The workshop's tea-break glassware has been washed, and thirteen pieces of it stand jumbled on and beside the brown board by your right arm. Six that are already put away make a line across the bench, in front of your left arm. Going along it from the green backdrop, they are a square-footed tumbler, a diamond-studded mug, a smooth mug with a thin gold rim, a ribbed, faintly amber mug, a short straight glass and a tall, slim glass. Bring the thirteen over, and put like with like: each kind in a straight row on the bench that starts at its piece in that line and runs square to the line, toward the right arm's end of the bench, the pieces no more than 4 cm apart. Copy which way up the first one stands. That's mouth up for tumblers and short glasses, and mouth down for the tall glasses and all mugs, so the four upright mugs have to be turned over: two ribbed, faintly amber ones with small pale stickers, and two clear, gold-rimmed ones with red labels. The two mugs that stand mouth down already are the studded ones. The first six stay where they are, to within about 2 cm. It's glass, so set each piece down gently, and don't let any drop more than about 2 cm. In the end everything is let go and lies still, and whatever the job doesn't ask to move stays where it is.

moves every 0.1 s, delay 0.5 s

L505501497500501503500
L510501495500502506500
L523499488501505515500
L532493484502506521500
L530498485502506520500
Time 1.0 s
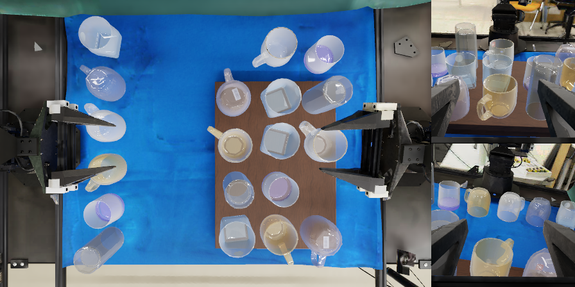C589 R543615248400501499499482598063 L457617250600501502502496400062

L524503488502504516500
L517504492501503512500
L514502495501502509500
L521492491502503515500
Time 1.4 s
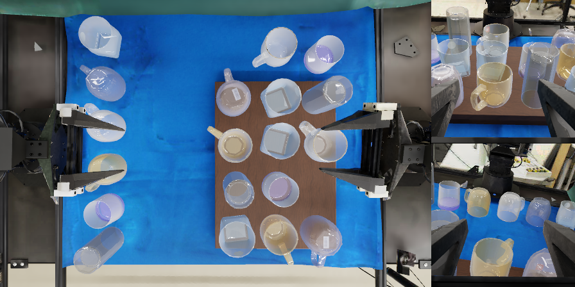C589 R543616248400501499499482598063 L463619246598519497498497400062

L530485486503504523500
L538486481505505532500
L541492480506505537500
L543498479507505538500
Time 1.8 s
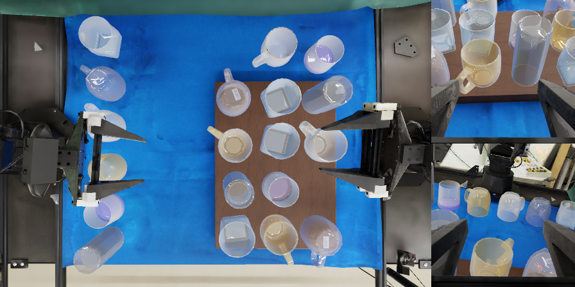C589 R543616248400501499499482598063 L469624243592537493494497400062

L543503478507505538500
L540512480506504533500
L535519483505504529500
L526524488503503519500
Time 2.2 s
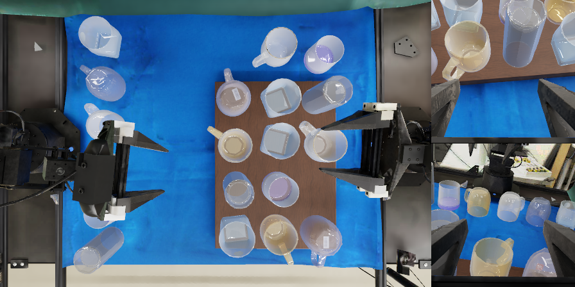C589 R543616248400501499499482598063 L481623237571569491489498401062

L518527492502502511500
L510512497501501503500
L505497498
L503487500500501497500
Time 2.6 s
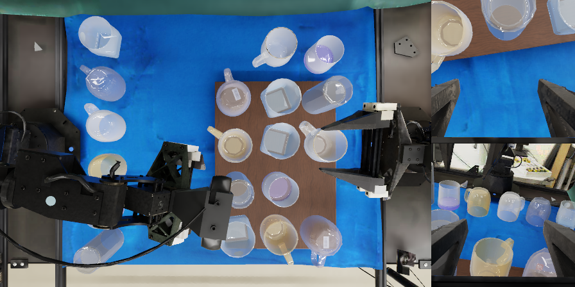C589 R543616248400501499499482598063 L495631229533594494484499401062

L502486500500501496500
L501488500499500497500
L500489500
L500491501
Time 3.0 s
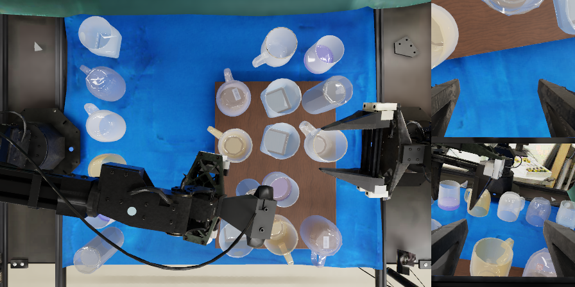C589 R543616248400501499499482598063 L499641227520598496482499402062

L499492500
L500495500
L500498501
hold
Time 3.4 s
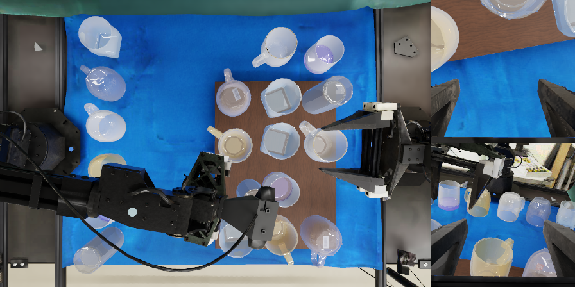C589 R543616248400501499499482598063 L500640227522598496482500402062

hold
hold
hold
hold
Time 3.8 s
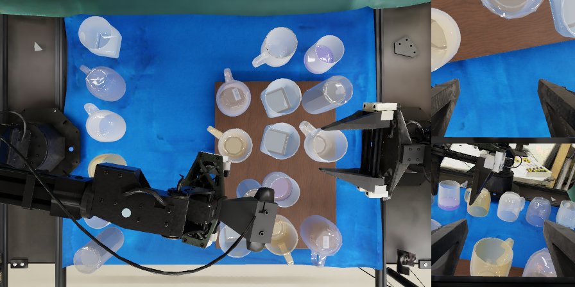C589 R543616248400501499499482598063 L500638227523597495482500402062

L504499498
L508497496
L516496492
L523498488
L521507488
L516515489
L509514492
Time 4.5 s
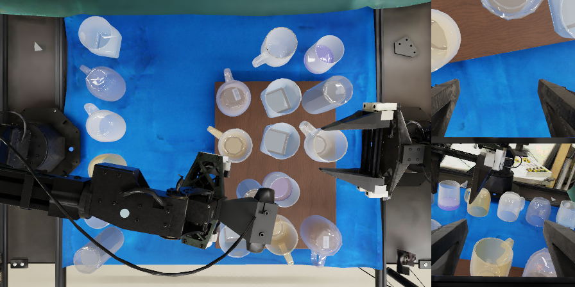C589 R543616248400501499499482598063 L501635227525597495482499402062

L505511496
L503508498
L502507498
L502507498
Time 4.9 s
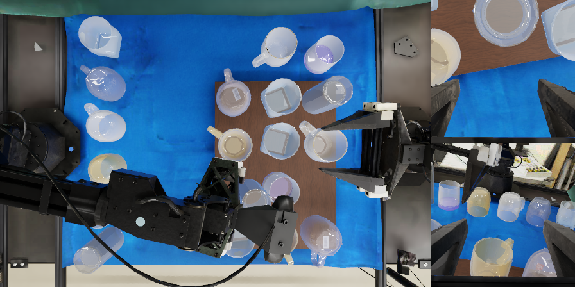C589 R543616248400501499499482598063 L507635224525597494481499402062

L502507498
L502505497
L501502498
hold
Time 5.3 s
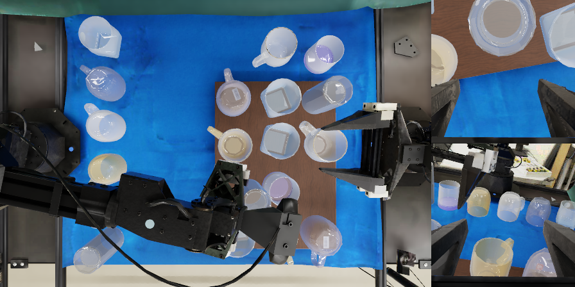C589 R543616248400501499499482598063 L508636224524597494481499402062

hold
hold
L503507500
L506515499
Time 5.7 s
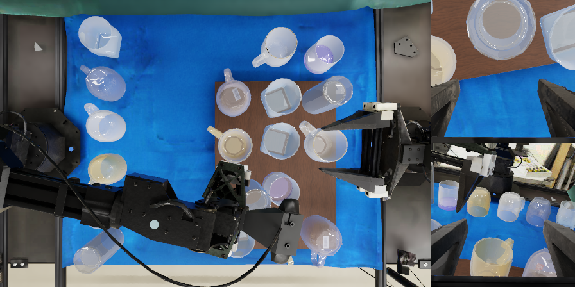C589 R543616248400501499499482598063 L508637223524597495482499402062

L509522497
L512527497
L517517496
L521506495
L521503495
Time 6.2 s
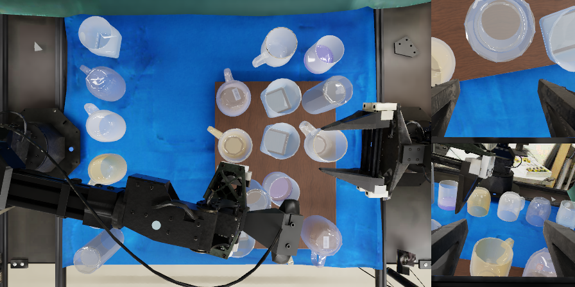C589 R543616248400501499499482598063 L509639223524597495482499402062

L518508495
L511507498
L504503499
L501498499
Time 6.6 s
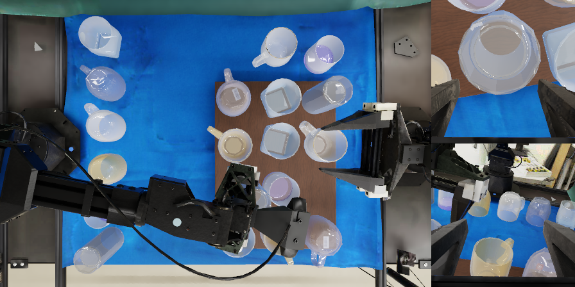C589 R543616248400501499499482598063 L515645222523597495482499402062

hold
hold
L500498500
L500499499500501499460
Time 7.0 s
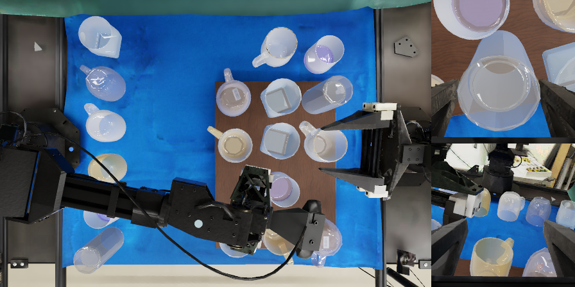C589 R542616248400501499499482598063 L520648221523597495482499402062

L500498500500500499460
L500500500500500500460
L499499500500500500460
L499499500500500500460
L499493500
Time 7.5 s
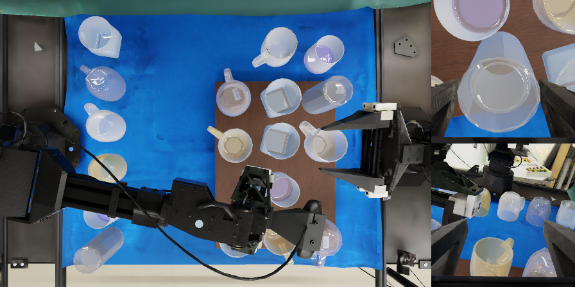C589 R542616248400501499499482598063 L520648221523597495482499402057

L500486501
L499485500
L498486499
L489488498
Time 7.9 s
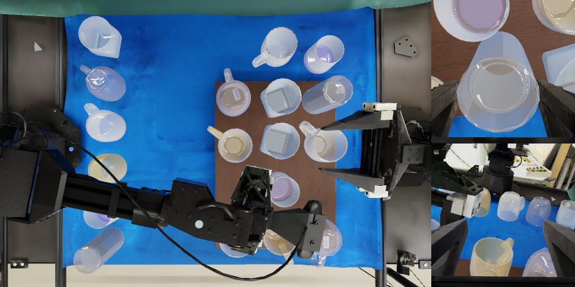C589 R542616248400501499499482598063 L520648221523597495482499402057

L479485495
L478483494
L481482493499501497490
L489486497499501497490
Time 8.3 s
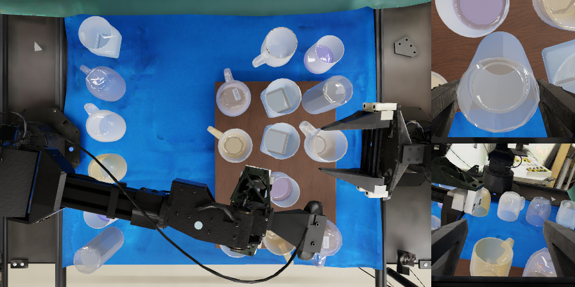C589 R542616248400501499499482598063 L519646221522597495482499402057

L494488499
L498489501
L499488501
L499489502
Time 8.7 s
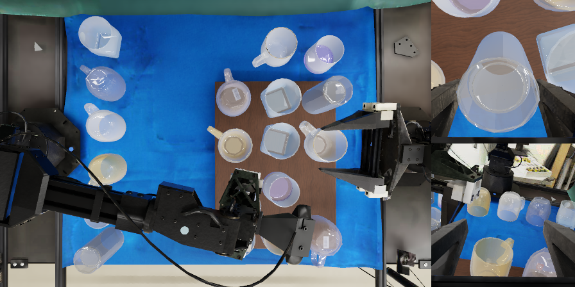C589 R542616248400501499499482598063 L513645219521598495481499402057

L499489501
L500491501
L501495501
L500498501
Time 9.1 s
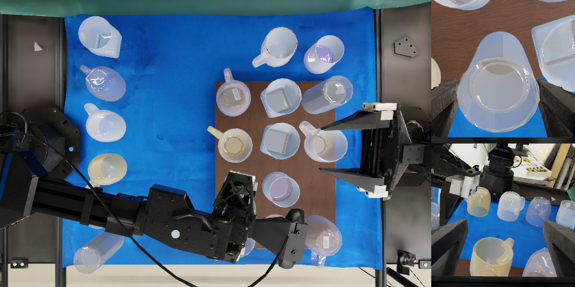C589 R542616248400501499499482598063 L512645218521598495481499402057

hold
hold
hold
hold
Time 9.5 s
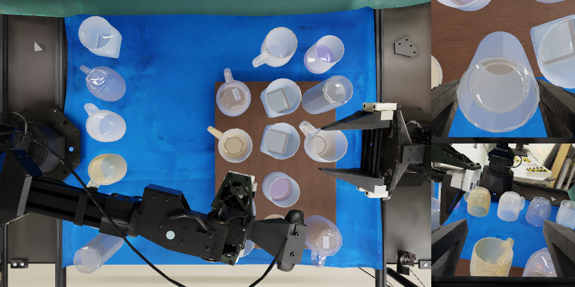C589 R542616248400501499499482598063 L511642218523597495481499402057

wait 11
R501504506499502497500 L494500498
R502507512499505494500 L488500496
R507512524496510485500 L473498490
R510516533493514478500 L460497484
R518519537489517471500 L446499474500502500490
R525522537487519467500 L437504468
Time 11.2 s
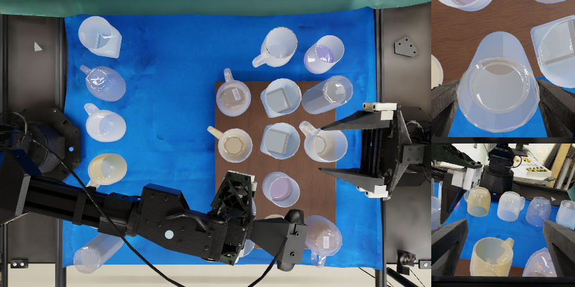C589 R543616249400503499499482598063 L511642219523597495481499402057

R535522532485519466500 L435511464500503500490
R542521528484520466500 L435516462501503500490
R545520522484520470500 L436520461501503501490
R544517518485520474500 L437522462501503501490
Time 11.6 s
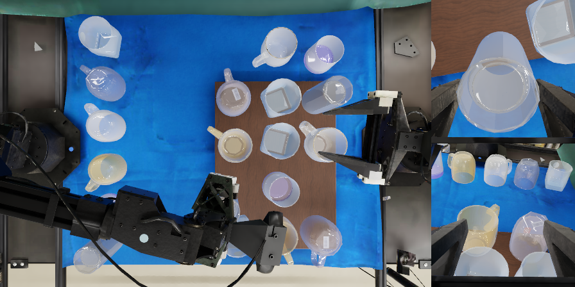C589 R546624259405528513510489599063 L499641215523597495482499402057

R534514512489515482500 L439522464
R524510509493511488500 L440522466
R511505505496506494500 L450520472501503501490
R504500502498503498500 L459520478502503501490
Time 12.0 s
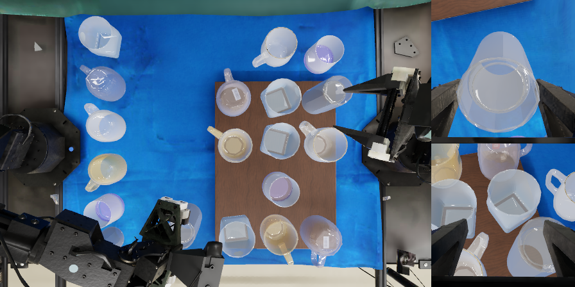C589 R560633269430567524531498595063 L476644203524597494480499402057

R499497501 L476520487
R499497501 L487521494
R498497501 L495519499
R498496501 L498517500
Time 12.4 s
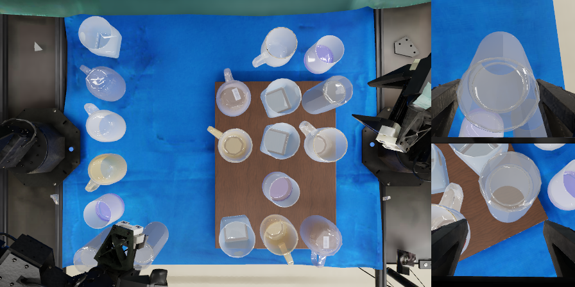C589 R570638273447581526545501589063 L456650191524597493477498403057

R499497501 L499514499
L498513499502500502490
L498512499502500502490
L498511499503500502490
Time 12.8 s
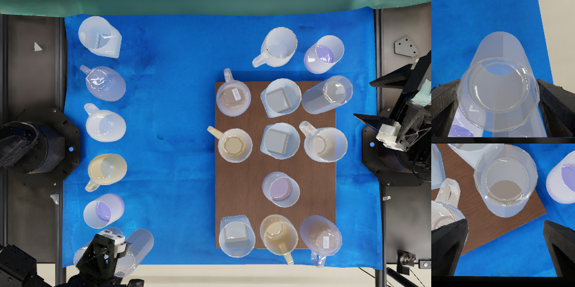C589 R570638273448581526546501589063 L450654188524597492477498403057

L498510500503500502490
L498511500503500502490
L498509499
L499506499
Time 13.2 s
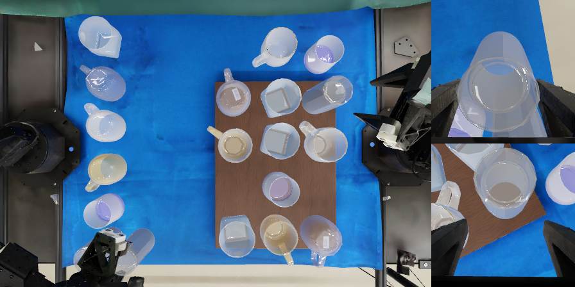C589 R570637273448581526546501589063 L450654187525596492477498403057

L500504500
hold
L499502501
hold
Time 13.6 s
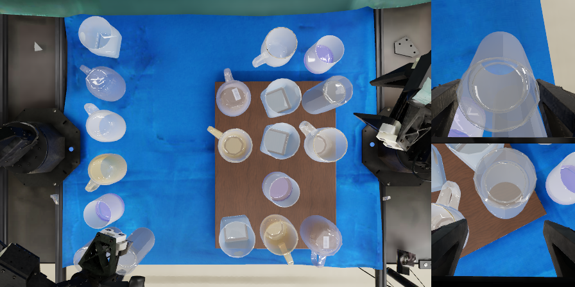C589 R570637273448581526546501589063 L450656187524597493477499403057

hold
hold
hold
R498507501 L500498499500500500514
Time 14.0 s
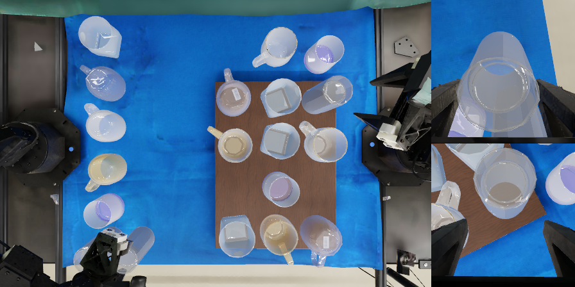C589 R570637273448581526546501589063 L449657187523597494477500403057

R497513502 L500499500500500500506
R493525503 L501499500500500500505
R490533505
R483527509 L500491500
R478518511 L501480500
R480514510 L501471499
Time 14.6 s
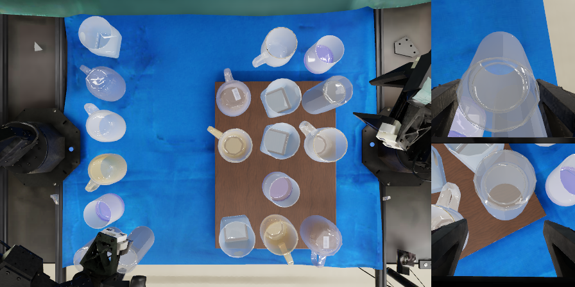C589 R569637274447580527546501589063 L449657187523597494477500403061

R482510509 L501467499
R489504505 L500470505496501497500
R495500502 L500474513494502495500
R498498500 L499466530487503488480
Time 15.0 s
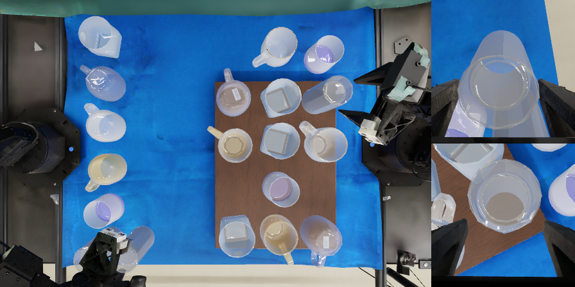C589 R564645277448581526546501589063 L449656188522597495477501403061

R498498500 L497460546482503482480
L496457555481502477488
L494463556483501476500
R500499500500500501460 L495475542489499483500
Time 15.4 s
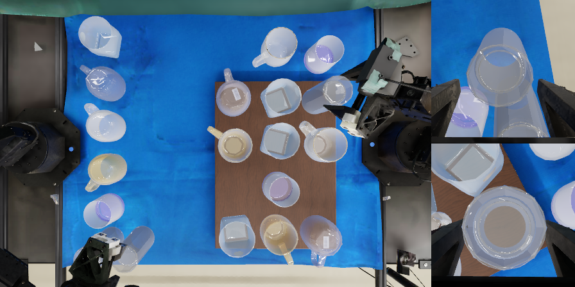C589 R560648279448582526546501589063 L449646189525596492475498403061

R500499500500500501460 L497484529493497490500
R500499500501500501460 L498495513498499497500
R500500500501500501460 L500500505
R500500499500500500460 L501504501
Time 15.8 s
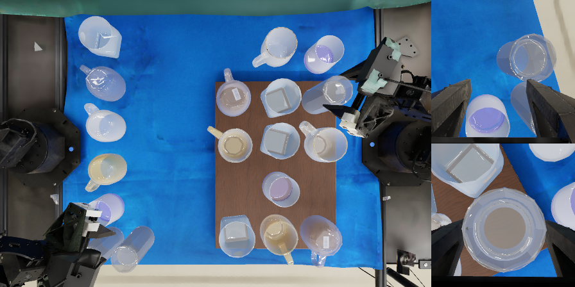C589 R559648279448581526546501589063 L447631206547583471468485406042

L501504500
R501493499 L501504500
R501484499 L501504501
R499462499 L501504500
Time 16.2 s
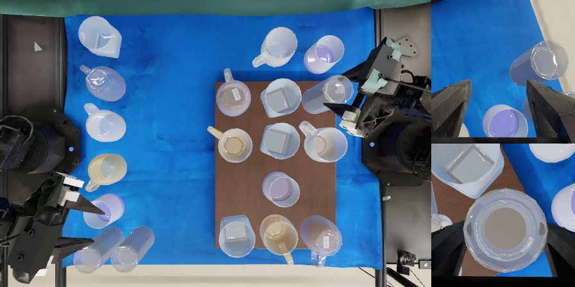C589 R559648279448581526546501589056 L446626213556576467468483407042

R497443499 L501504501
R495437496501498502490 L501503500
R493440492501495501490
R492462491501495501490
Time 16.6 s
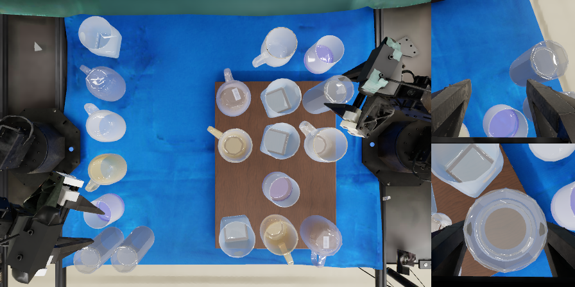C589 R560647278449582526546501589056 L446626213556576467468483407042

R492483492500495501490
R494496495500497500490
R496497498
R498496499
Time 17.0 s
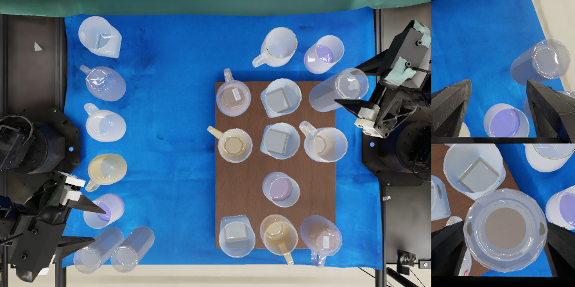C589 R559628277447581525545501589056 L446627213555577468468483407042

R498495500
R498495500
R498496501
R499498500
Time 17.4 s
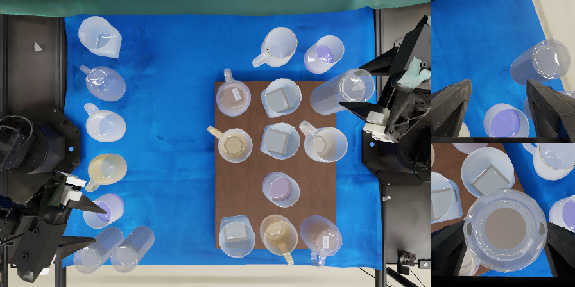C589 R557625275446581523541502591056 L446627213555577468468483407042

hold
hold
hold
R494495497500499500490
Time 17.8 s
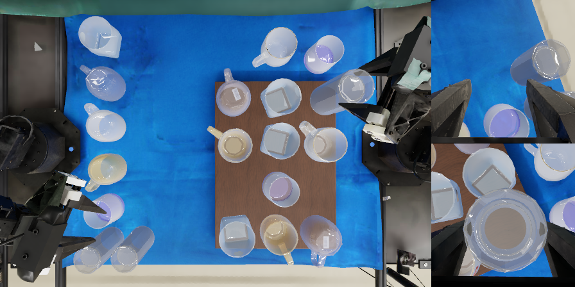C589 R557624275446581523541501591056 L446627213555577467468483407042

R489493494500498500490
R474486484500495500490
R462479477500493500490
R449480464500489500490
R444483458501487500490
R442490452501485500490
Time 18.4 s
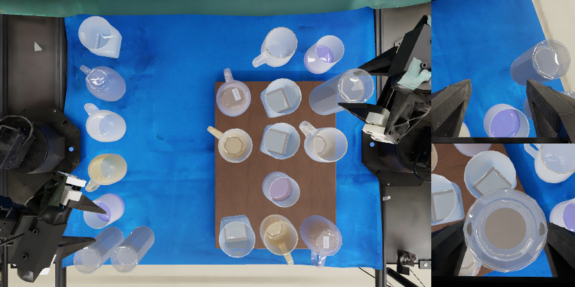C589 R555623275446581522540502592056 L446627213555577467468483407042

R443496450501485501490
R444499448500484502490
R445501447500484502490
R446503445500483501490
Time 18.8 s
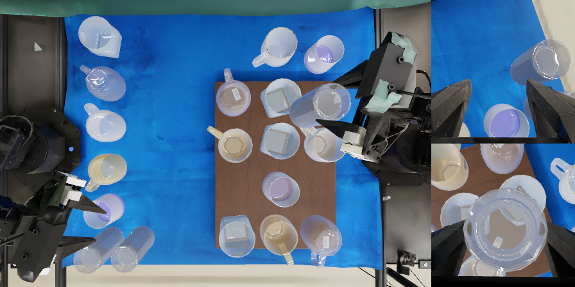C589 R539617264444582516530502595056 L446627213555577468468483407042

R447504444501482502490
R449506444501482502490
R450507443500483502490
R451510443500483502490
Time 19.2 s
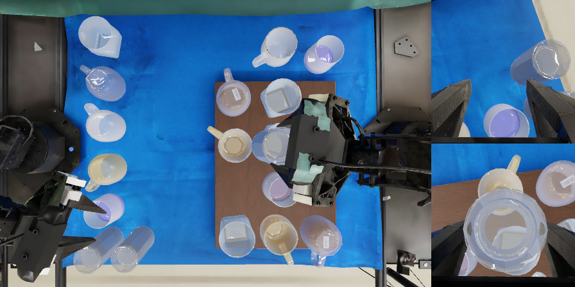C589 R519618245443582505512502599056 L446627213555577468468483407042

R452512444499484503490
R454517446499485503490
R456519447499486503490
R459526449499487503490
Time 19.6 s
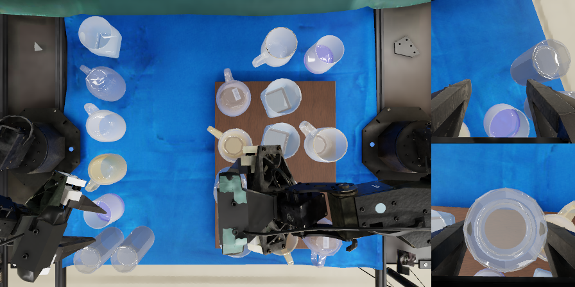C589 R500622226444582494490501600056 L446627213555577468468483407042

R461528449499489503490
R468529458499493503490
R474529465499497503490
R483522478499499504490
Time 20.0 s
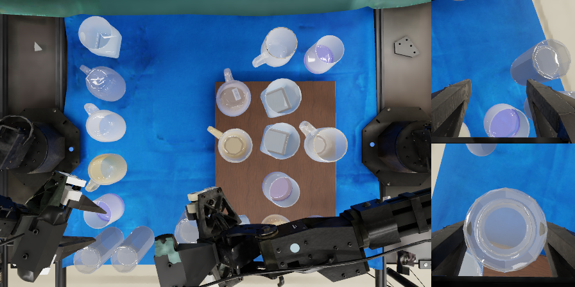C589 R483632206446583483472501596056 L446627213555577468468483407042

R489517487498499504490
R494508496498500504490
R497502502499500503490
R500498503
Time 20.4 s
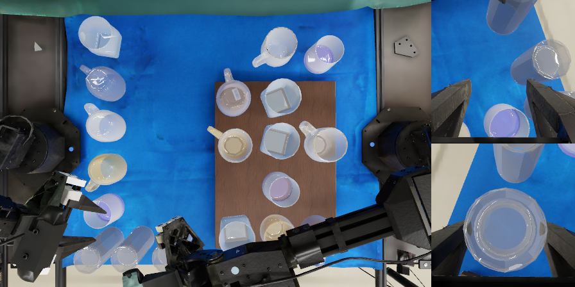C589 R472649190449583478463501593056 L446627213555577468468483407042

R501497503
R503497503
R503496503
R504497505
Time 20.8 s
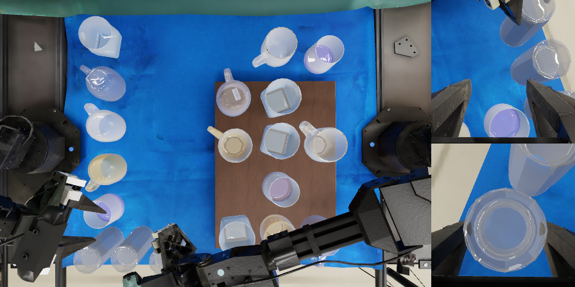C589 R469657186447582477462501593056 L446627213555577468468483407042

R504496505
R504497504
R504496505
R504496504
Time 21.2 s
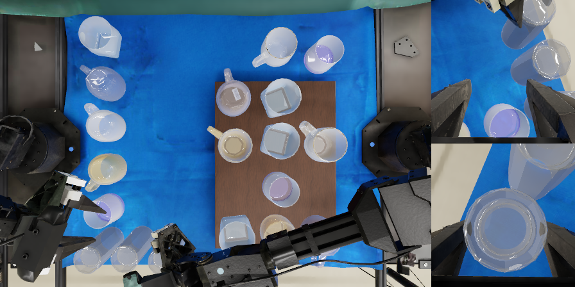C589 R468658186446581477462501593056 L446627213555577468468483407042

R502496503
R501497503
R500497502
R499495502
R500496501
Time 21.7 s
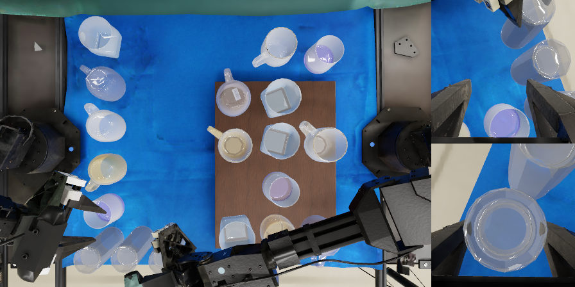C589 R469658186446581477462501592056 L446627213555577468468483407042

R500498501
R499497501
R499498500
hold
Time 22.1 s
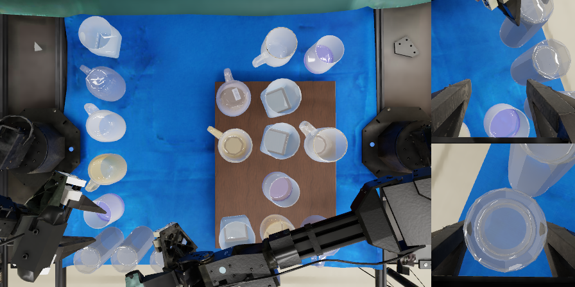C589 R469658187447581477462501592056 L446627213555577468468483407042

R499497501
R499498500
hold
R499497499
R499497500
R499497500
R500498499
R499498499
R499498499
R499497499
R500498499
R499498499500500501514
R499498499500500501507
R500498499499500501506
R500499499
hold
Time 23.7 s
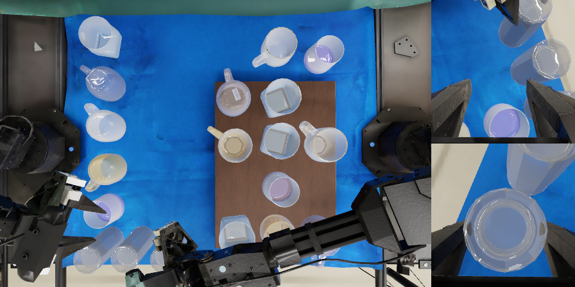C589 R469658187447582477462501593056 L446627213555577468468483407042

R502504499
R502495500
R502488500
R501476500
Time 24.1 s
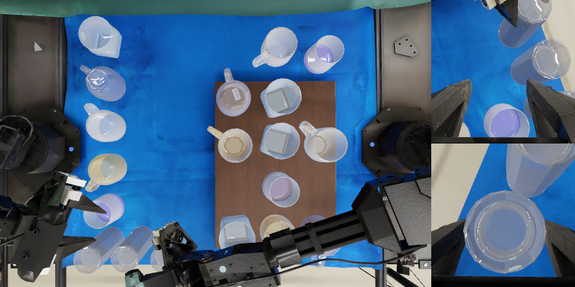C589 R469656187446581477462501593062 L446627213555577468468483407042

R499467499
R501476504500502499500
R504488509500503498500
R512495524499509493495
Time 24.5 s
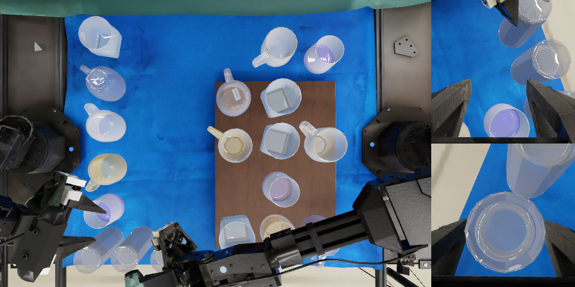C589 R469656187447581477462501593062 L446627213555577468468483407042

R518497539498513489495
R529499555498521483480
R536501564497527478483
R543504567498531474476
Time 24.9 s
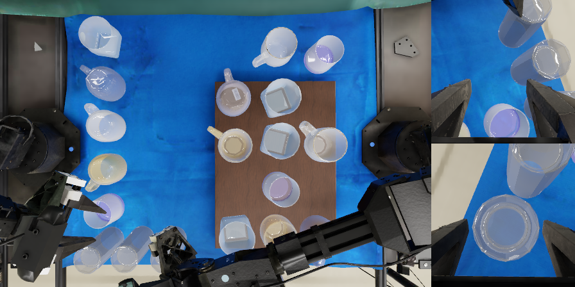C589 R470648188447582477463502593062 L446627213555577468468483407042

R546507565498532473485
R549509564499532473492
R550510563500533474500
R544509558500530478500
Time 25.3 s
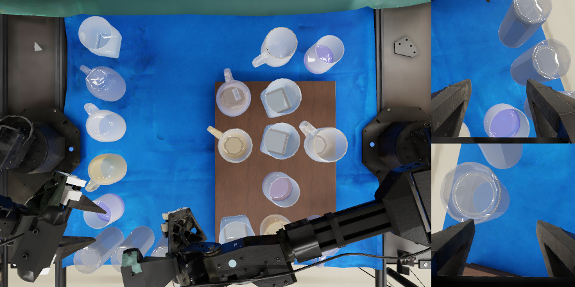C589 R478645204457589485486510599042 L446627213555577468468483407042

R540508551501526481500
R529507536501518486500
R521507525501512490500
R512508511500505494500
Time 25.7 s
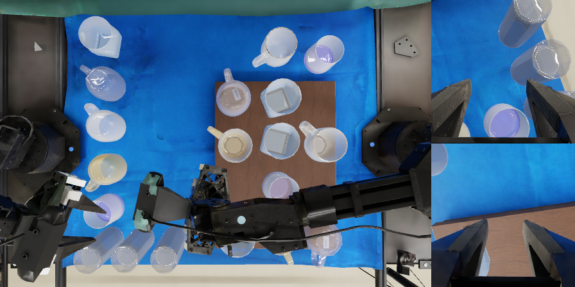C589 R494646226482598496530509595028 L446627213555577468468483407042

R507508504500502496500
R505508501500501497500
R503507501501501497500
R503507501501501497500
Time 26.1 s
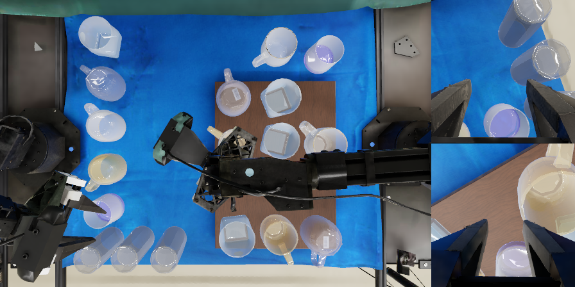C589 R504645241497600499554503584028 L446627213555577468468483407042

R502507501
R502507500
R501506500
R501506500
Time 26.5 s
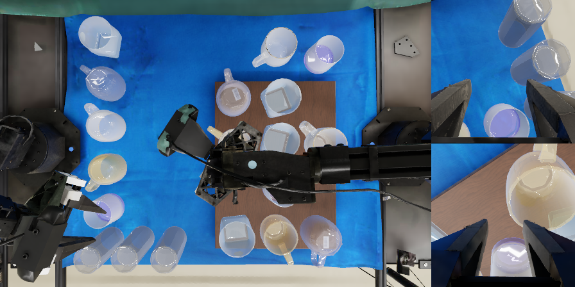C589 R505645242497600499555502584028 L446627213555577468468483407042

R501505500
R501503500
R500503500
R500502500
R500500500
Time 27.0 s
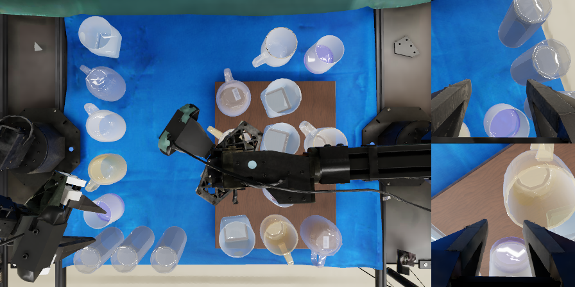C589 R505646242499600499555501583028 L446627213555577468468483407042

hold
hold
R499507500
R498515500
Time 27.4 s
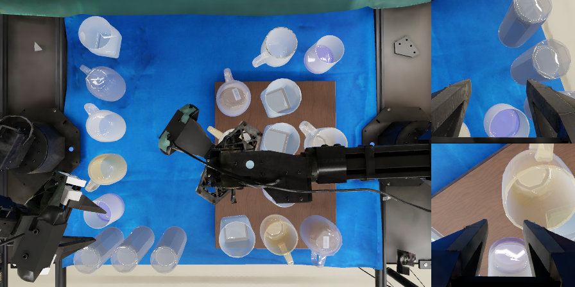C589 R505647242500600500556500583028 L446627213555577468468483407042

R498528500
R499538500
R500533500
R500525501
R500512501
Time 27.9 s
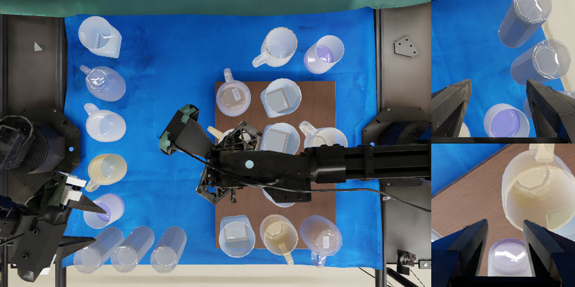C589 R505649242500600500556501583028 L446627213555577468468483407042

R500507500
hold
hold
hold
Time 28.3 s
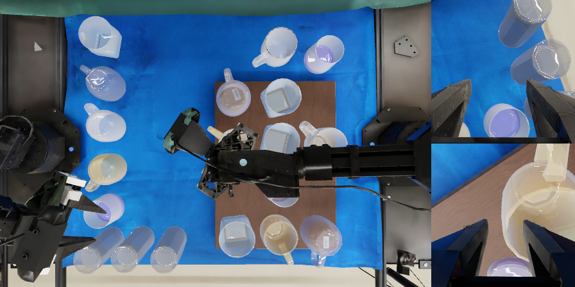C589 R505660242500600500556500583028 L446627213555577468468483407042

hold
R500500500500500500472
R500499500500500500472
R500500500500500500485
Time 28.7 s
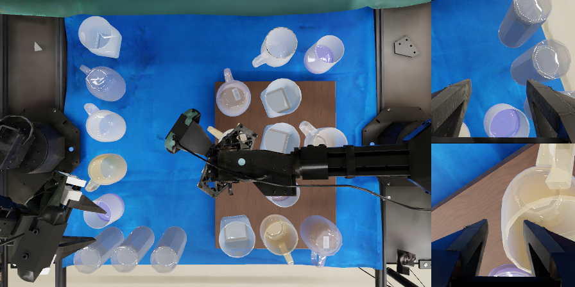C589 R505662242500600500556500583028 L446627213555577468468483407042

hold
hold
hold
hold
hold
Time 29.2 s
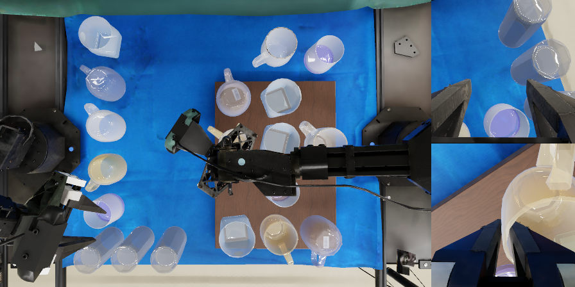C589 R505662242500600500556500583005 L446627213555577468468483407042

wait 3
R500493499 L504500504499498498500
R500486500 L509501508498496496500
R499482501500498506496 L521504520497491490500
R496479501500496513496 L532504528496488484500
R495474500500492524497 L541499539496486475500
R495470501501489531497 L545494545497485470500
R494467501502487538497 L543486547499485466500
R495468501504486541497 L540483546501485467500
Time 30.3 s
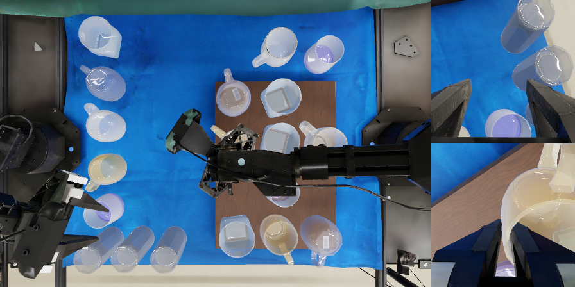C589 R506661242501600499555500583004 L450627215560573469472483406042

R495469501506487542497 L538483544503486469500
R496471500507488541497 L536485543504487471500
R497472501508489541497 L533488538505489475500
R498473502509490540497 L530490535506490479500
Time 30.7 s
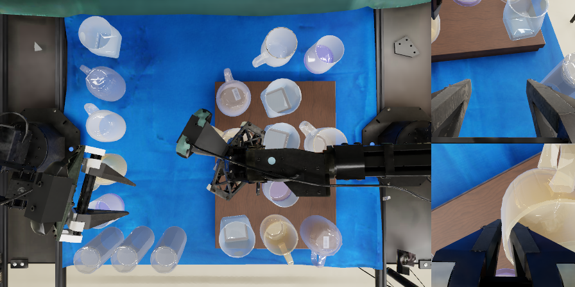C589 R505655242471596498543515589004 L465625230586547479484487402042

R499473504510493538497 L522495525505493486500
R500474505510495537497 L515499519503495492500
R501474504511495536497 L508498510501497495500
R502474503511496536497 L504497505
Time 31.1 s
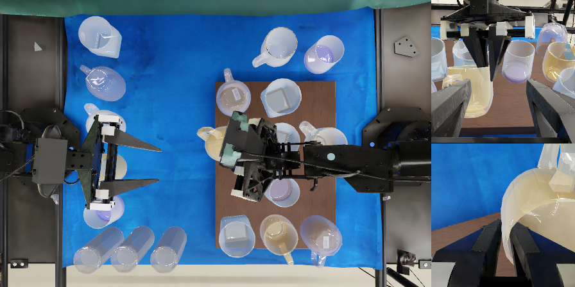C589 R504648242431572496518523596004 L479618245599513496497495400042

R502475504511498532497 L502495502
R502479505510500528497 L501497501
R501486505507501519497 L501497501
R501490504504501513497 L501498501
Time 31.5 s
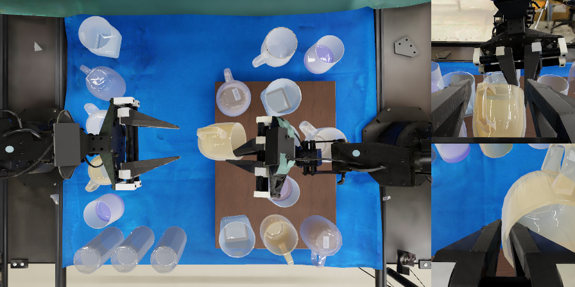C589 R504642243408538496502516599004 L485618252600501504504500400042

R500495503502500507497 L500498500
R499497503502500504497
R499499503
R499499502
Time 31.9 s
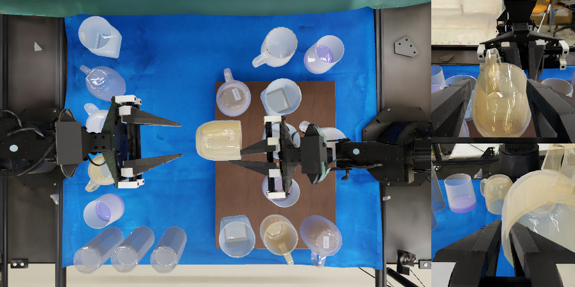C589 R505634244400506496496504600004 L485618252600500504504500400042

hold
R499501502
R499500502
hold
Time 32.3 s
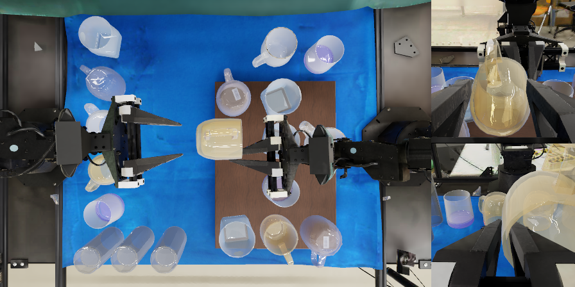C589 R505633244400501496496503600004 L485617253600500504504500400042

hold
hold
hold
hold
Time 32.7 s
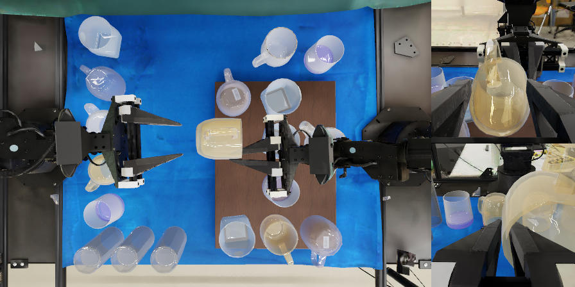C589 R505633245400500496496502600004 L485617253600500504504500400042

L504500503498500500500
L507501505496500500500
L516501510491500500500
L522500511487501500500
L529499509489502500500
L534498505493502500500
L538497502497501500500
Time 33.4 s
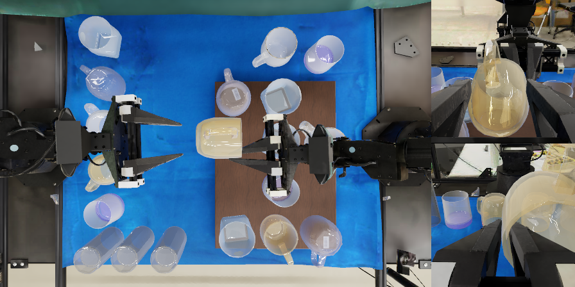C589 R505633245400500496496501600004 L486617253600499504504498400042

L541497501
L532503500
L522510499
L512508497
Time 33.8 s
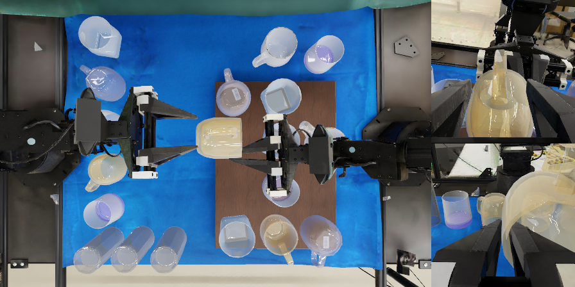C589 R505633245400500496496501600004 L495617256600500503503484401042

L505503497
L502499498
L501499498
L501499497
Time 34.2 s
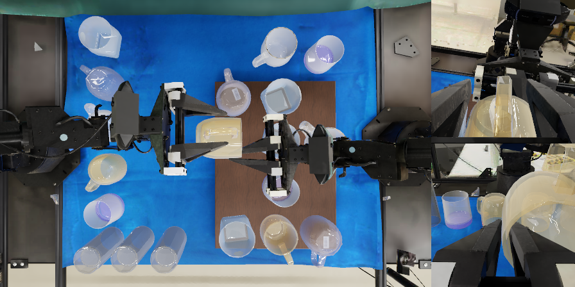C589 R505633245400500496496501600004 L506618257600500503503483401042

L501499497
L500498498500501500460
L500499499500501500460
L500500500500500500471
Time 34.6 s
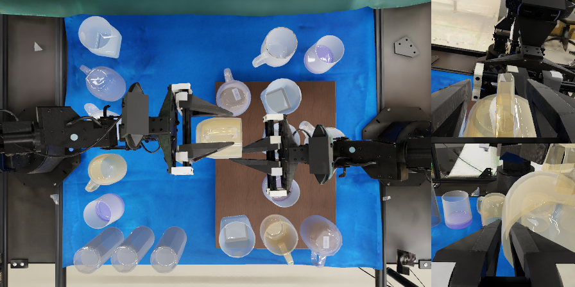C589 R505633245400500496496501600004 L507619257600500503503483401042

L500500501500500500489
L500500501499500500489
L500499501499500500489
hold
hold
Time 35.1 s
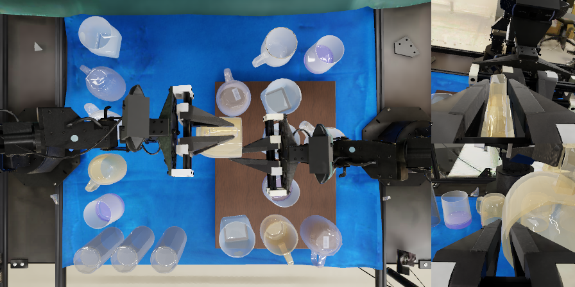C589 R505633245400500496496502600004 L507619256600500502502484401012

hold
hold
hold
hold
hold
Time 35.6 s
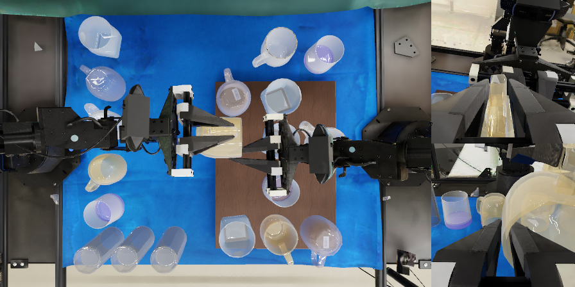C589 R505633245400500496496502600004 L507619256600500502502484401012

hold
hold
hold
hold
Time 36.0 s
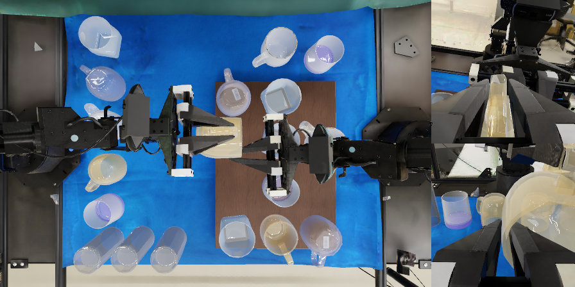C589 R505633245400500496496502600004 L507619256600500502502483401012

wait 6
R500500500500500500519
R500500500500500500519
R501501500500500500514
R502504500 L500498499
R502504499 L500499498
R502504500 L500499498
R502504501 L500498498
R508503501
R515503501 L500499498
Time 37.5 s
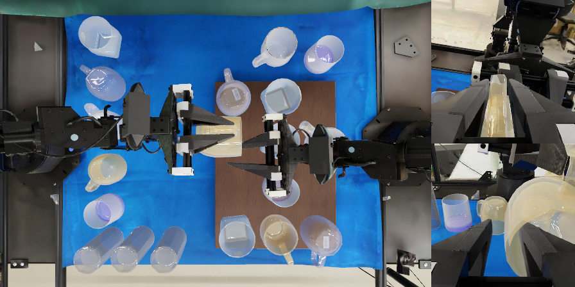C589 R504632245400499496496501600021 L507619257600500502502483402012

R527503501 L500498498
R536502502
R534502501499500496500 L496500498
R528503502497500492500 L493502497501501501490
R528509504494502485500 L488512489503502507490
R530514507491503479500 L484521481504504513490
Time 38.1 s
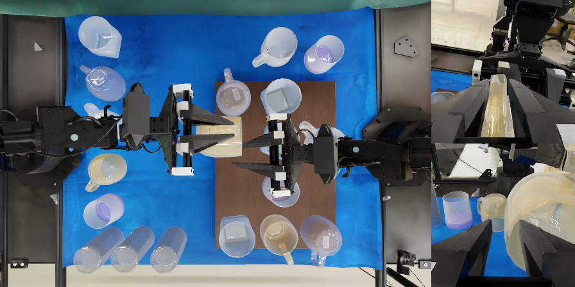C589 R509632245400500496496501600021 L507619257600500502502483402012

R530520512489506473500 L475537472508506525490
R529524517488508469500 L468549469511506533490
R528527520486511465500 L464548475513507535490
R524522523485514464500 L464546479512507534490
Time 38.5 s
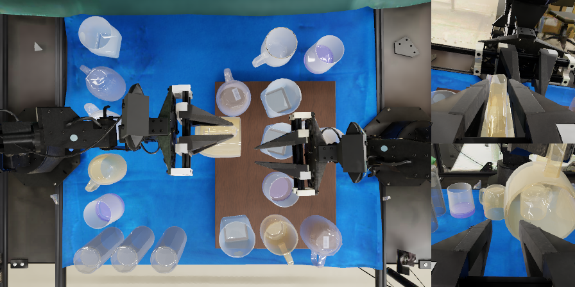C589 R519632246400507496497504600021 L506620256600502502502484401012

R527518520485515464506 L474531490509505524490
R531516517485516464506 L484518496505503515490
R536509512486516464500 L487512497503504512490
R540505509487516463500 L486512495503505513490
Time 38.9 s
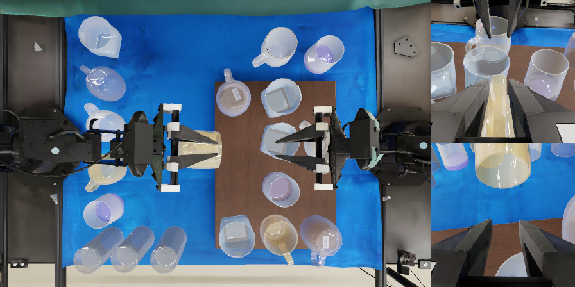C589 R530640250409541501509517598021 L497634245593535496497496400012

R544502505488517462500 L478521490504508522490
R546502503488518461500 L470529487507511530490
R545503500491516464500 L464539482510515536490
R543502499493515468500 L462546481512517539490
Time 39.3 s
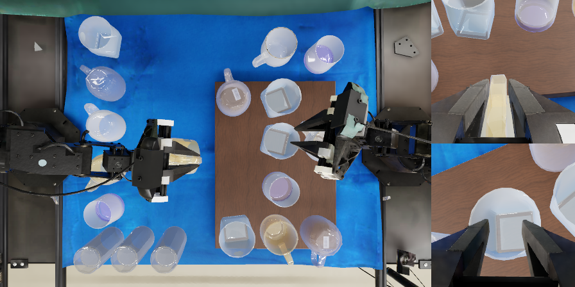C589 R542646256436576505536524590026 L489644242582558495490506401012

R533502499495510477500 L462551478513520539490
R524502500497507484500 L463553477513521538490
R512501501499505491500 L470549476511520532490
R504500500499503495500 L476545477509518527490
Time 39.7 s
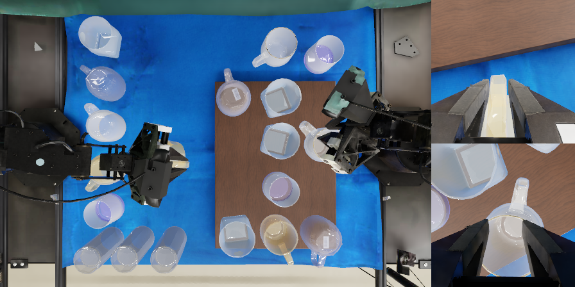C589 R558646256476597502562513577026 L480653238559580491475508403012

L485536485506512519490
R499499501 L492528491504507512490
R498499501 L496520498503503506490
R498500501 L497514501502501503490
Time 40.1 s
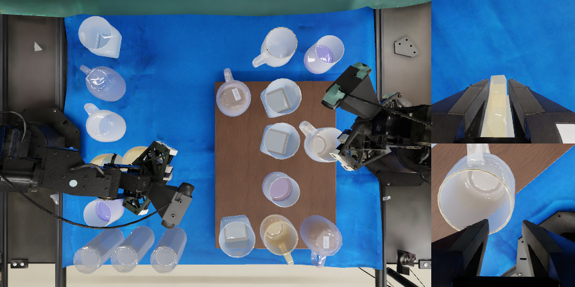C589 R568647256498600499571502571026 L468670229518598495449505414012

L497509501
L496505502
L495505502501500503490
L495504502501499503490
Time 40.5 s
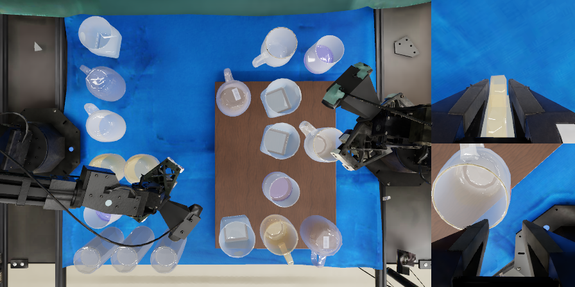C589 R569647256499600499571501571026 L465680225502600498439500421012

L495504502501499503490
L495504502501499503490
L496503501
L498502501
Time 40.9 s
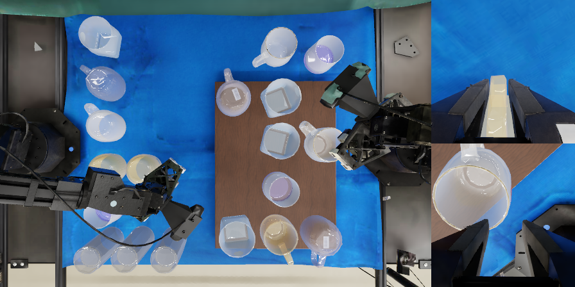C589 R568647256500600499571501570026 L465681224502600499438501421012

L498501501
hold
hold
hold
R500508501 L500500500500500500514
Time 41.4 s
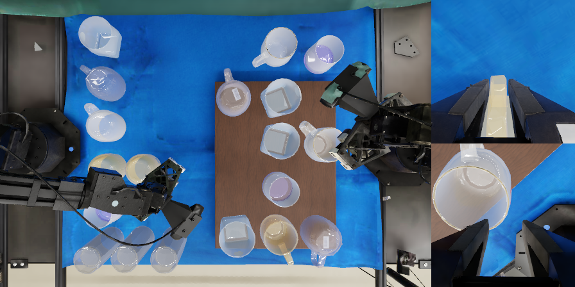C589 R568647256500600499571501570026 L464682225500600499438500421012

R500515502 L501500500500500500511
R501528502 L501499500500500500508
R503538501
R503535501 L500495500
R503528500 L501489499
R504517499 L501472499
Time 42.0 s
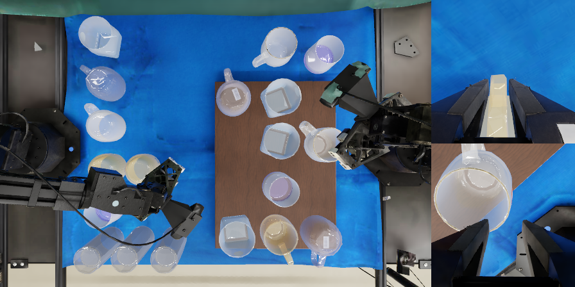C589 R567648256498600499572502570026 L464682225500600500439500421021

R505510499 L502457499
R505506499 L504448499499500497520
R505505499 L502447500499500497520
R505505499 L502461500499500498512
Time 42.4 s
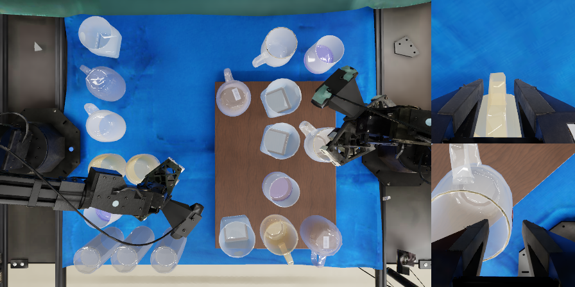C589 R567658257499600499572501569026 L464682225498600500439499421022

R504504499 L501474500
R503503499500500499473 L502486500
R502502499500500500473 L502491500
R501501500500500500486 L502493500
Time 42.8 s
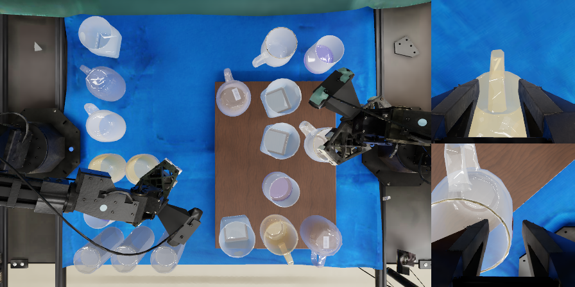C589 R567660257499600500572501569026 L464668225498600500439499421039

L503493500
L502494500
L502494500
L501496500
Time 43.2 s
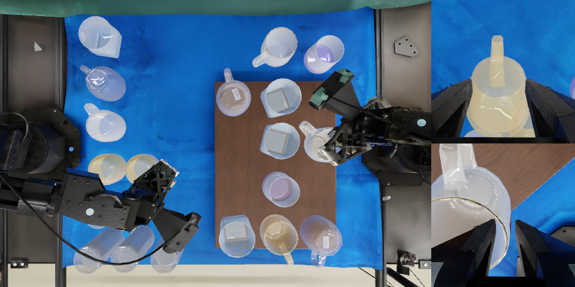C589 R568661257500600499572501570004 L464663225498600500438499421041

L502497500
hold
hold
hold
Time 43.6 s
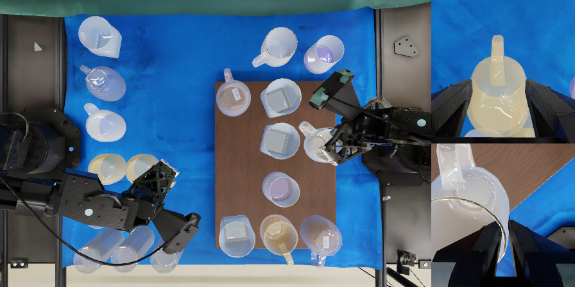C589 R568661257499600499572501570004 L464662225499600500438499421041

hold
hold
R501493500 L503495503499498496500
R501485500 L505490505498497493500
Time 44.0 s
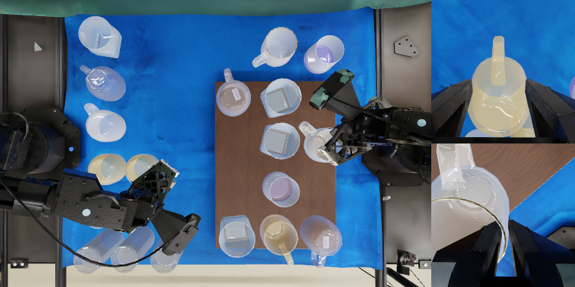C589 R568661257499600499572501570004 L464661225500600499438499421041

R497465499502497509497 L510481510495492484500
R490447501504493519497 L512476514493488477500
R482439501506489527497 L517471516490485468500
R476438500508487531497 L520470517488484464500
R465447499509486533497 L523471516487485461500
R457455499510486534497 L523472515487485461500
R448466499511486536497 L520472515486486461500
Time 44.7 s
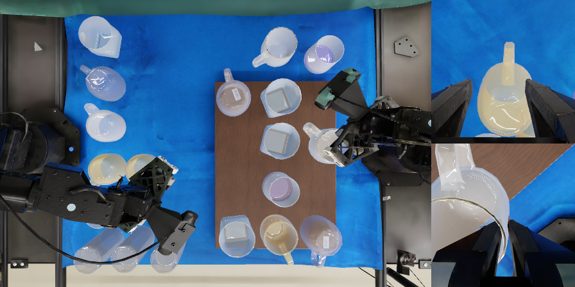C589 R569653256493600500569504572004 L468654227518598495445506417041

R442472498512485539497 L517471515486488461500
R444482497513487537497 L514468517486489460500
R447488497512489535497 L512467518486490460500
R451492496512491531497 L510467518487492464500
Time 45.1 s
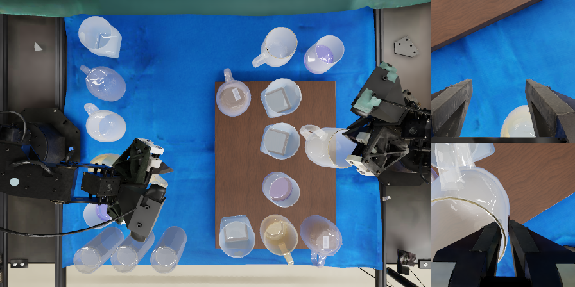C589 R560638256459591505552519583004 L476641233563577489467513407041

R454494498511493530497 L509470517489494468500
R457494497511493528497 L506478512493496477500
R458494497510494527497 L505490509495497486500
R457495497510495526497 L504502504497498495500
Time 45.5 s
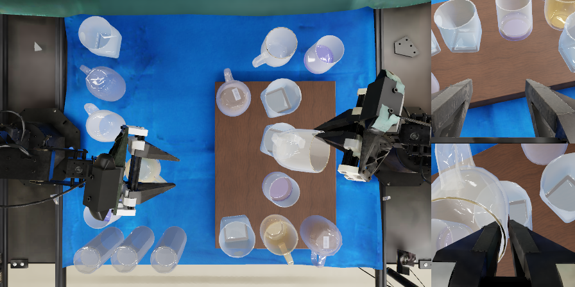C589 R541633256424565506527523593004 L482627239593535491487508401041

R457494496510496526497 L503509501
R458492496509497524497 L502514500
R460488496508498523497 L501515499
R467487497505499519497 L501514498
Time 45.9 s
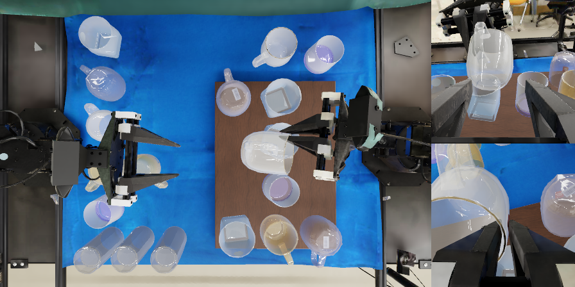C589 R526634255408538506514517598004 L485615244600500495495501400041

R473486498504499516497 L501511499
R483487499502500510497 L501507498
R490485499501500507497 L500503498
R494483498500499506497
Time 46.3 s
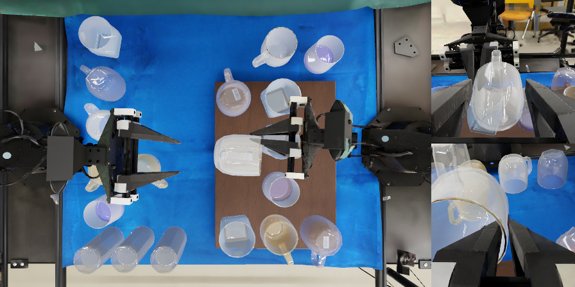C589 R512637254401514505506507600004 L485614245600498497497500400041

R495484498500499505497
R495484497500499505497
R495483500499500505497
R496487500499500504497
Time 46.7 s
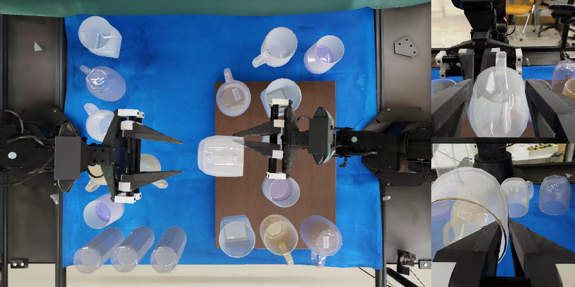C589 R507637254400505505505504600004 L485617245600500497497499400041

R498490499499500503497
R499493499
R500496499
R501497500
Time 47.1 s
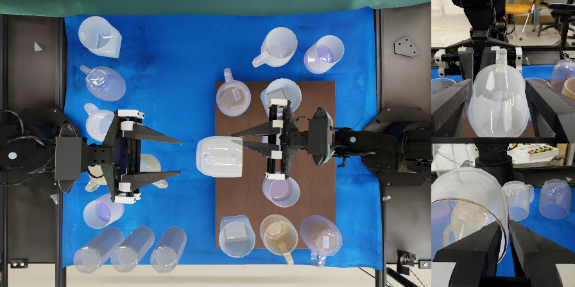C589 R506636254400503504504504600004 L485617245600500497497500400041

R500498501
hold
hold
hold
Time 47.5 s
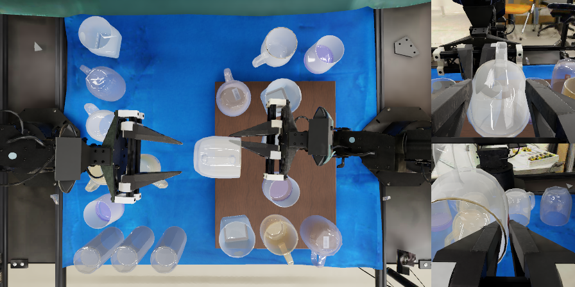C589 R505634253400501504504505600004 L485617245600500496496500400041

hold
L507499500
L513497499501500499500
L528493498
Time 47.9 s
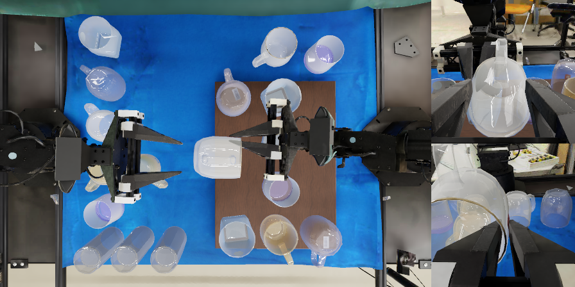C589 R505633253400500504504505600004 L485617245600500496496500400041

L539488498502501498500
L546487497
L548489497
L538498499
L527505499
L514502501
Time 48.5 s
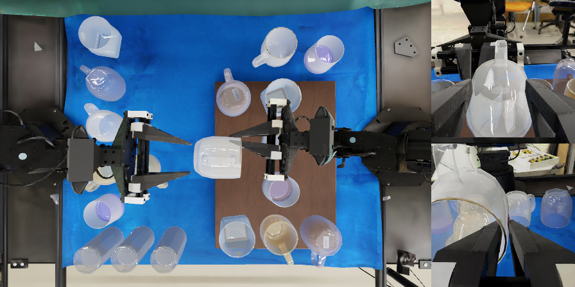C589 R505633253400500504504505600004 L492617244600501496496501400041

L507497501
L503492501499499497500
L503492501
L503492501
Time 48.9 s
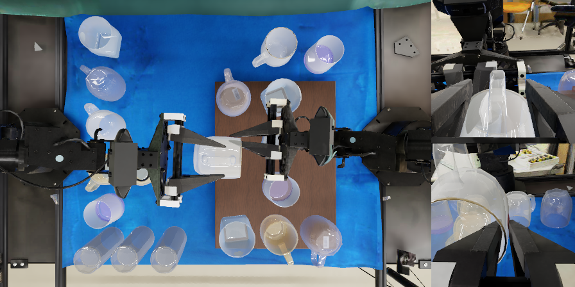C589 R505633253400500504504505600004 L505618243600502496496502400041

L502492500
L502495500500500499460
L501496501500500499460
L500497500500500499472
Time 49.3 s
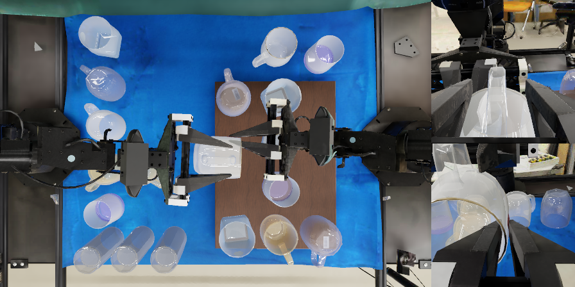C589 R505633253400500504504505600004 L507619244600501496496502400041

L500498500500500500489
L500498500500500499489
L500499500500500500489
hold
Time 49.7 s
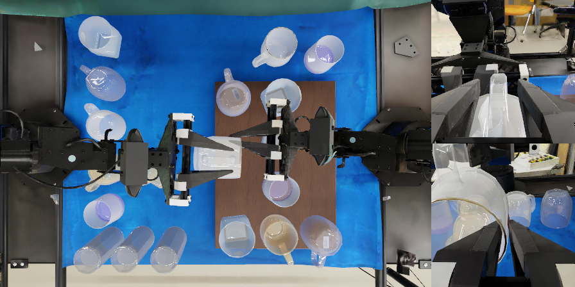C589 R505633253400500504504505600004 L507618244600500496496502400012

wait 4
R500501499501500500519
R501500500500500500519
R501500500500500500514
R501503500
R500502500
R500502501
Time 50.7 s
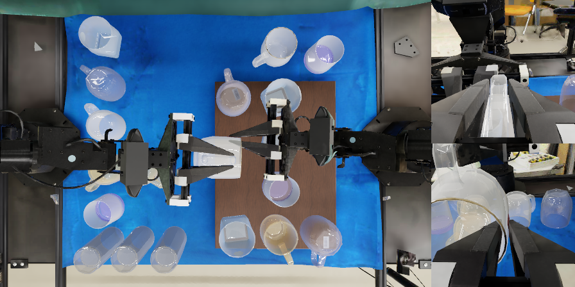C589 R505633253400500504504505600007 L507618244600500496496501400012

R501503499
R507502500 L500498499
R514501500
R528502499
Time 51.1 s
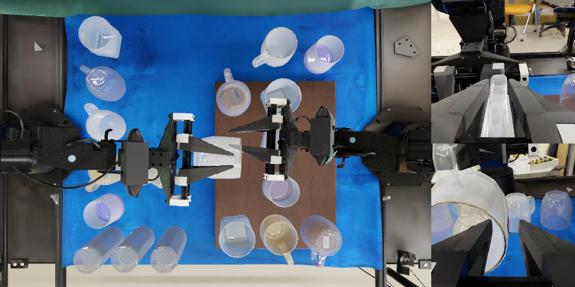C589 R505633254400499504504505600021 L507618244600500496496501400012

R538502499
R536501498503500496500 L494500501500500501490
R531502498505500492500 L487502502499500503490
R529503501509500485500 L474515508497498512490
R531503504511500481500 L463529515496496521490
R529497512512502477500 L457545524493493532490
R526492518513503475500 L455555529491490538490
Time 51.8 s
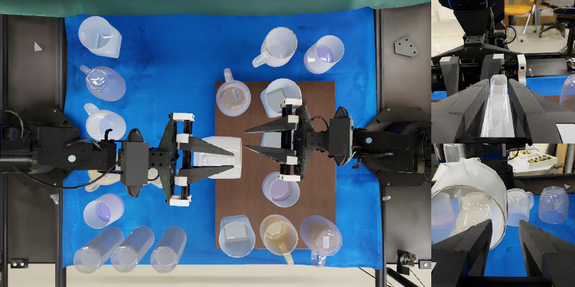C589 R515632253400500504504505600021 L507618244600500496496501400012

R525488519513502473506 L457558530491488542490
R525488518513501473506 L460557528490487543490
R529490517512499470500 L466555527490487542490
R532490518512497469500 L471551525490486541490
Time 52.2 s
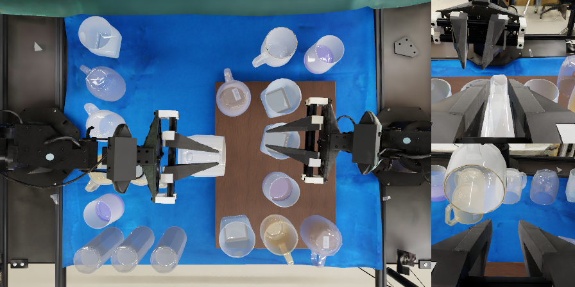C589 R525631254402519506504491599021 L497623247598519499499496400012

R534493518510497470500 L473557525489484542490
R534495516507498472500 L472560525489483542490
R526501512504499479500 L469562526489482541490
R519506510502499486500 L465564526489481540490
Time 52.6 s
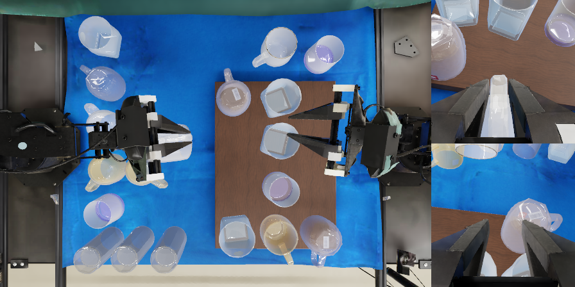C589 R534628261413548512498473596026 L484641256577563506517488402012

R509505506501500493500 L466558524491483534490
R503502504500501497500 L469551520493486528490
L477539512495490519490
R498499501 L483530507497494513490
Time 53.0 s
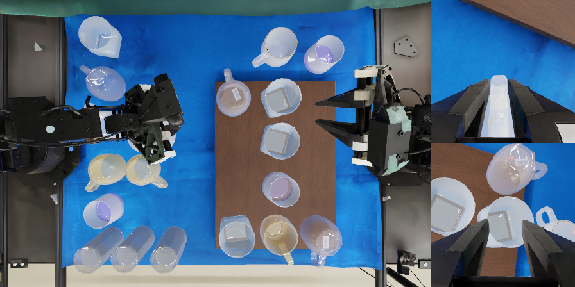C589 R546626266433573516485466593026 L475660264538592506542489410012

R498499500 L489521503498497507490
R498499501 L491516501498498505490
R498500500 L492511501499499504490
L492508500499499504490
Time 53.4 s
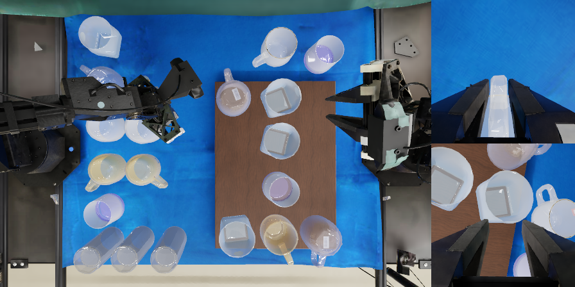C589 R549627267437576516483466592026 L467676271507600501559497419012

L492507500499499504490
L492506500499499503490
L492505500499499503490
L492505500499499503490
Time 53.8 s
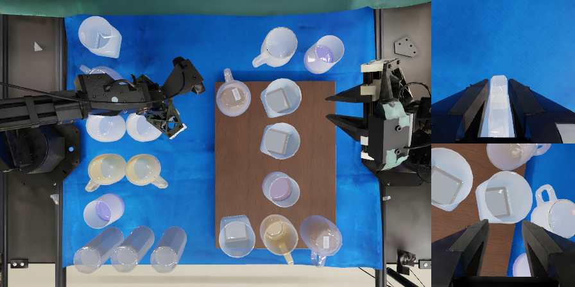C589 R549627267437576516482466592026 L466681272503600500561498421012

L492505499499499503490
L494504499
L495504499
L497502499
L497501500
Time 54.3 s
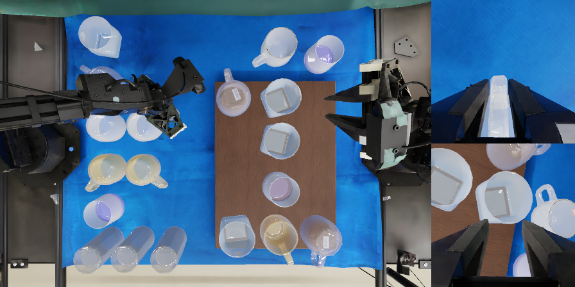C589 R549627268438576516483466592026 L466681272503600500561499421012

hold
hold
hold
hold
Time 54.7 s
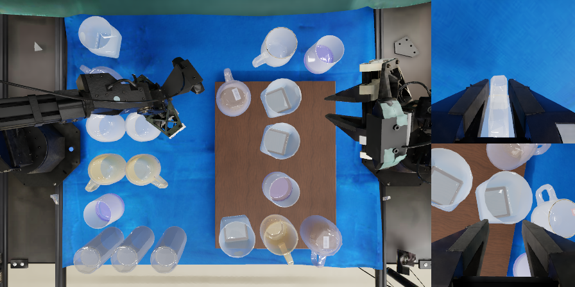C589 R549627268438576516483466593026 L465682272501600500562499421012

L500500500500501500514
L500500500500501500511
L500500500500500500508
hold
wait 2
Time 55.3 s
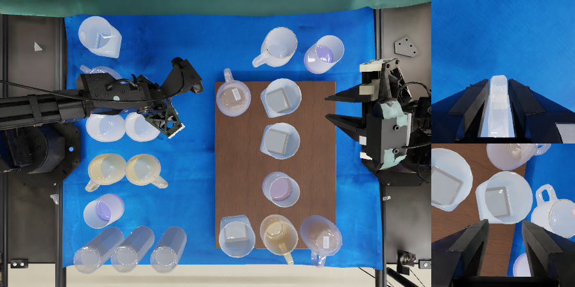C589 R549627267438576516483466592026 L464682272500600499562499421013

L501492500
L501485500
L502466500
L505448502
L509441503501495497500
L512443505501489498500
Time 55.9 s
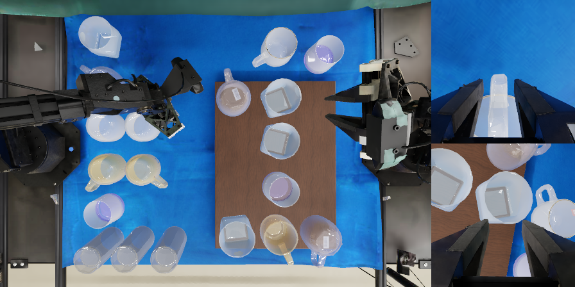C589 R549627267438576516483466592026 L464682272500600499562500421022

L526438512501477498507
L538431518501468498507
L550437524502461498511
L555449525501459499507
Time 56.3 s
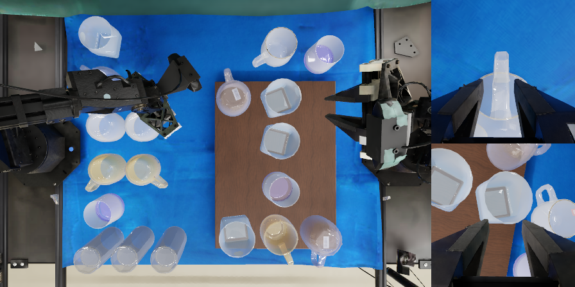C589 R549627267438576516483466592026 L463670271498600499563500422022

L561466528501459499505
L565477531501459498500
L560494533501463499500
L554504533501468499500
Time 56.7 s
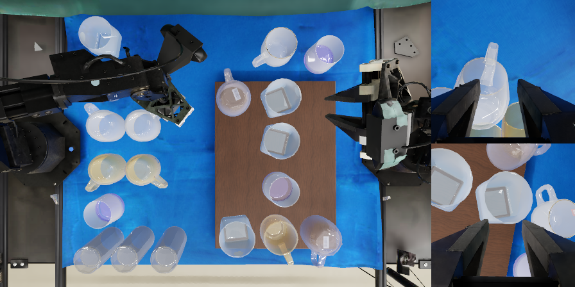C589 R549627267438576516483466592026 L474649276499600499586500450030

L538515526501478499500
L525521520501486498500
L513512511501493498500
L507502506501497498500
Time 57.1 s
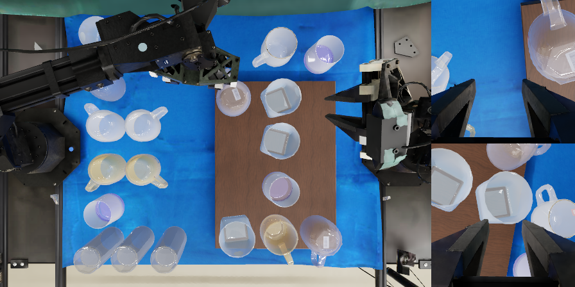C589 R549627267438576516483466592026 L495642286499600499600501498035

L504494502501499497500
L503493501
L503493501
L501493502
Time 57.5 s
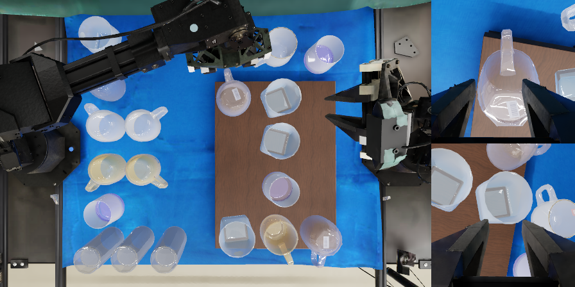C589 R549627267438576516483466592026 L505650293498600499598502519035

L501493501
L501493501
L501494501
L501495500
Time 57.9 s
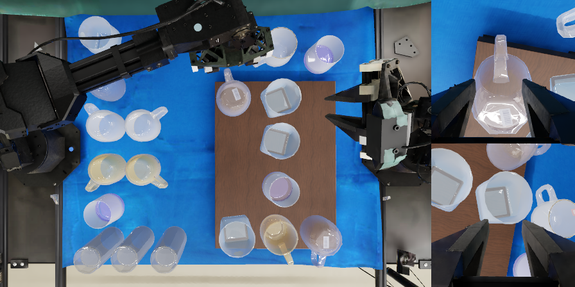C589 R549627267438576516483466592026 L505650293499600499598501520035

L500495499
L501496500
L500496499
L500498499
L500498500
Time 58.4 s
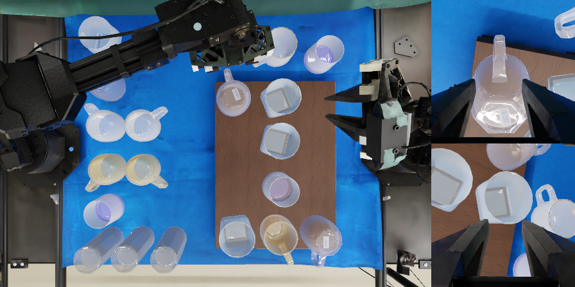C589 R549627267438576516483466592026 L506650294499600499598501520035

hold
hold
hold
L499506501
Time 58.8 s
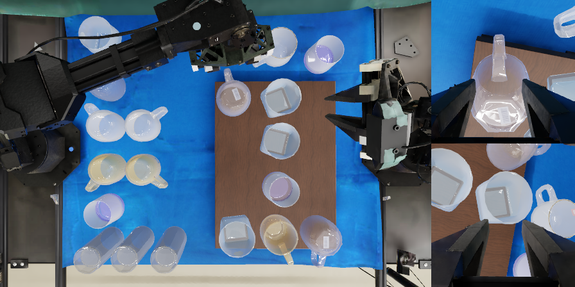C589 R549627267438576516483466592026 L506649294500600499598500520035

L499513501500499500500
L497533501500498501500
L496548500500497502500
L496554501
L497554500
L496545500
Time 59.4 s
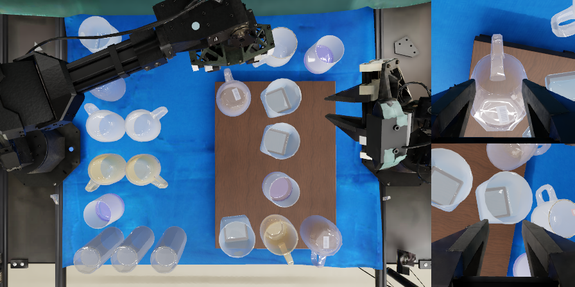C589 R549627267438576516483466592026 L506650294501600500598499521035

L495538500499500503500
L495527499499500503500
L495521499498500504500
L495517498498500504500
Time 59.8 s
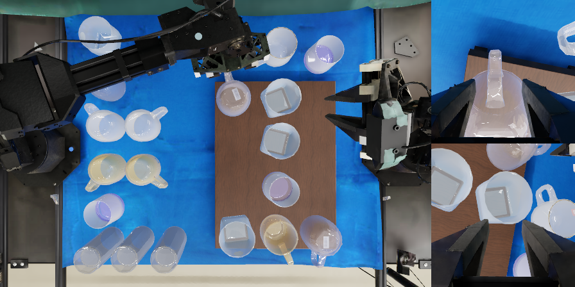C589 R549627267438576516483466592026 L506662294503600501597497523035

L495516499498500504500
L495515499499500504500
L496515498499501504500
L496512499499500503464
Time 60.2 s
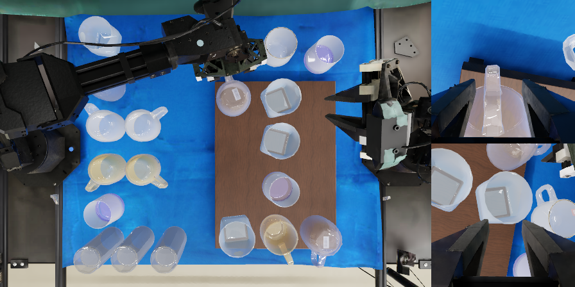C589 R549627267438576516483466592026 L506668294504600501597496523035

L497508500499500502464
L499503499500500501478
L498503500500500501489
L499503500500500501489
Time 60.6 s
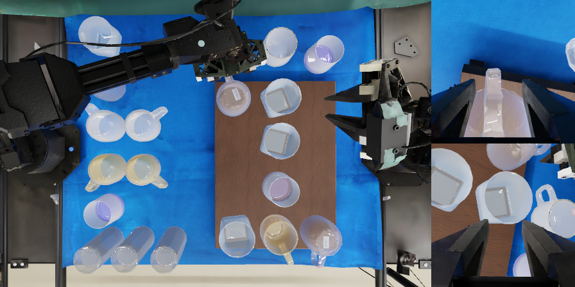C589 R549627267438576516483466592026 L506670294502600500597498524035

L499503499500500501489
L499492500500501500490
L499484500
L496478501500504500490
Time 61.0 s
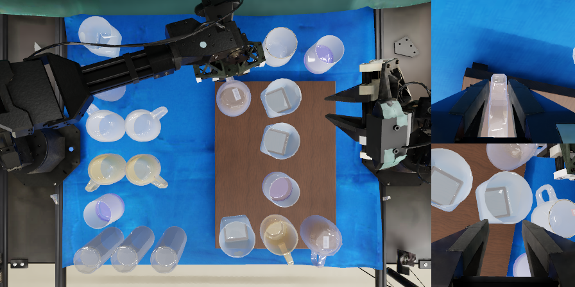C589 R549627267438576516483466592026 L506671294501600500597499524012

L496472502500507499490
L499474503501505497490
L503476503501502496490
L506476502502501494490
L506476502502501494490
L506477503502500494490
L505477503502500494490
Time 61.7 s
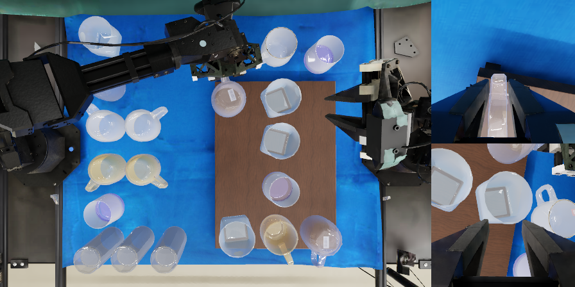C589 R549627267438576516483466592026 L502671294495600498598505518012

L504482502501500496490
L503489501
L503494500
L502497500
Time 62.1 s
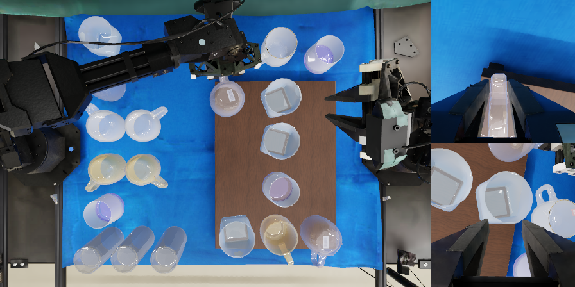C589 R549627267438576516483466592026 L502669294496600499598504518012

L501498499
hold
hold
hold
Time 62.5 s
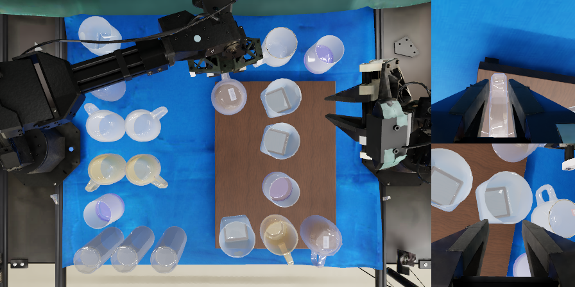C589 R549627267438576516483466592026 L503665295499600500598501518012

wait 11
R499503505501500498500 L495498503500502500490
R498507509501501496500 L490495506500505500490
R496515521502500490500 L474489509500512500490
R495520531503500484500 L459484511500517500490
R493527544502497475500 L443482510500526501490
R492531550500493469500 L434481508500533501490
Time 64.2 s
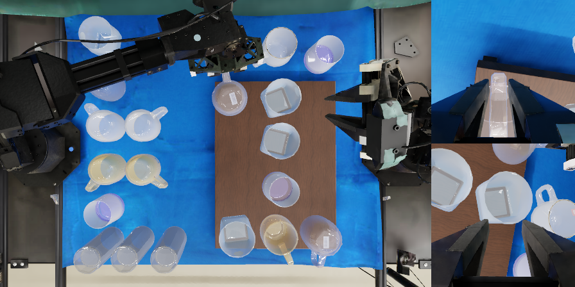C589 R549627268438577516482466592026 L504664295500600500599500517012

R492536554496489467500 L436492505499533502490
R492539553492488468500 L441500504499529502490
R493537547490490474500 L453516503499524502490
R494534540490491480500 L462526502499521502490
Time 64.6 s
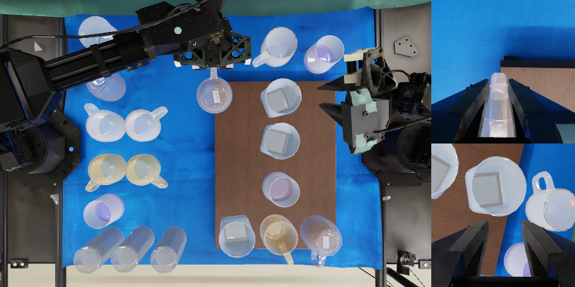C589 R547634277453586518474467591026 L493658297501600500600499493012

R497527529493494488500 L471542501499523503490
R498522519496497493500 L476555500499526503490
R499509509498499498500 L484558500499524502490
R500500504 L488558500499520503490
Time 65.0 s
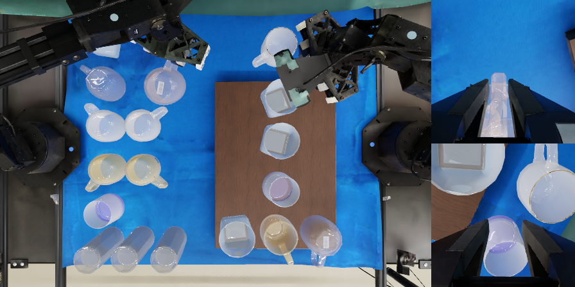C589 R543649295488599507452488587026 L473654299502600500589499455012

R501495502 L491551499498513504490
R500494501 L492543498498507504490
R500494500 L492533498497503504490
R501494501 L491530497497501505490
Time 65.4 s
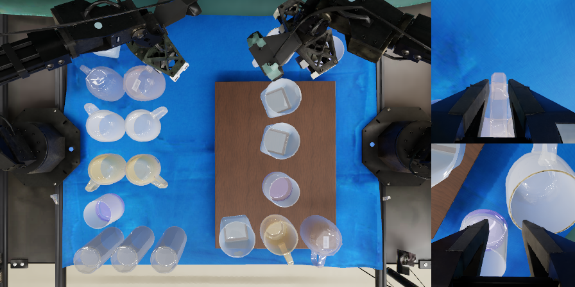C589 R542658302501600499447501585026 L467666300503600502571499429012

R501494501 L490525496497500505490
R500494500 L489522497497499505490
R500495500 L490520496497499505490
R500497500 L489519496497499505490
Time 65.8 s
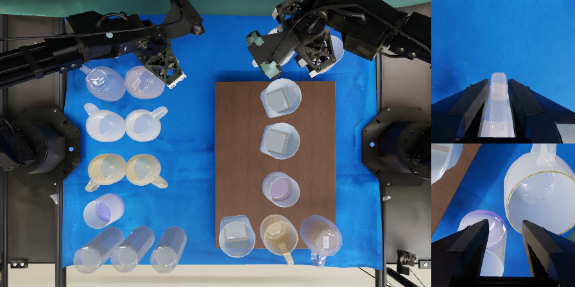C589 R542659303501600499447501585026 L467675300505600502561499421012

L490518496497500505490
L490519496497500505490
L493514498498499504490
L496508500
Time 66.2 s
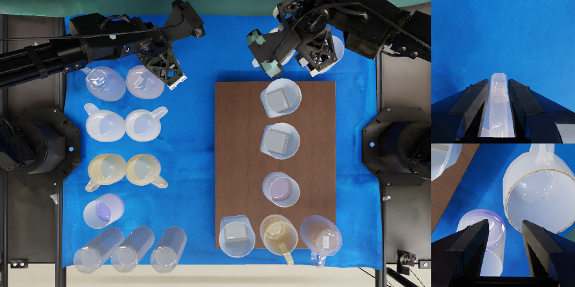C589 R542658303500600499447501585026 L467677300504600502561499421012

L497504500
L498502499
hold
hold
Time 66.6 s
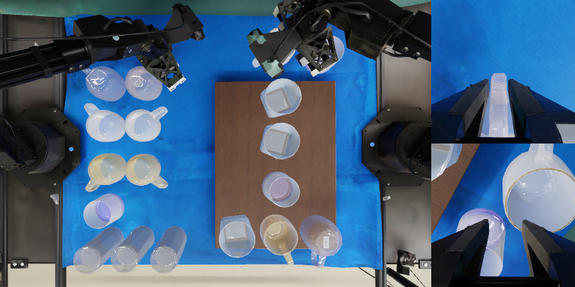C589 R542657303499600499447500585026 L465680299501600500561500421012

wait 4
R500507500 L499501500500500500514
R500514500 L500500500500501500511
R500529500 L501500500500501499508
R502542499 L503498501
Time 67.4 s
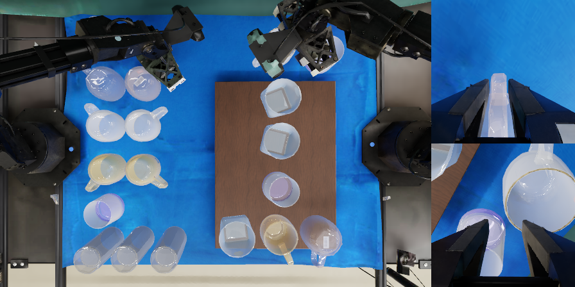C589 R542657303499600499447500585026 L464681299500600500562500421012

R503540498 L502492501
R503532497 L502487501
R504520497 L502470501
R504513497 L504454502
R504510497 L506443505502500497520
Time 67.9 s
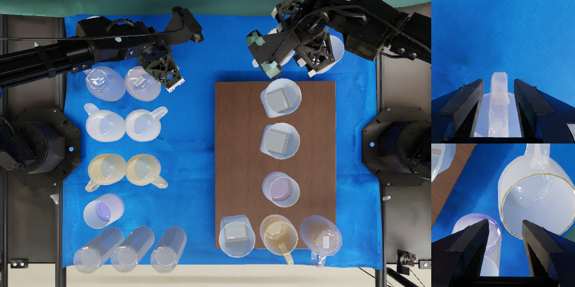C589 R541663304498600501447498585026 L464682299499600500561500421021

R503508497 L506443505502500497520
R504509496 L505456504502500497512
R504508496 L505468504502500497500
R503506497499500498473 L504481503501500497500
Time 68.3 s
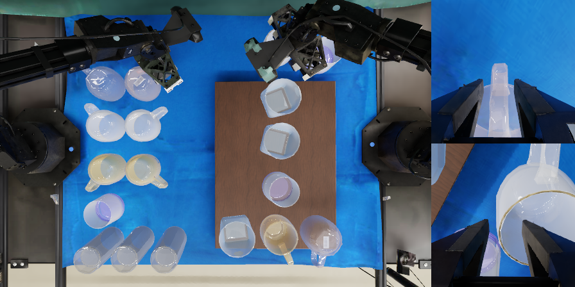C589 R541669304498600501447498585026 L463677298497600498561500421021

R502504498500500499473 L504485503502500497500
R501501500500500500486 L504488503502500497500
R501501500 L505488503502500497500
L505489502502500497500
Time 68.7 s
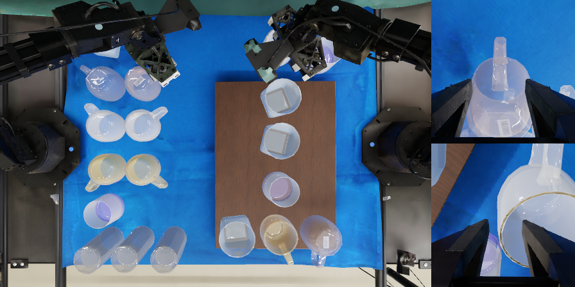C589 R542670304499600500447499585026 L463664298497600498561500421041

L505489503502500497500
L504492502
L502495501
L501498500
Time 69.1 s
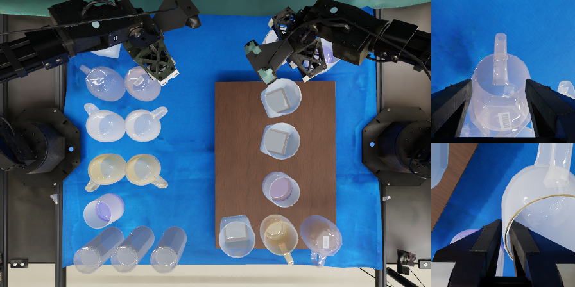C589 R542671303499600500447500585004 L463663298497600498561500421041

hold
hold
hold
hold
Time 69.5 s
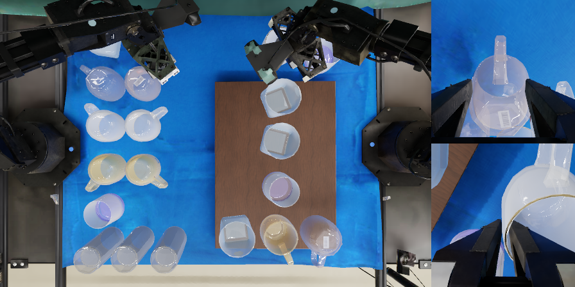C589 R542671303499600500447500585004 L464661299500600499561500421041

R501494499 L503496494502502497500
R501486500 L505493489503504494500
R494476497503502504497 L511485475508509485500
R487466497507504510497 L514481464512513479500
R472454487511508521497 L519476457515517471500
R460448476514510530497 L520475454516518466500
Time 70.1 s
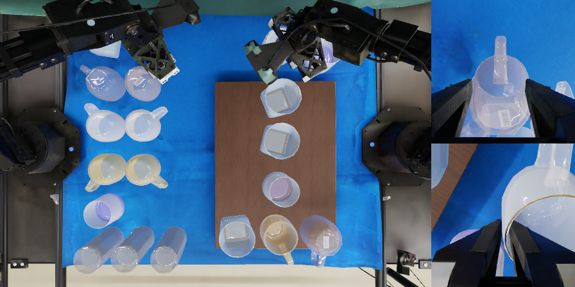C589 R542671303499600500447500585004 L464660299501600501561500421041

R456450465513510537497 L521475456516517463500
R457454458510509541497 L521475458515517462500
R462460455505509544497 L520475459514516461500
R465463454501508545497 L518475459512515461500
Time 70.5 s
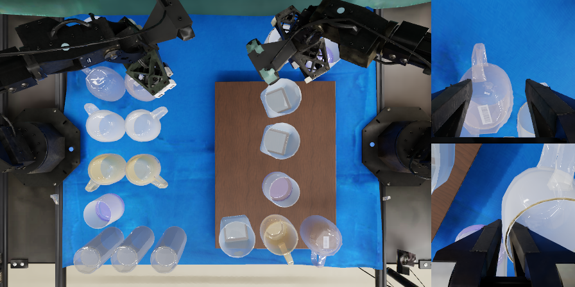C589 R540664301493600505452492587004 L470651289526596513551497414041

R469467453496506545497 L516471459511514460500
R471469453493503545497 L515468459510514460500
R474470454489501543497 L511467461508512464500
R476472454486499541497 L509466462506512467500
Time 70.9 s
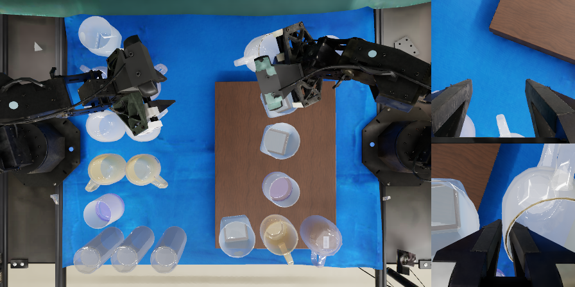C589 R527652288453586519473465590004 L477640275570569520531496405041

R476472452485495539497 L506476471504509477500
R476474450484492537497 L504488479502506485500
R476477452484491532497 L503503490501503495500
R477479455484491528497 L503511496
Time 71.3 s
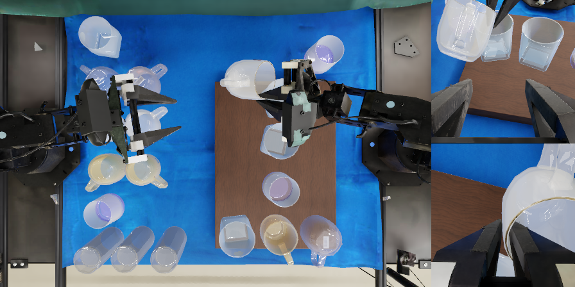C589 R518645271419555518498466594004 L483625261596524512513498401041

R482483466488492521497 L503515499500500503500
R486486475491494515497 L503516499500500504500
R490488487495497509497 L502515500500500504500
R493488494498499506497 L502516500501500504500
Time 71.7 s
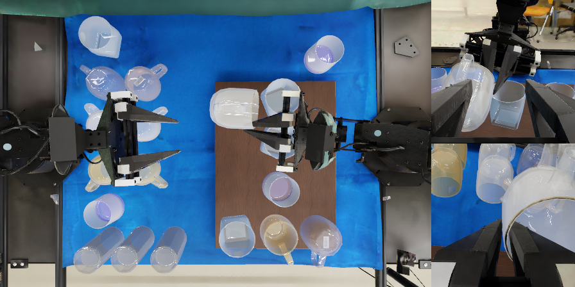C589 R511639255402520505502486599004 L484614253600497504504499400041

R494487497499499505497 L502512500501500503500
R494487497499499505497 L501507499
R494487498499499505497 L500504500
R494487498499500504497
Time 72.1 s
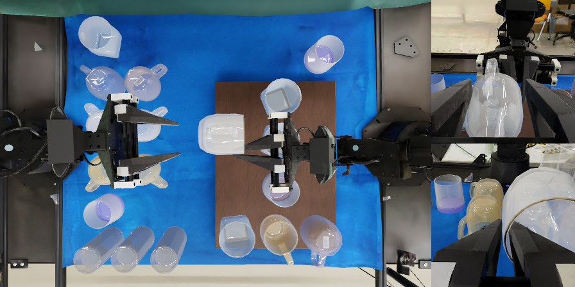C589 R507637246400504497497497600004 L485615253600497504504499400041

R495489498499500504497
R497492499
R498496499
hold
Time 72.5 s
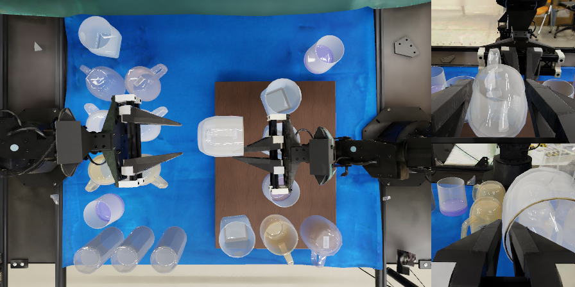C589 R507637245400503497497498600004 L485618253600500504504500400041

hold
hold
hold
hold
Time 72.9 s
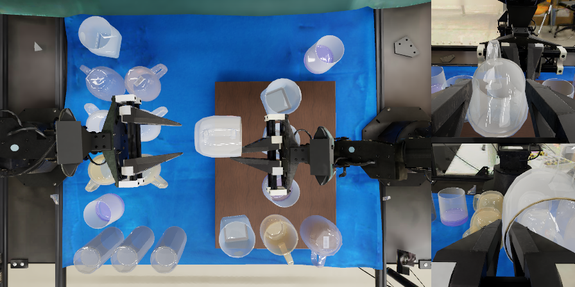C589 R505634245400499497497498600004 L485618253600500504504500400041

L506500503497500500500
L511500507495500500500
L525495509493500499500
L537489510491501498500
L546488507494501498500
L549487506498500498500
L538497503
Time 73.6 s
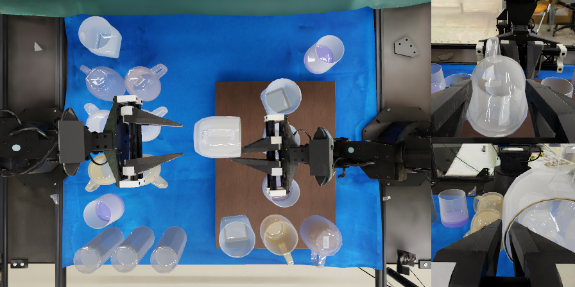C589 R505634245400499497497498600004 L486620253600502503503497400041

L527504502
L514501501
L507495500
L503490500500500497500
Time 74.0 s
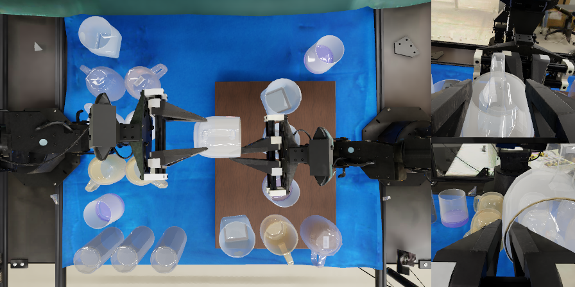C589 R505634245400499497497498600004 L500618255600502502503490401041

L502491500
L502490500
L502491499
L501493500500500498460
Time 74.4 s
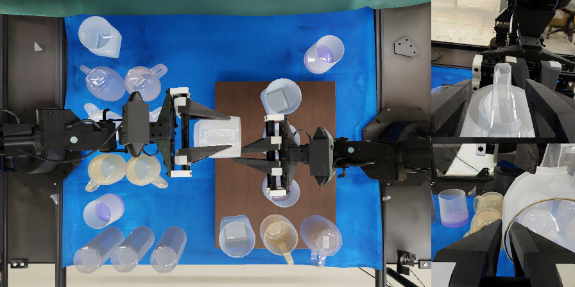C589 R505634245400499497497498600004 L506622256600502503503489401041

L500495499500500499460
L500496499500500499472
L500496501500500499489
L500497501501500499489
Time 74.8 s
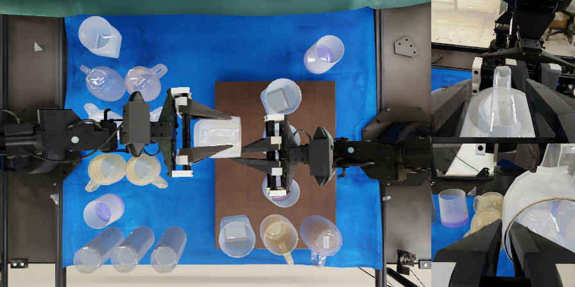C589 R505634245400499497497498600003 L507621256600501503503489401041

L500497501500500499489
L500497501
L499497501
L500498501
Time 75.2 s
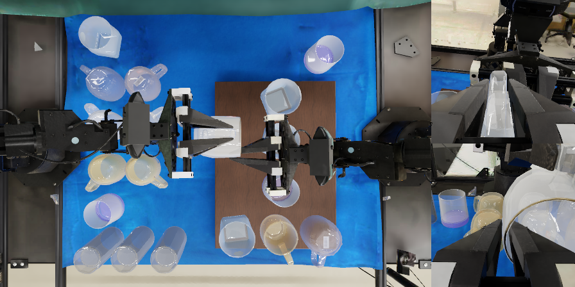C589 R505634245400499497497499600003 L507620255600500502502489401012

L500497501
hold
L500497501
L500497501
L499498501
hold
hold
hold
R501502501
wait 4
R501502499
hold
R501502500
R501502500501500499519
R500501500500500499519
R500501500500500499515
L501504497
L502504496
L502505496
L501506496
R507500501 L501505497
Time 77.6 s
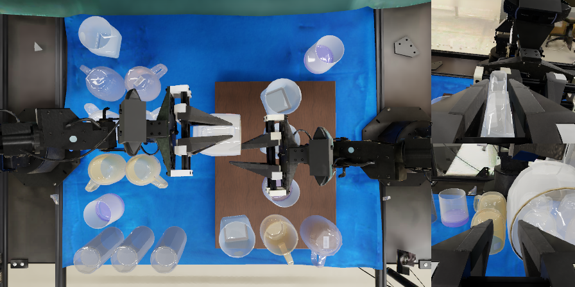C589 R505634245400500497497498600021 L507618257600498503503489401012

R513499501 L501504497
R531501501502500499500 L501504499
R545501502503500499500 L501503500
R553504496512498493500 L496503501500500502490
R554507490520495488500 L492504501500500503490
R551510478527489484500 L483514506497498511490
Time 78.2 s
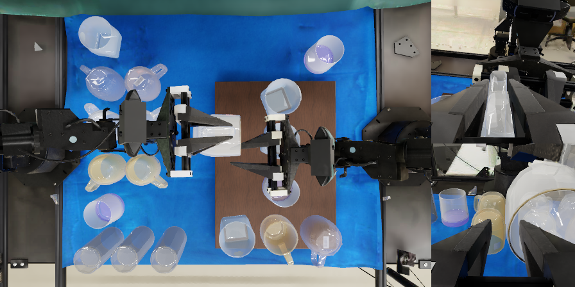C589 R507634245400500497497498600022 L507619256600499503502489401012

R548513469530485482500 L475524512495496518490
R541510463532481483500 L474536515493493528490
R536506460532478483500 L475545517492491535490
R530501460531476485505 L480543512491492534490
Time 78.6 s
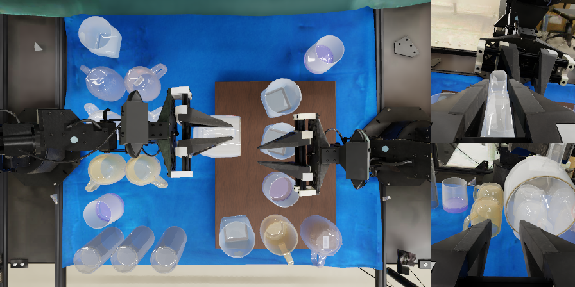C589 R523633244400505495494485599022 L507620256600501502503489401012

R525492461531474488505 L487531510492493528490
R522487461530473490500 L494519508495496518490
R521486462529472490500 L497515506497497512490
R523486462527471492500 L497520506494496517490
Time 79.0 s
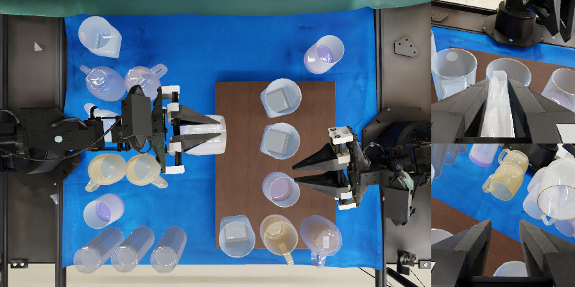C589 R539635233406529480468452582022 L499633259594533507513483402012

R524486463526469493500 L496525507492495524490
R526488463525468495500 L493537509490492534490
R527490463525467495500 L492543512489490539490
R528493465521469496500 L489550518490488541490
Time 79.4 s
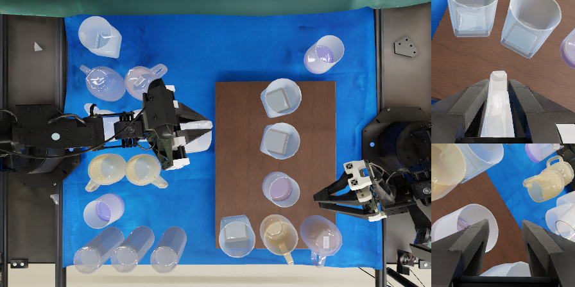C589 R549632220420550466440432541026 L496643260582557508523481405012

R526495468518472497500 L486552522491486541490
R520500476512480497500 L485550525493486536490
R513505483508487497500 L485546526495486532490
R505505490505494498500 L488539520497490522490
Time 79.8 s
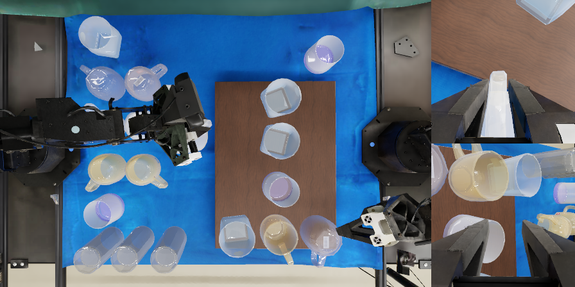C589 R559627208439566457430429491026 L494654262555583505537481409012

R500502494502497499500 L491531514498493515490
R499501496 L495521507499497507490
R498500496 L497514504499498503490
R498500496 L498505504
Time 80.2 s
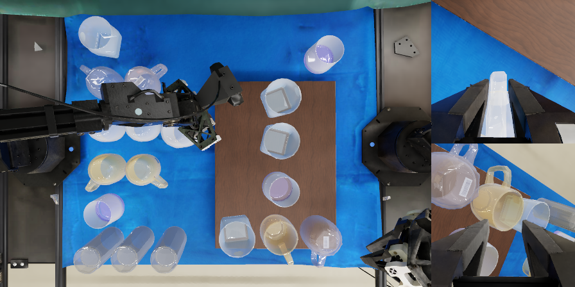C589 R567626200453575454436435460026 L490673268513599501556494418012

R498500496 L498502504
R498501498 L498500503
R499501498 L498500503
L498500503
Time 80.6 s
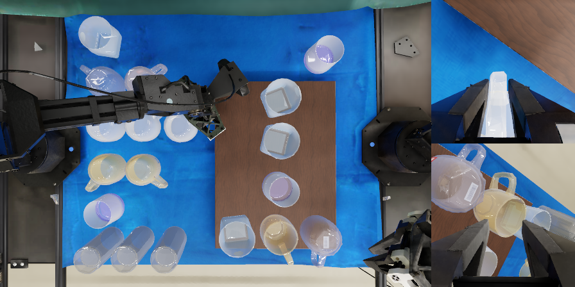C589 R568627199454576454437435457026 L488682271500600500561500420012

L498500503
L498501502
L498500502
L498500502
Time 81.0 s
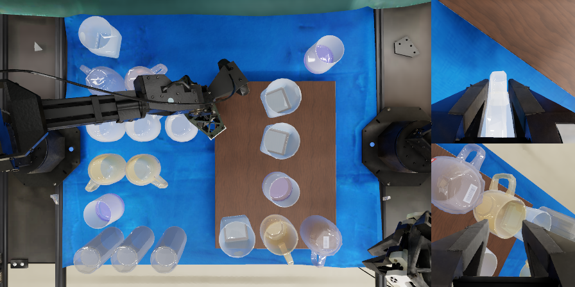C589 R567627199454576454436436457026 L488682271500600499561499421012

L498500502
L499500501
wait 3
L499500500500500501514
L499500499500501501511
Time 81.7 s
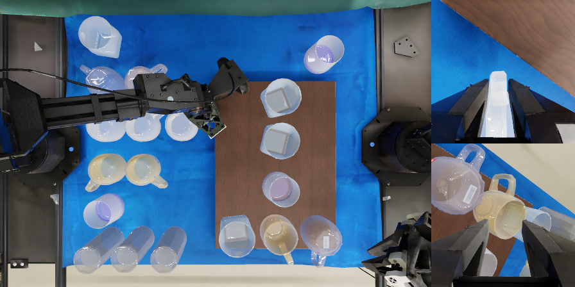C589 R567627198455576454436436457026 L488682272501600499562499421012

L499500500500500500508
hold
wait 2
L500493498
L500485498
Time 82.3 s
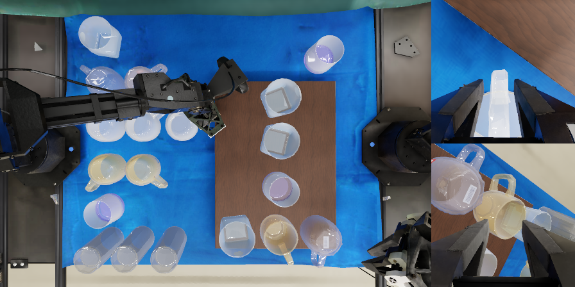C589 R567627198455576454436436457026 L488682272500600500562500421022

L501468499
L503450499
L507449499501501497500
L509456498502502496500
L521458487503507494500
L532454478504512491500
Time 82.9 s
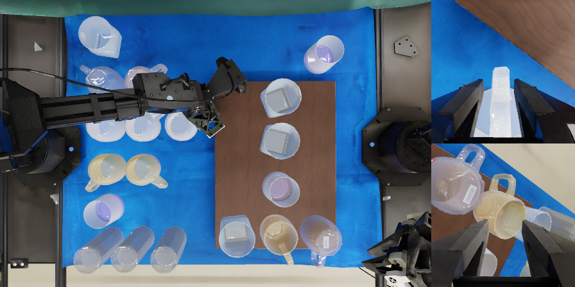C589 R567627198455576454436436457026 L487680272498600499562500421022

L547454463505517487506
L555454455506521484506
L561461450506522482507
L562472448506522482500
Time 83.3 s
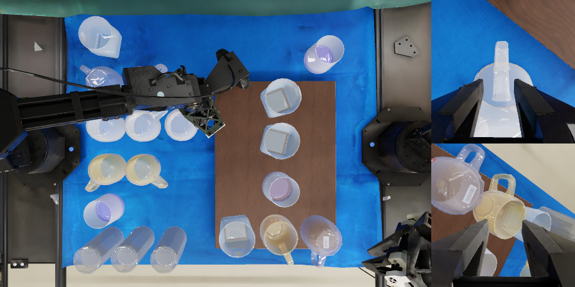C589 R567627198454576454436436457026 L488667271499600500561500420022

L563480448506520483500
L563483448506519483500
L557484451505516485500
L552485456504513487500
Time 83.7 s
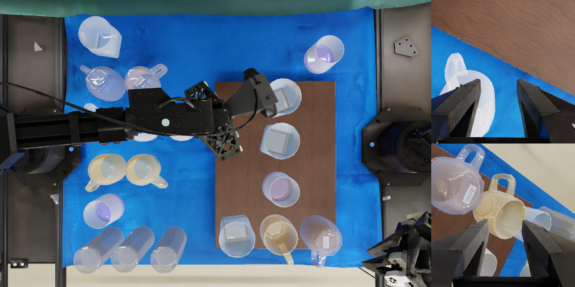C589 R567627198454576454436436457026 L505652258516599505541498409028

L539494468503509491500
L527503479502506493500
L516503488501503495500
L509499494500502497500
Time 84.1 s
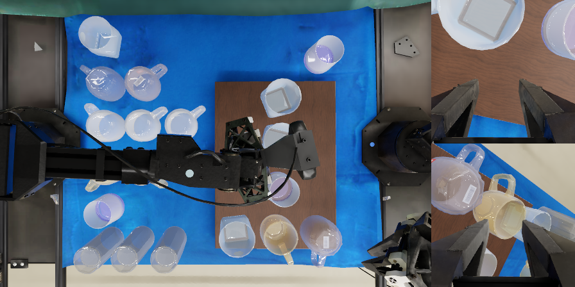C589 R567627198454576454436436457026 L525648240535594505519498402030

L506494497500501497500
L504493497
L504493497
L504494497
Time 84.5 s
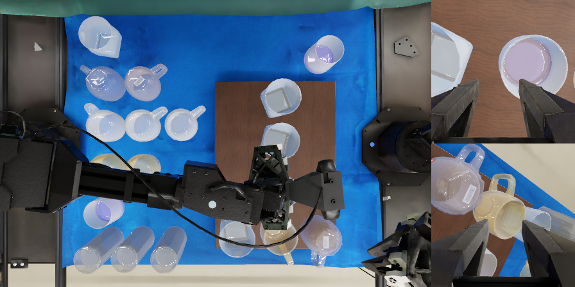C589 R567627198454576454436436457026 L535649232541591505511500401030

L503494498
L502497499
L501498498
L501498498
hold
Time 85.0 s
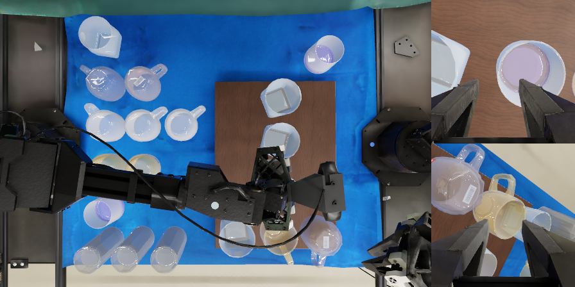C589 R567627198454576454436436457026 L536648232543590504511500401030

hold
hold
hold
L502505501
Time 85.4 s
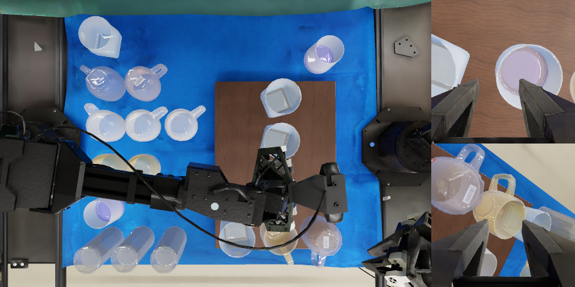C589 R567627198454576454436436457026 L536648231544590504511500401030

L505507501
L505516501
L504522501
L502527501
L499533501
L497528502
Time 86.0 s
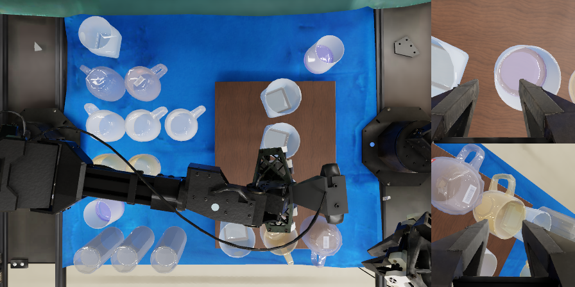C589 R567627198454576454436436457026 L537649231544590504510500401030

L497523502
L496515501
L497509501
L497506502
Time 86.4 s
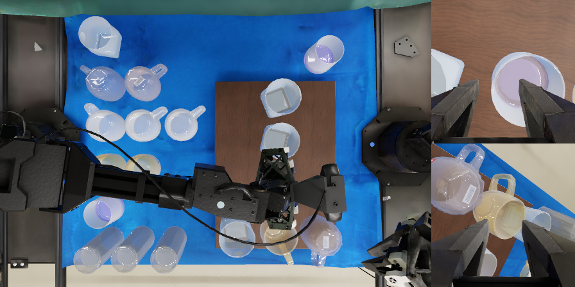C589 R567627198454576454436436457026 L539655231545589504509500400030

L497505501
L497506501
L497505501
L497504502500500501469
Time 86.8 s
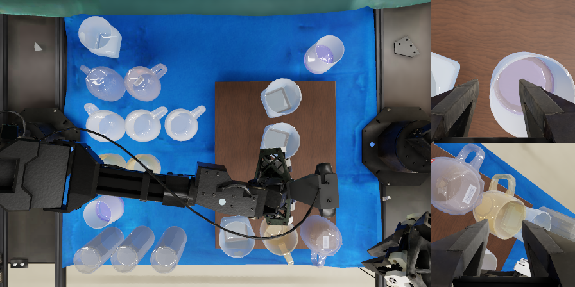C589 R567627198454576454436436457026 L539660231545589504509500400030

L498503501500500501469
L499501501500500501482
hold
hold
hold
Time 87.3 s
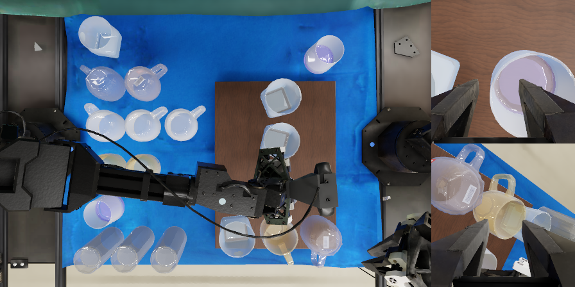C589 R567627198454576454436436457026 L538661231544590504510500400018

L500491500
L501483500
L500481499
L499481499
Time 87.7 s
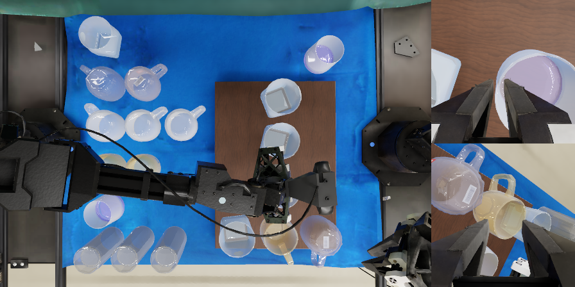C589 R567627198454576454436436457026 L538661232544590504510500400005

L500483498500501497496
L502483498499501497496
L502483499500501496496
L502482499500501496496
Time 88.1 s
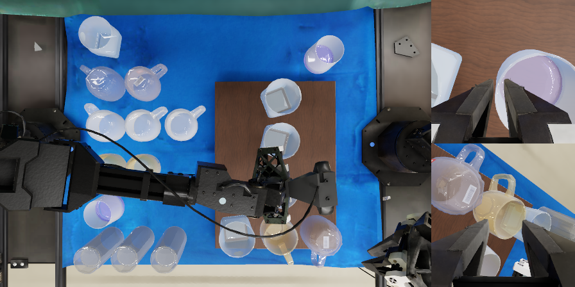C589 R567627198454576454436436457026 L537660232541591505510500401005

L502483499500501496496
L503482500500501496496
L502484499500501496496
L501489499
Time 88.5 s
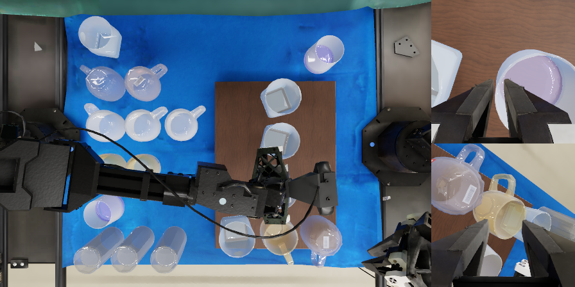C589 R567627198454576454436436457026 L536660231540592504510500400005

L501493500
hold
hold
hold
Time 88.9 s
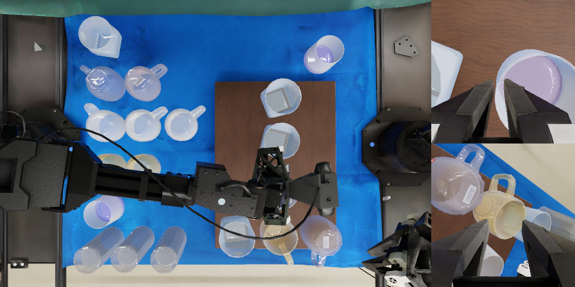C589 R567627198454576454436436457026 L537657231542591504509500400005

hold
hold
L494497500
L488494500500502500496
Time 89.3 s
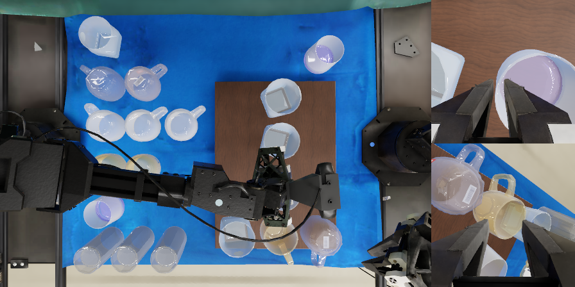C589 R567627198454576454436436457026 L537656231544590504509500400005

L471490497499504500496
L456488495499507501496
L441486491499510500496
L431486488499512500496
L426489488500514500496
L424493487500515501496
L424498487500516502496
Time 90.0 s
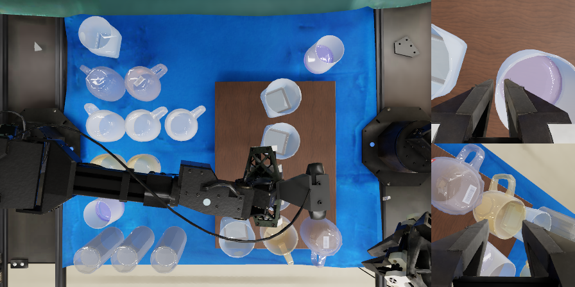C589 R567627198454576454436436457026 L528653231544590502505500400005

L424500486500516503496
L425507485499515503496
L425512484500515503496
L435522483500514503496
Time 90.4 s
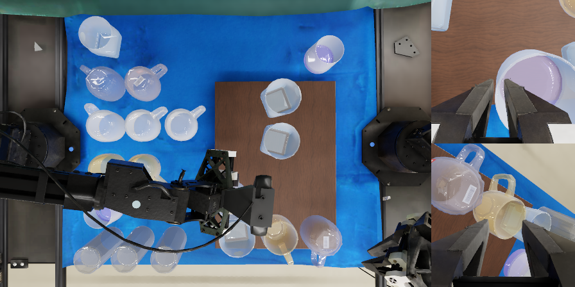C589 R567627198454576454436436457026 L503645227545589495487501401005

L444529483500512504496
L458541484500510504496
L467549485501509504496
L479556487501508504496
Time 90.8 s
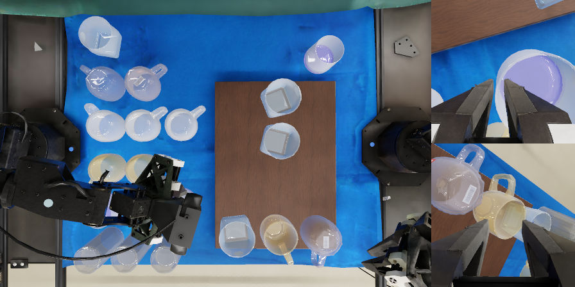C589 R567627198454576454436436457026 L477643223544589486468501405005

L487557489501507504496
L493551493501505505496
L495544498501503506496
L496535499501501506496
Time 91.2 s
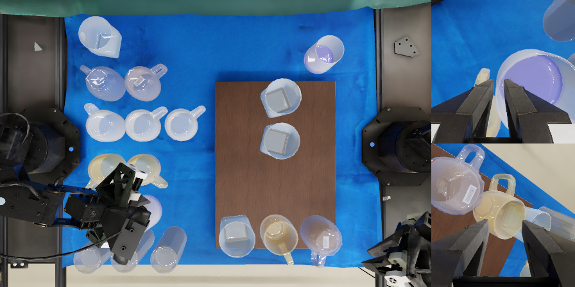C589 R567627198454576454436436457026 L460651217542588480455501411005

L497529500501499506496
L496523502502499506496
L496519502502499505496
L496518502502499506496
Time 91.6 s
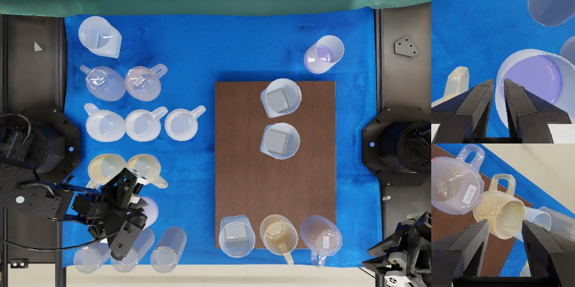C589 R567627198454576454436436457026 L458664214542588476448502415005

L496517501502499506496
L496517501502499506496
L496516501501499506496
L496512501501499504496
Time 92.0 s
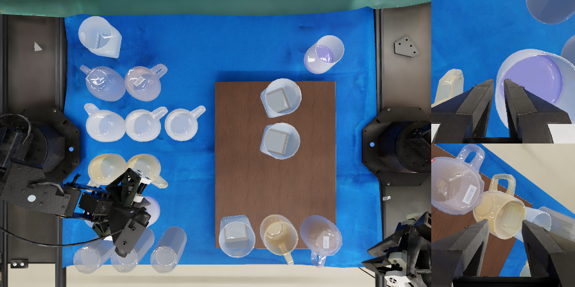C589 R567627198454576454436436457026 L458667214542588476448501415005

L498507501
L498504501
L500502500
hold
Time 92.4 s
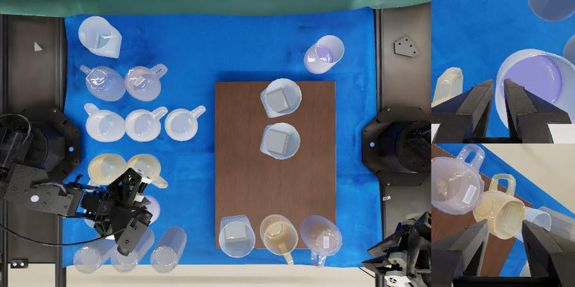C589 R567627198454576454436436457026 L458669214539589477448500414005

hold
hold
hold
L499500500500501500517
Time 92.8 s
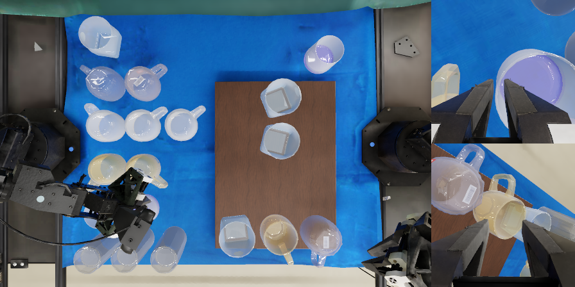C589 R567627198454576454436436457026 L457671214538590477449500414005

L500500500500500500517
L500500500500500500513
hold
hold
hold
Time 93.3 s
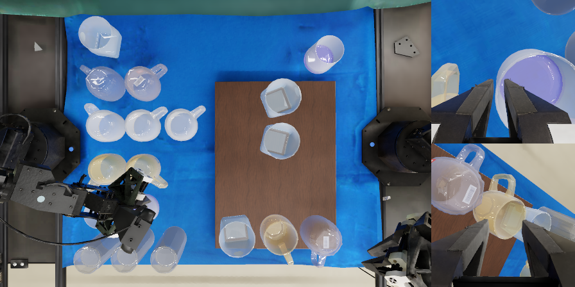C589 R567627198454576454436436457026 L457671214538590477449500414007

hold
L499493501
L498487501
L497471503
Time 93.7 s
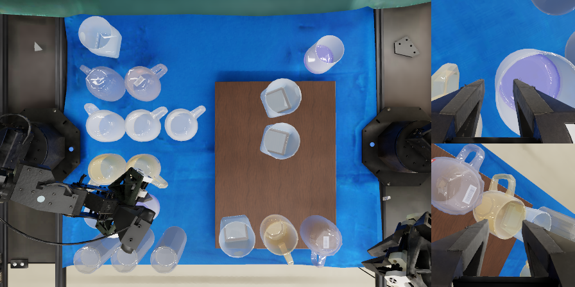C589 R567627198454576454436436457026 L457671214538590477449500414020

L497458503
L499462502
L501472502
L512474497502502500500
L521469492504504501500
L536461485509512504500
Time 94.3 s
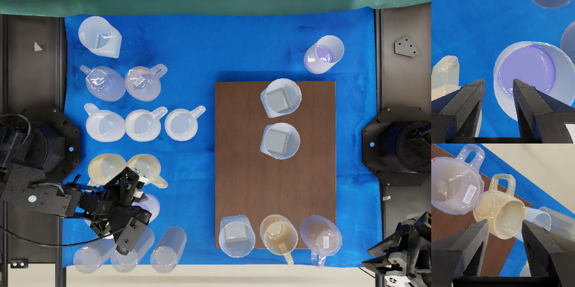C589 R567627198454576454436436457026 L455664215536591477448500415020

L546456479513517508500
L555460475515523510506
L558467474516525512506
L559481473514525513500
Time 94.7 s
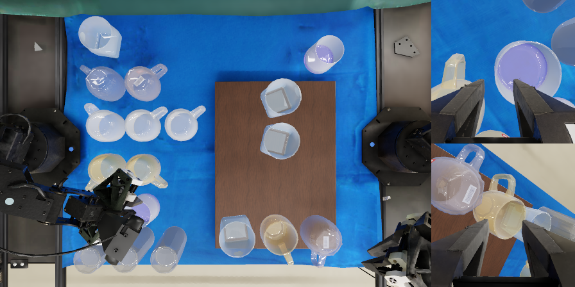C589 R567627198454576454436436457026 L457655214535591478446501416020

L558491474513524513500
L552499476509520511500
L546502479507516508500
L535503484504510505500
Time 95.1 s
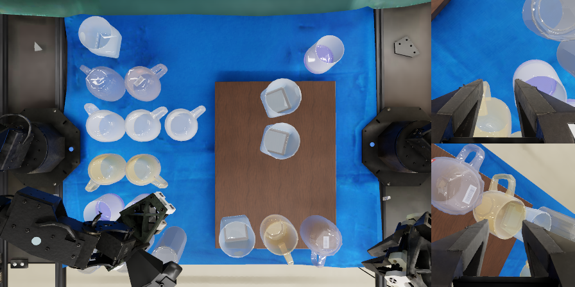C589 R567627198454576454436436457026 L474643206519597488426506434025

L527504488502506502500
L520504491
L516505493
L509499496
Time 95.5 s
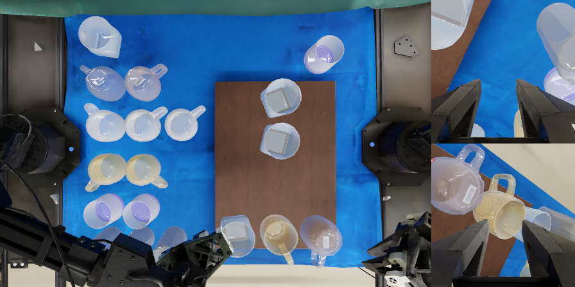C589 R567627198454576454436436457026 L493644198502600498410501456025

L505494498
L502491499
L501490500
L501489500
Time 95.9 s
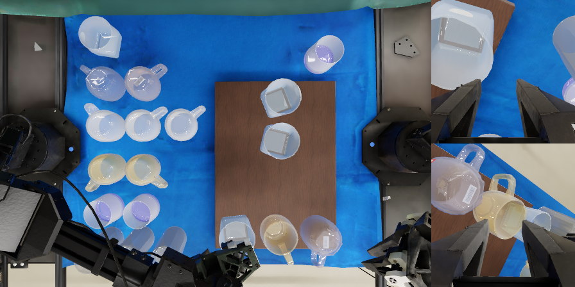C589 R567627198454576454436436457026 L500649194498600501408499461025

L501490500
L501490500
L500492499
L501492500
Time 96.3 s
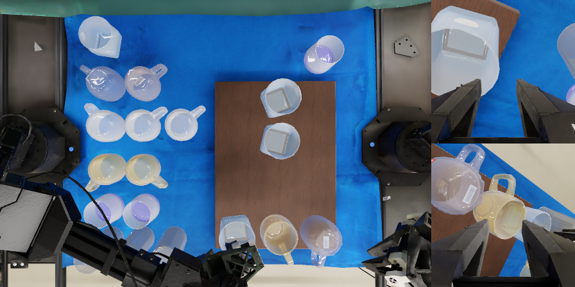C589 R567627198454576454436436457026 L501650194498600501408499461025

L500494500
L500494500
L500495500
L500497500
hold
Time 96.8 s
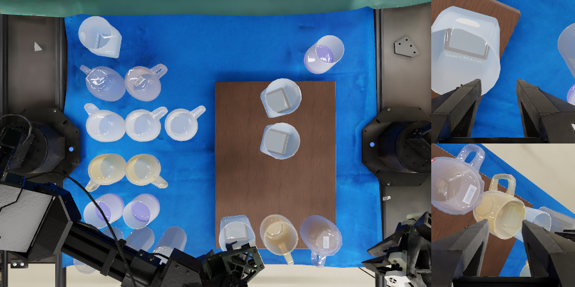C589 R567627198454576454436436457026 L502650194499600501408499461025

hold
hold
hold
hold
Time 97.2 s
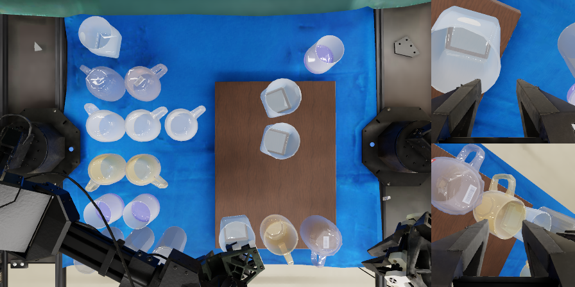C589 R567627198454576454436436457026 L502649194500600500408500461025

L501507501
L501513501
L500528502
L499539502
L499535502
L498529502
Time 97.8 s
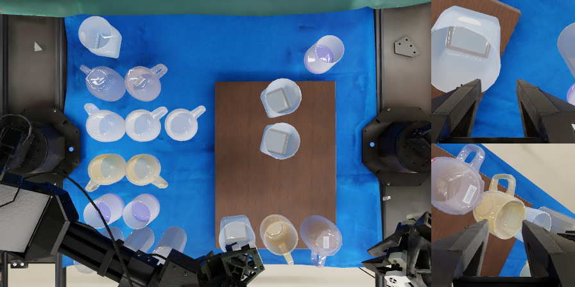C589 R567627198454576454436436457026 L502648194500600500408500461025

L498520502
L498514502
L498511502
L498510502
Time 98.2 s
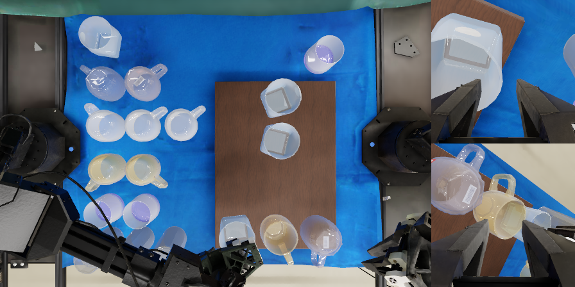C589 R567627198454576454436436457026 L502656193502600499408501461025

L497510502
L498509502
L499507500500500502474
L499506501500500502474
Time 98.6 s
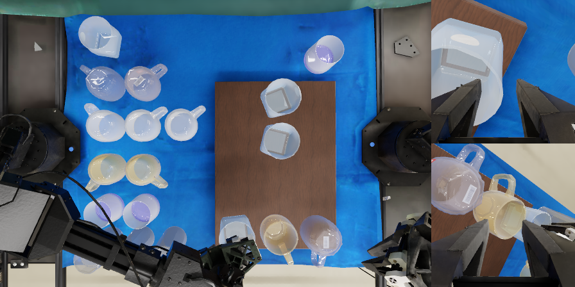C589 R567627198454576454436436457026 L502659193502600499408501461025

L500505501501500501486
L500504501
L500504501
L500504501
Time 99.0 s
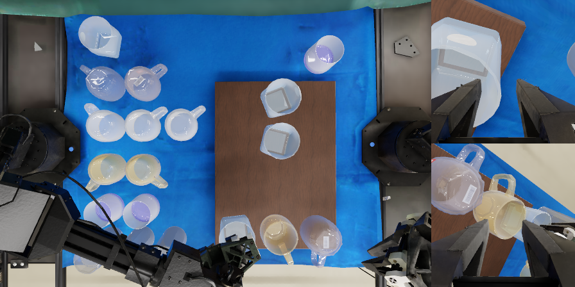C589 R567627198454576454436436457026 L502660194501600499408501461014

L500496501
L500488501
L499484503500499500497
L499483505
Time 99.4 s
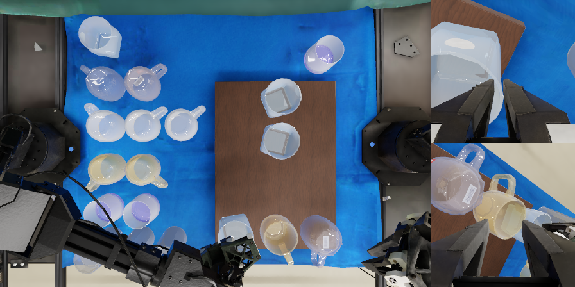C589 R567627198454576454436436457026 L502660194501600499408500462003

L502483504499498497497
L502484503499498497497
L503484503498498497497
L502484502498499497497
L503484504499499497497
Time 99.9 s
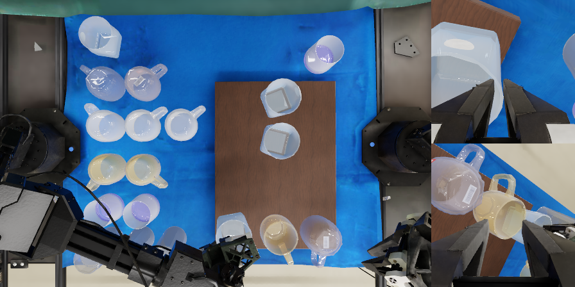C589 R567627198454576454436436457026 L500660194497600501408498462003

L503484503499499497497
L502485502499499497497
L503486500498499497497
L502490499
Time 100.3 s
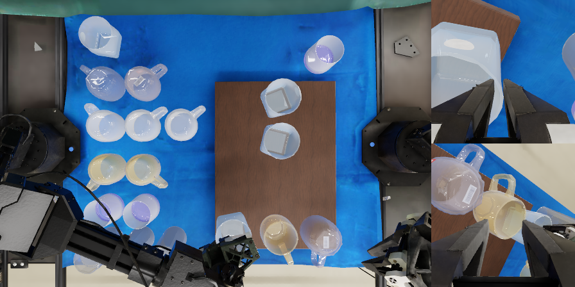C589 R567627198454576454436436457026 L500660194497600501408498461003

L502496499
L501498498
L501499498
L500499498
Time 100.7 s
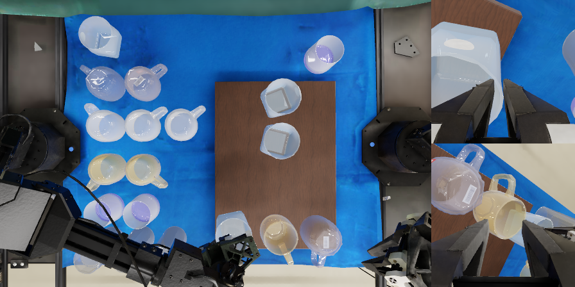C589 R567627198454576454436436457026 L501657196498600500408498460003

hold
hold
hold
hold
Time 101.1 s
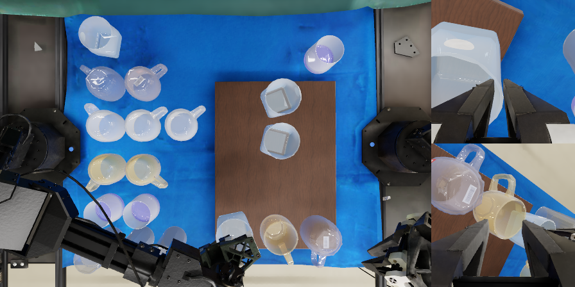C589 R567627198454576454436436457026 L501656195499600500408499460003

R495503501502502498500 L497499505
R490505502504504496500 L495498512501498500497
R478511504510507489500 L486497528501495500497
R469514506514509483500 L480498543501492501497
R461520507520511476500 L474494559501488501497
R458524508522511472500 L471492568501485502497
R460528507520510472500 L469491572501483502497
R463530507518509474500 L469491572501482502497
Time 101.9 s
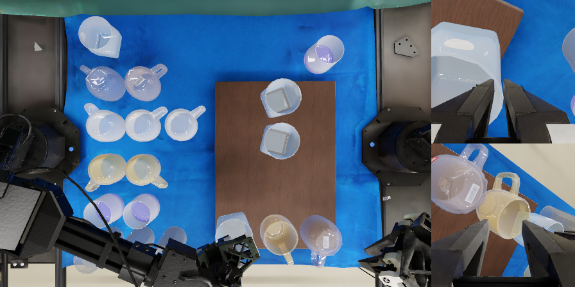C589 R564629199458581460432442456026 L499654198501600499409500459003

R472527506512506482500 L470489571501481503497
R480524504507504489500 L470488570500480503497
R489512503503502496500 L471488570500480503497
R495502502 L471491570500479504497
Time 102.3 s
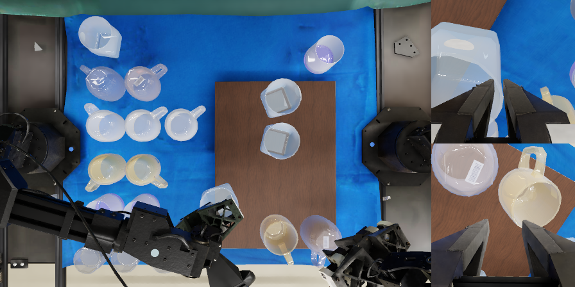C589 R551639201483598487413479456026 L491649219502600499417501444003

R498495501 L470494569500479504497
R499494501 L469497570500479505497
R500494502 L468504570499479505497
R500495502 L467509570499479505497
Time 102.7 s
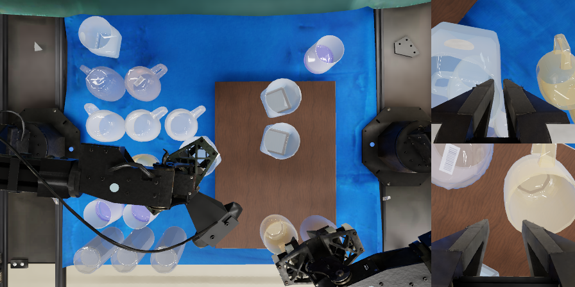C589 R543649202500600500408500460026 L482640244503600499433502426003

R500495501 L465520568499480504497
R500496500 L464528565499481504497
R500496500 L465540560498482504497
R500498500 L466548556498483504497
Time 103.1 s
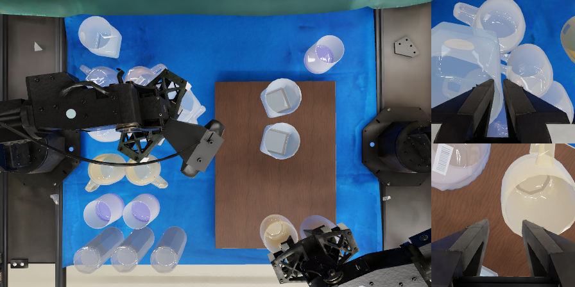C589 R542649202501600500408501460026 L473635268504600500454502411003

L470560545497485504497
L474568537497486505497
L481570523496489505497
L486567512496492505497
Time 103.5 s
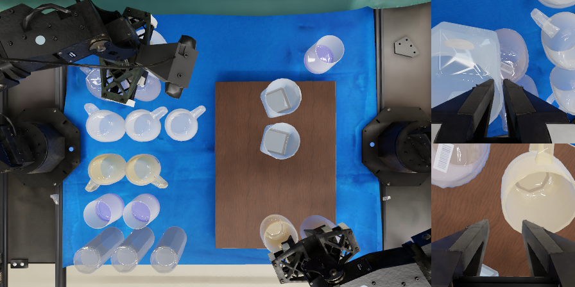C589 R542648202500600500408500460026 L461639292504600501478502402003

L490556504496494505497
L492547499496496505497
L493536496496499505497
L493531495496500505497
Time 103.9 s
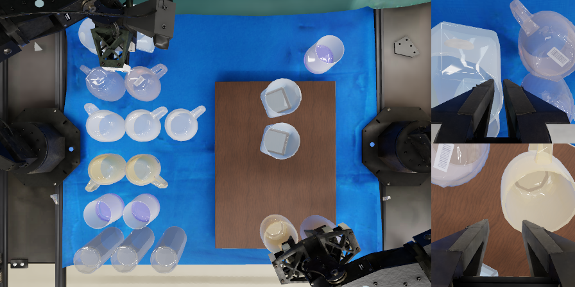C589 R542648202500600500408499460026 L453654307504600503496503400003

L493525495496500505497
L493522495496500505497
L493520495496500505497
L493520495496500505497
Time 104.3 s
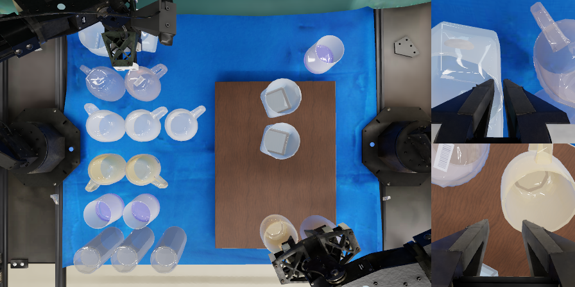C589 R542648202500600500408499460026 L453665309504600503501503400003

L493519495496499505497
L493519494496500505497
L495513496497500503497
L497507498
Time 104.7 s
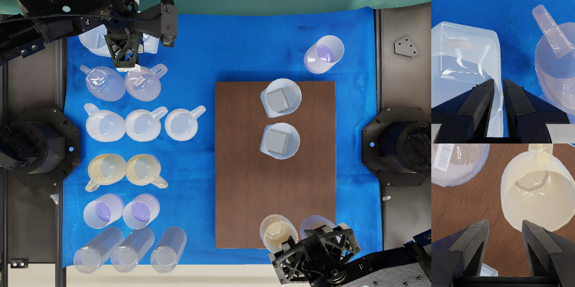C589 R542648202500600500408499460026 L453667309504600503501503400003

L498504499
L498503499
L498503499
L498503499
L498503499
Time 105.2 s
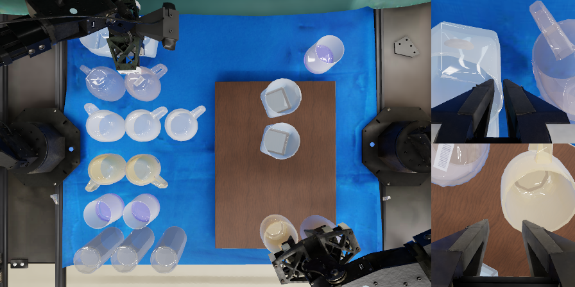C589 R542648202500600500408499460026 L452671308501600500502500400003

L498502500
L498502499
L498502499
L498502500
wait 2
L498502500
L498502500
L499502500
L498502500
hold
L499502499
L498502500
R500506500 L498502500500500501514
R500514500 L498502500500500501514
R500527499 L499501499499500501511
R500538499 L502497500
R500536499 L502490501
R500528499 L503484501
R501517499 L503469502
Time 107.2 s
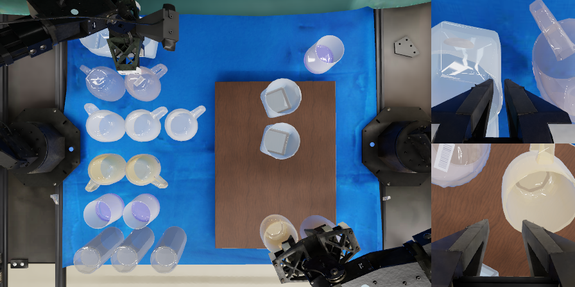C589 R543649202499600500408499460026 L451672308499600499502499400014

R501509499 L505453504502500497500
R501506500 L505444504503500497525
R501505499 L505442503503500497525
R501504499 L504456503502500498515
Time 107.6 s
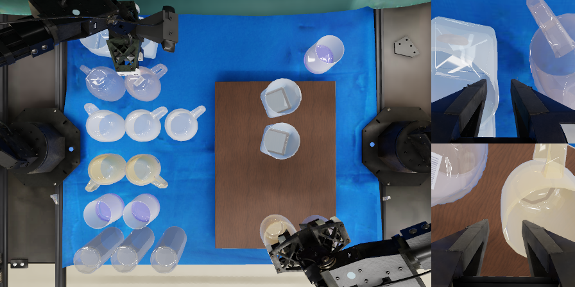C589 R542659202499600499408499460026 L450672307498600498502498400016

R501504499 L503470502
R500503500500500499473 L503483502
R501502500500500499473 L503487502503500497500
R500501500500500499486 L503489503503500497500
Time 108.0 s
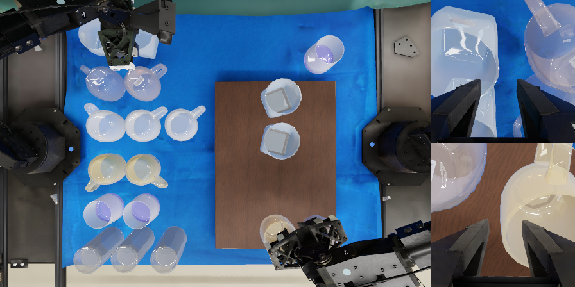C589 R542660202499600499408499460026 L450658307498600498502498400039

L503490503502500498500
L503490502502500498500
L503491502
L502492501
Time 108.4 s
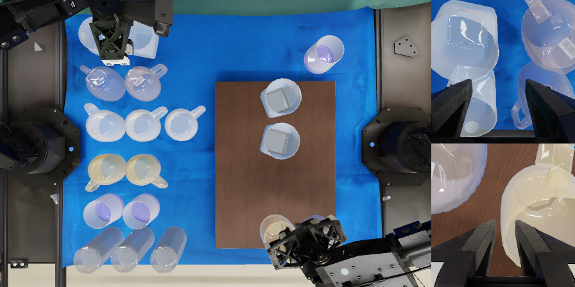C589 R543661202500600499408500460005 L450653307498600497502497400041

L502495501
L501497501
hold
hold
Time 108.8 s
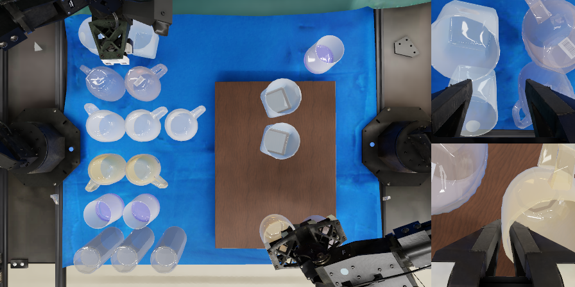C589 R543661202500600499408500460005 L451652308499600498502498400041

hold
hold
hold
R499493500 L504497494502501497500
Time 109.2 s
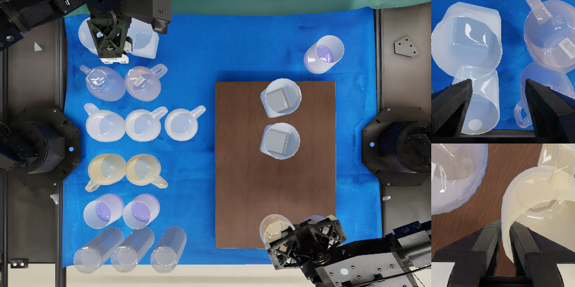C589 R543661202500600499408500460005 L451650308500600499502499400041

R500485500 L507495488504502495500
R497475502497507505496 L517491471510503486500
R492466502493513512497 L525489456514504478500
R485459509487523519497 L533486447515505468500
R482458517484529522497 L535487444515505463500
R477464523481533523497 L534488447511503459500
R474468524479534524497 L534488447507504457500
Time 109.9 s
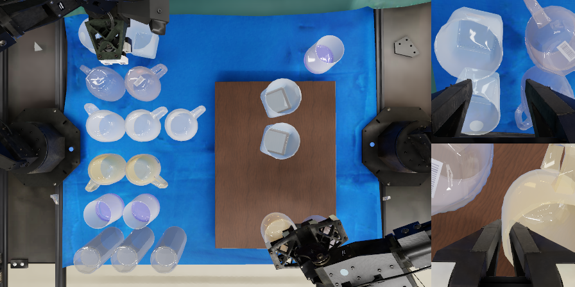C589 R544660203502600500408502461004 L453647305507600506502506400041

R473475525477534524497 L531485451502504457500
R472478525476533525497 L528482452499505457500
R472482525475532525497 L526477452495507457500
R471483525474531525497 L523474451493508458500
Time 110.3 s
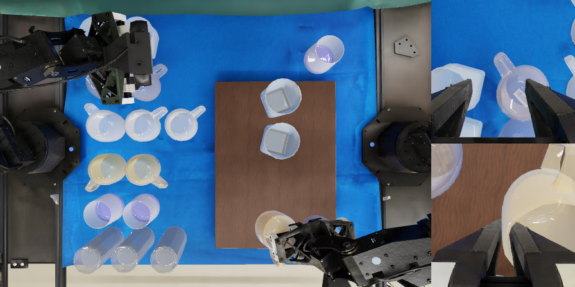C589 R538649207478597488403477494004 L466640287550584523505523403041

R471485526472529525497 L520471454491510463500
R471486527472527526497 L518472456490510467500
R471484529470526527497 L514484467493509478500
R472483531469524528497 L510494475495507487500
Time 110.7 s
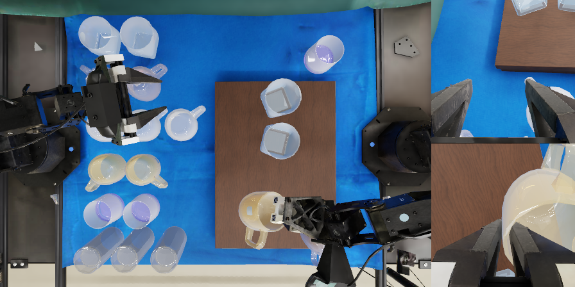C589 R529644216446582479419458541004 L477631270587545521514518403041

R472483533469521529497 L506504487497504496500
R473483535470519529497 L504511494
R476483536473516528497 L502514497
R478483535475513527497 L502514498500500503500
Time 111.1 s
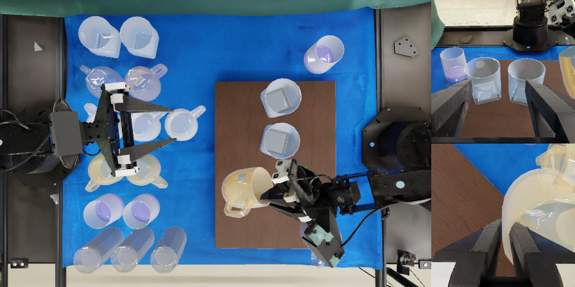C589 R520641225419556480453460579004 L483617255600504507507503400041

R484484528482509521497 L502514498500500503500
R489486521488506515497 L502514498501501503500
R495490510494502509497 L501511499
R497491503497501505497 L501506499
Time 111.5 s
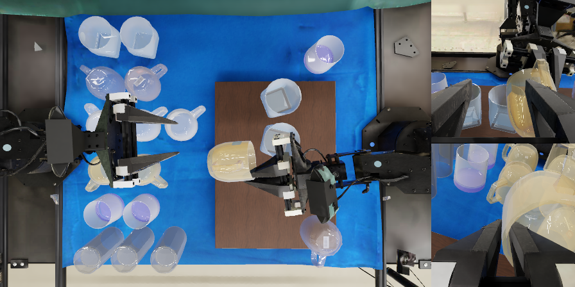C589 R510638236403521489485485598004 L484614253600497505505500400041

R498491500499500504497 L500504501
R498492499499499503497
R498492499500499503497
R498491499500499503497
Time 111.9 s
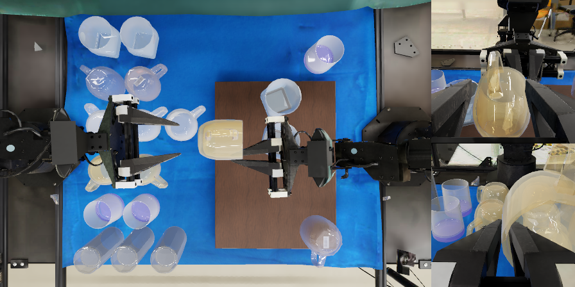C589 R506636245400503496496501600004 L485617252600499504504500400041

R498492500
R498492499
R499493500
R500495500
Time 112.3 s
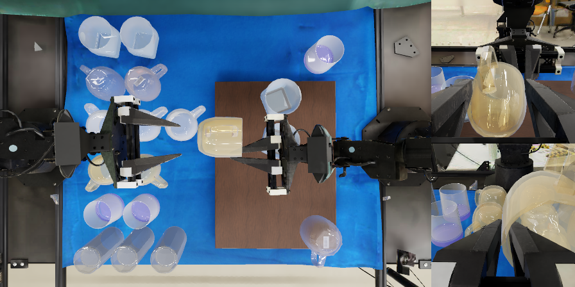C589 R505636245400502496496501600004 L485618252600500504504500400041

R500496501
R500497500
R500498499
hold
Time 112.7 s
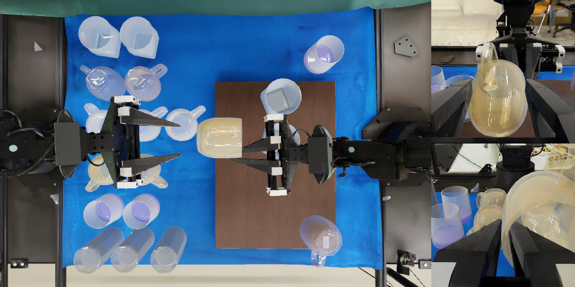C589 R505635245400501496496501600004 L485618252600500504504500400041

hold
hold
L503501503498499500500
L504501506497499500500
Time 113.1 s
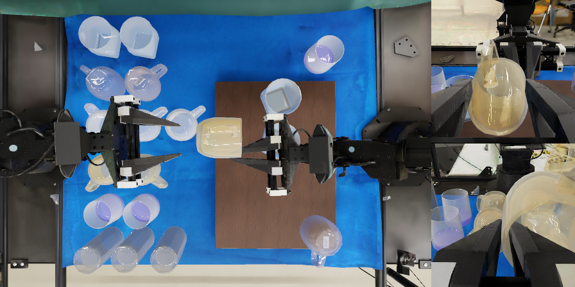C589 R505634245400500496496501600004 L485618252600500504504500400041

L514499508493500500500
L522496508490502499500
L533489506492502498500
L539488504495502498500
L542488500498502498500
L542491500
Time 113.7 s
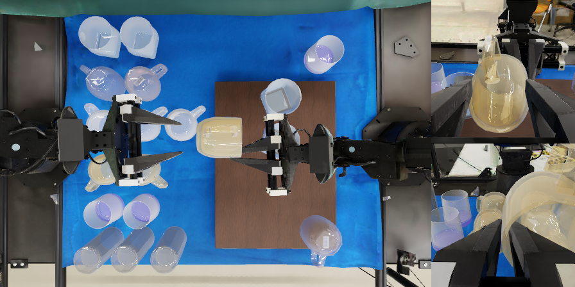C589 R505634245400500496496501600004 L486620254600502504504496400041

L532496500
L522502499
L512499497
L506495498
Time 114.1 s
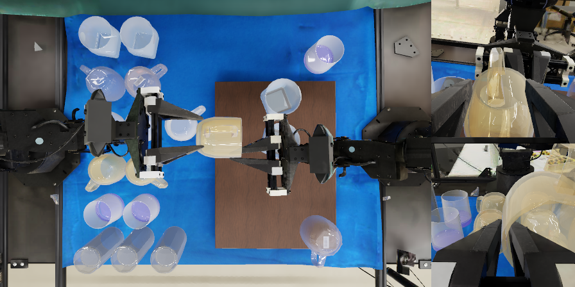C589 R505634245400500496496501600004 L498619256600502502502487401041

L504490497501501497500
L503490497
L502490497
L502491497
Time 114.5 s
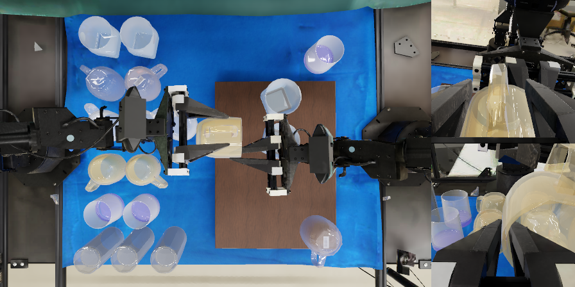C589 R505634245400500496496501600003 L506622257600502502503486401041

L502492497501501498460
L501494499500501499460
L500497499500500499472
L500497499500500499488
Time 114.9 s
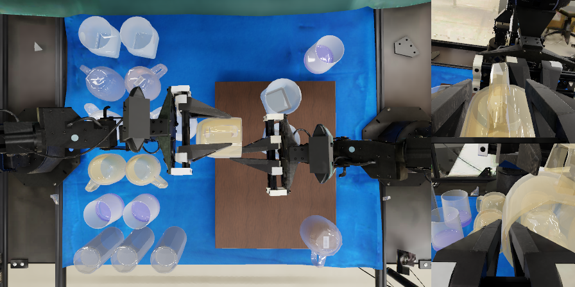C589 R505634245400500496496501600003 L507621257600502502502486401041

L499498499500500500488
L499498499500501500488
L500497499
L499498499
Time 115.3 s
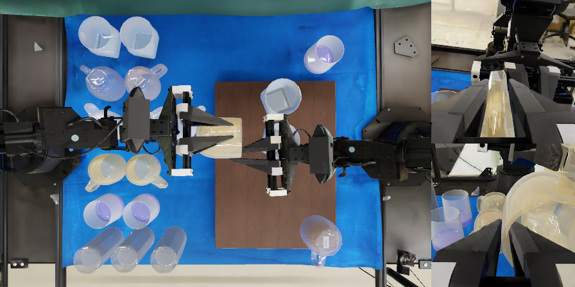C589 R505634245400500496496501600003 L507620256600501502502487401012

L499498500
L499497500
hold
L500498500
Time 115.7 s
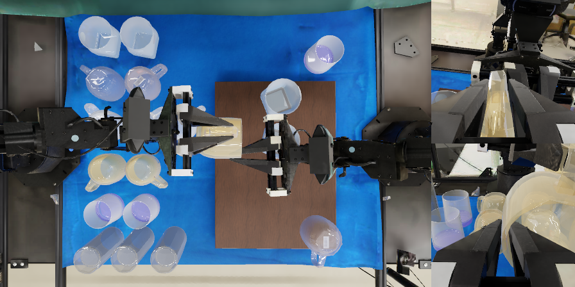C589 R505634245400500496496501600003 L507620256600501501501487401012

L500498500
hold
hold
hold
hold
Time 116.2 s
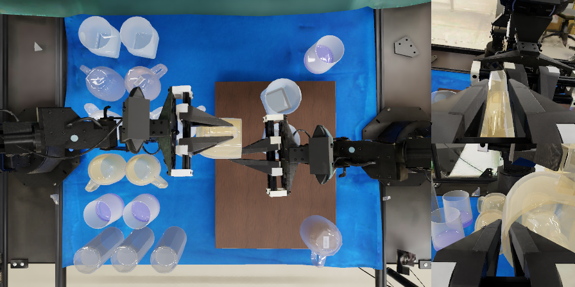C589 R505633244400500496496501600003 L507620256600501501501487401012

hold
R501501502
hold
R501502501
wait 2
R501502501
hold
R500501501500501500519
R500501501500501500519
R500501501500500500515
R501502499
R501502499
R500501498
R500501499
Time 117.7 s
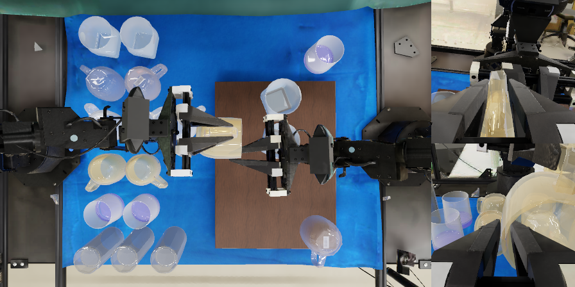C589 R505633245400499497497502600019 L507619256600500501501487401012

R507501498
R514502499
R527500500
R537498500
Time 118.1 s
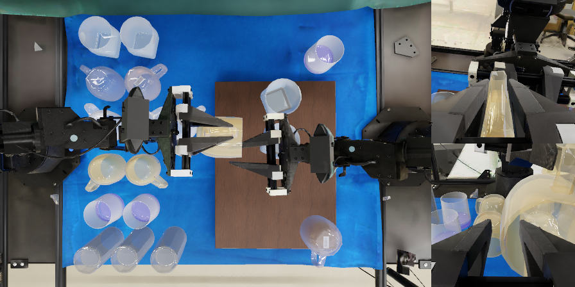C589 R505633245400499496496501600022 L507619256600500501501487401012

R539500498491500495500 L497501499
R537501497483500489500 L493503498501500502490
R538505490474499482500 L488513490503502509490
R540509483469498477500 L484525483505503516490
R535511473467497474505 L482540474509505526490
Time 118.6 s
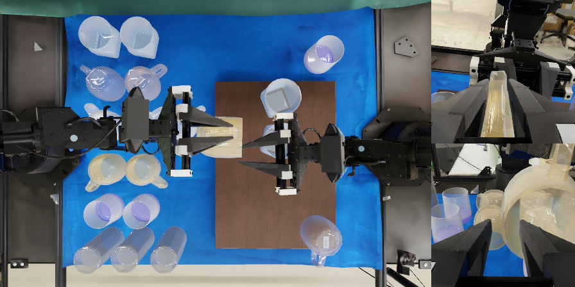C589 R513633245400499496496501600022 L507619256600500501501487401012

R529511467467497472505 L481549470512506534490
R521509462468498470506 L482549473513507535490
R515504460470500470500 L485540477512507533490
R512503459472503468505 L491525487508505521490
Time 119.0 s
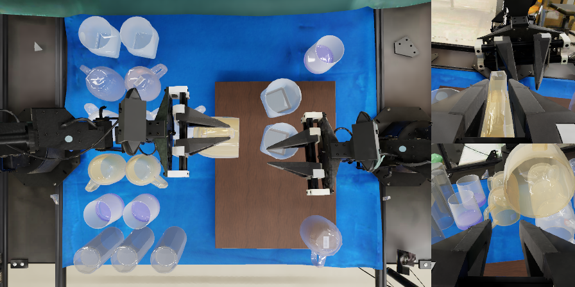C589 R527633243401515495499530595022 L504621254600508500501490401012

R511503459474506467500 L495518494505503512490
R511504459478509466505 L496518494504504512490
R512504460481511465500 L496521491504506516490
R515505459485514464500 L492531485506510526490
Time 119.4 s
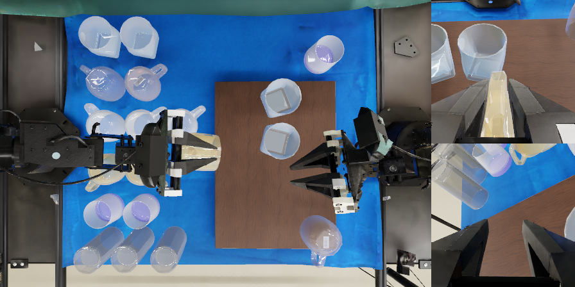C589 R536638232412544482517564575029 L499637244589546496494503400012

R516505459488517464500 L489538480508513533490
R518504457493519465500 L486546477511516538490
R518504456496521465500 L485550476512517540490
R519504454501523467500 L484554476513518539490
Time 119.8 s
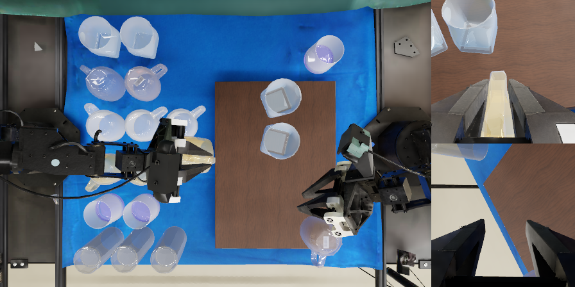C589 R542640219434570473554570548035 L497642242581559495487510401012

R520506452505525467500 L484556477512519539490
R520507451509523472500 L485554479510517533490
R520509451512521476500 L486551482508515529490
R515513461511514484500 L490542488506510520490
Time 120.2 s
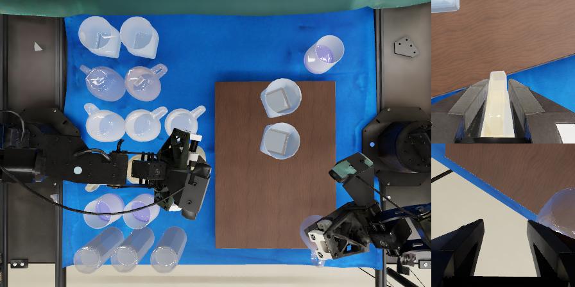C589 R549642205463590476589542520035 L493654235550586492465511407012

R510515471508509490500 L492534493504506513490
R504509485504504496500 L494524498503503507490
R501502493502502499500 L495518500502501505490
R500498497 L496511500
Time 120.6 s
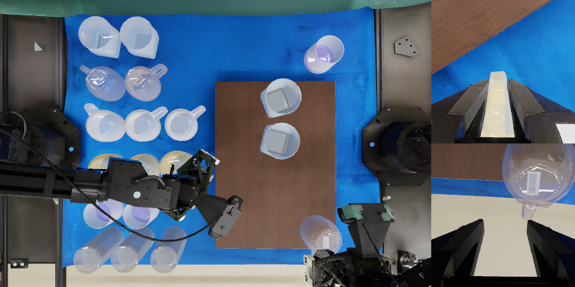C589 R556645188492599492599507491035 L489672227511599496443504418012

R500498498 L495507500
R500497498 L495507501
R500497498 L495506501
R500498498 L495506501
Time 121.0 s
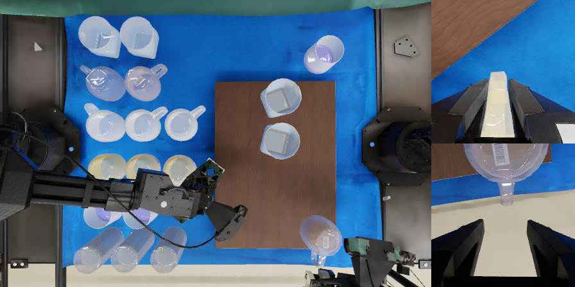C589 R558649182500600499599500483035 L488680225502600499439500421012

L495506501
L496505501
L496504501
L497502501
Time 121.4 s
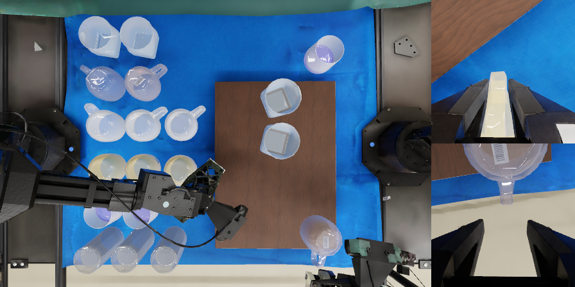C589 R558649182500600499599500483035 L488681224502600499439500421012

hold
hold
hold
hold
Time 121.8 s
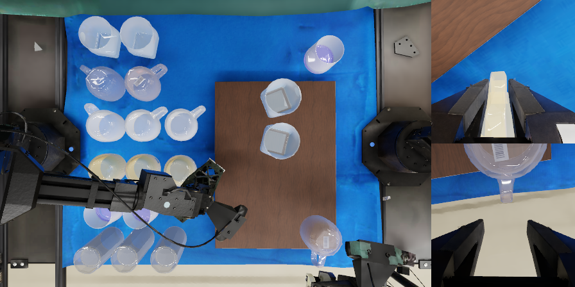C589 R558649181500600499599500483035 L488682225500600500438500421012

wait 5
L499500500500500500514
L499500500499500500511
L500501500500501500508
hold
L502499500
hold
L502492500
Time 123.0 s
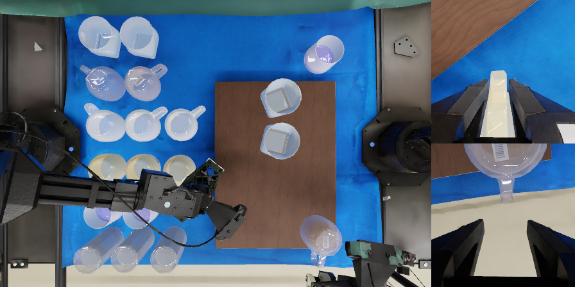C589 R558649181500600499599500483035 L487682225499600500439499421021

L501485500
L502467500
L505449499
L508447500499499496500
L510452501499499497500
L522453507498497496500
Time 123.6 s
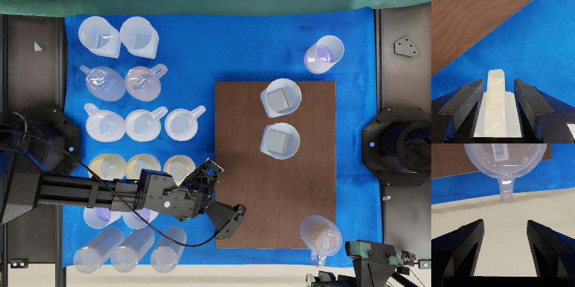C589 R558649181500600499599500483035 L486682225497600500438499421022

L536449513497495494500
L553447521495493491500
L563452525494492490500
L570460527493492489505
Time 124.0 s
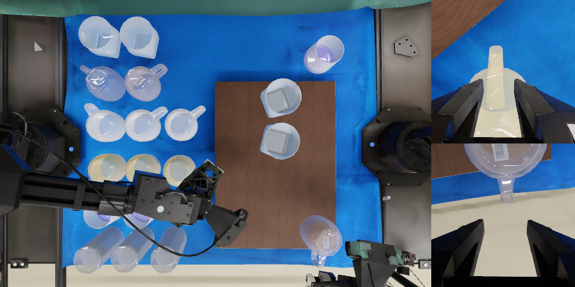C589 R558649181500600499599500483035 L487669225497600500438499421022

L572465526493493489505
L565475527494494490500
L557482527495495491500
L539497523496496493500
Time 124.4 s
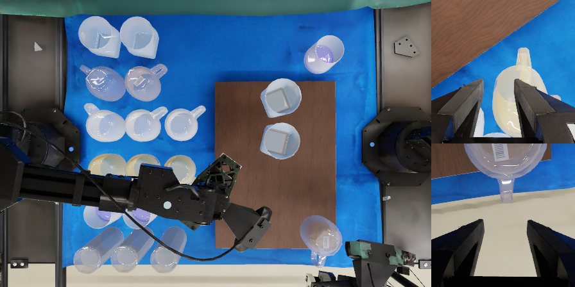C589 R558649181500600499599500483035 L502653230505600496443500418022

L525509519498497495500
L513506511499498496500
L507499504499500497500
L504492501
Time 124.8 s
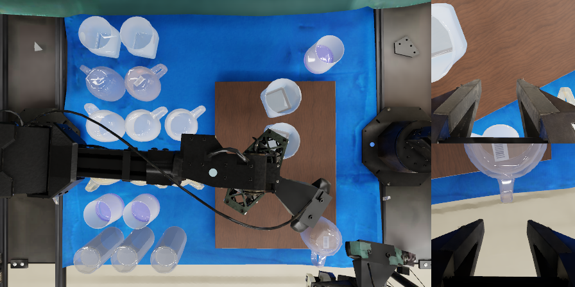C589 R558649181500600499599500483035 L525645239517598490450500413026

L502494501
L503493501
L502493501
L502494503
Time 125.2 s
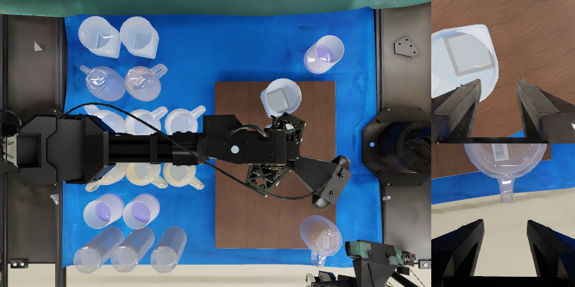C589 R558649181500600499599500483035 L530649243519597489452499412026

L501495502
L501497501
L500497500
L499498498
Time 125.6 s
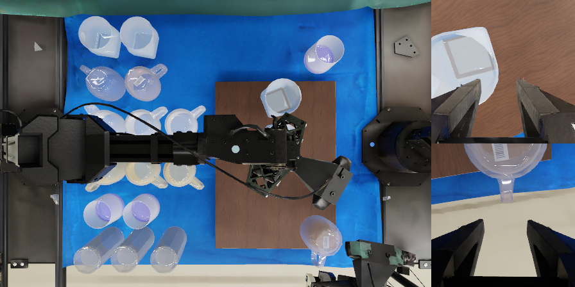C589 R558649181500600499599500483035 L531649243520597488452499412026

hold
L499498499
hold
L501506499
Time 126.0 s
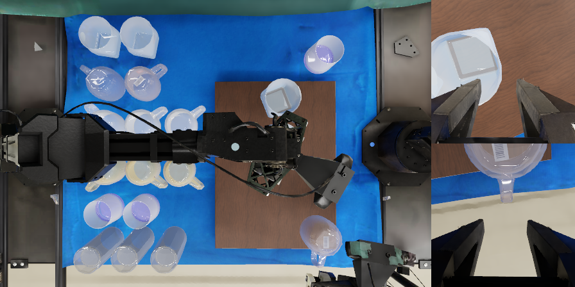C589 R558649181500600499599500483035 L531648244521597488452500412026

L502514498
L501525498
L500533497
L500530498
L500522498
L499512498
L498506498
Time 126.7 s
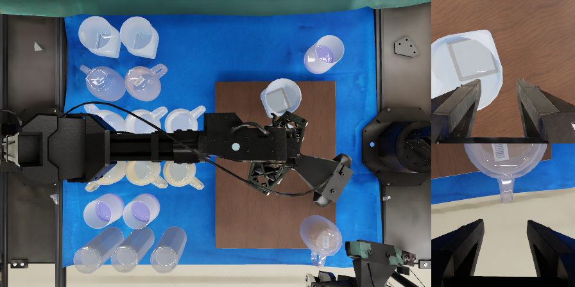C589 R558649181500600499599500483035 L532652244521597488452500412026

L498502498
L499501498
L500499497
L500499498
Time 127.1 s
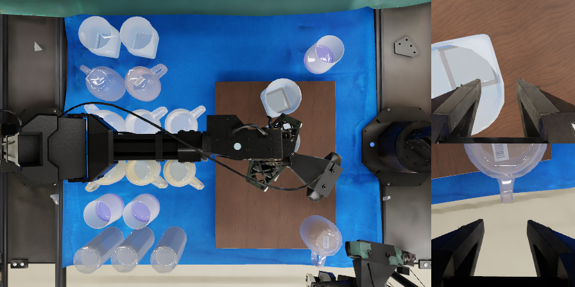C589 R558649181500600499599500483035 L532661244521597488452500412026

L499500498500500500474
L500499497500500500474
L499499499500500500486
L500498498
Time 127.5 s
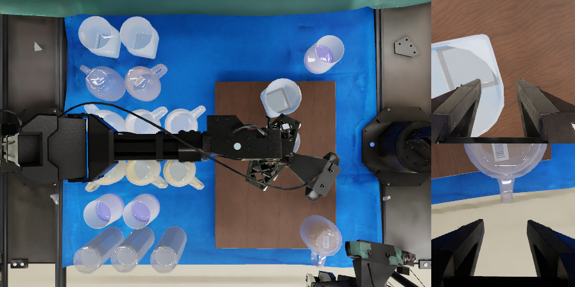C589 R558649181500600499599500483035 L532661244521597488452500412026

L500498499
L500498499
L500493498
L500487499
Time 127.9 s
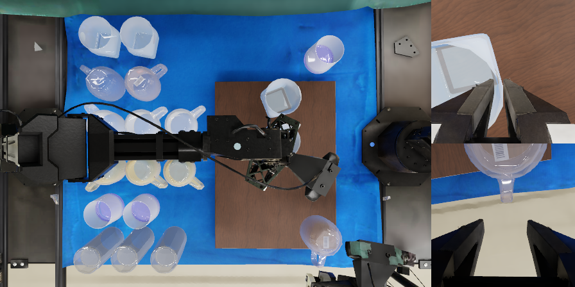C589 R558649181500600499599500483035 L532662244521597488452500412003

L499483499
L500480500
L498481504
L496480505500499497497
L497484504500499497497
L499490505
L501494504
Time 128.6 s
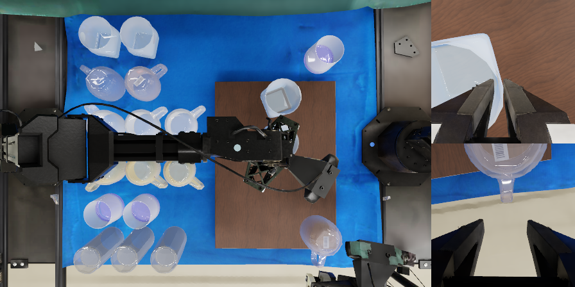C589 R558649181500600499599500483035 L530661243518598488451498413003

L501494504
L502493505
L501492504
L501494505
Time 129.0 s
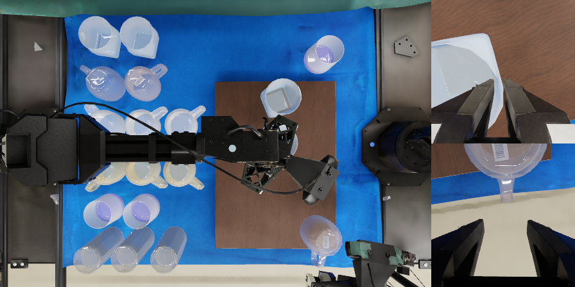C589 R558649181500600499599500483035 L529657243519597488451499413003

L501496504
L501498504
L500500502
hold
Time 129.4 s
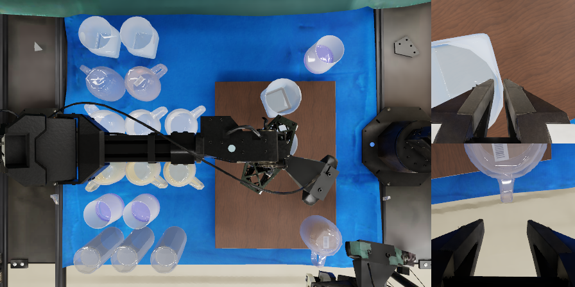C589 R558649181500600499599500483035 L529657243520597488452499413003

hold
hold
hold
hold
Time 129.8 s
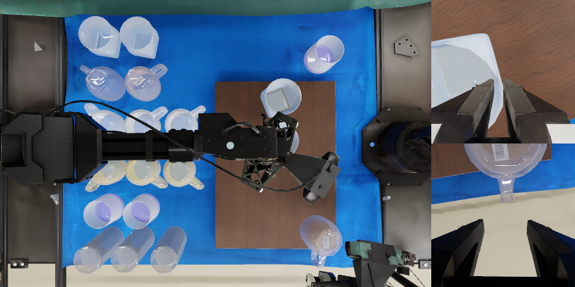C589 R558649181500600499599500483035 L529656244521597488452499412003

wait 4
L495499502
L490497503
L474493514500499500497
L462491523500498500497
L452488541500492500497
L447489553500488500497
L446492560500484501497
L446496561500482501497
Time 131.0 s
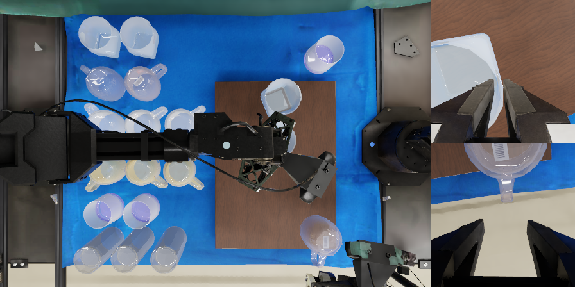C589 R558649181500600499599500483035 L525655245521597488452499412003

L448502561500481502497
L449507561499480502497
L453516561499481502497
L457523563499480502497
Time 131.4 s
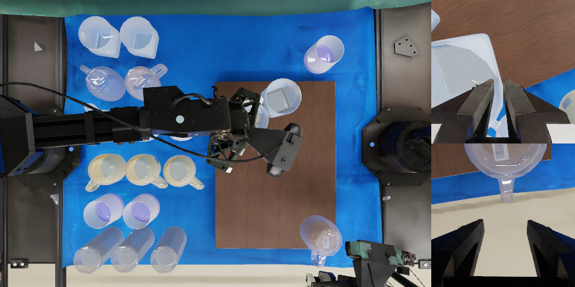C589 R558649181500600499599500483035 L508649260523597491463500407003

L464536561499481502497
L469545559499483502497
L478549547499487502497
L484552537498489503497
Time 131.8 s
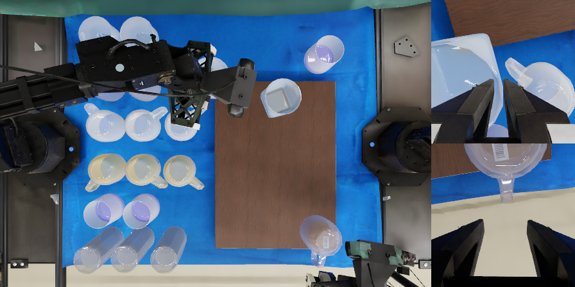C589 R558649181500600499599500483035 L490648281525597497485501401003

L491548522497494503497
L494542511497497503497
L497534504497498503497
L496530501497499504497
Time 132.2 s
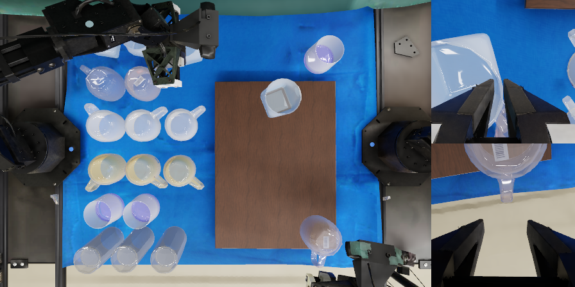C589 R558649181500600499599500483035 L479656302527596504506502400003

L497525499497500504497
L497521499497500504497
L496520499497500504497
L496519499497500504497
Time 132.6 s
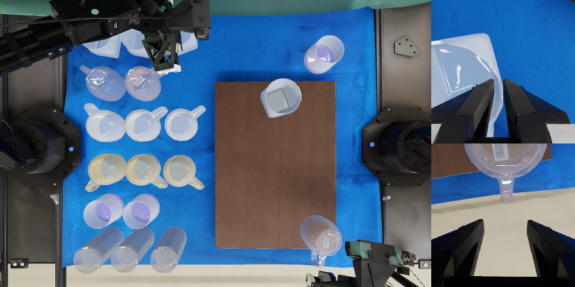C589 R558649181500600499599500483035 L478665308527596505512502401003

L496519499497500504497
L496519499497500504497
L498513499498499503497
L498508500
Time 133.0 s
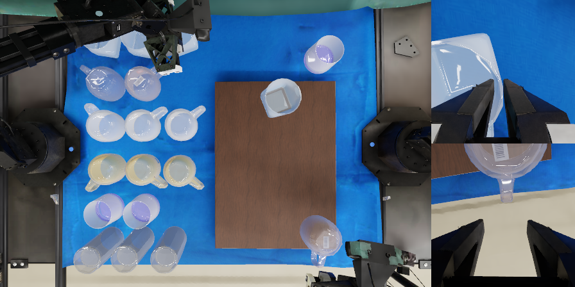C589 R558649181500600499599500483035 L478666308527596505512502401003

L498504500
L499502500
hold
hold
hold
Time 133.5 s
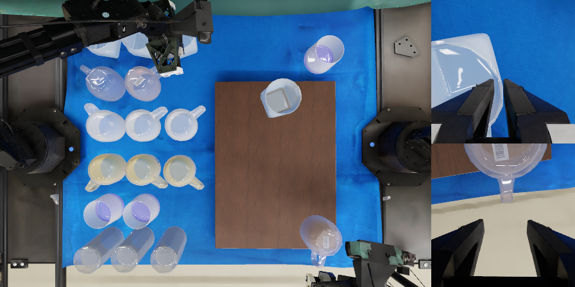C589 R558649181500600499599500483035 L477671308524597503512500401003

hold
R500506497 L500500500500500500514
R500512493500498500500 L500500500500500499514
R501530493 L500500500500500500511
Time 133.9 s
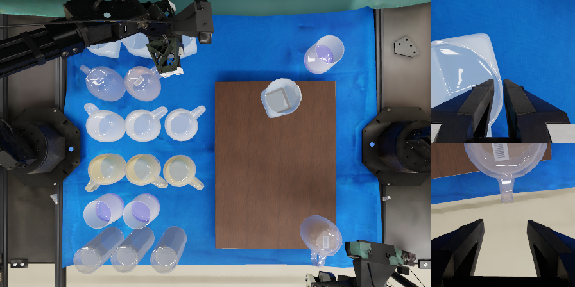C589 R558649181500600499599500483035 L477671308524597503512500401003

R503545494501497499500
R503553498 L499491500
R503552500 L500483500
R504540501 L501467502
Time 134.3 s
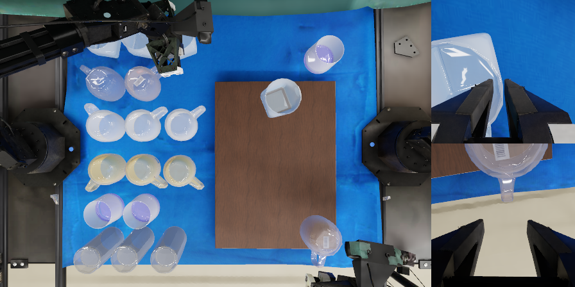C589 R558650180499600499599501483035 L477671308524597503512500401014

R504528503 L504451503
R505516503 L494446502501494499500
R505510503 L482447500500489500500
R504506503 L464444496500482502500
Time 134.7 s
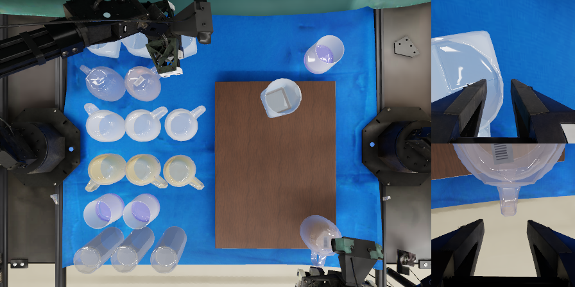C589 R558665178499600498599501485035 L476671307522598501512499401016

R504505503 L450442494499476504500
R503503502 L438447489499472506500
R502501501 L430456486498471507500
R502501501500500499465 L434463486498473506500
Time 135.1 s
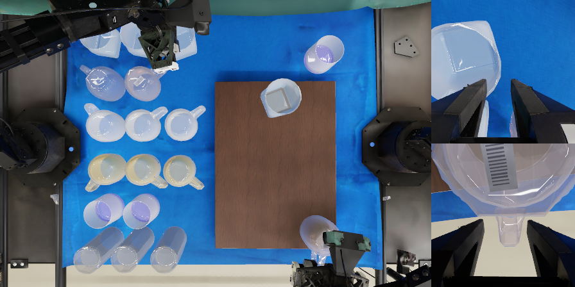C589 R557670178499600498599501485035 L473657307520598501519498402016

R500500500500500500465 L439468487498476506500
R500500500500501500478 L456478491499483504500
R499500501501501500489 L470485494499489503500
R499500500500500500489 L485493497500495502500
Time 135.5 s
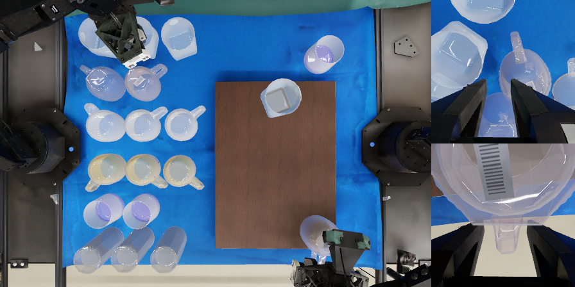C589 R558672179499600499599500486035 L454639303513599505550498413016

R499500501501501500489 L493498498
L497500500
hold
R500494501
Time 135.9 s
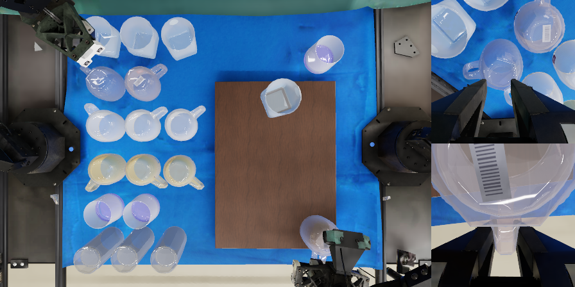C589 R559672179500600499599500486012 L437629300508600506569499428016

R500488500
R497484502499499500490
R493481503498498501490
R489482506497497502490
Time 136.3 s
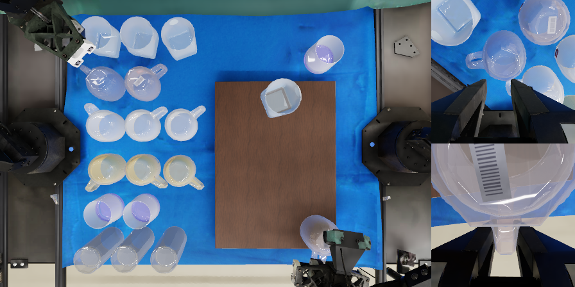C589 R559672179500600499599500485012 L436629299507600506570499429016

R486483508497497503490
R489487505497497503490
R492489501497499502490
R495491498497499502490
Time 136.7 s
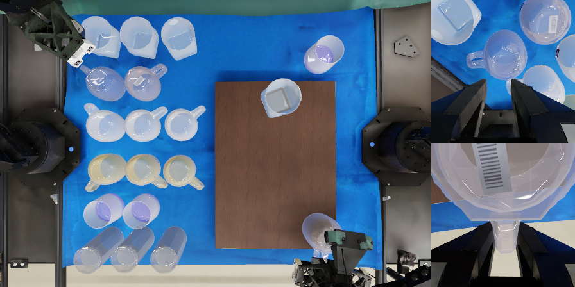C589 R560671181502600502599498487012 L435629299506600506570500429016

R496491498497500502490
R496491498498500502490
R496491498497500502490
R497492498
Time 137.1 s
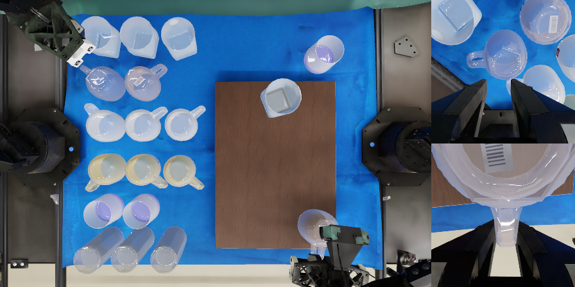C589 R557669183502600502599498489012 L435629299506600506570500429016

R497495498
R498497498
R498498498
hold
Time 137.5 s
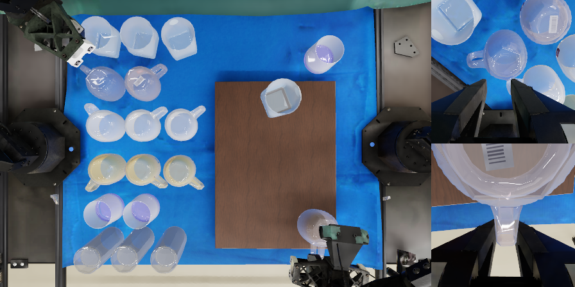C589 R557668183501600501599499490012 L435629299506600506570500429016

hold
hold
hold
R497498505501498500490
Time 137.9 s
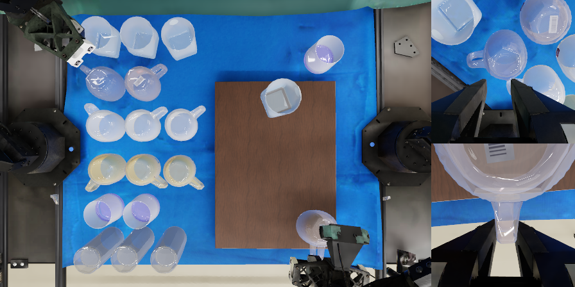C589 R556666183500600499599500489012 L435629299506600506570500429016

R494494511501496500490
R484486527501492500490
R475478539500489501490
R467471553501485501490
R463468560501481501490
R463470565501478501490
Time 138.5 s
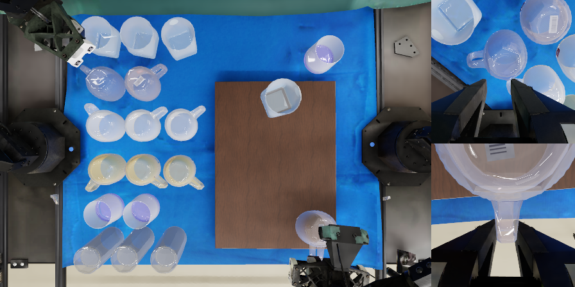C589 R555666184500600499600500492012 L435629299506600506570500429016

R462473568501477501490
R462478569501475501490
R462482569501475501490
R463488569502474500490
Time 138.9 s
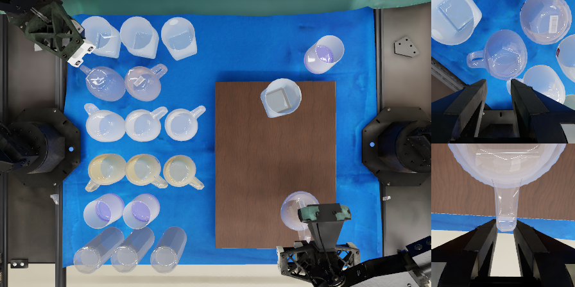C589 R545657199500600499599500513012 L435629299506600506570500429016

R463493570502473500490
R463497571502472500490
R462500571502472500490
R461504571502473500490
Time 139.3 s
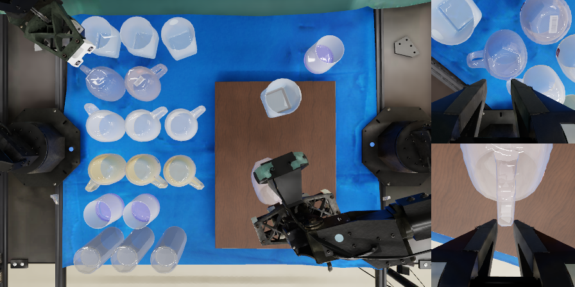C589 R532648223499600498589502545012 L435629299506600506570500429016

R462507570501473500490
R462513569501474500490
R461517568501475500490
R463528560501477500490
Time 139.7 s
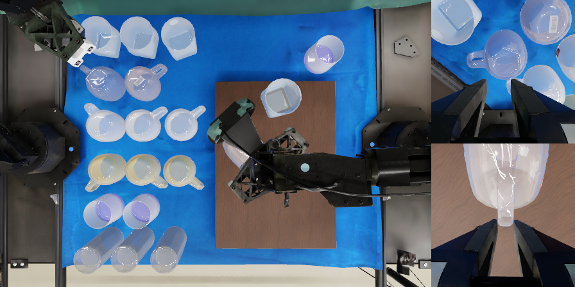C589 R519646247500600499566501575012 L435629299506600506570500429016

R466538555501479500490
R476557545501482498490
R483574536500484496490
R500500500500500500490
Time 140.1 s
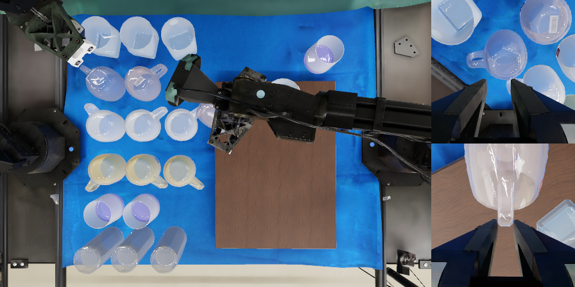C589 R505649271500600499536501593012 L435629299506600506570500429016

R500500500500500500490
R503501496
R502501496
R502500496
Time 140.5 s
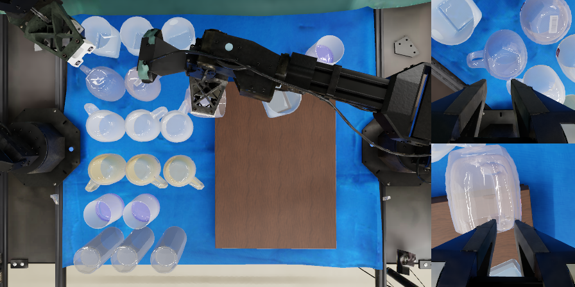C589 R494652284492600500513501599013 L435629299506600506570500429016

R502500496
R502501497
R502501496
R502500497
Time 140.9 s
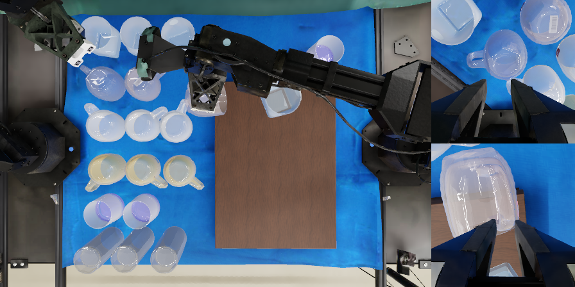C589 R494653285493600500513501599014 L435629299506600506570500429016

R502499495
R503496495
R506493494
R509490493
R512488490500499500490
R514487489
R516486485500499501490
R516486481500498501490
R515487477500498501490
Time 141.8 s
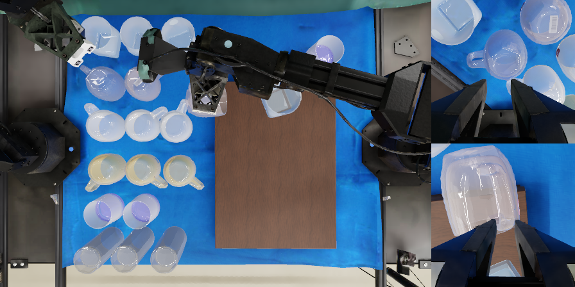C589 R496652284494600500513501599014 L435629299506600506570500429016

R514489473500498501490
R512493470500498500490
R510494468500497500490
R507495466500497500490
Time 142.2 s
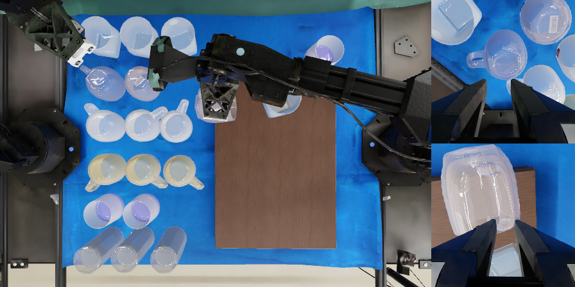C589 R502650279497600500511500599014 L435629299506600506570500429016

R504495467500497500490
R502495468
R502495469500497500490
R501495473
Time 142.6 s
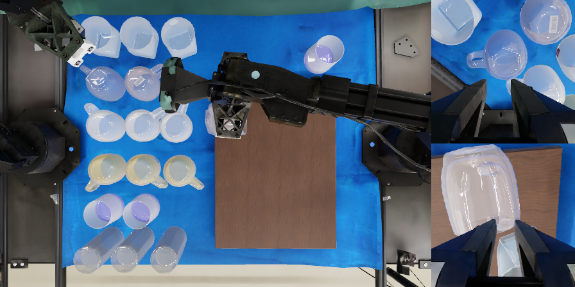C589 R507648269499600500507500600014 L435629299506600506570500429016

R500496475499498500490
R500496480
R499496483
R499496488
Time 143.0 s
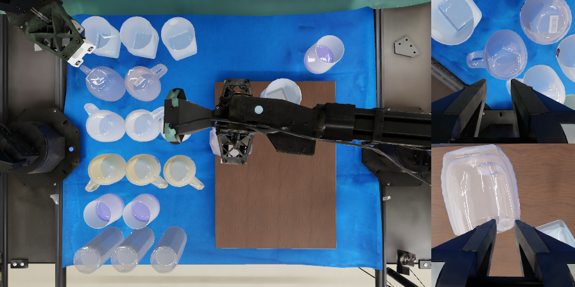C589 R508648258500600500503500600014 L435629299506600506570500429016

R499496491
R499496495
R499496497
R499496499
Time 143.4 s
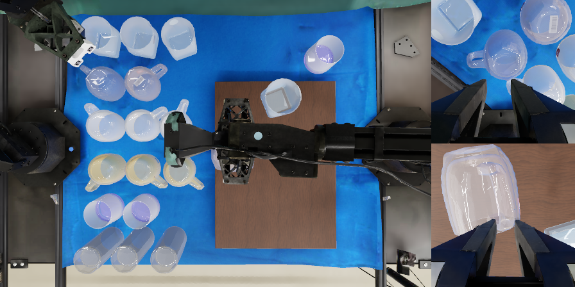C589 R509648251501600500501500600014 L435629299506600506570500429016

R499496500
R499496499
R499496500
R499496499
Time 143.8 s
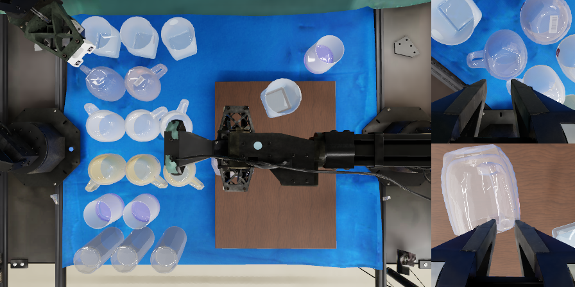C589 R509648249501600500501500600014 L435629299506600506570500429016

hold
R498499500
R499499499
hold
R499502500500499500490
R499506500
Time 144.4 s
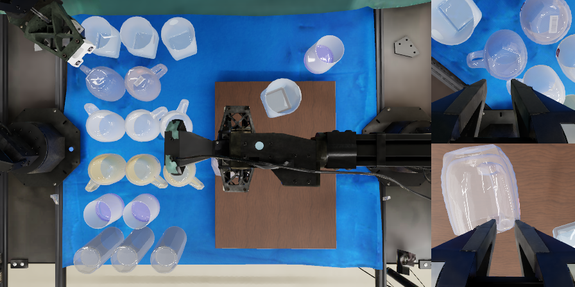C589 R509647248500600499502501600014 L435629299506600506570500429016

R499509500
R500512500
R502512499
R504513498
R508511494
R510508492
R516506489
R520506487
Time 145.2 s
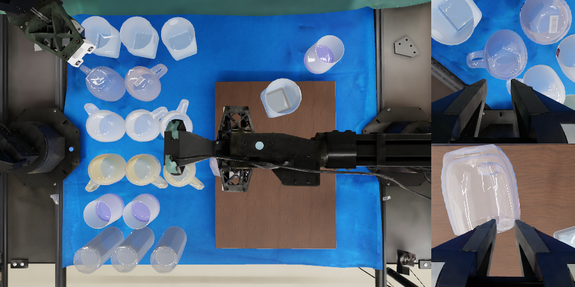C589 R508649248499600499502501600014 L435629299506600506570500429016

R524506486
R527506487
R528506491
R529507493
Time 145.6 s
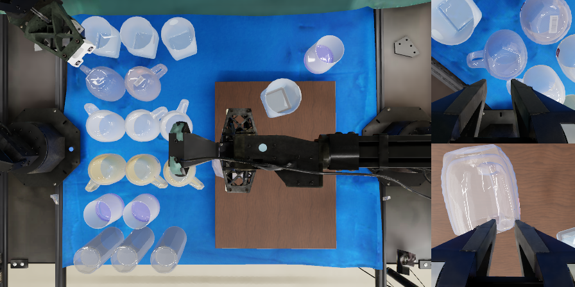C589 R511650247499600499502501600014 L435629299506600506570500429016

R530509496
R530511497
R529513498
R530517499
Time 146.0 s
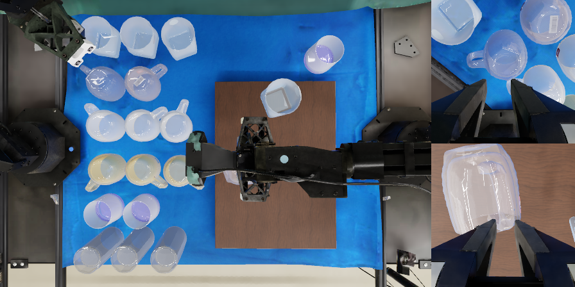C589 R519650243499600499501501600013 L435629299506600506570500429016

R528520499501500497490
R525523501501500496490
R520524502501500495490
R517524502501500494490
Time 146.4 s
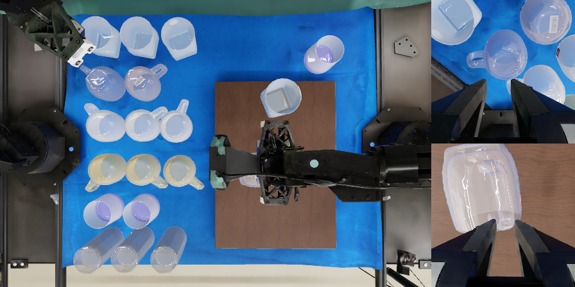C589 R528650242497600499501501600013 L435629299506600506570500429016

R515524501501499493490
R513523501501499492490
R512523501501499491490
R512522501501499491490
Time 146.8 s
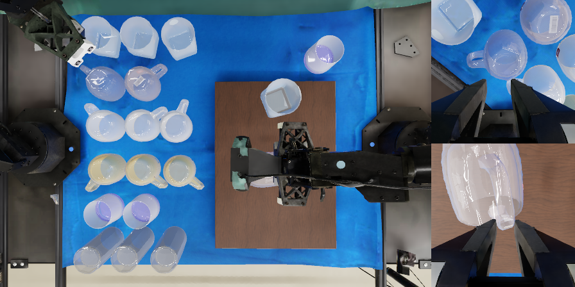C589 R534652241493600498501502600013 L435629299506600506570500429016

R513524501501499491490
R512523501501499491490
R512523501501499491490
R512523501501499490490
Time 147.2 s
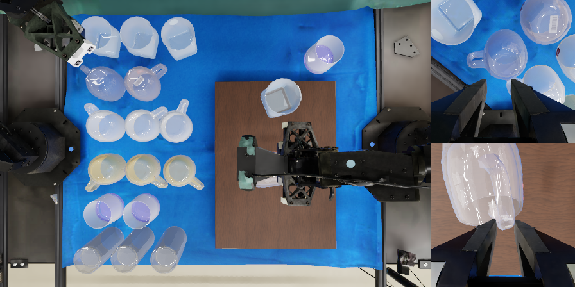C589 R534651242491600498502502600013 L435629299506600506570500429016

R512523501501499490490
R512523501501499490490
R512523501501499490490
R512523501501499490490
R512523501501499490490
R512523501502499490490
R511523501501499491490
R500500500500500500490
hold
R501503499
R501506500
R501507500
R501506500
R501506500
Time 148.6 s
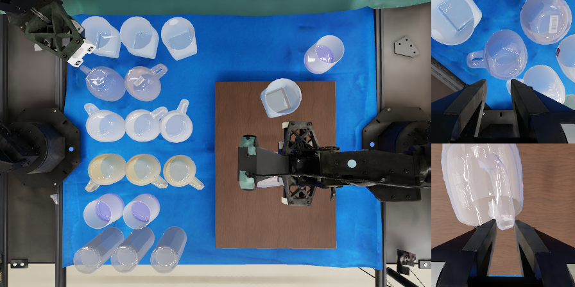C589 R535651242490599498502502600013 L435629299506600506570500429016

R501506500
R500505500
R501505500
R501504500
R501503500
R501503500
R500502500 L506504497501501499500
R501503500 L510507494503503498500
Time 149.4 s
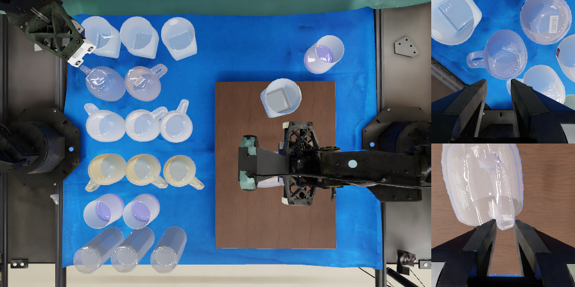C589 R535651241491600498502502600013 L435629300506600506570500429016

R501502501 L524517486507507493500
L535523479511511489500
L546527468516514481500
L552529461518516476500
R502502500 L552526455518515472508
L550522453516514470508
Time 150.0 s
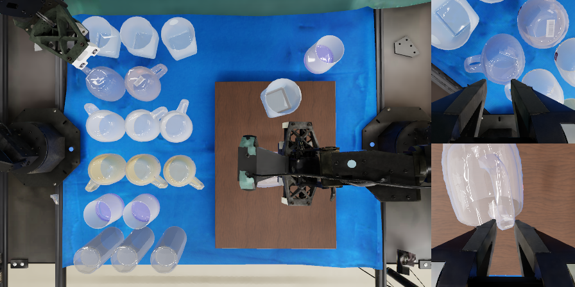C589 R535652241491600498502502600013 L439632298509599509568500427016

L549518450510517466508
L549515448504521463500
L541511455501518467500
L533508462499513472500
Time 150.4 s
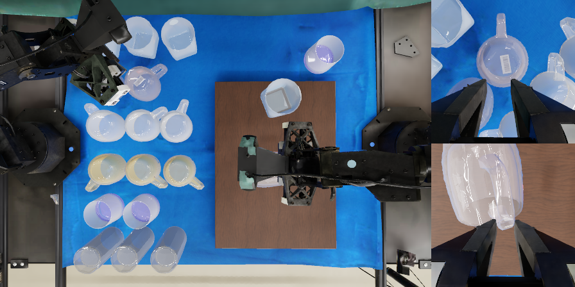C589 R535652241491600498502502600013 L456642286536590524556500417019

L525505467498511481500
L518503476500505486500
L510504487503498492500
L515505483502494487500
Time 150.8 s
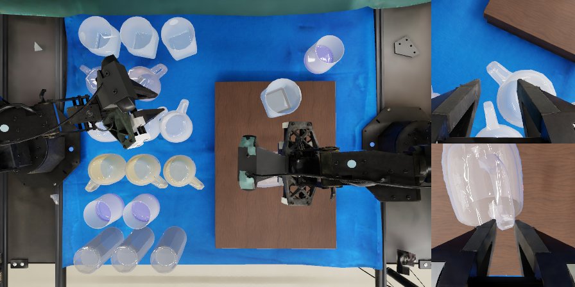C589 R535652241491600498502502600013 L473647269574565520536487408027

L518507479500492485500
L520504476501494484500
L525500469499499482500
L532496463498503478500
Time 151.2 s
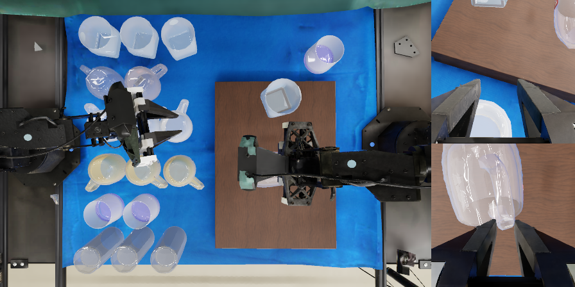C589 R535652241491600498502502600013 L481648260586549512523483404027

L539490459497506477500
L543486459497507477500
L541489473497504483500
L536494487498502489500
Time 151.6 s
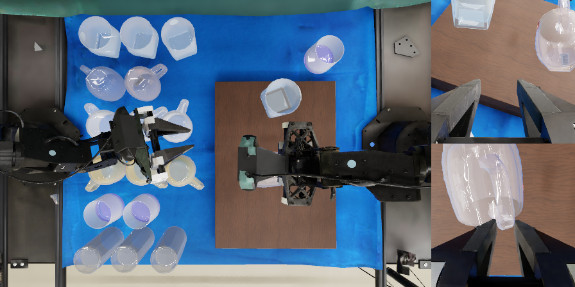C589 R535652241491600498502502600013 L488650252593532518526478406027

R502502500 L529500498499500495500
R501501500 L524503501500499497500
L514502503
R502502500 L507498502
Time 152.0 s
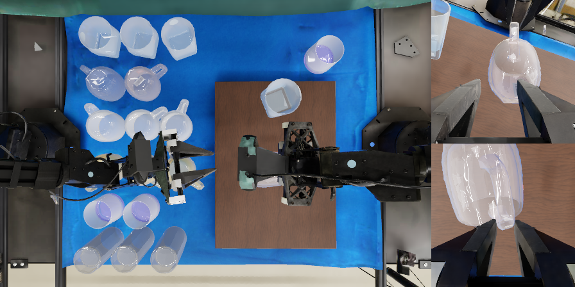C589 R535652241491600498502502600013 L502648239599509511514469406027

L503495503
L502495503
L502496502
L501495502
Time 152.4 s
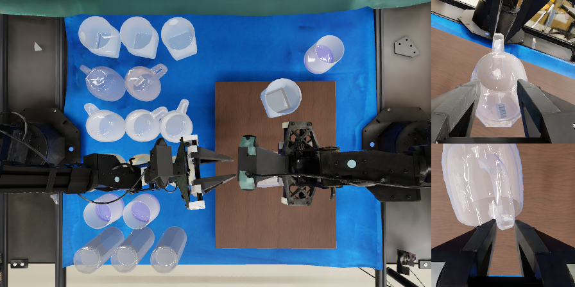C589 R535652241491600498502502600013 L510650238599506511513468406027

L501496502
L501496500
L500498500
hold
L500498501
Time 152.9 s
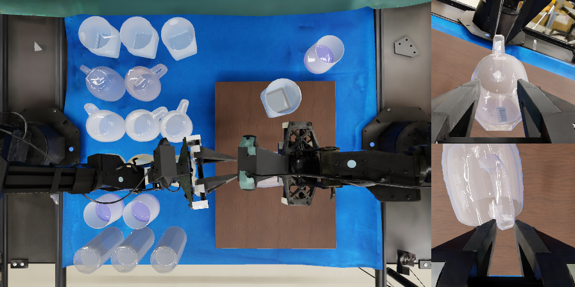C589 R535652241490600498502502600013 L511649239599506512513468406027

L500498500
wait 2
L506500501
L512502502500500498500
L520506501
R501502501 L526510502501500499500
L528507502
L527507502
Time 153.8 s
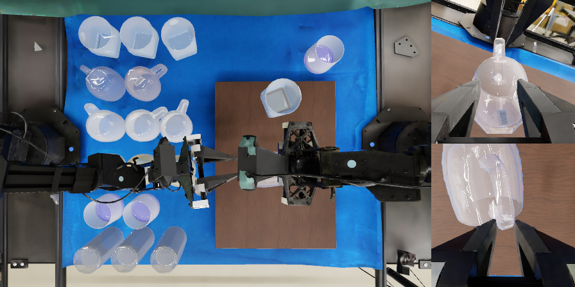C589 R535652241490600498502502600013 L511648239599504512513468406027

L521505501500501501495
L515505500500501501495
L509505500
L506505500
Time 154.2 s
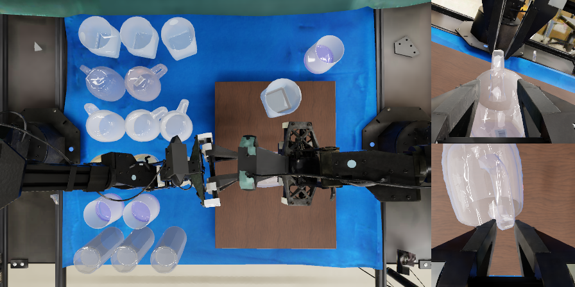C589 R535652241490600498502502600013 L519649240599501512512467406027

R501501500500500499514 L503505499
R501501500500500499510 L502504499
R501501501500500500507 L500505499
R500497500 L500504499
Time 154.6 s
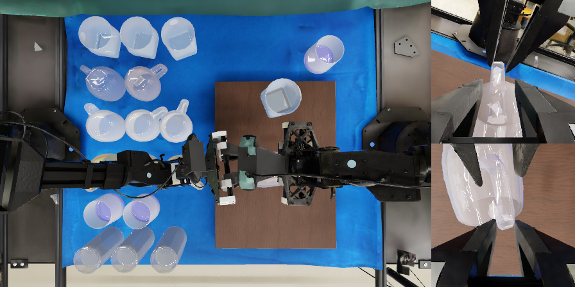C589 R535652241490600498502502600013 L525649241599501512512467406023

R499496500 L500504498
R498496500 L500504499
R499488500 L500504498
R499482500 L500503500
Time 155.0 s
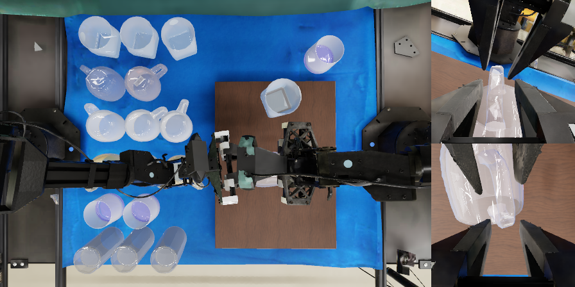C589 R535653242493600498502502600022 L526649241599501512512467406023

R499476500
R498472501
R503475504500500503500 L501499499
R508480507500501504500 L502500500
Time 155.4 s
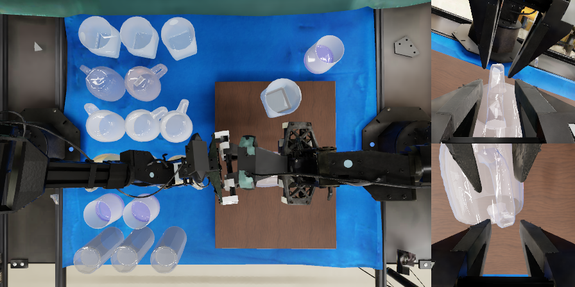C589 R536653242493600498502502600022 L526650241599502512512467406023

R520477518500503508500 L505500501
R531474526500504510500 L507500501
R544475536501507513505 L509500501
R551478540502509515505 L511500503
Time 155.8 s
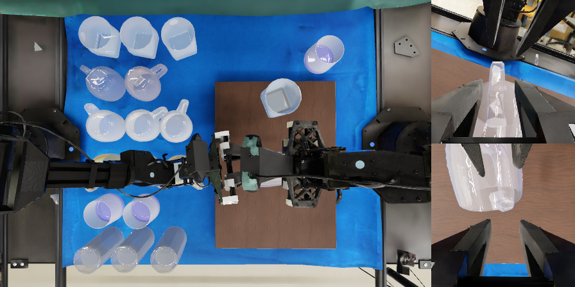C589 R537646242492600498502502600022 L526650241599502512512468406023

R549482538503511514500 L511500503
R544484534503512512500 L511499503
R531491523502510506500 L509498502
R520494516501508503500 L507500501
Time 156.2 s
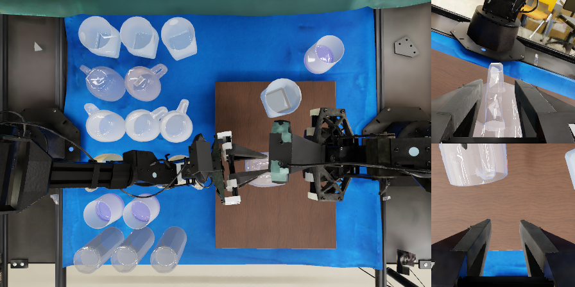C589 R546637249480598499505502600024 L528650240599502511511467406023

R509500507500503500500 L505498501
R503502503 L503499501
R500504501 L502500502
R500504501 L502498502
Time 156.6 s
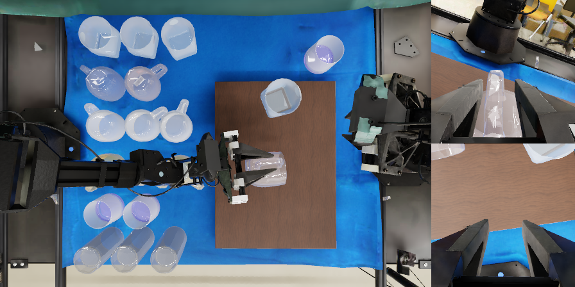C589 R562629261464593506519501598026 L532651241599502512512467406023

R499504501 L501499502
R499505501
R499504502 L500499502
R499502501
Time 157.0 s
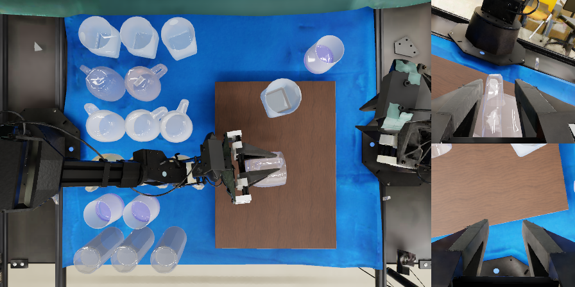C589 R564628262462592508521501598026 L533651241599502511511467406023

hold
hold
hold
L500498500
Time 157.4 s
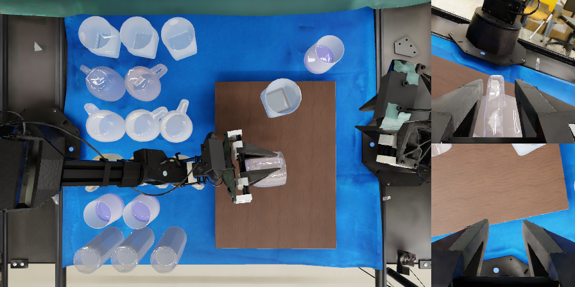C589 R564629263463593507521501598026 L533651241599502512512467406023

hold
L500500501
L500500501
hold
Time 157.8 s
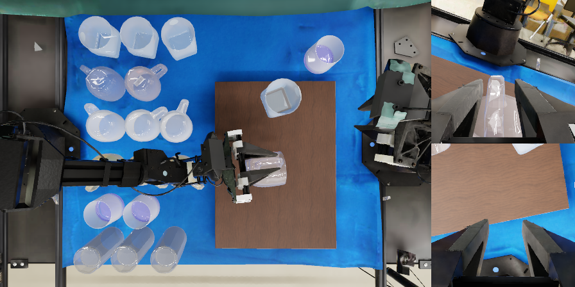C589 R564629263464593507521501598026 L533650241599502512512467406023

hold
L499502501500500501477
L500501500500500500477
L499502501500500501489
L499501501500500501489
L500501501500500501489
L499495501
L499487500
L499484500501500502490
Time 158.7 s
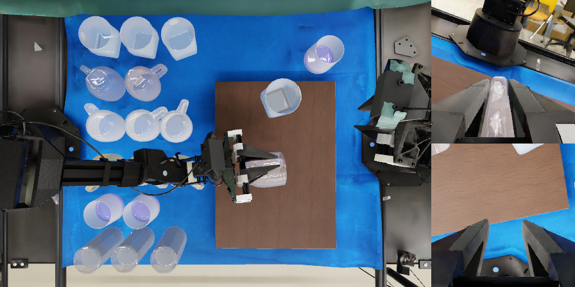C589 R564629263464593507521501598026 L533650241599502512512468406012

L499481501501500503490
L495480505503500509490
L493478509504500515490
L490479511504506520490
L488482511502511523490
L489481512502511524490
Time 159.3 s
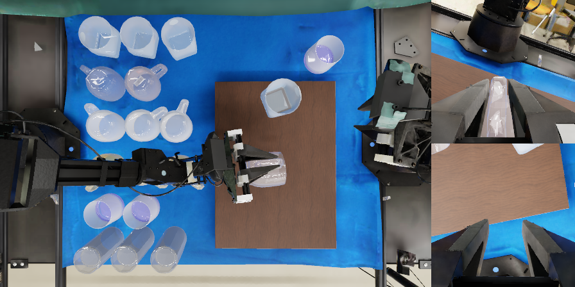C589 R564629263464593507521501598026 L533650241599507511513469406012

L491478512503508524490
L493478503502507519490
L495478505505500516490
L494477508510497520490
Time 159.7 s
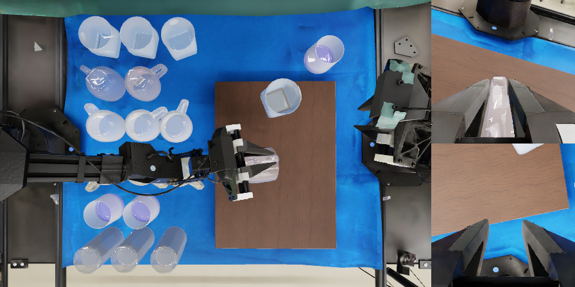C589 R564629263464593507521501598026 L529649244594532505513478403012

L492477513513499526490
L490477512511502530490
L490483510505504531490
L489492512501505533490
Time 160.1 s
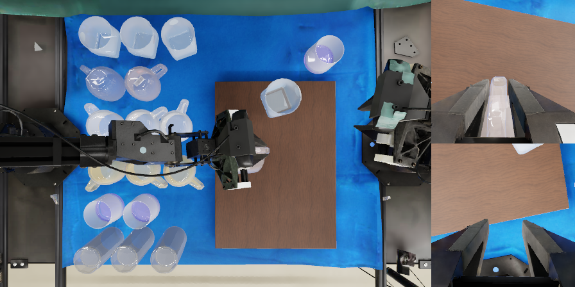C589 R564629263464593507521501598026 L525649248581559499512482402012

L489494514498505533490
L488494515497504533490
L488496513496503529490
L489499511496503526490
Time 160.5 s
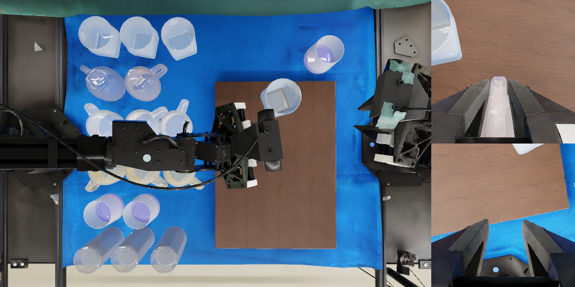C589 R564629263464593507521501598026 L521644252555583508513500401012

L492501506496502518490
L494503503497501511490
L498500500499501505490
L500497498
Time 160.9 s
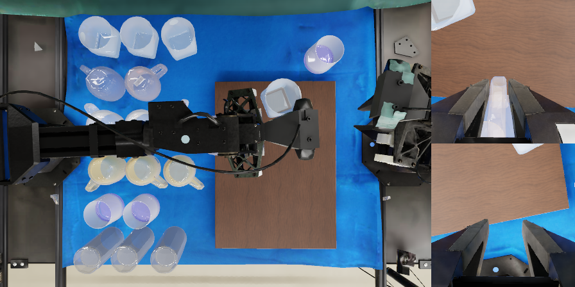C589 R564629263464593507521501598026 L516644258517598503506502400012

L501494497
L502494497
L502494497
L502494496
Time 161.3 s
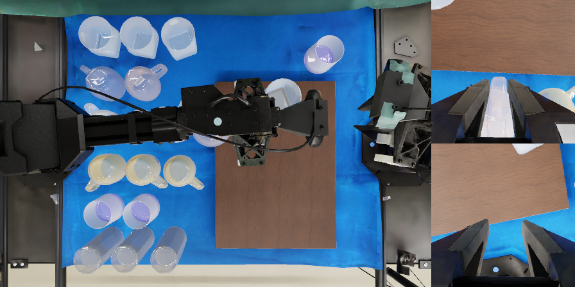C589 R564629263464593507521501598026 L514647260499600500504500400012

L501496497
L501497497
L500498498
L500499498
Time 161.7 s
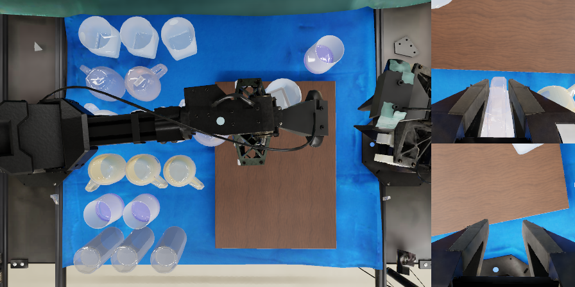C589 R564629263464593507521501598026 L514646260499600500504500400012

hold
hold
hold
hold
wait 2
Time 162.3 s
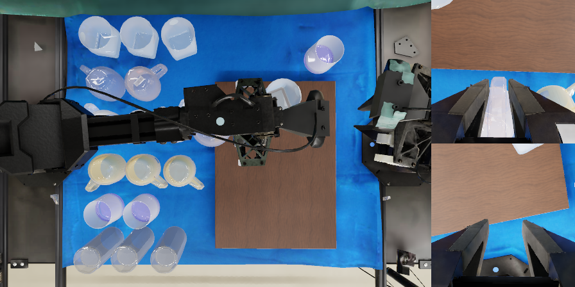C589 R564629263464593507521501598026 L514646260499600500503500400012

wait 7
L496499506
L492500511
L482502525
L474503539
L465507555
L460513563
L461520558
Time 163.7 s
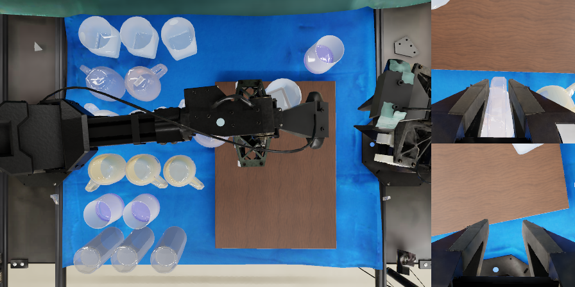C589 R564629263464593507521501598026 L513647260498600500502500400012

L465526550
L475532534
L483536524
L491539512
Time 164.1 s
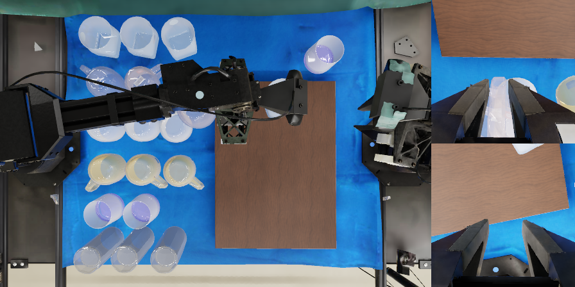C589 R564629263464593507521501598026 L503650275499600500502500400012

L495541505
L498540501
L497540501
L497534502
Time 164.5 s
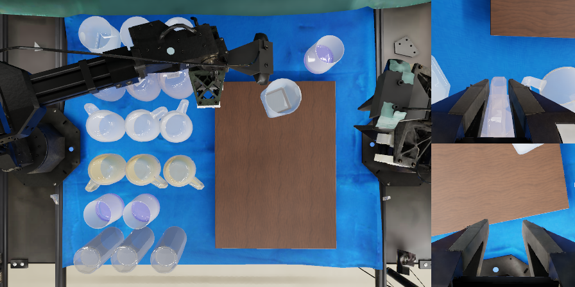C589 R564629263464593507521501598026 L493661289500600500504500400012

L497530501
L496526502
L496523501
L496519501
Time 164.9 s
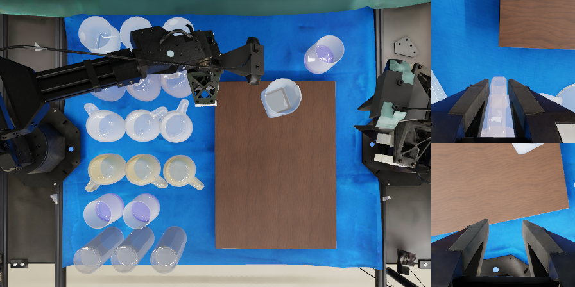C589 R564629263464593507521501598026 L493671290502600501503501400012

L496516501
L495514501499500503490
L496512501
L496511501
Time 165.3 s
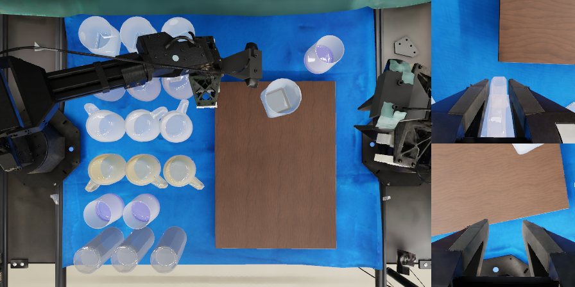C589 R564629263464593507521501598026 L493677290502600501503501400012

L496511501
L496511501
L497507502
L498504502
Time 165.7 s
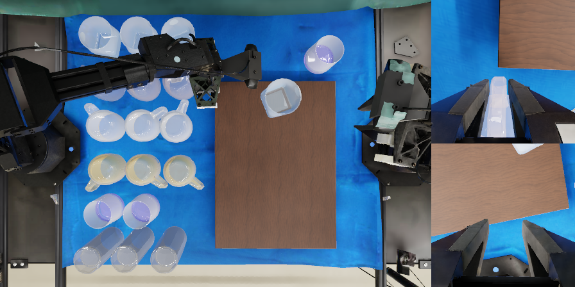C589 R564629263464593507521501598026 L493678290502600501503501400012

L498502501
L499502500
hold
L499502501
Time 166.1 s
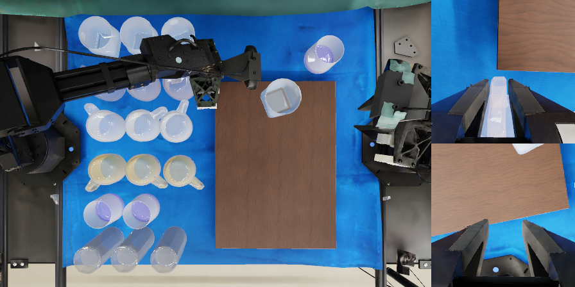C589 R564629263464593507521501598026 L492680290500600500503500400012

hold
hold
hold
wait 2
L500500499499500500514
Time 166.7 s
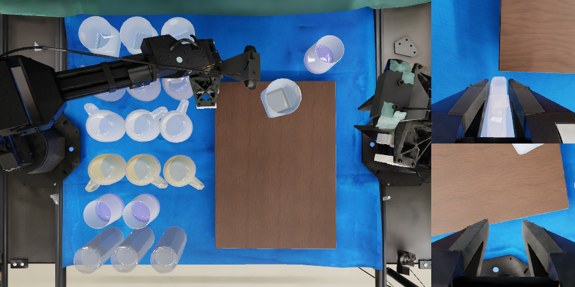C589 R564629263464593507521501598026 L492681291500600500504500400012

L500500499499500500511
L500499500500500500508
hold
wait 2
L501493499
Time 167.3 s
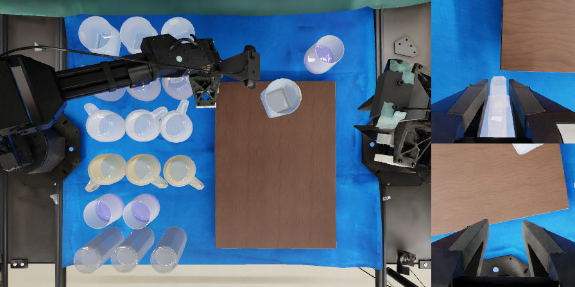C589 R564629263464593507521501598026 L492681291499600500503500400021

L501485499
L502467499
L504449500
R494504501501498498500 L503443502501500496500
R487508503501496496500 L499449502502499496500
R469518507501488487500 L483450504502496496500
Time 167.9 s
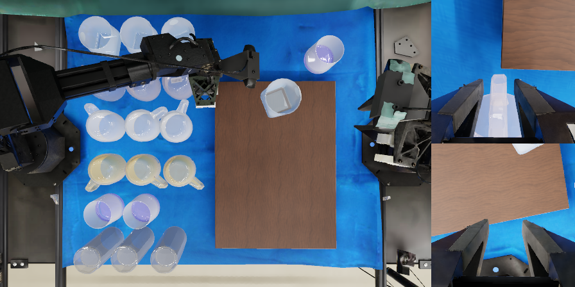C589 R564629263464593507521501598026 L491681290498600499504499400022

R454523510502480481500 L468447506502494496500
R447530511501476477500 L451446510502490495500
R446533511499475477500 L440450510502487496500
R458530509499482484500 L434454512502485496500
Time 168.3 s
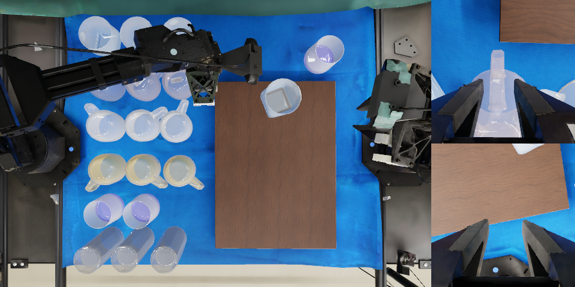C589 R563631263467594507520500598026 L490668290497600499503499400022

R471527506499488490500 L432458511502484496500
R485514503500494497500 L430462512502482497500
R493502501 L430465511502481497500
R497495500 L437469510501482498500
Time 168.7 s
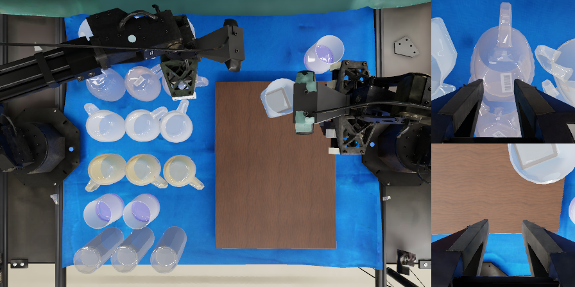C589 R546642267492600501493498600026 L476651293502600500513500401022

R498494499 L443473508501482499500
R498494499 L459482506500487500500
R498495499 L473488503500491500500
R498495499 L486495501500495500500
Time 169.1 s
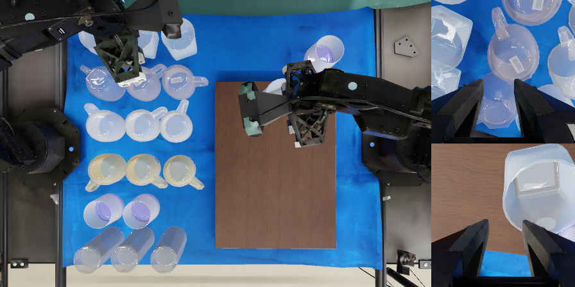C589 R539650269501600499484501599026 L453637297506600504533502406022

R499495500 L494499500
R500496500
R500497500
hold
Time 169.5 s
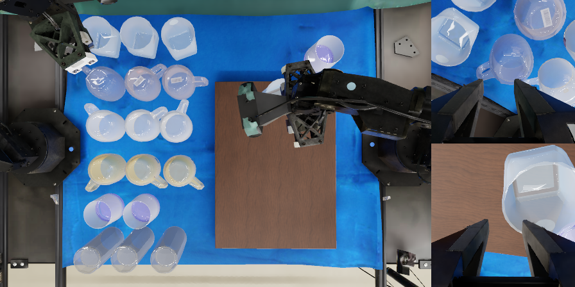C589 R539650268501600499483501599026 L437629300506600506548502412022

L499502500
hold
hold
hold
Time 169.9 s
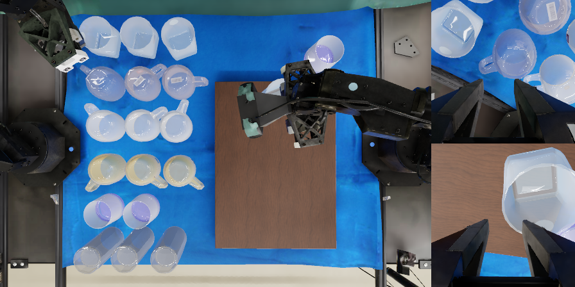C589 R539649268500600500483500598026 L436628299507600506549502413022

hold
R500508500
R499515501
R500529500
R503542500
R504539500499501497500
R505532499499500497500
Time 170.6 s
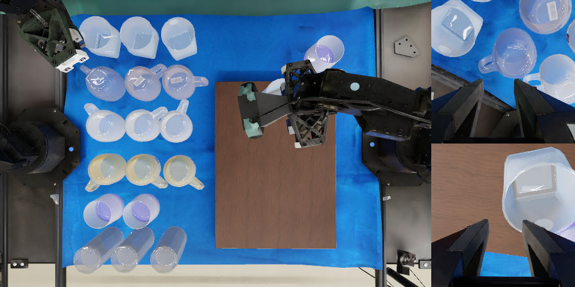C589 R538649268499600500482500598026 L435629299507600506550502413022

R505521499499500497500
R505513499
R505510499
R506509498499501497500
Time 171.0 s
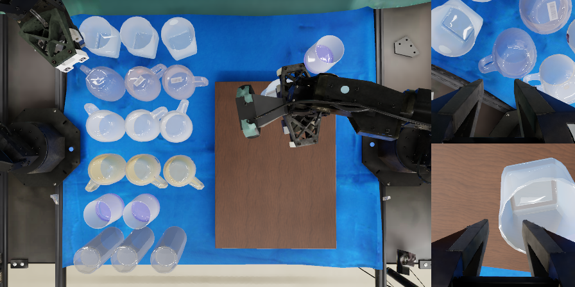C589 R537657269498600501482499598026 L435629299506600506550502413022

R505508498
R505508498
R503505499499501498473
R503503499499501499473
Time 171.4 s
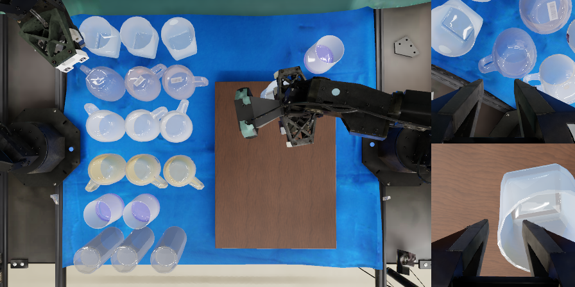C589 R537660269498600501482499598026 L435629299506600506550502413022

R502502499500500499486
hold
R502502501
hold
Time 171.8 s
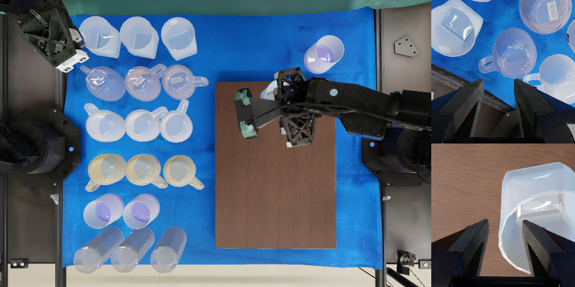C589 R538662269500600500482500598015 L435629299506600506550502413022

R501495500
R501490500
R499487502
R494484504
R483481512501501503497
R474479520501502504497
R475485522501502504497
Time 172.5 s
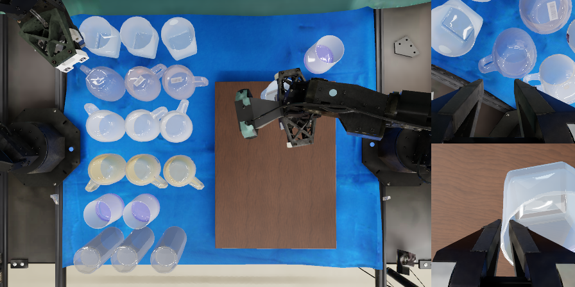C589 R539662268502600499482501598004 L435629299506600506550502413022

R479492520501502503497
R485493512501500503497
R489492507501500503497
R491490505501499504497
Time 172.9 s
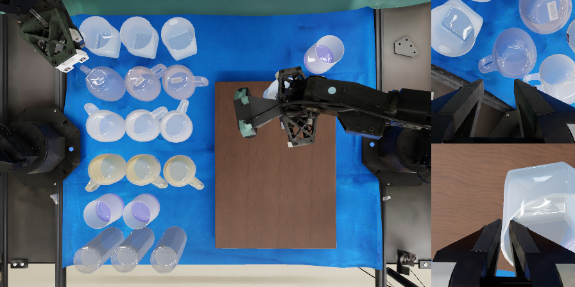C589 R537659270503600499484502599004 L435629299506600506550502413022

R492491504501499504497
R492490504501499504497
R493491504501499503497
R493492504501500503497
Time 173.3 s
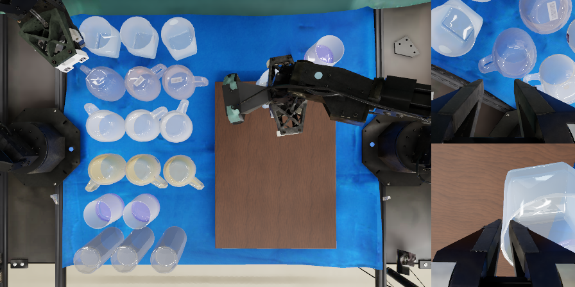C589 R534659274504600499486502599004 L435629299506600506550502413022

R496494502
R499497501
R500498501
hold
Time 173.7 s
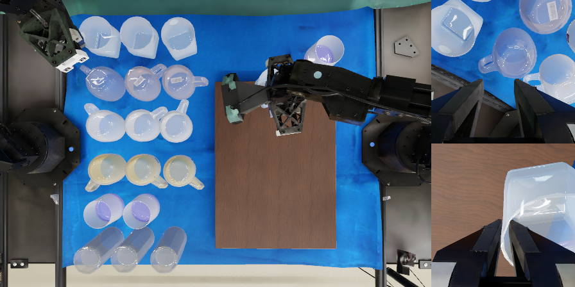C589 R533658274502600499485501599004 L435629299506600506550502413022

R500498500
hold
R499498500
R499498500
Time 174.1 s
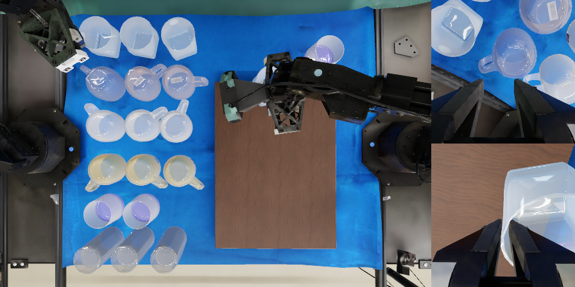C589 R532657275501600499485501599004 L435629299506600506550502413022

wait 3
R496497506
R491495512
R478493529500503500497
R468493542499505499497
R458497555499508499497
R452501561499509499497
R452516556500508499497
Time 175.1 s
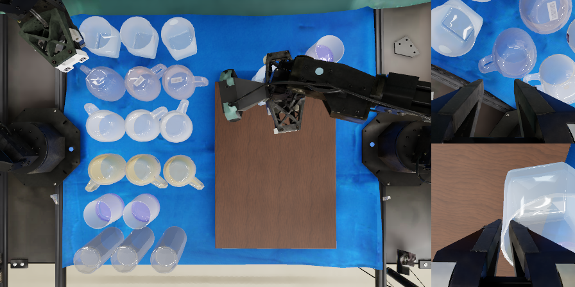C589 R530655276499600500485500599004 L435629299506600506550502413022

R454529549500507499497
R464539535499505499497
R473542524499504499497
R486537513500503500497
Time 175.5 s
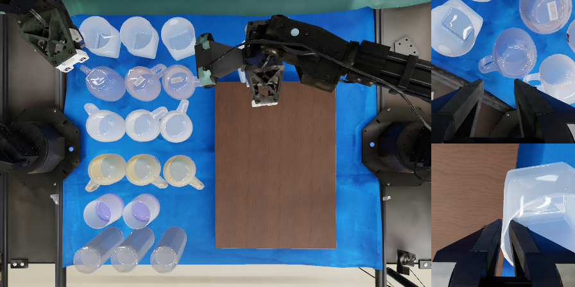C589 R516652293499600500494500600004 L435629299506600506550502413022

R492531505
R497521501
R501518499
R503513498
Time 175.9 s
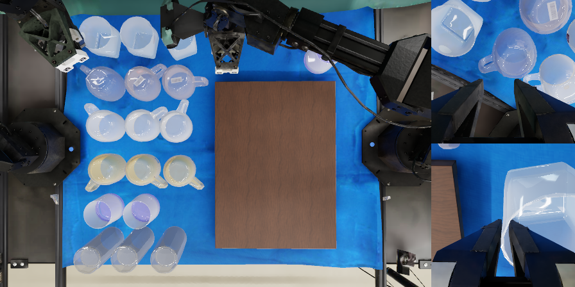C589 R503663307500600500500500600004 L435629299506600506550502413022

R504510499
R503508498
R503507498
R503507498
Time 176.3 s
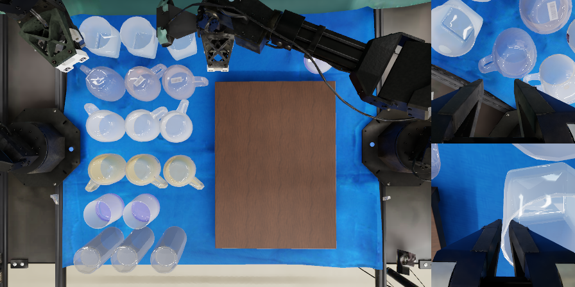C589 R500670309498600501501499600004 L435629299506600506550502413022

R502506498
R501503499
hold
hold
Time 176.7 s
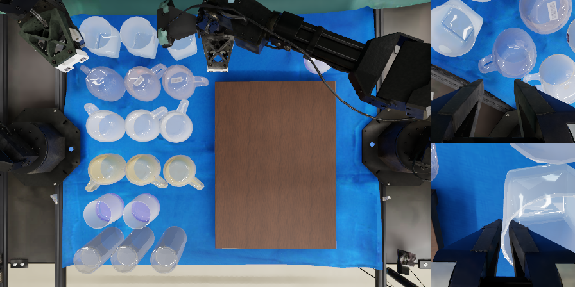C589 R500671309499600501501499600004 L435629299506600506550502413022

R501501499
hold
R500501499499500499514
R501501499499500499514
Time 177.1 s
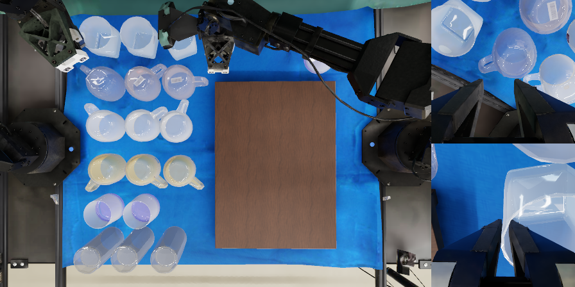C589 R500672309499600500501500600004 L435629299506600506550502413022

R501501500500500500511
hold
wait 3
R500491501
R500484500
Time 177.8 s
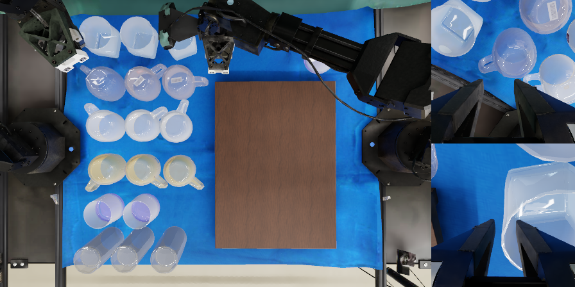C589 R501672309500600500501500600016 L435629299506600506550502413022

R499471500
R497459501
R499464502
R503475501501501503500
R520481499501502503500
R535482497501503502500
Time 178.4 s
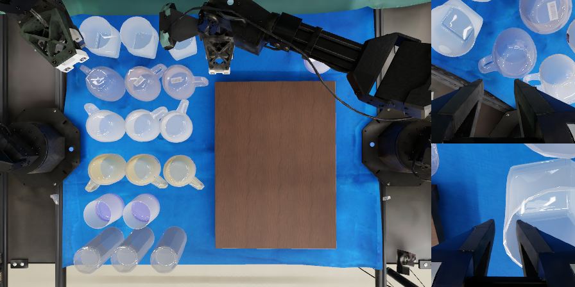C589 R502671308502600499501501600016 L435629299506600506550502413022

R554481495502506505506
R566483493501508507506
R573489492502509510508
R575496491502510511505
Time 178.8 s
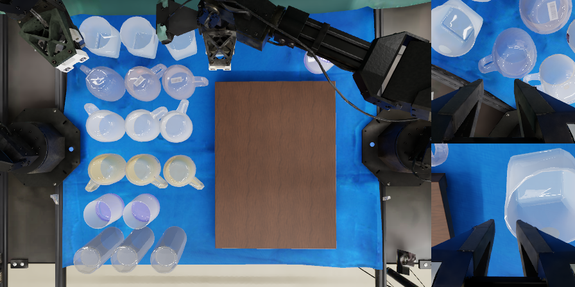C589 R504663308501600499502501600016 L435629299506600506550502413022

R575501489502511512500
R575505488502511511500
R568504489502511509500
R561504490501511507500
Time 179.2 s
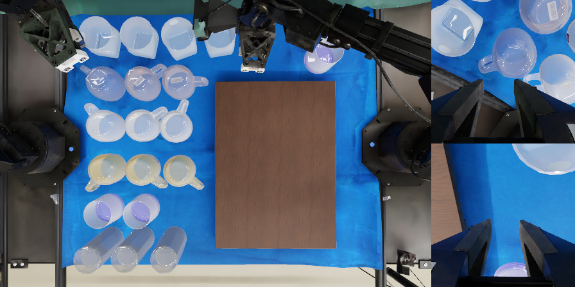C589 R525658305494600500511500599023 L435629299506600506550502413022

R544504492500508504500
R529504495500505502500
R514506496
R505505498
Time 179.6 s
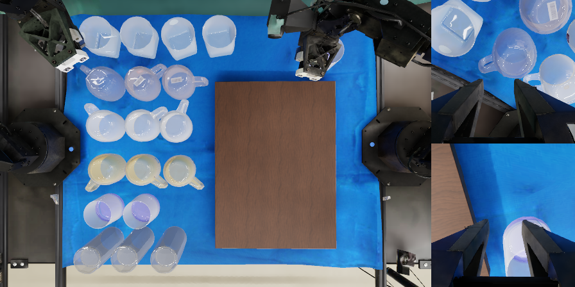C589 R551657302481598505525500597026 L435629299506600506550502413021

R502505499
R501505499
R500505500
R500505500
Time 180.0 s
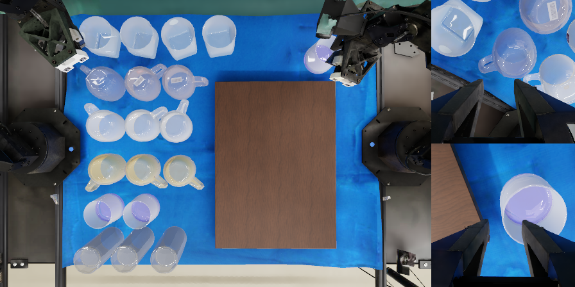C589 R563657300476597508533500594026 L435629299506600506550502413021

R500506499
R500504500
R500502500
hold
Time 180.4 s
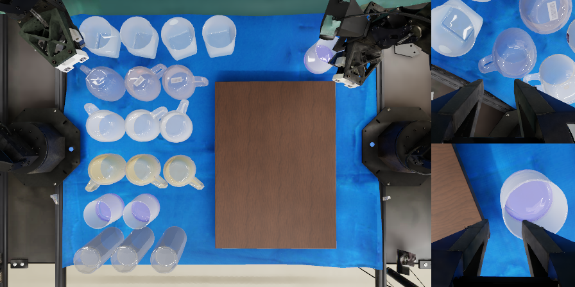C589 R563657300476597508533500594026 L435629299506600506550502413021

hold
hold
hold
hold
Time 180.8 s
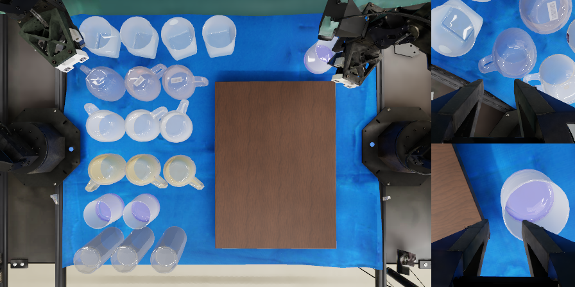C589 R563658300477597507532500595026 L435629299506600506550502413021

hold
R499508500
R497517501
R496526502
R497532501
R498529499
R498525499
R499513499
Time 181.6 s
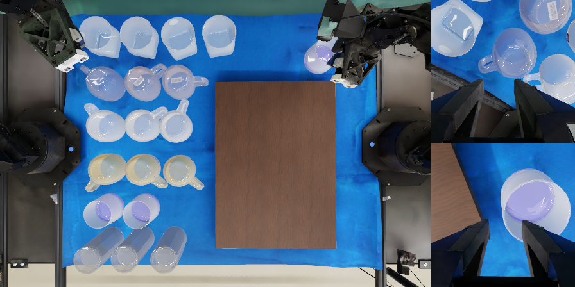C589 R563660300477597507533501595026 L435629299506600506550502413021

R499506498
R499501499
hold
R499501498
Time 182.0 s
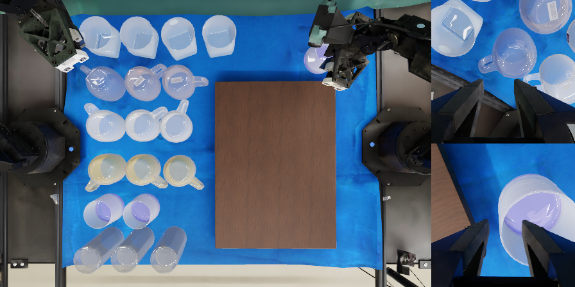C589 R563670300477597507533501594026 L435629299506600506550502413021

R499501498
R499500499500500500474
R499500499500500500474
R499500500501500501486
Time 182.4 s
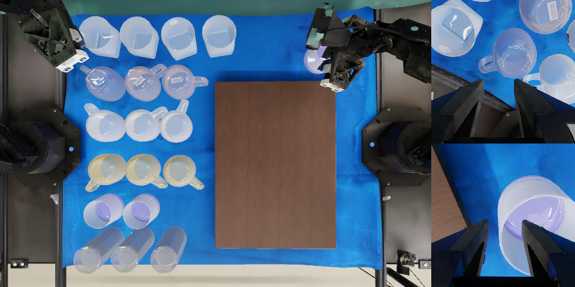C589 R563672300477597507533501594026 L435629299506600506550502413021

hold
hold
hold
R500494500
R501487499
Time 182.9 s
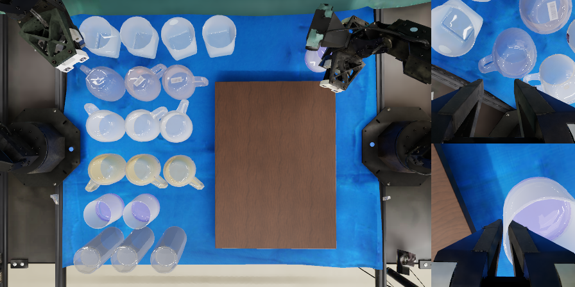C589 R562672300477597507533501594003 L435629299506600506550502413021

R498474498500497500498
R493462498500496501498
R488465500502495502498
R488474500502496502498
R491484501502498502498
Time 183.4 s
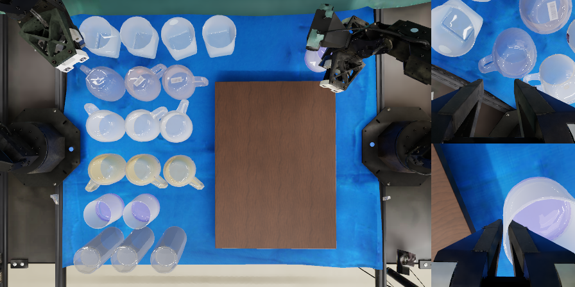C589 R563672299478597507532501595003 L435629299506600506550502413021

R493488503
R495490504502500502498
R495490505502501502498
R495491505502501502498
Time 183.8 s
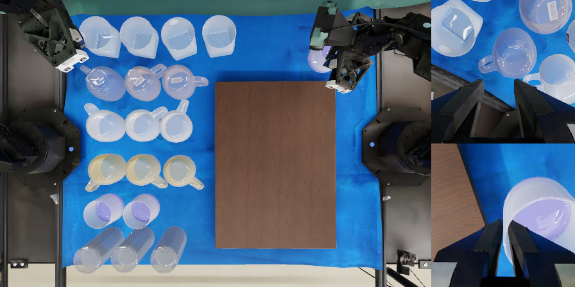C589 R562664297478598504527502596003 L435629299506600506550502413021

R495490505502501502498
R496493503
R497495502
R499498501
hold
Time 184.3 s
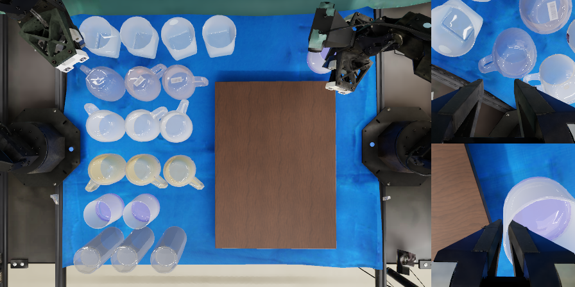C589 R561663297478597504527502596003 L435629299506600506550502413021

hold
hold
hold
R495496496500498500498
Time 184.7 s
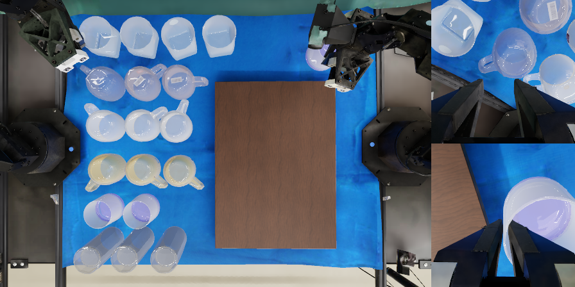C589 R560661298477597506527501596003 L435629299506600506550502413021

R491492491500497500498
R478481477500492500498
R468474467500489500498
R458471452500484501498
R453471444500480501498
R452475437500477500498
R453480436500476499498
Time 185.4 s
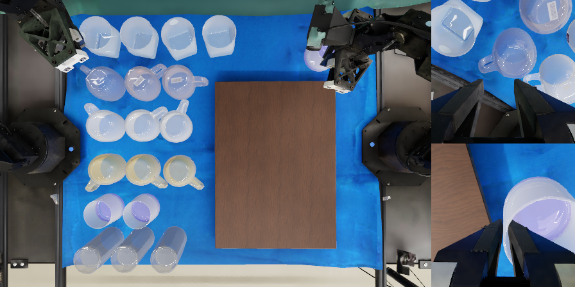C589 R557658295477597505524501597003 L435629299506600506550502413021

R453486434500475499498
R454488434500475499498
R454489434500475500498
R453489434500475500498
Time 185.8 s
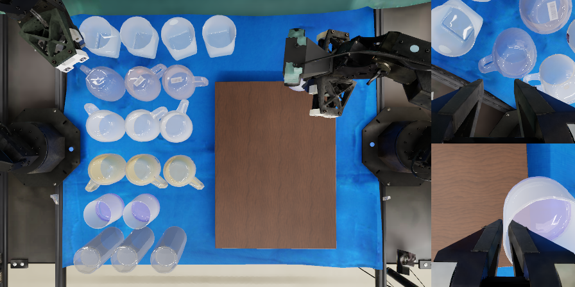C589 R541647277475597500502501600003 L435629299506600506550502413021

R452491434500475500498
R452492434500475500498
R451494434500477500498
R450496435500478500498
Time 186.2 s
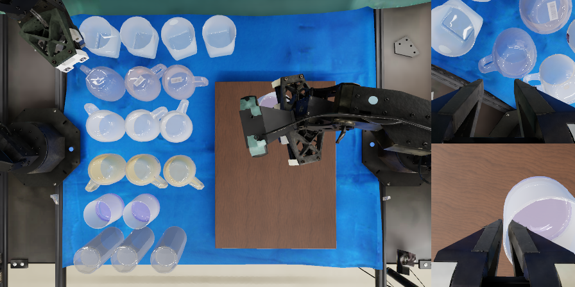C589 R525642254477597493473501596003 L435629299506600506550502413021

R449502439500481500498
R448506441500483500498
R454520450500489500498
R459533459500494501498
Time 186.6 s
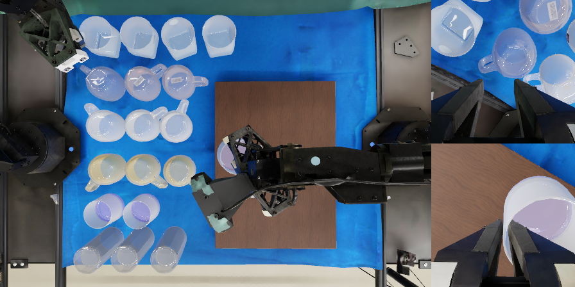C589 R508639231480597486446501584003 L435629299506600506550502413021

R469547472
R476555480
R485549490
R491540495
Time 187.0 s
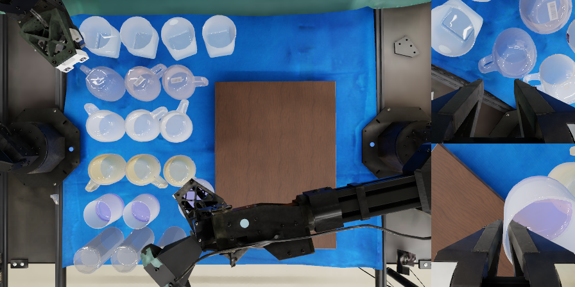C589 R490643211484597483431501572003 L435629299506600506550502413021

R497528499
R501522500
R502515501
R503510500
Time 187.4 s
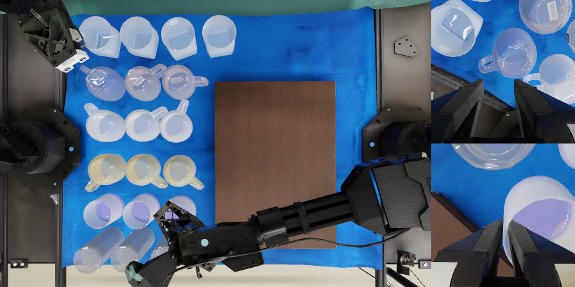C589 R481662202484597483429501570003 L435629299506600506550502413021

R502503500
R502501500
R502500501
R503500500
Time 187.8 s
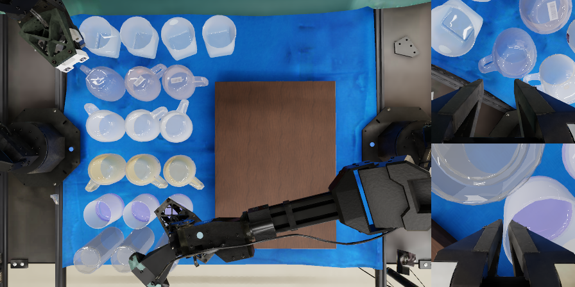C589 R479670202483597483430500571003 L435629299506600506550502413021

R503500500
R503500500
R503501500
R502499500
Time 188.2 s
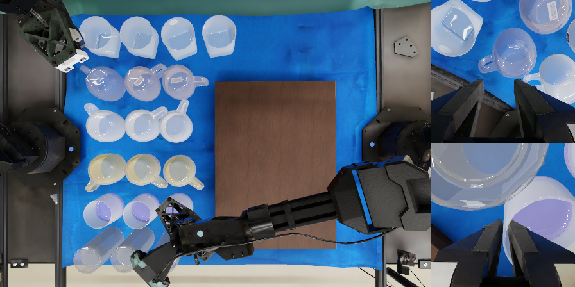C589 R479671202483597483430500571003 L435629299506600506550502413021

R502499499
R502500501
R502501499
hold
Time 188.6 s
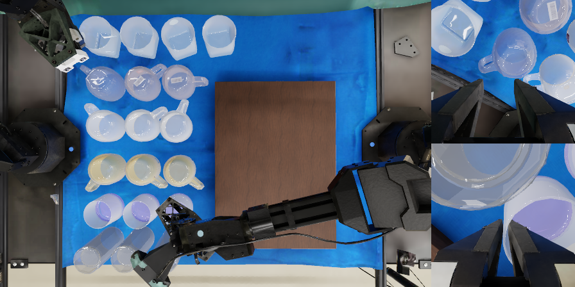C589 R479671202482597482429500571003 L435629299506600506550502413021

hold
hold
hold
hold
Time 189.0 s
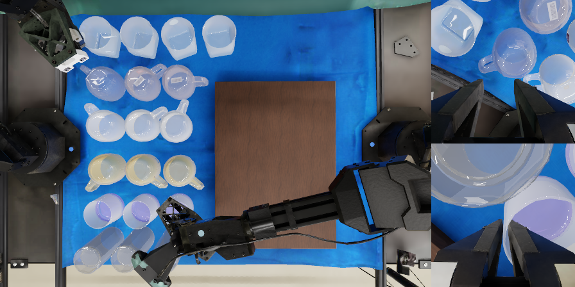C589 R480671202482597482429500570003 L435629299506600506550502413021

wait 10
R500500501500501500515
R500500500500500500515
R499499501500500500512
R497498500
R497497502
R497497502
R497498502
R497489501
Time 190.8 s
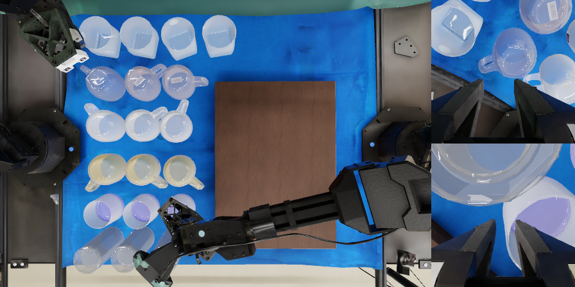C589 R481672201484597483429501570016 L435629299506600506550502413021

R497481501
R498467501
R499456501
R508457506500502502500
R516459508500503503500
R535461518500505503514
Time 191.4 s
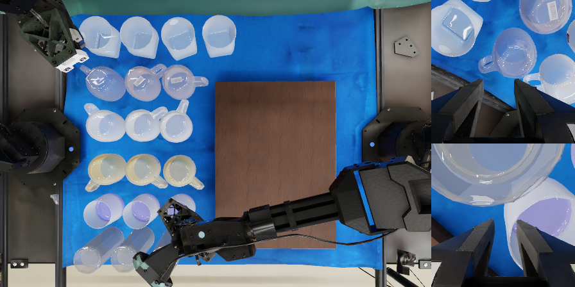C589 R481670201484597483428501570017 L435629299506600506550502413021

R552462525501507503514
R563463530501508504522
R568467534502509504515
R570473535502510504509
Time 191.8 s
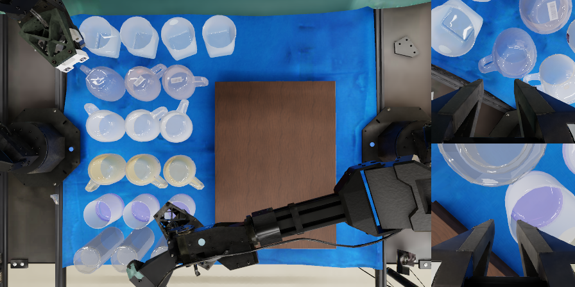C589 R483659202483597483429500570017 L435629299506600506550502413021

R571478536502511504500
R566483534501509503500
R560486532501508502500
R544495524501507500500
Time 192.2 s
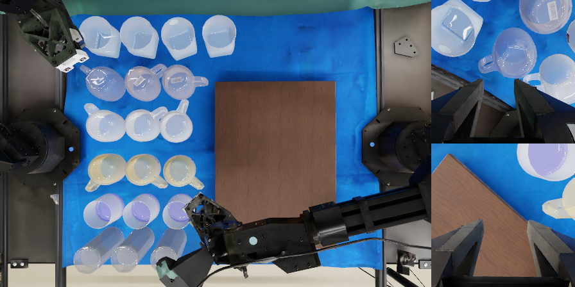C589 R502646211478596486435496576043 L435629299506600506550502413021

R530499516501505499500
R516505509502503497500
R508508506501502497500
R503509503501501497500
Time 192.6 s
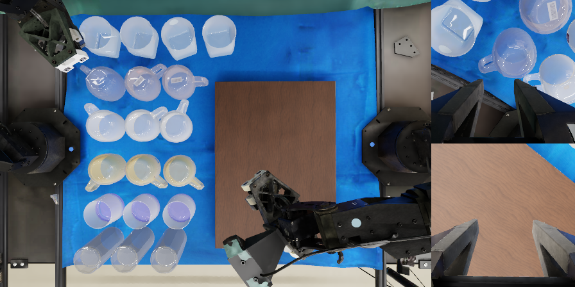C589 R525636222470595489443492582044 L435629299506600506550502413021

R502509503
R501509503
R501509503501501497500
R501507502
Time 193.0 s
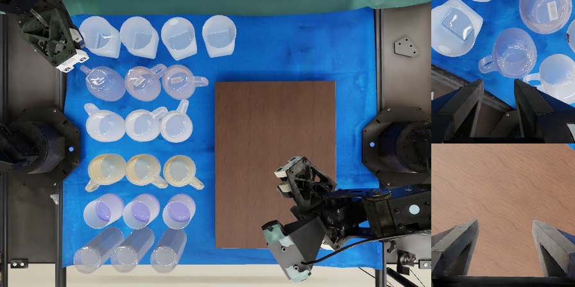C589 R532634225469595491446491584044 L435629299506600506550502413021

R500506501
R500504500
hold
hold
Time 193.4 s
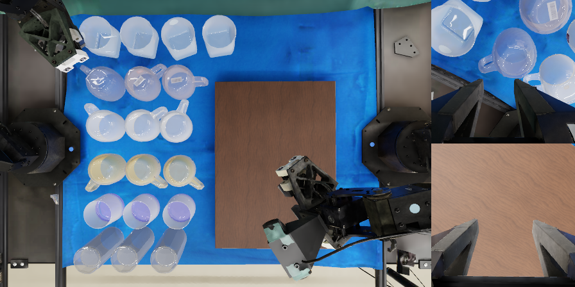C589 R533634226470595491447491584044 L435629299506600506550502413021

hold
hold
hold
hold
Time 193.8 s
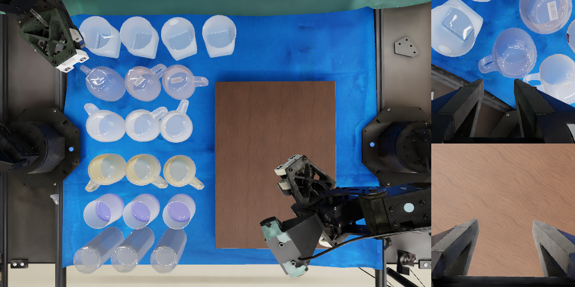C589 R533636226471595491447491584044 L435629299506600506550502413021

hold
hold
hold
hold
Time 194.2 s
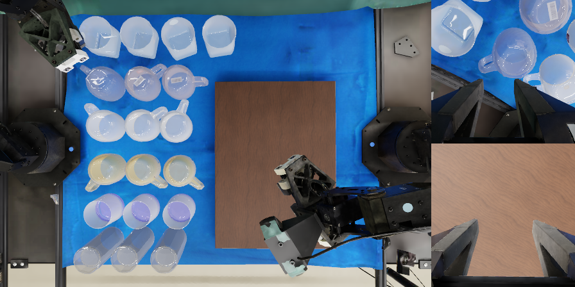C589 R533636226471595492447491584044 L435629299506600506550502413021

hold
hold
hold
hold
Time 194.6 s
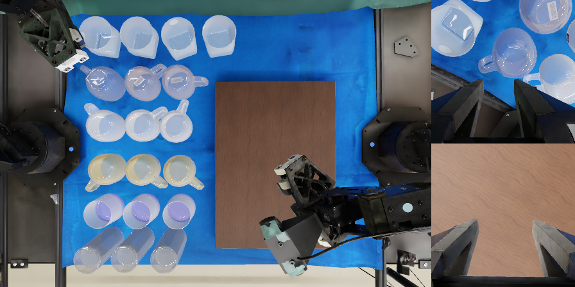C589 R533636226471595492447491584044 L435629299506600506550502413021

hold
hold
hold
hold
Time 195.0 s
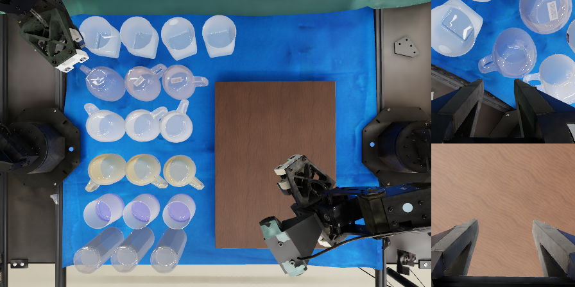C589 R533636226471595492447492584044 L435629299506600506550502413021

done
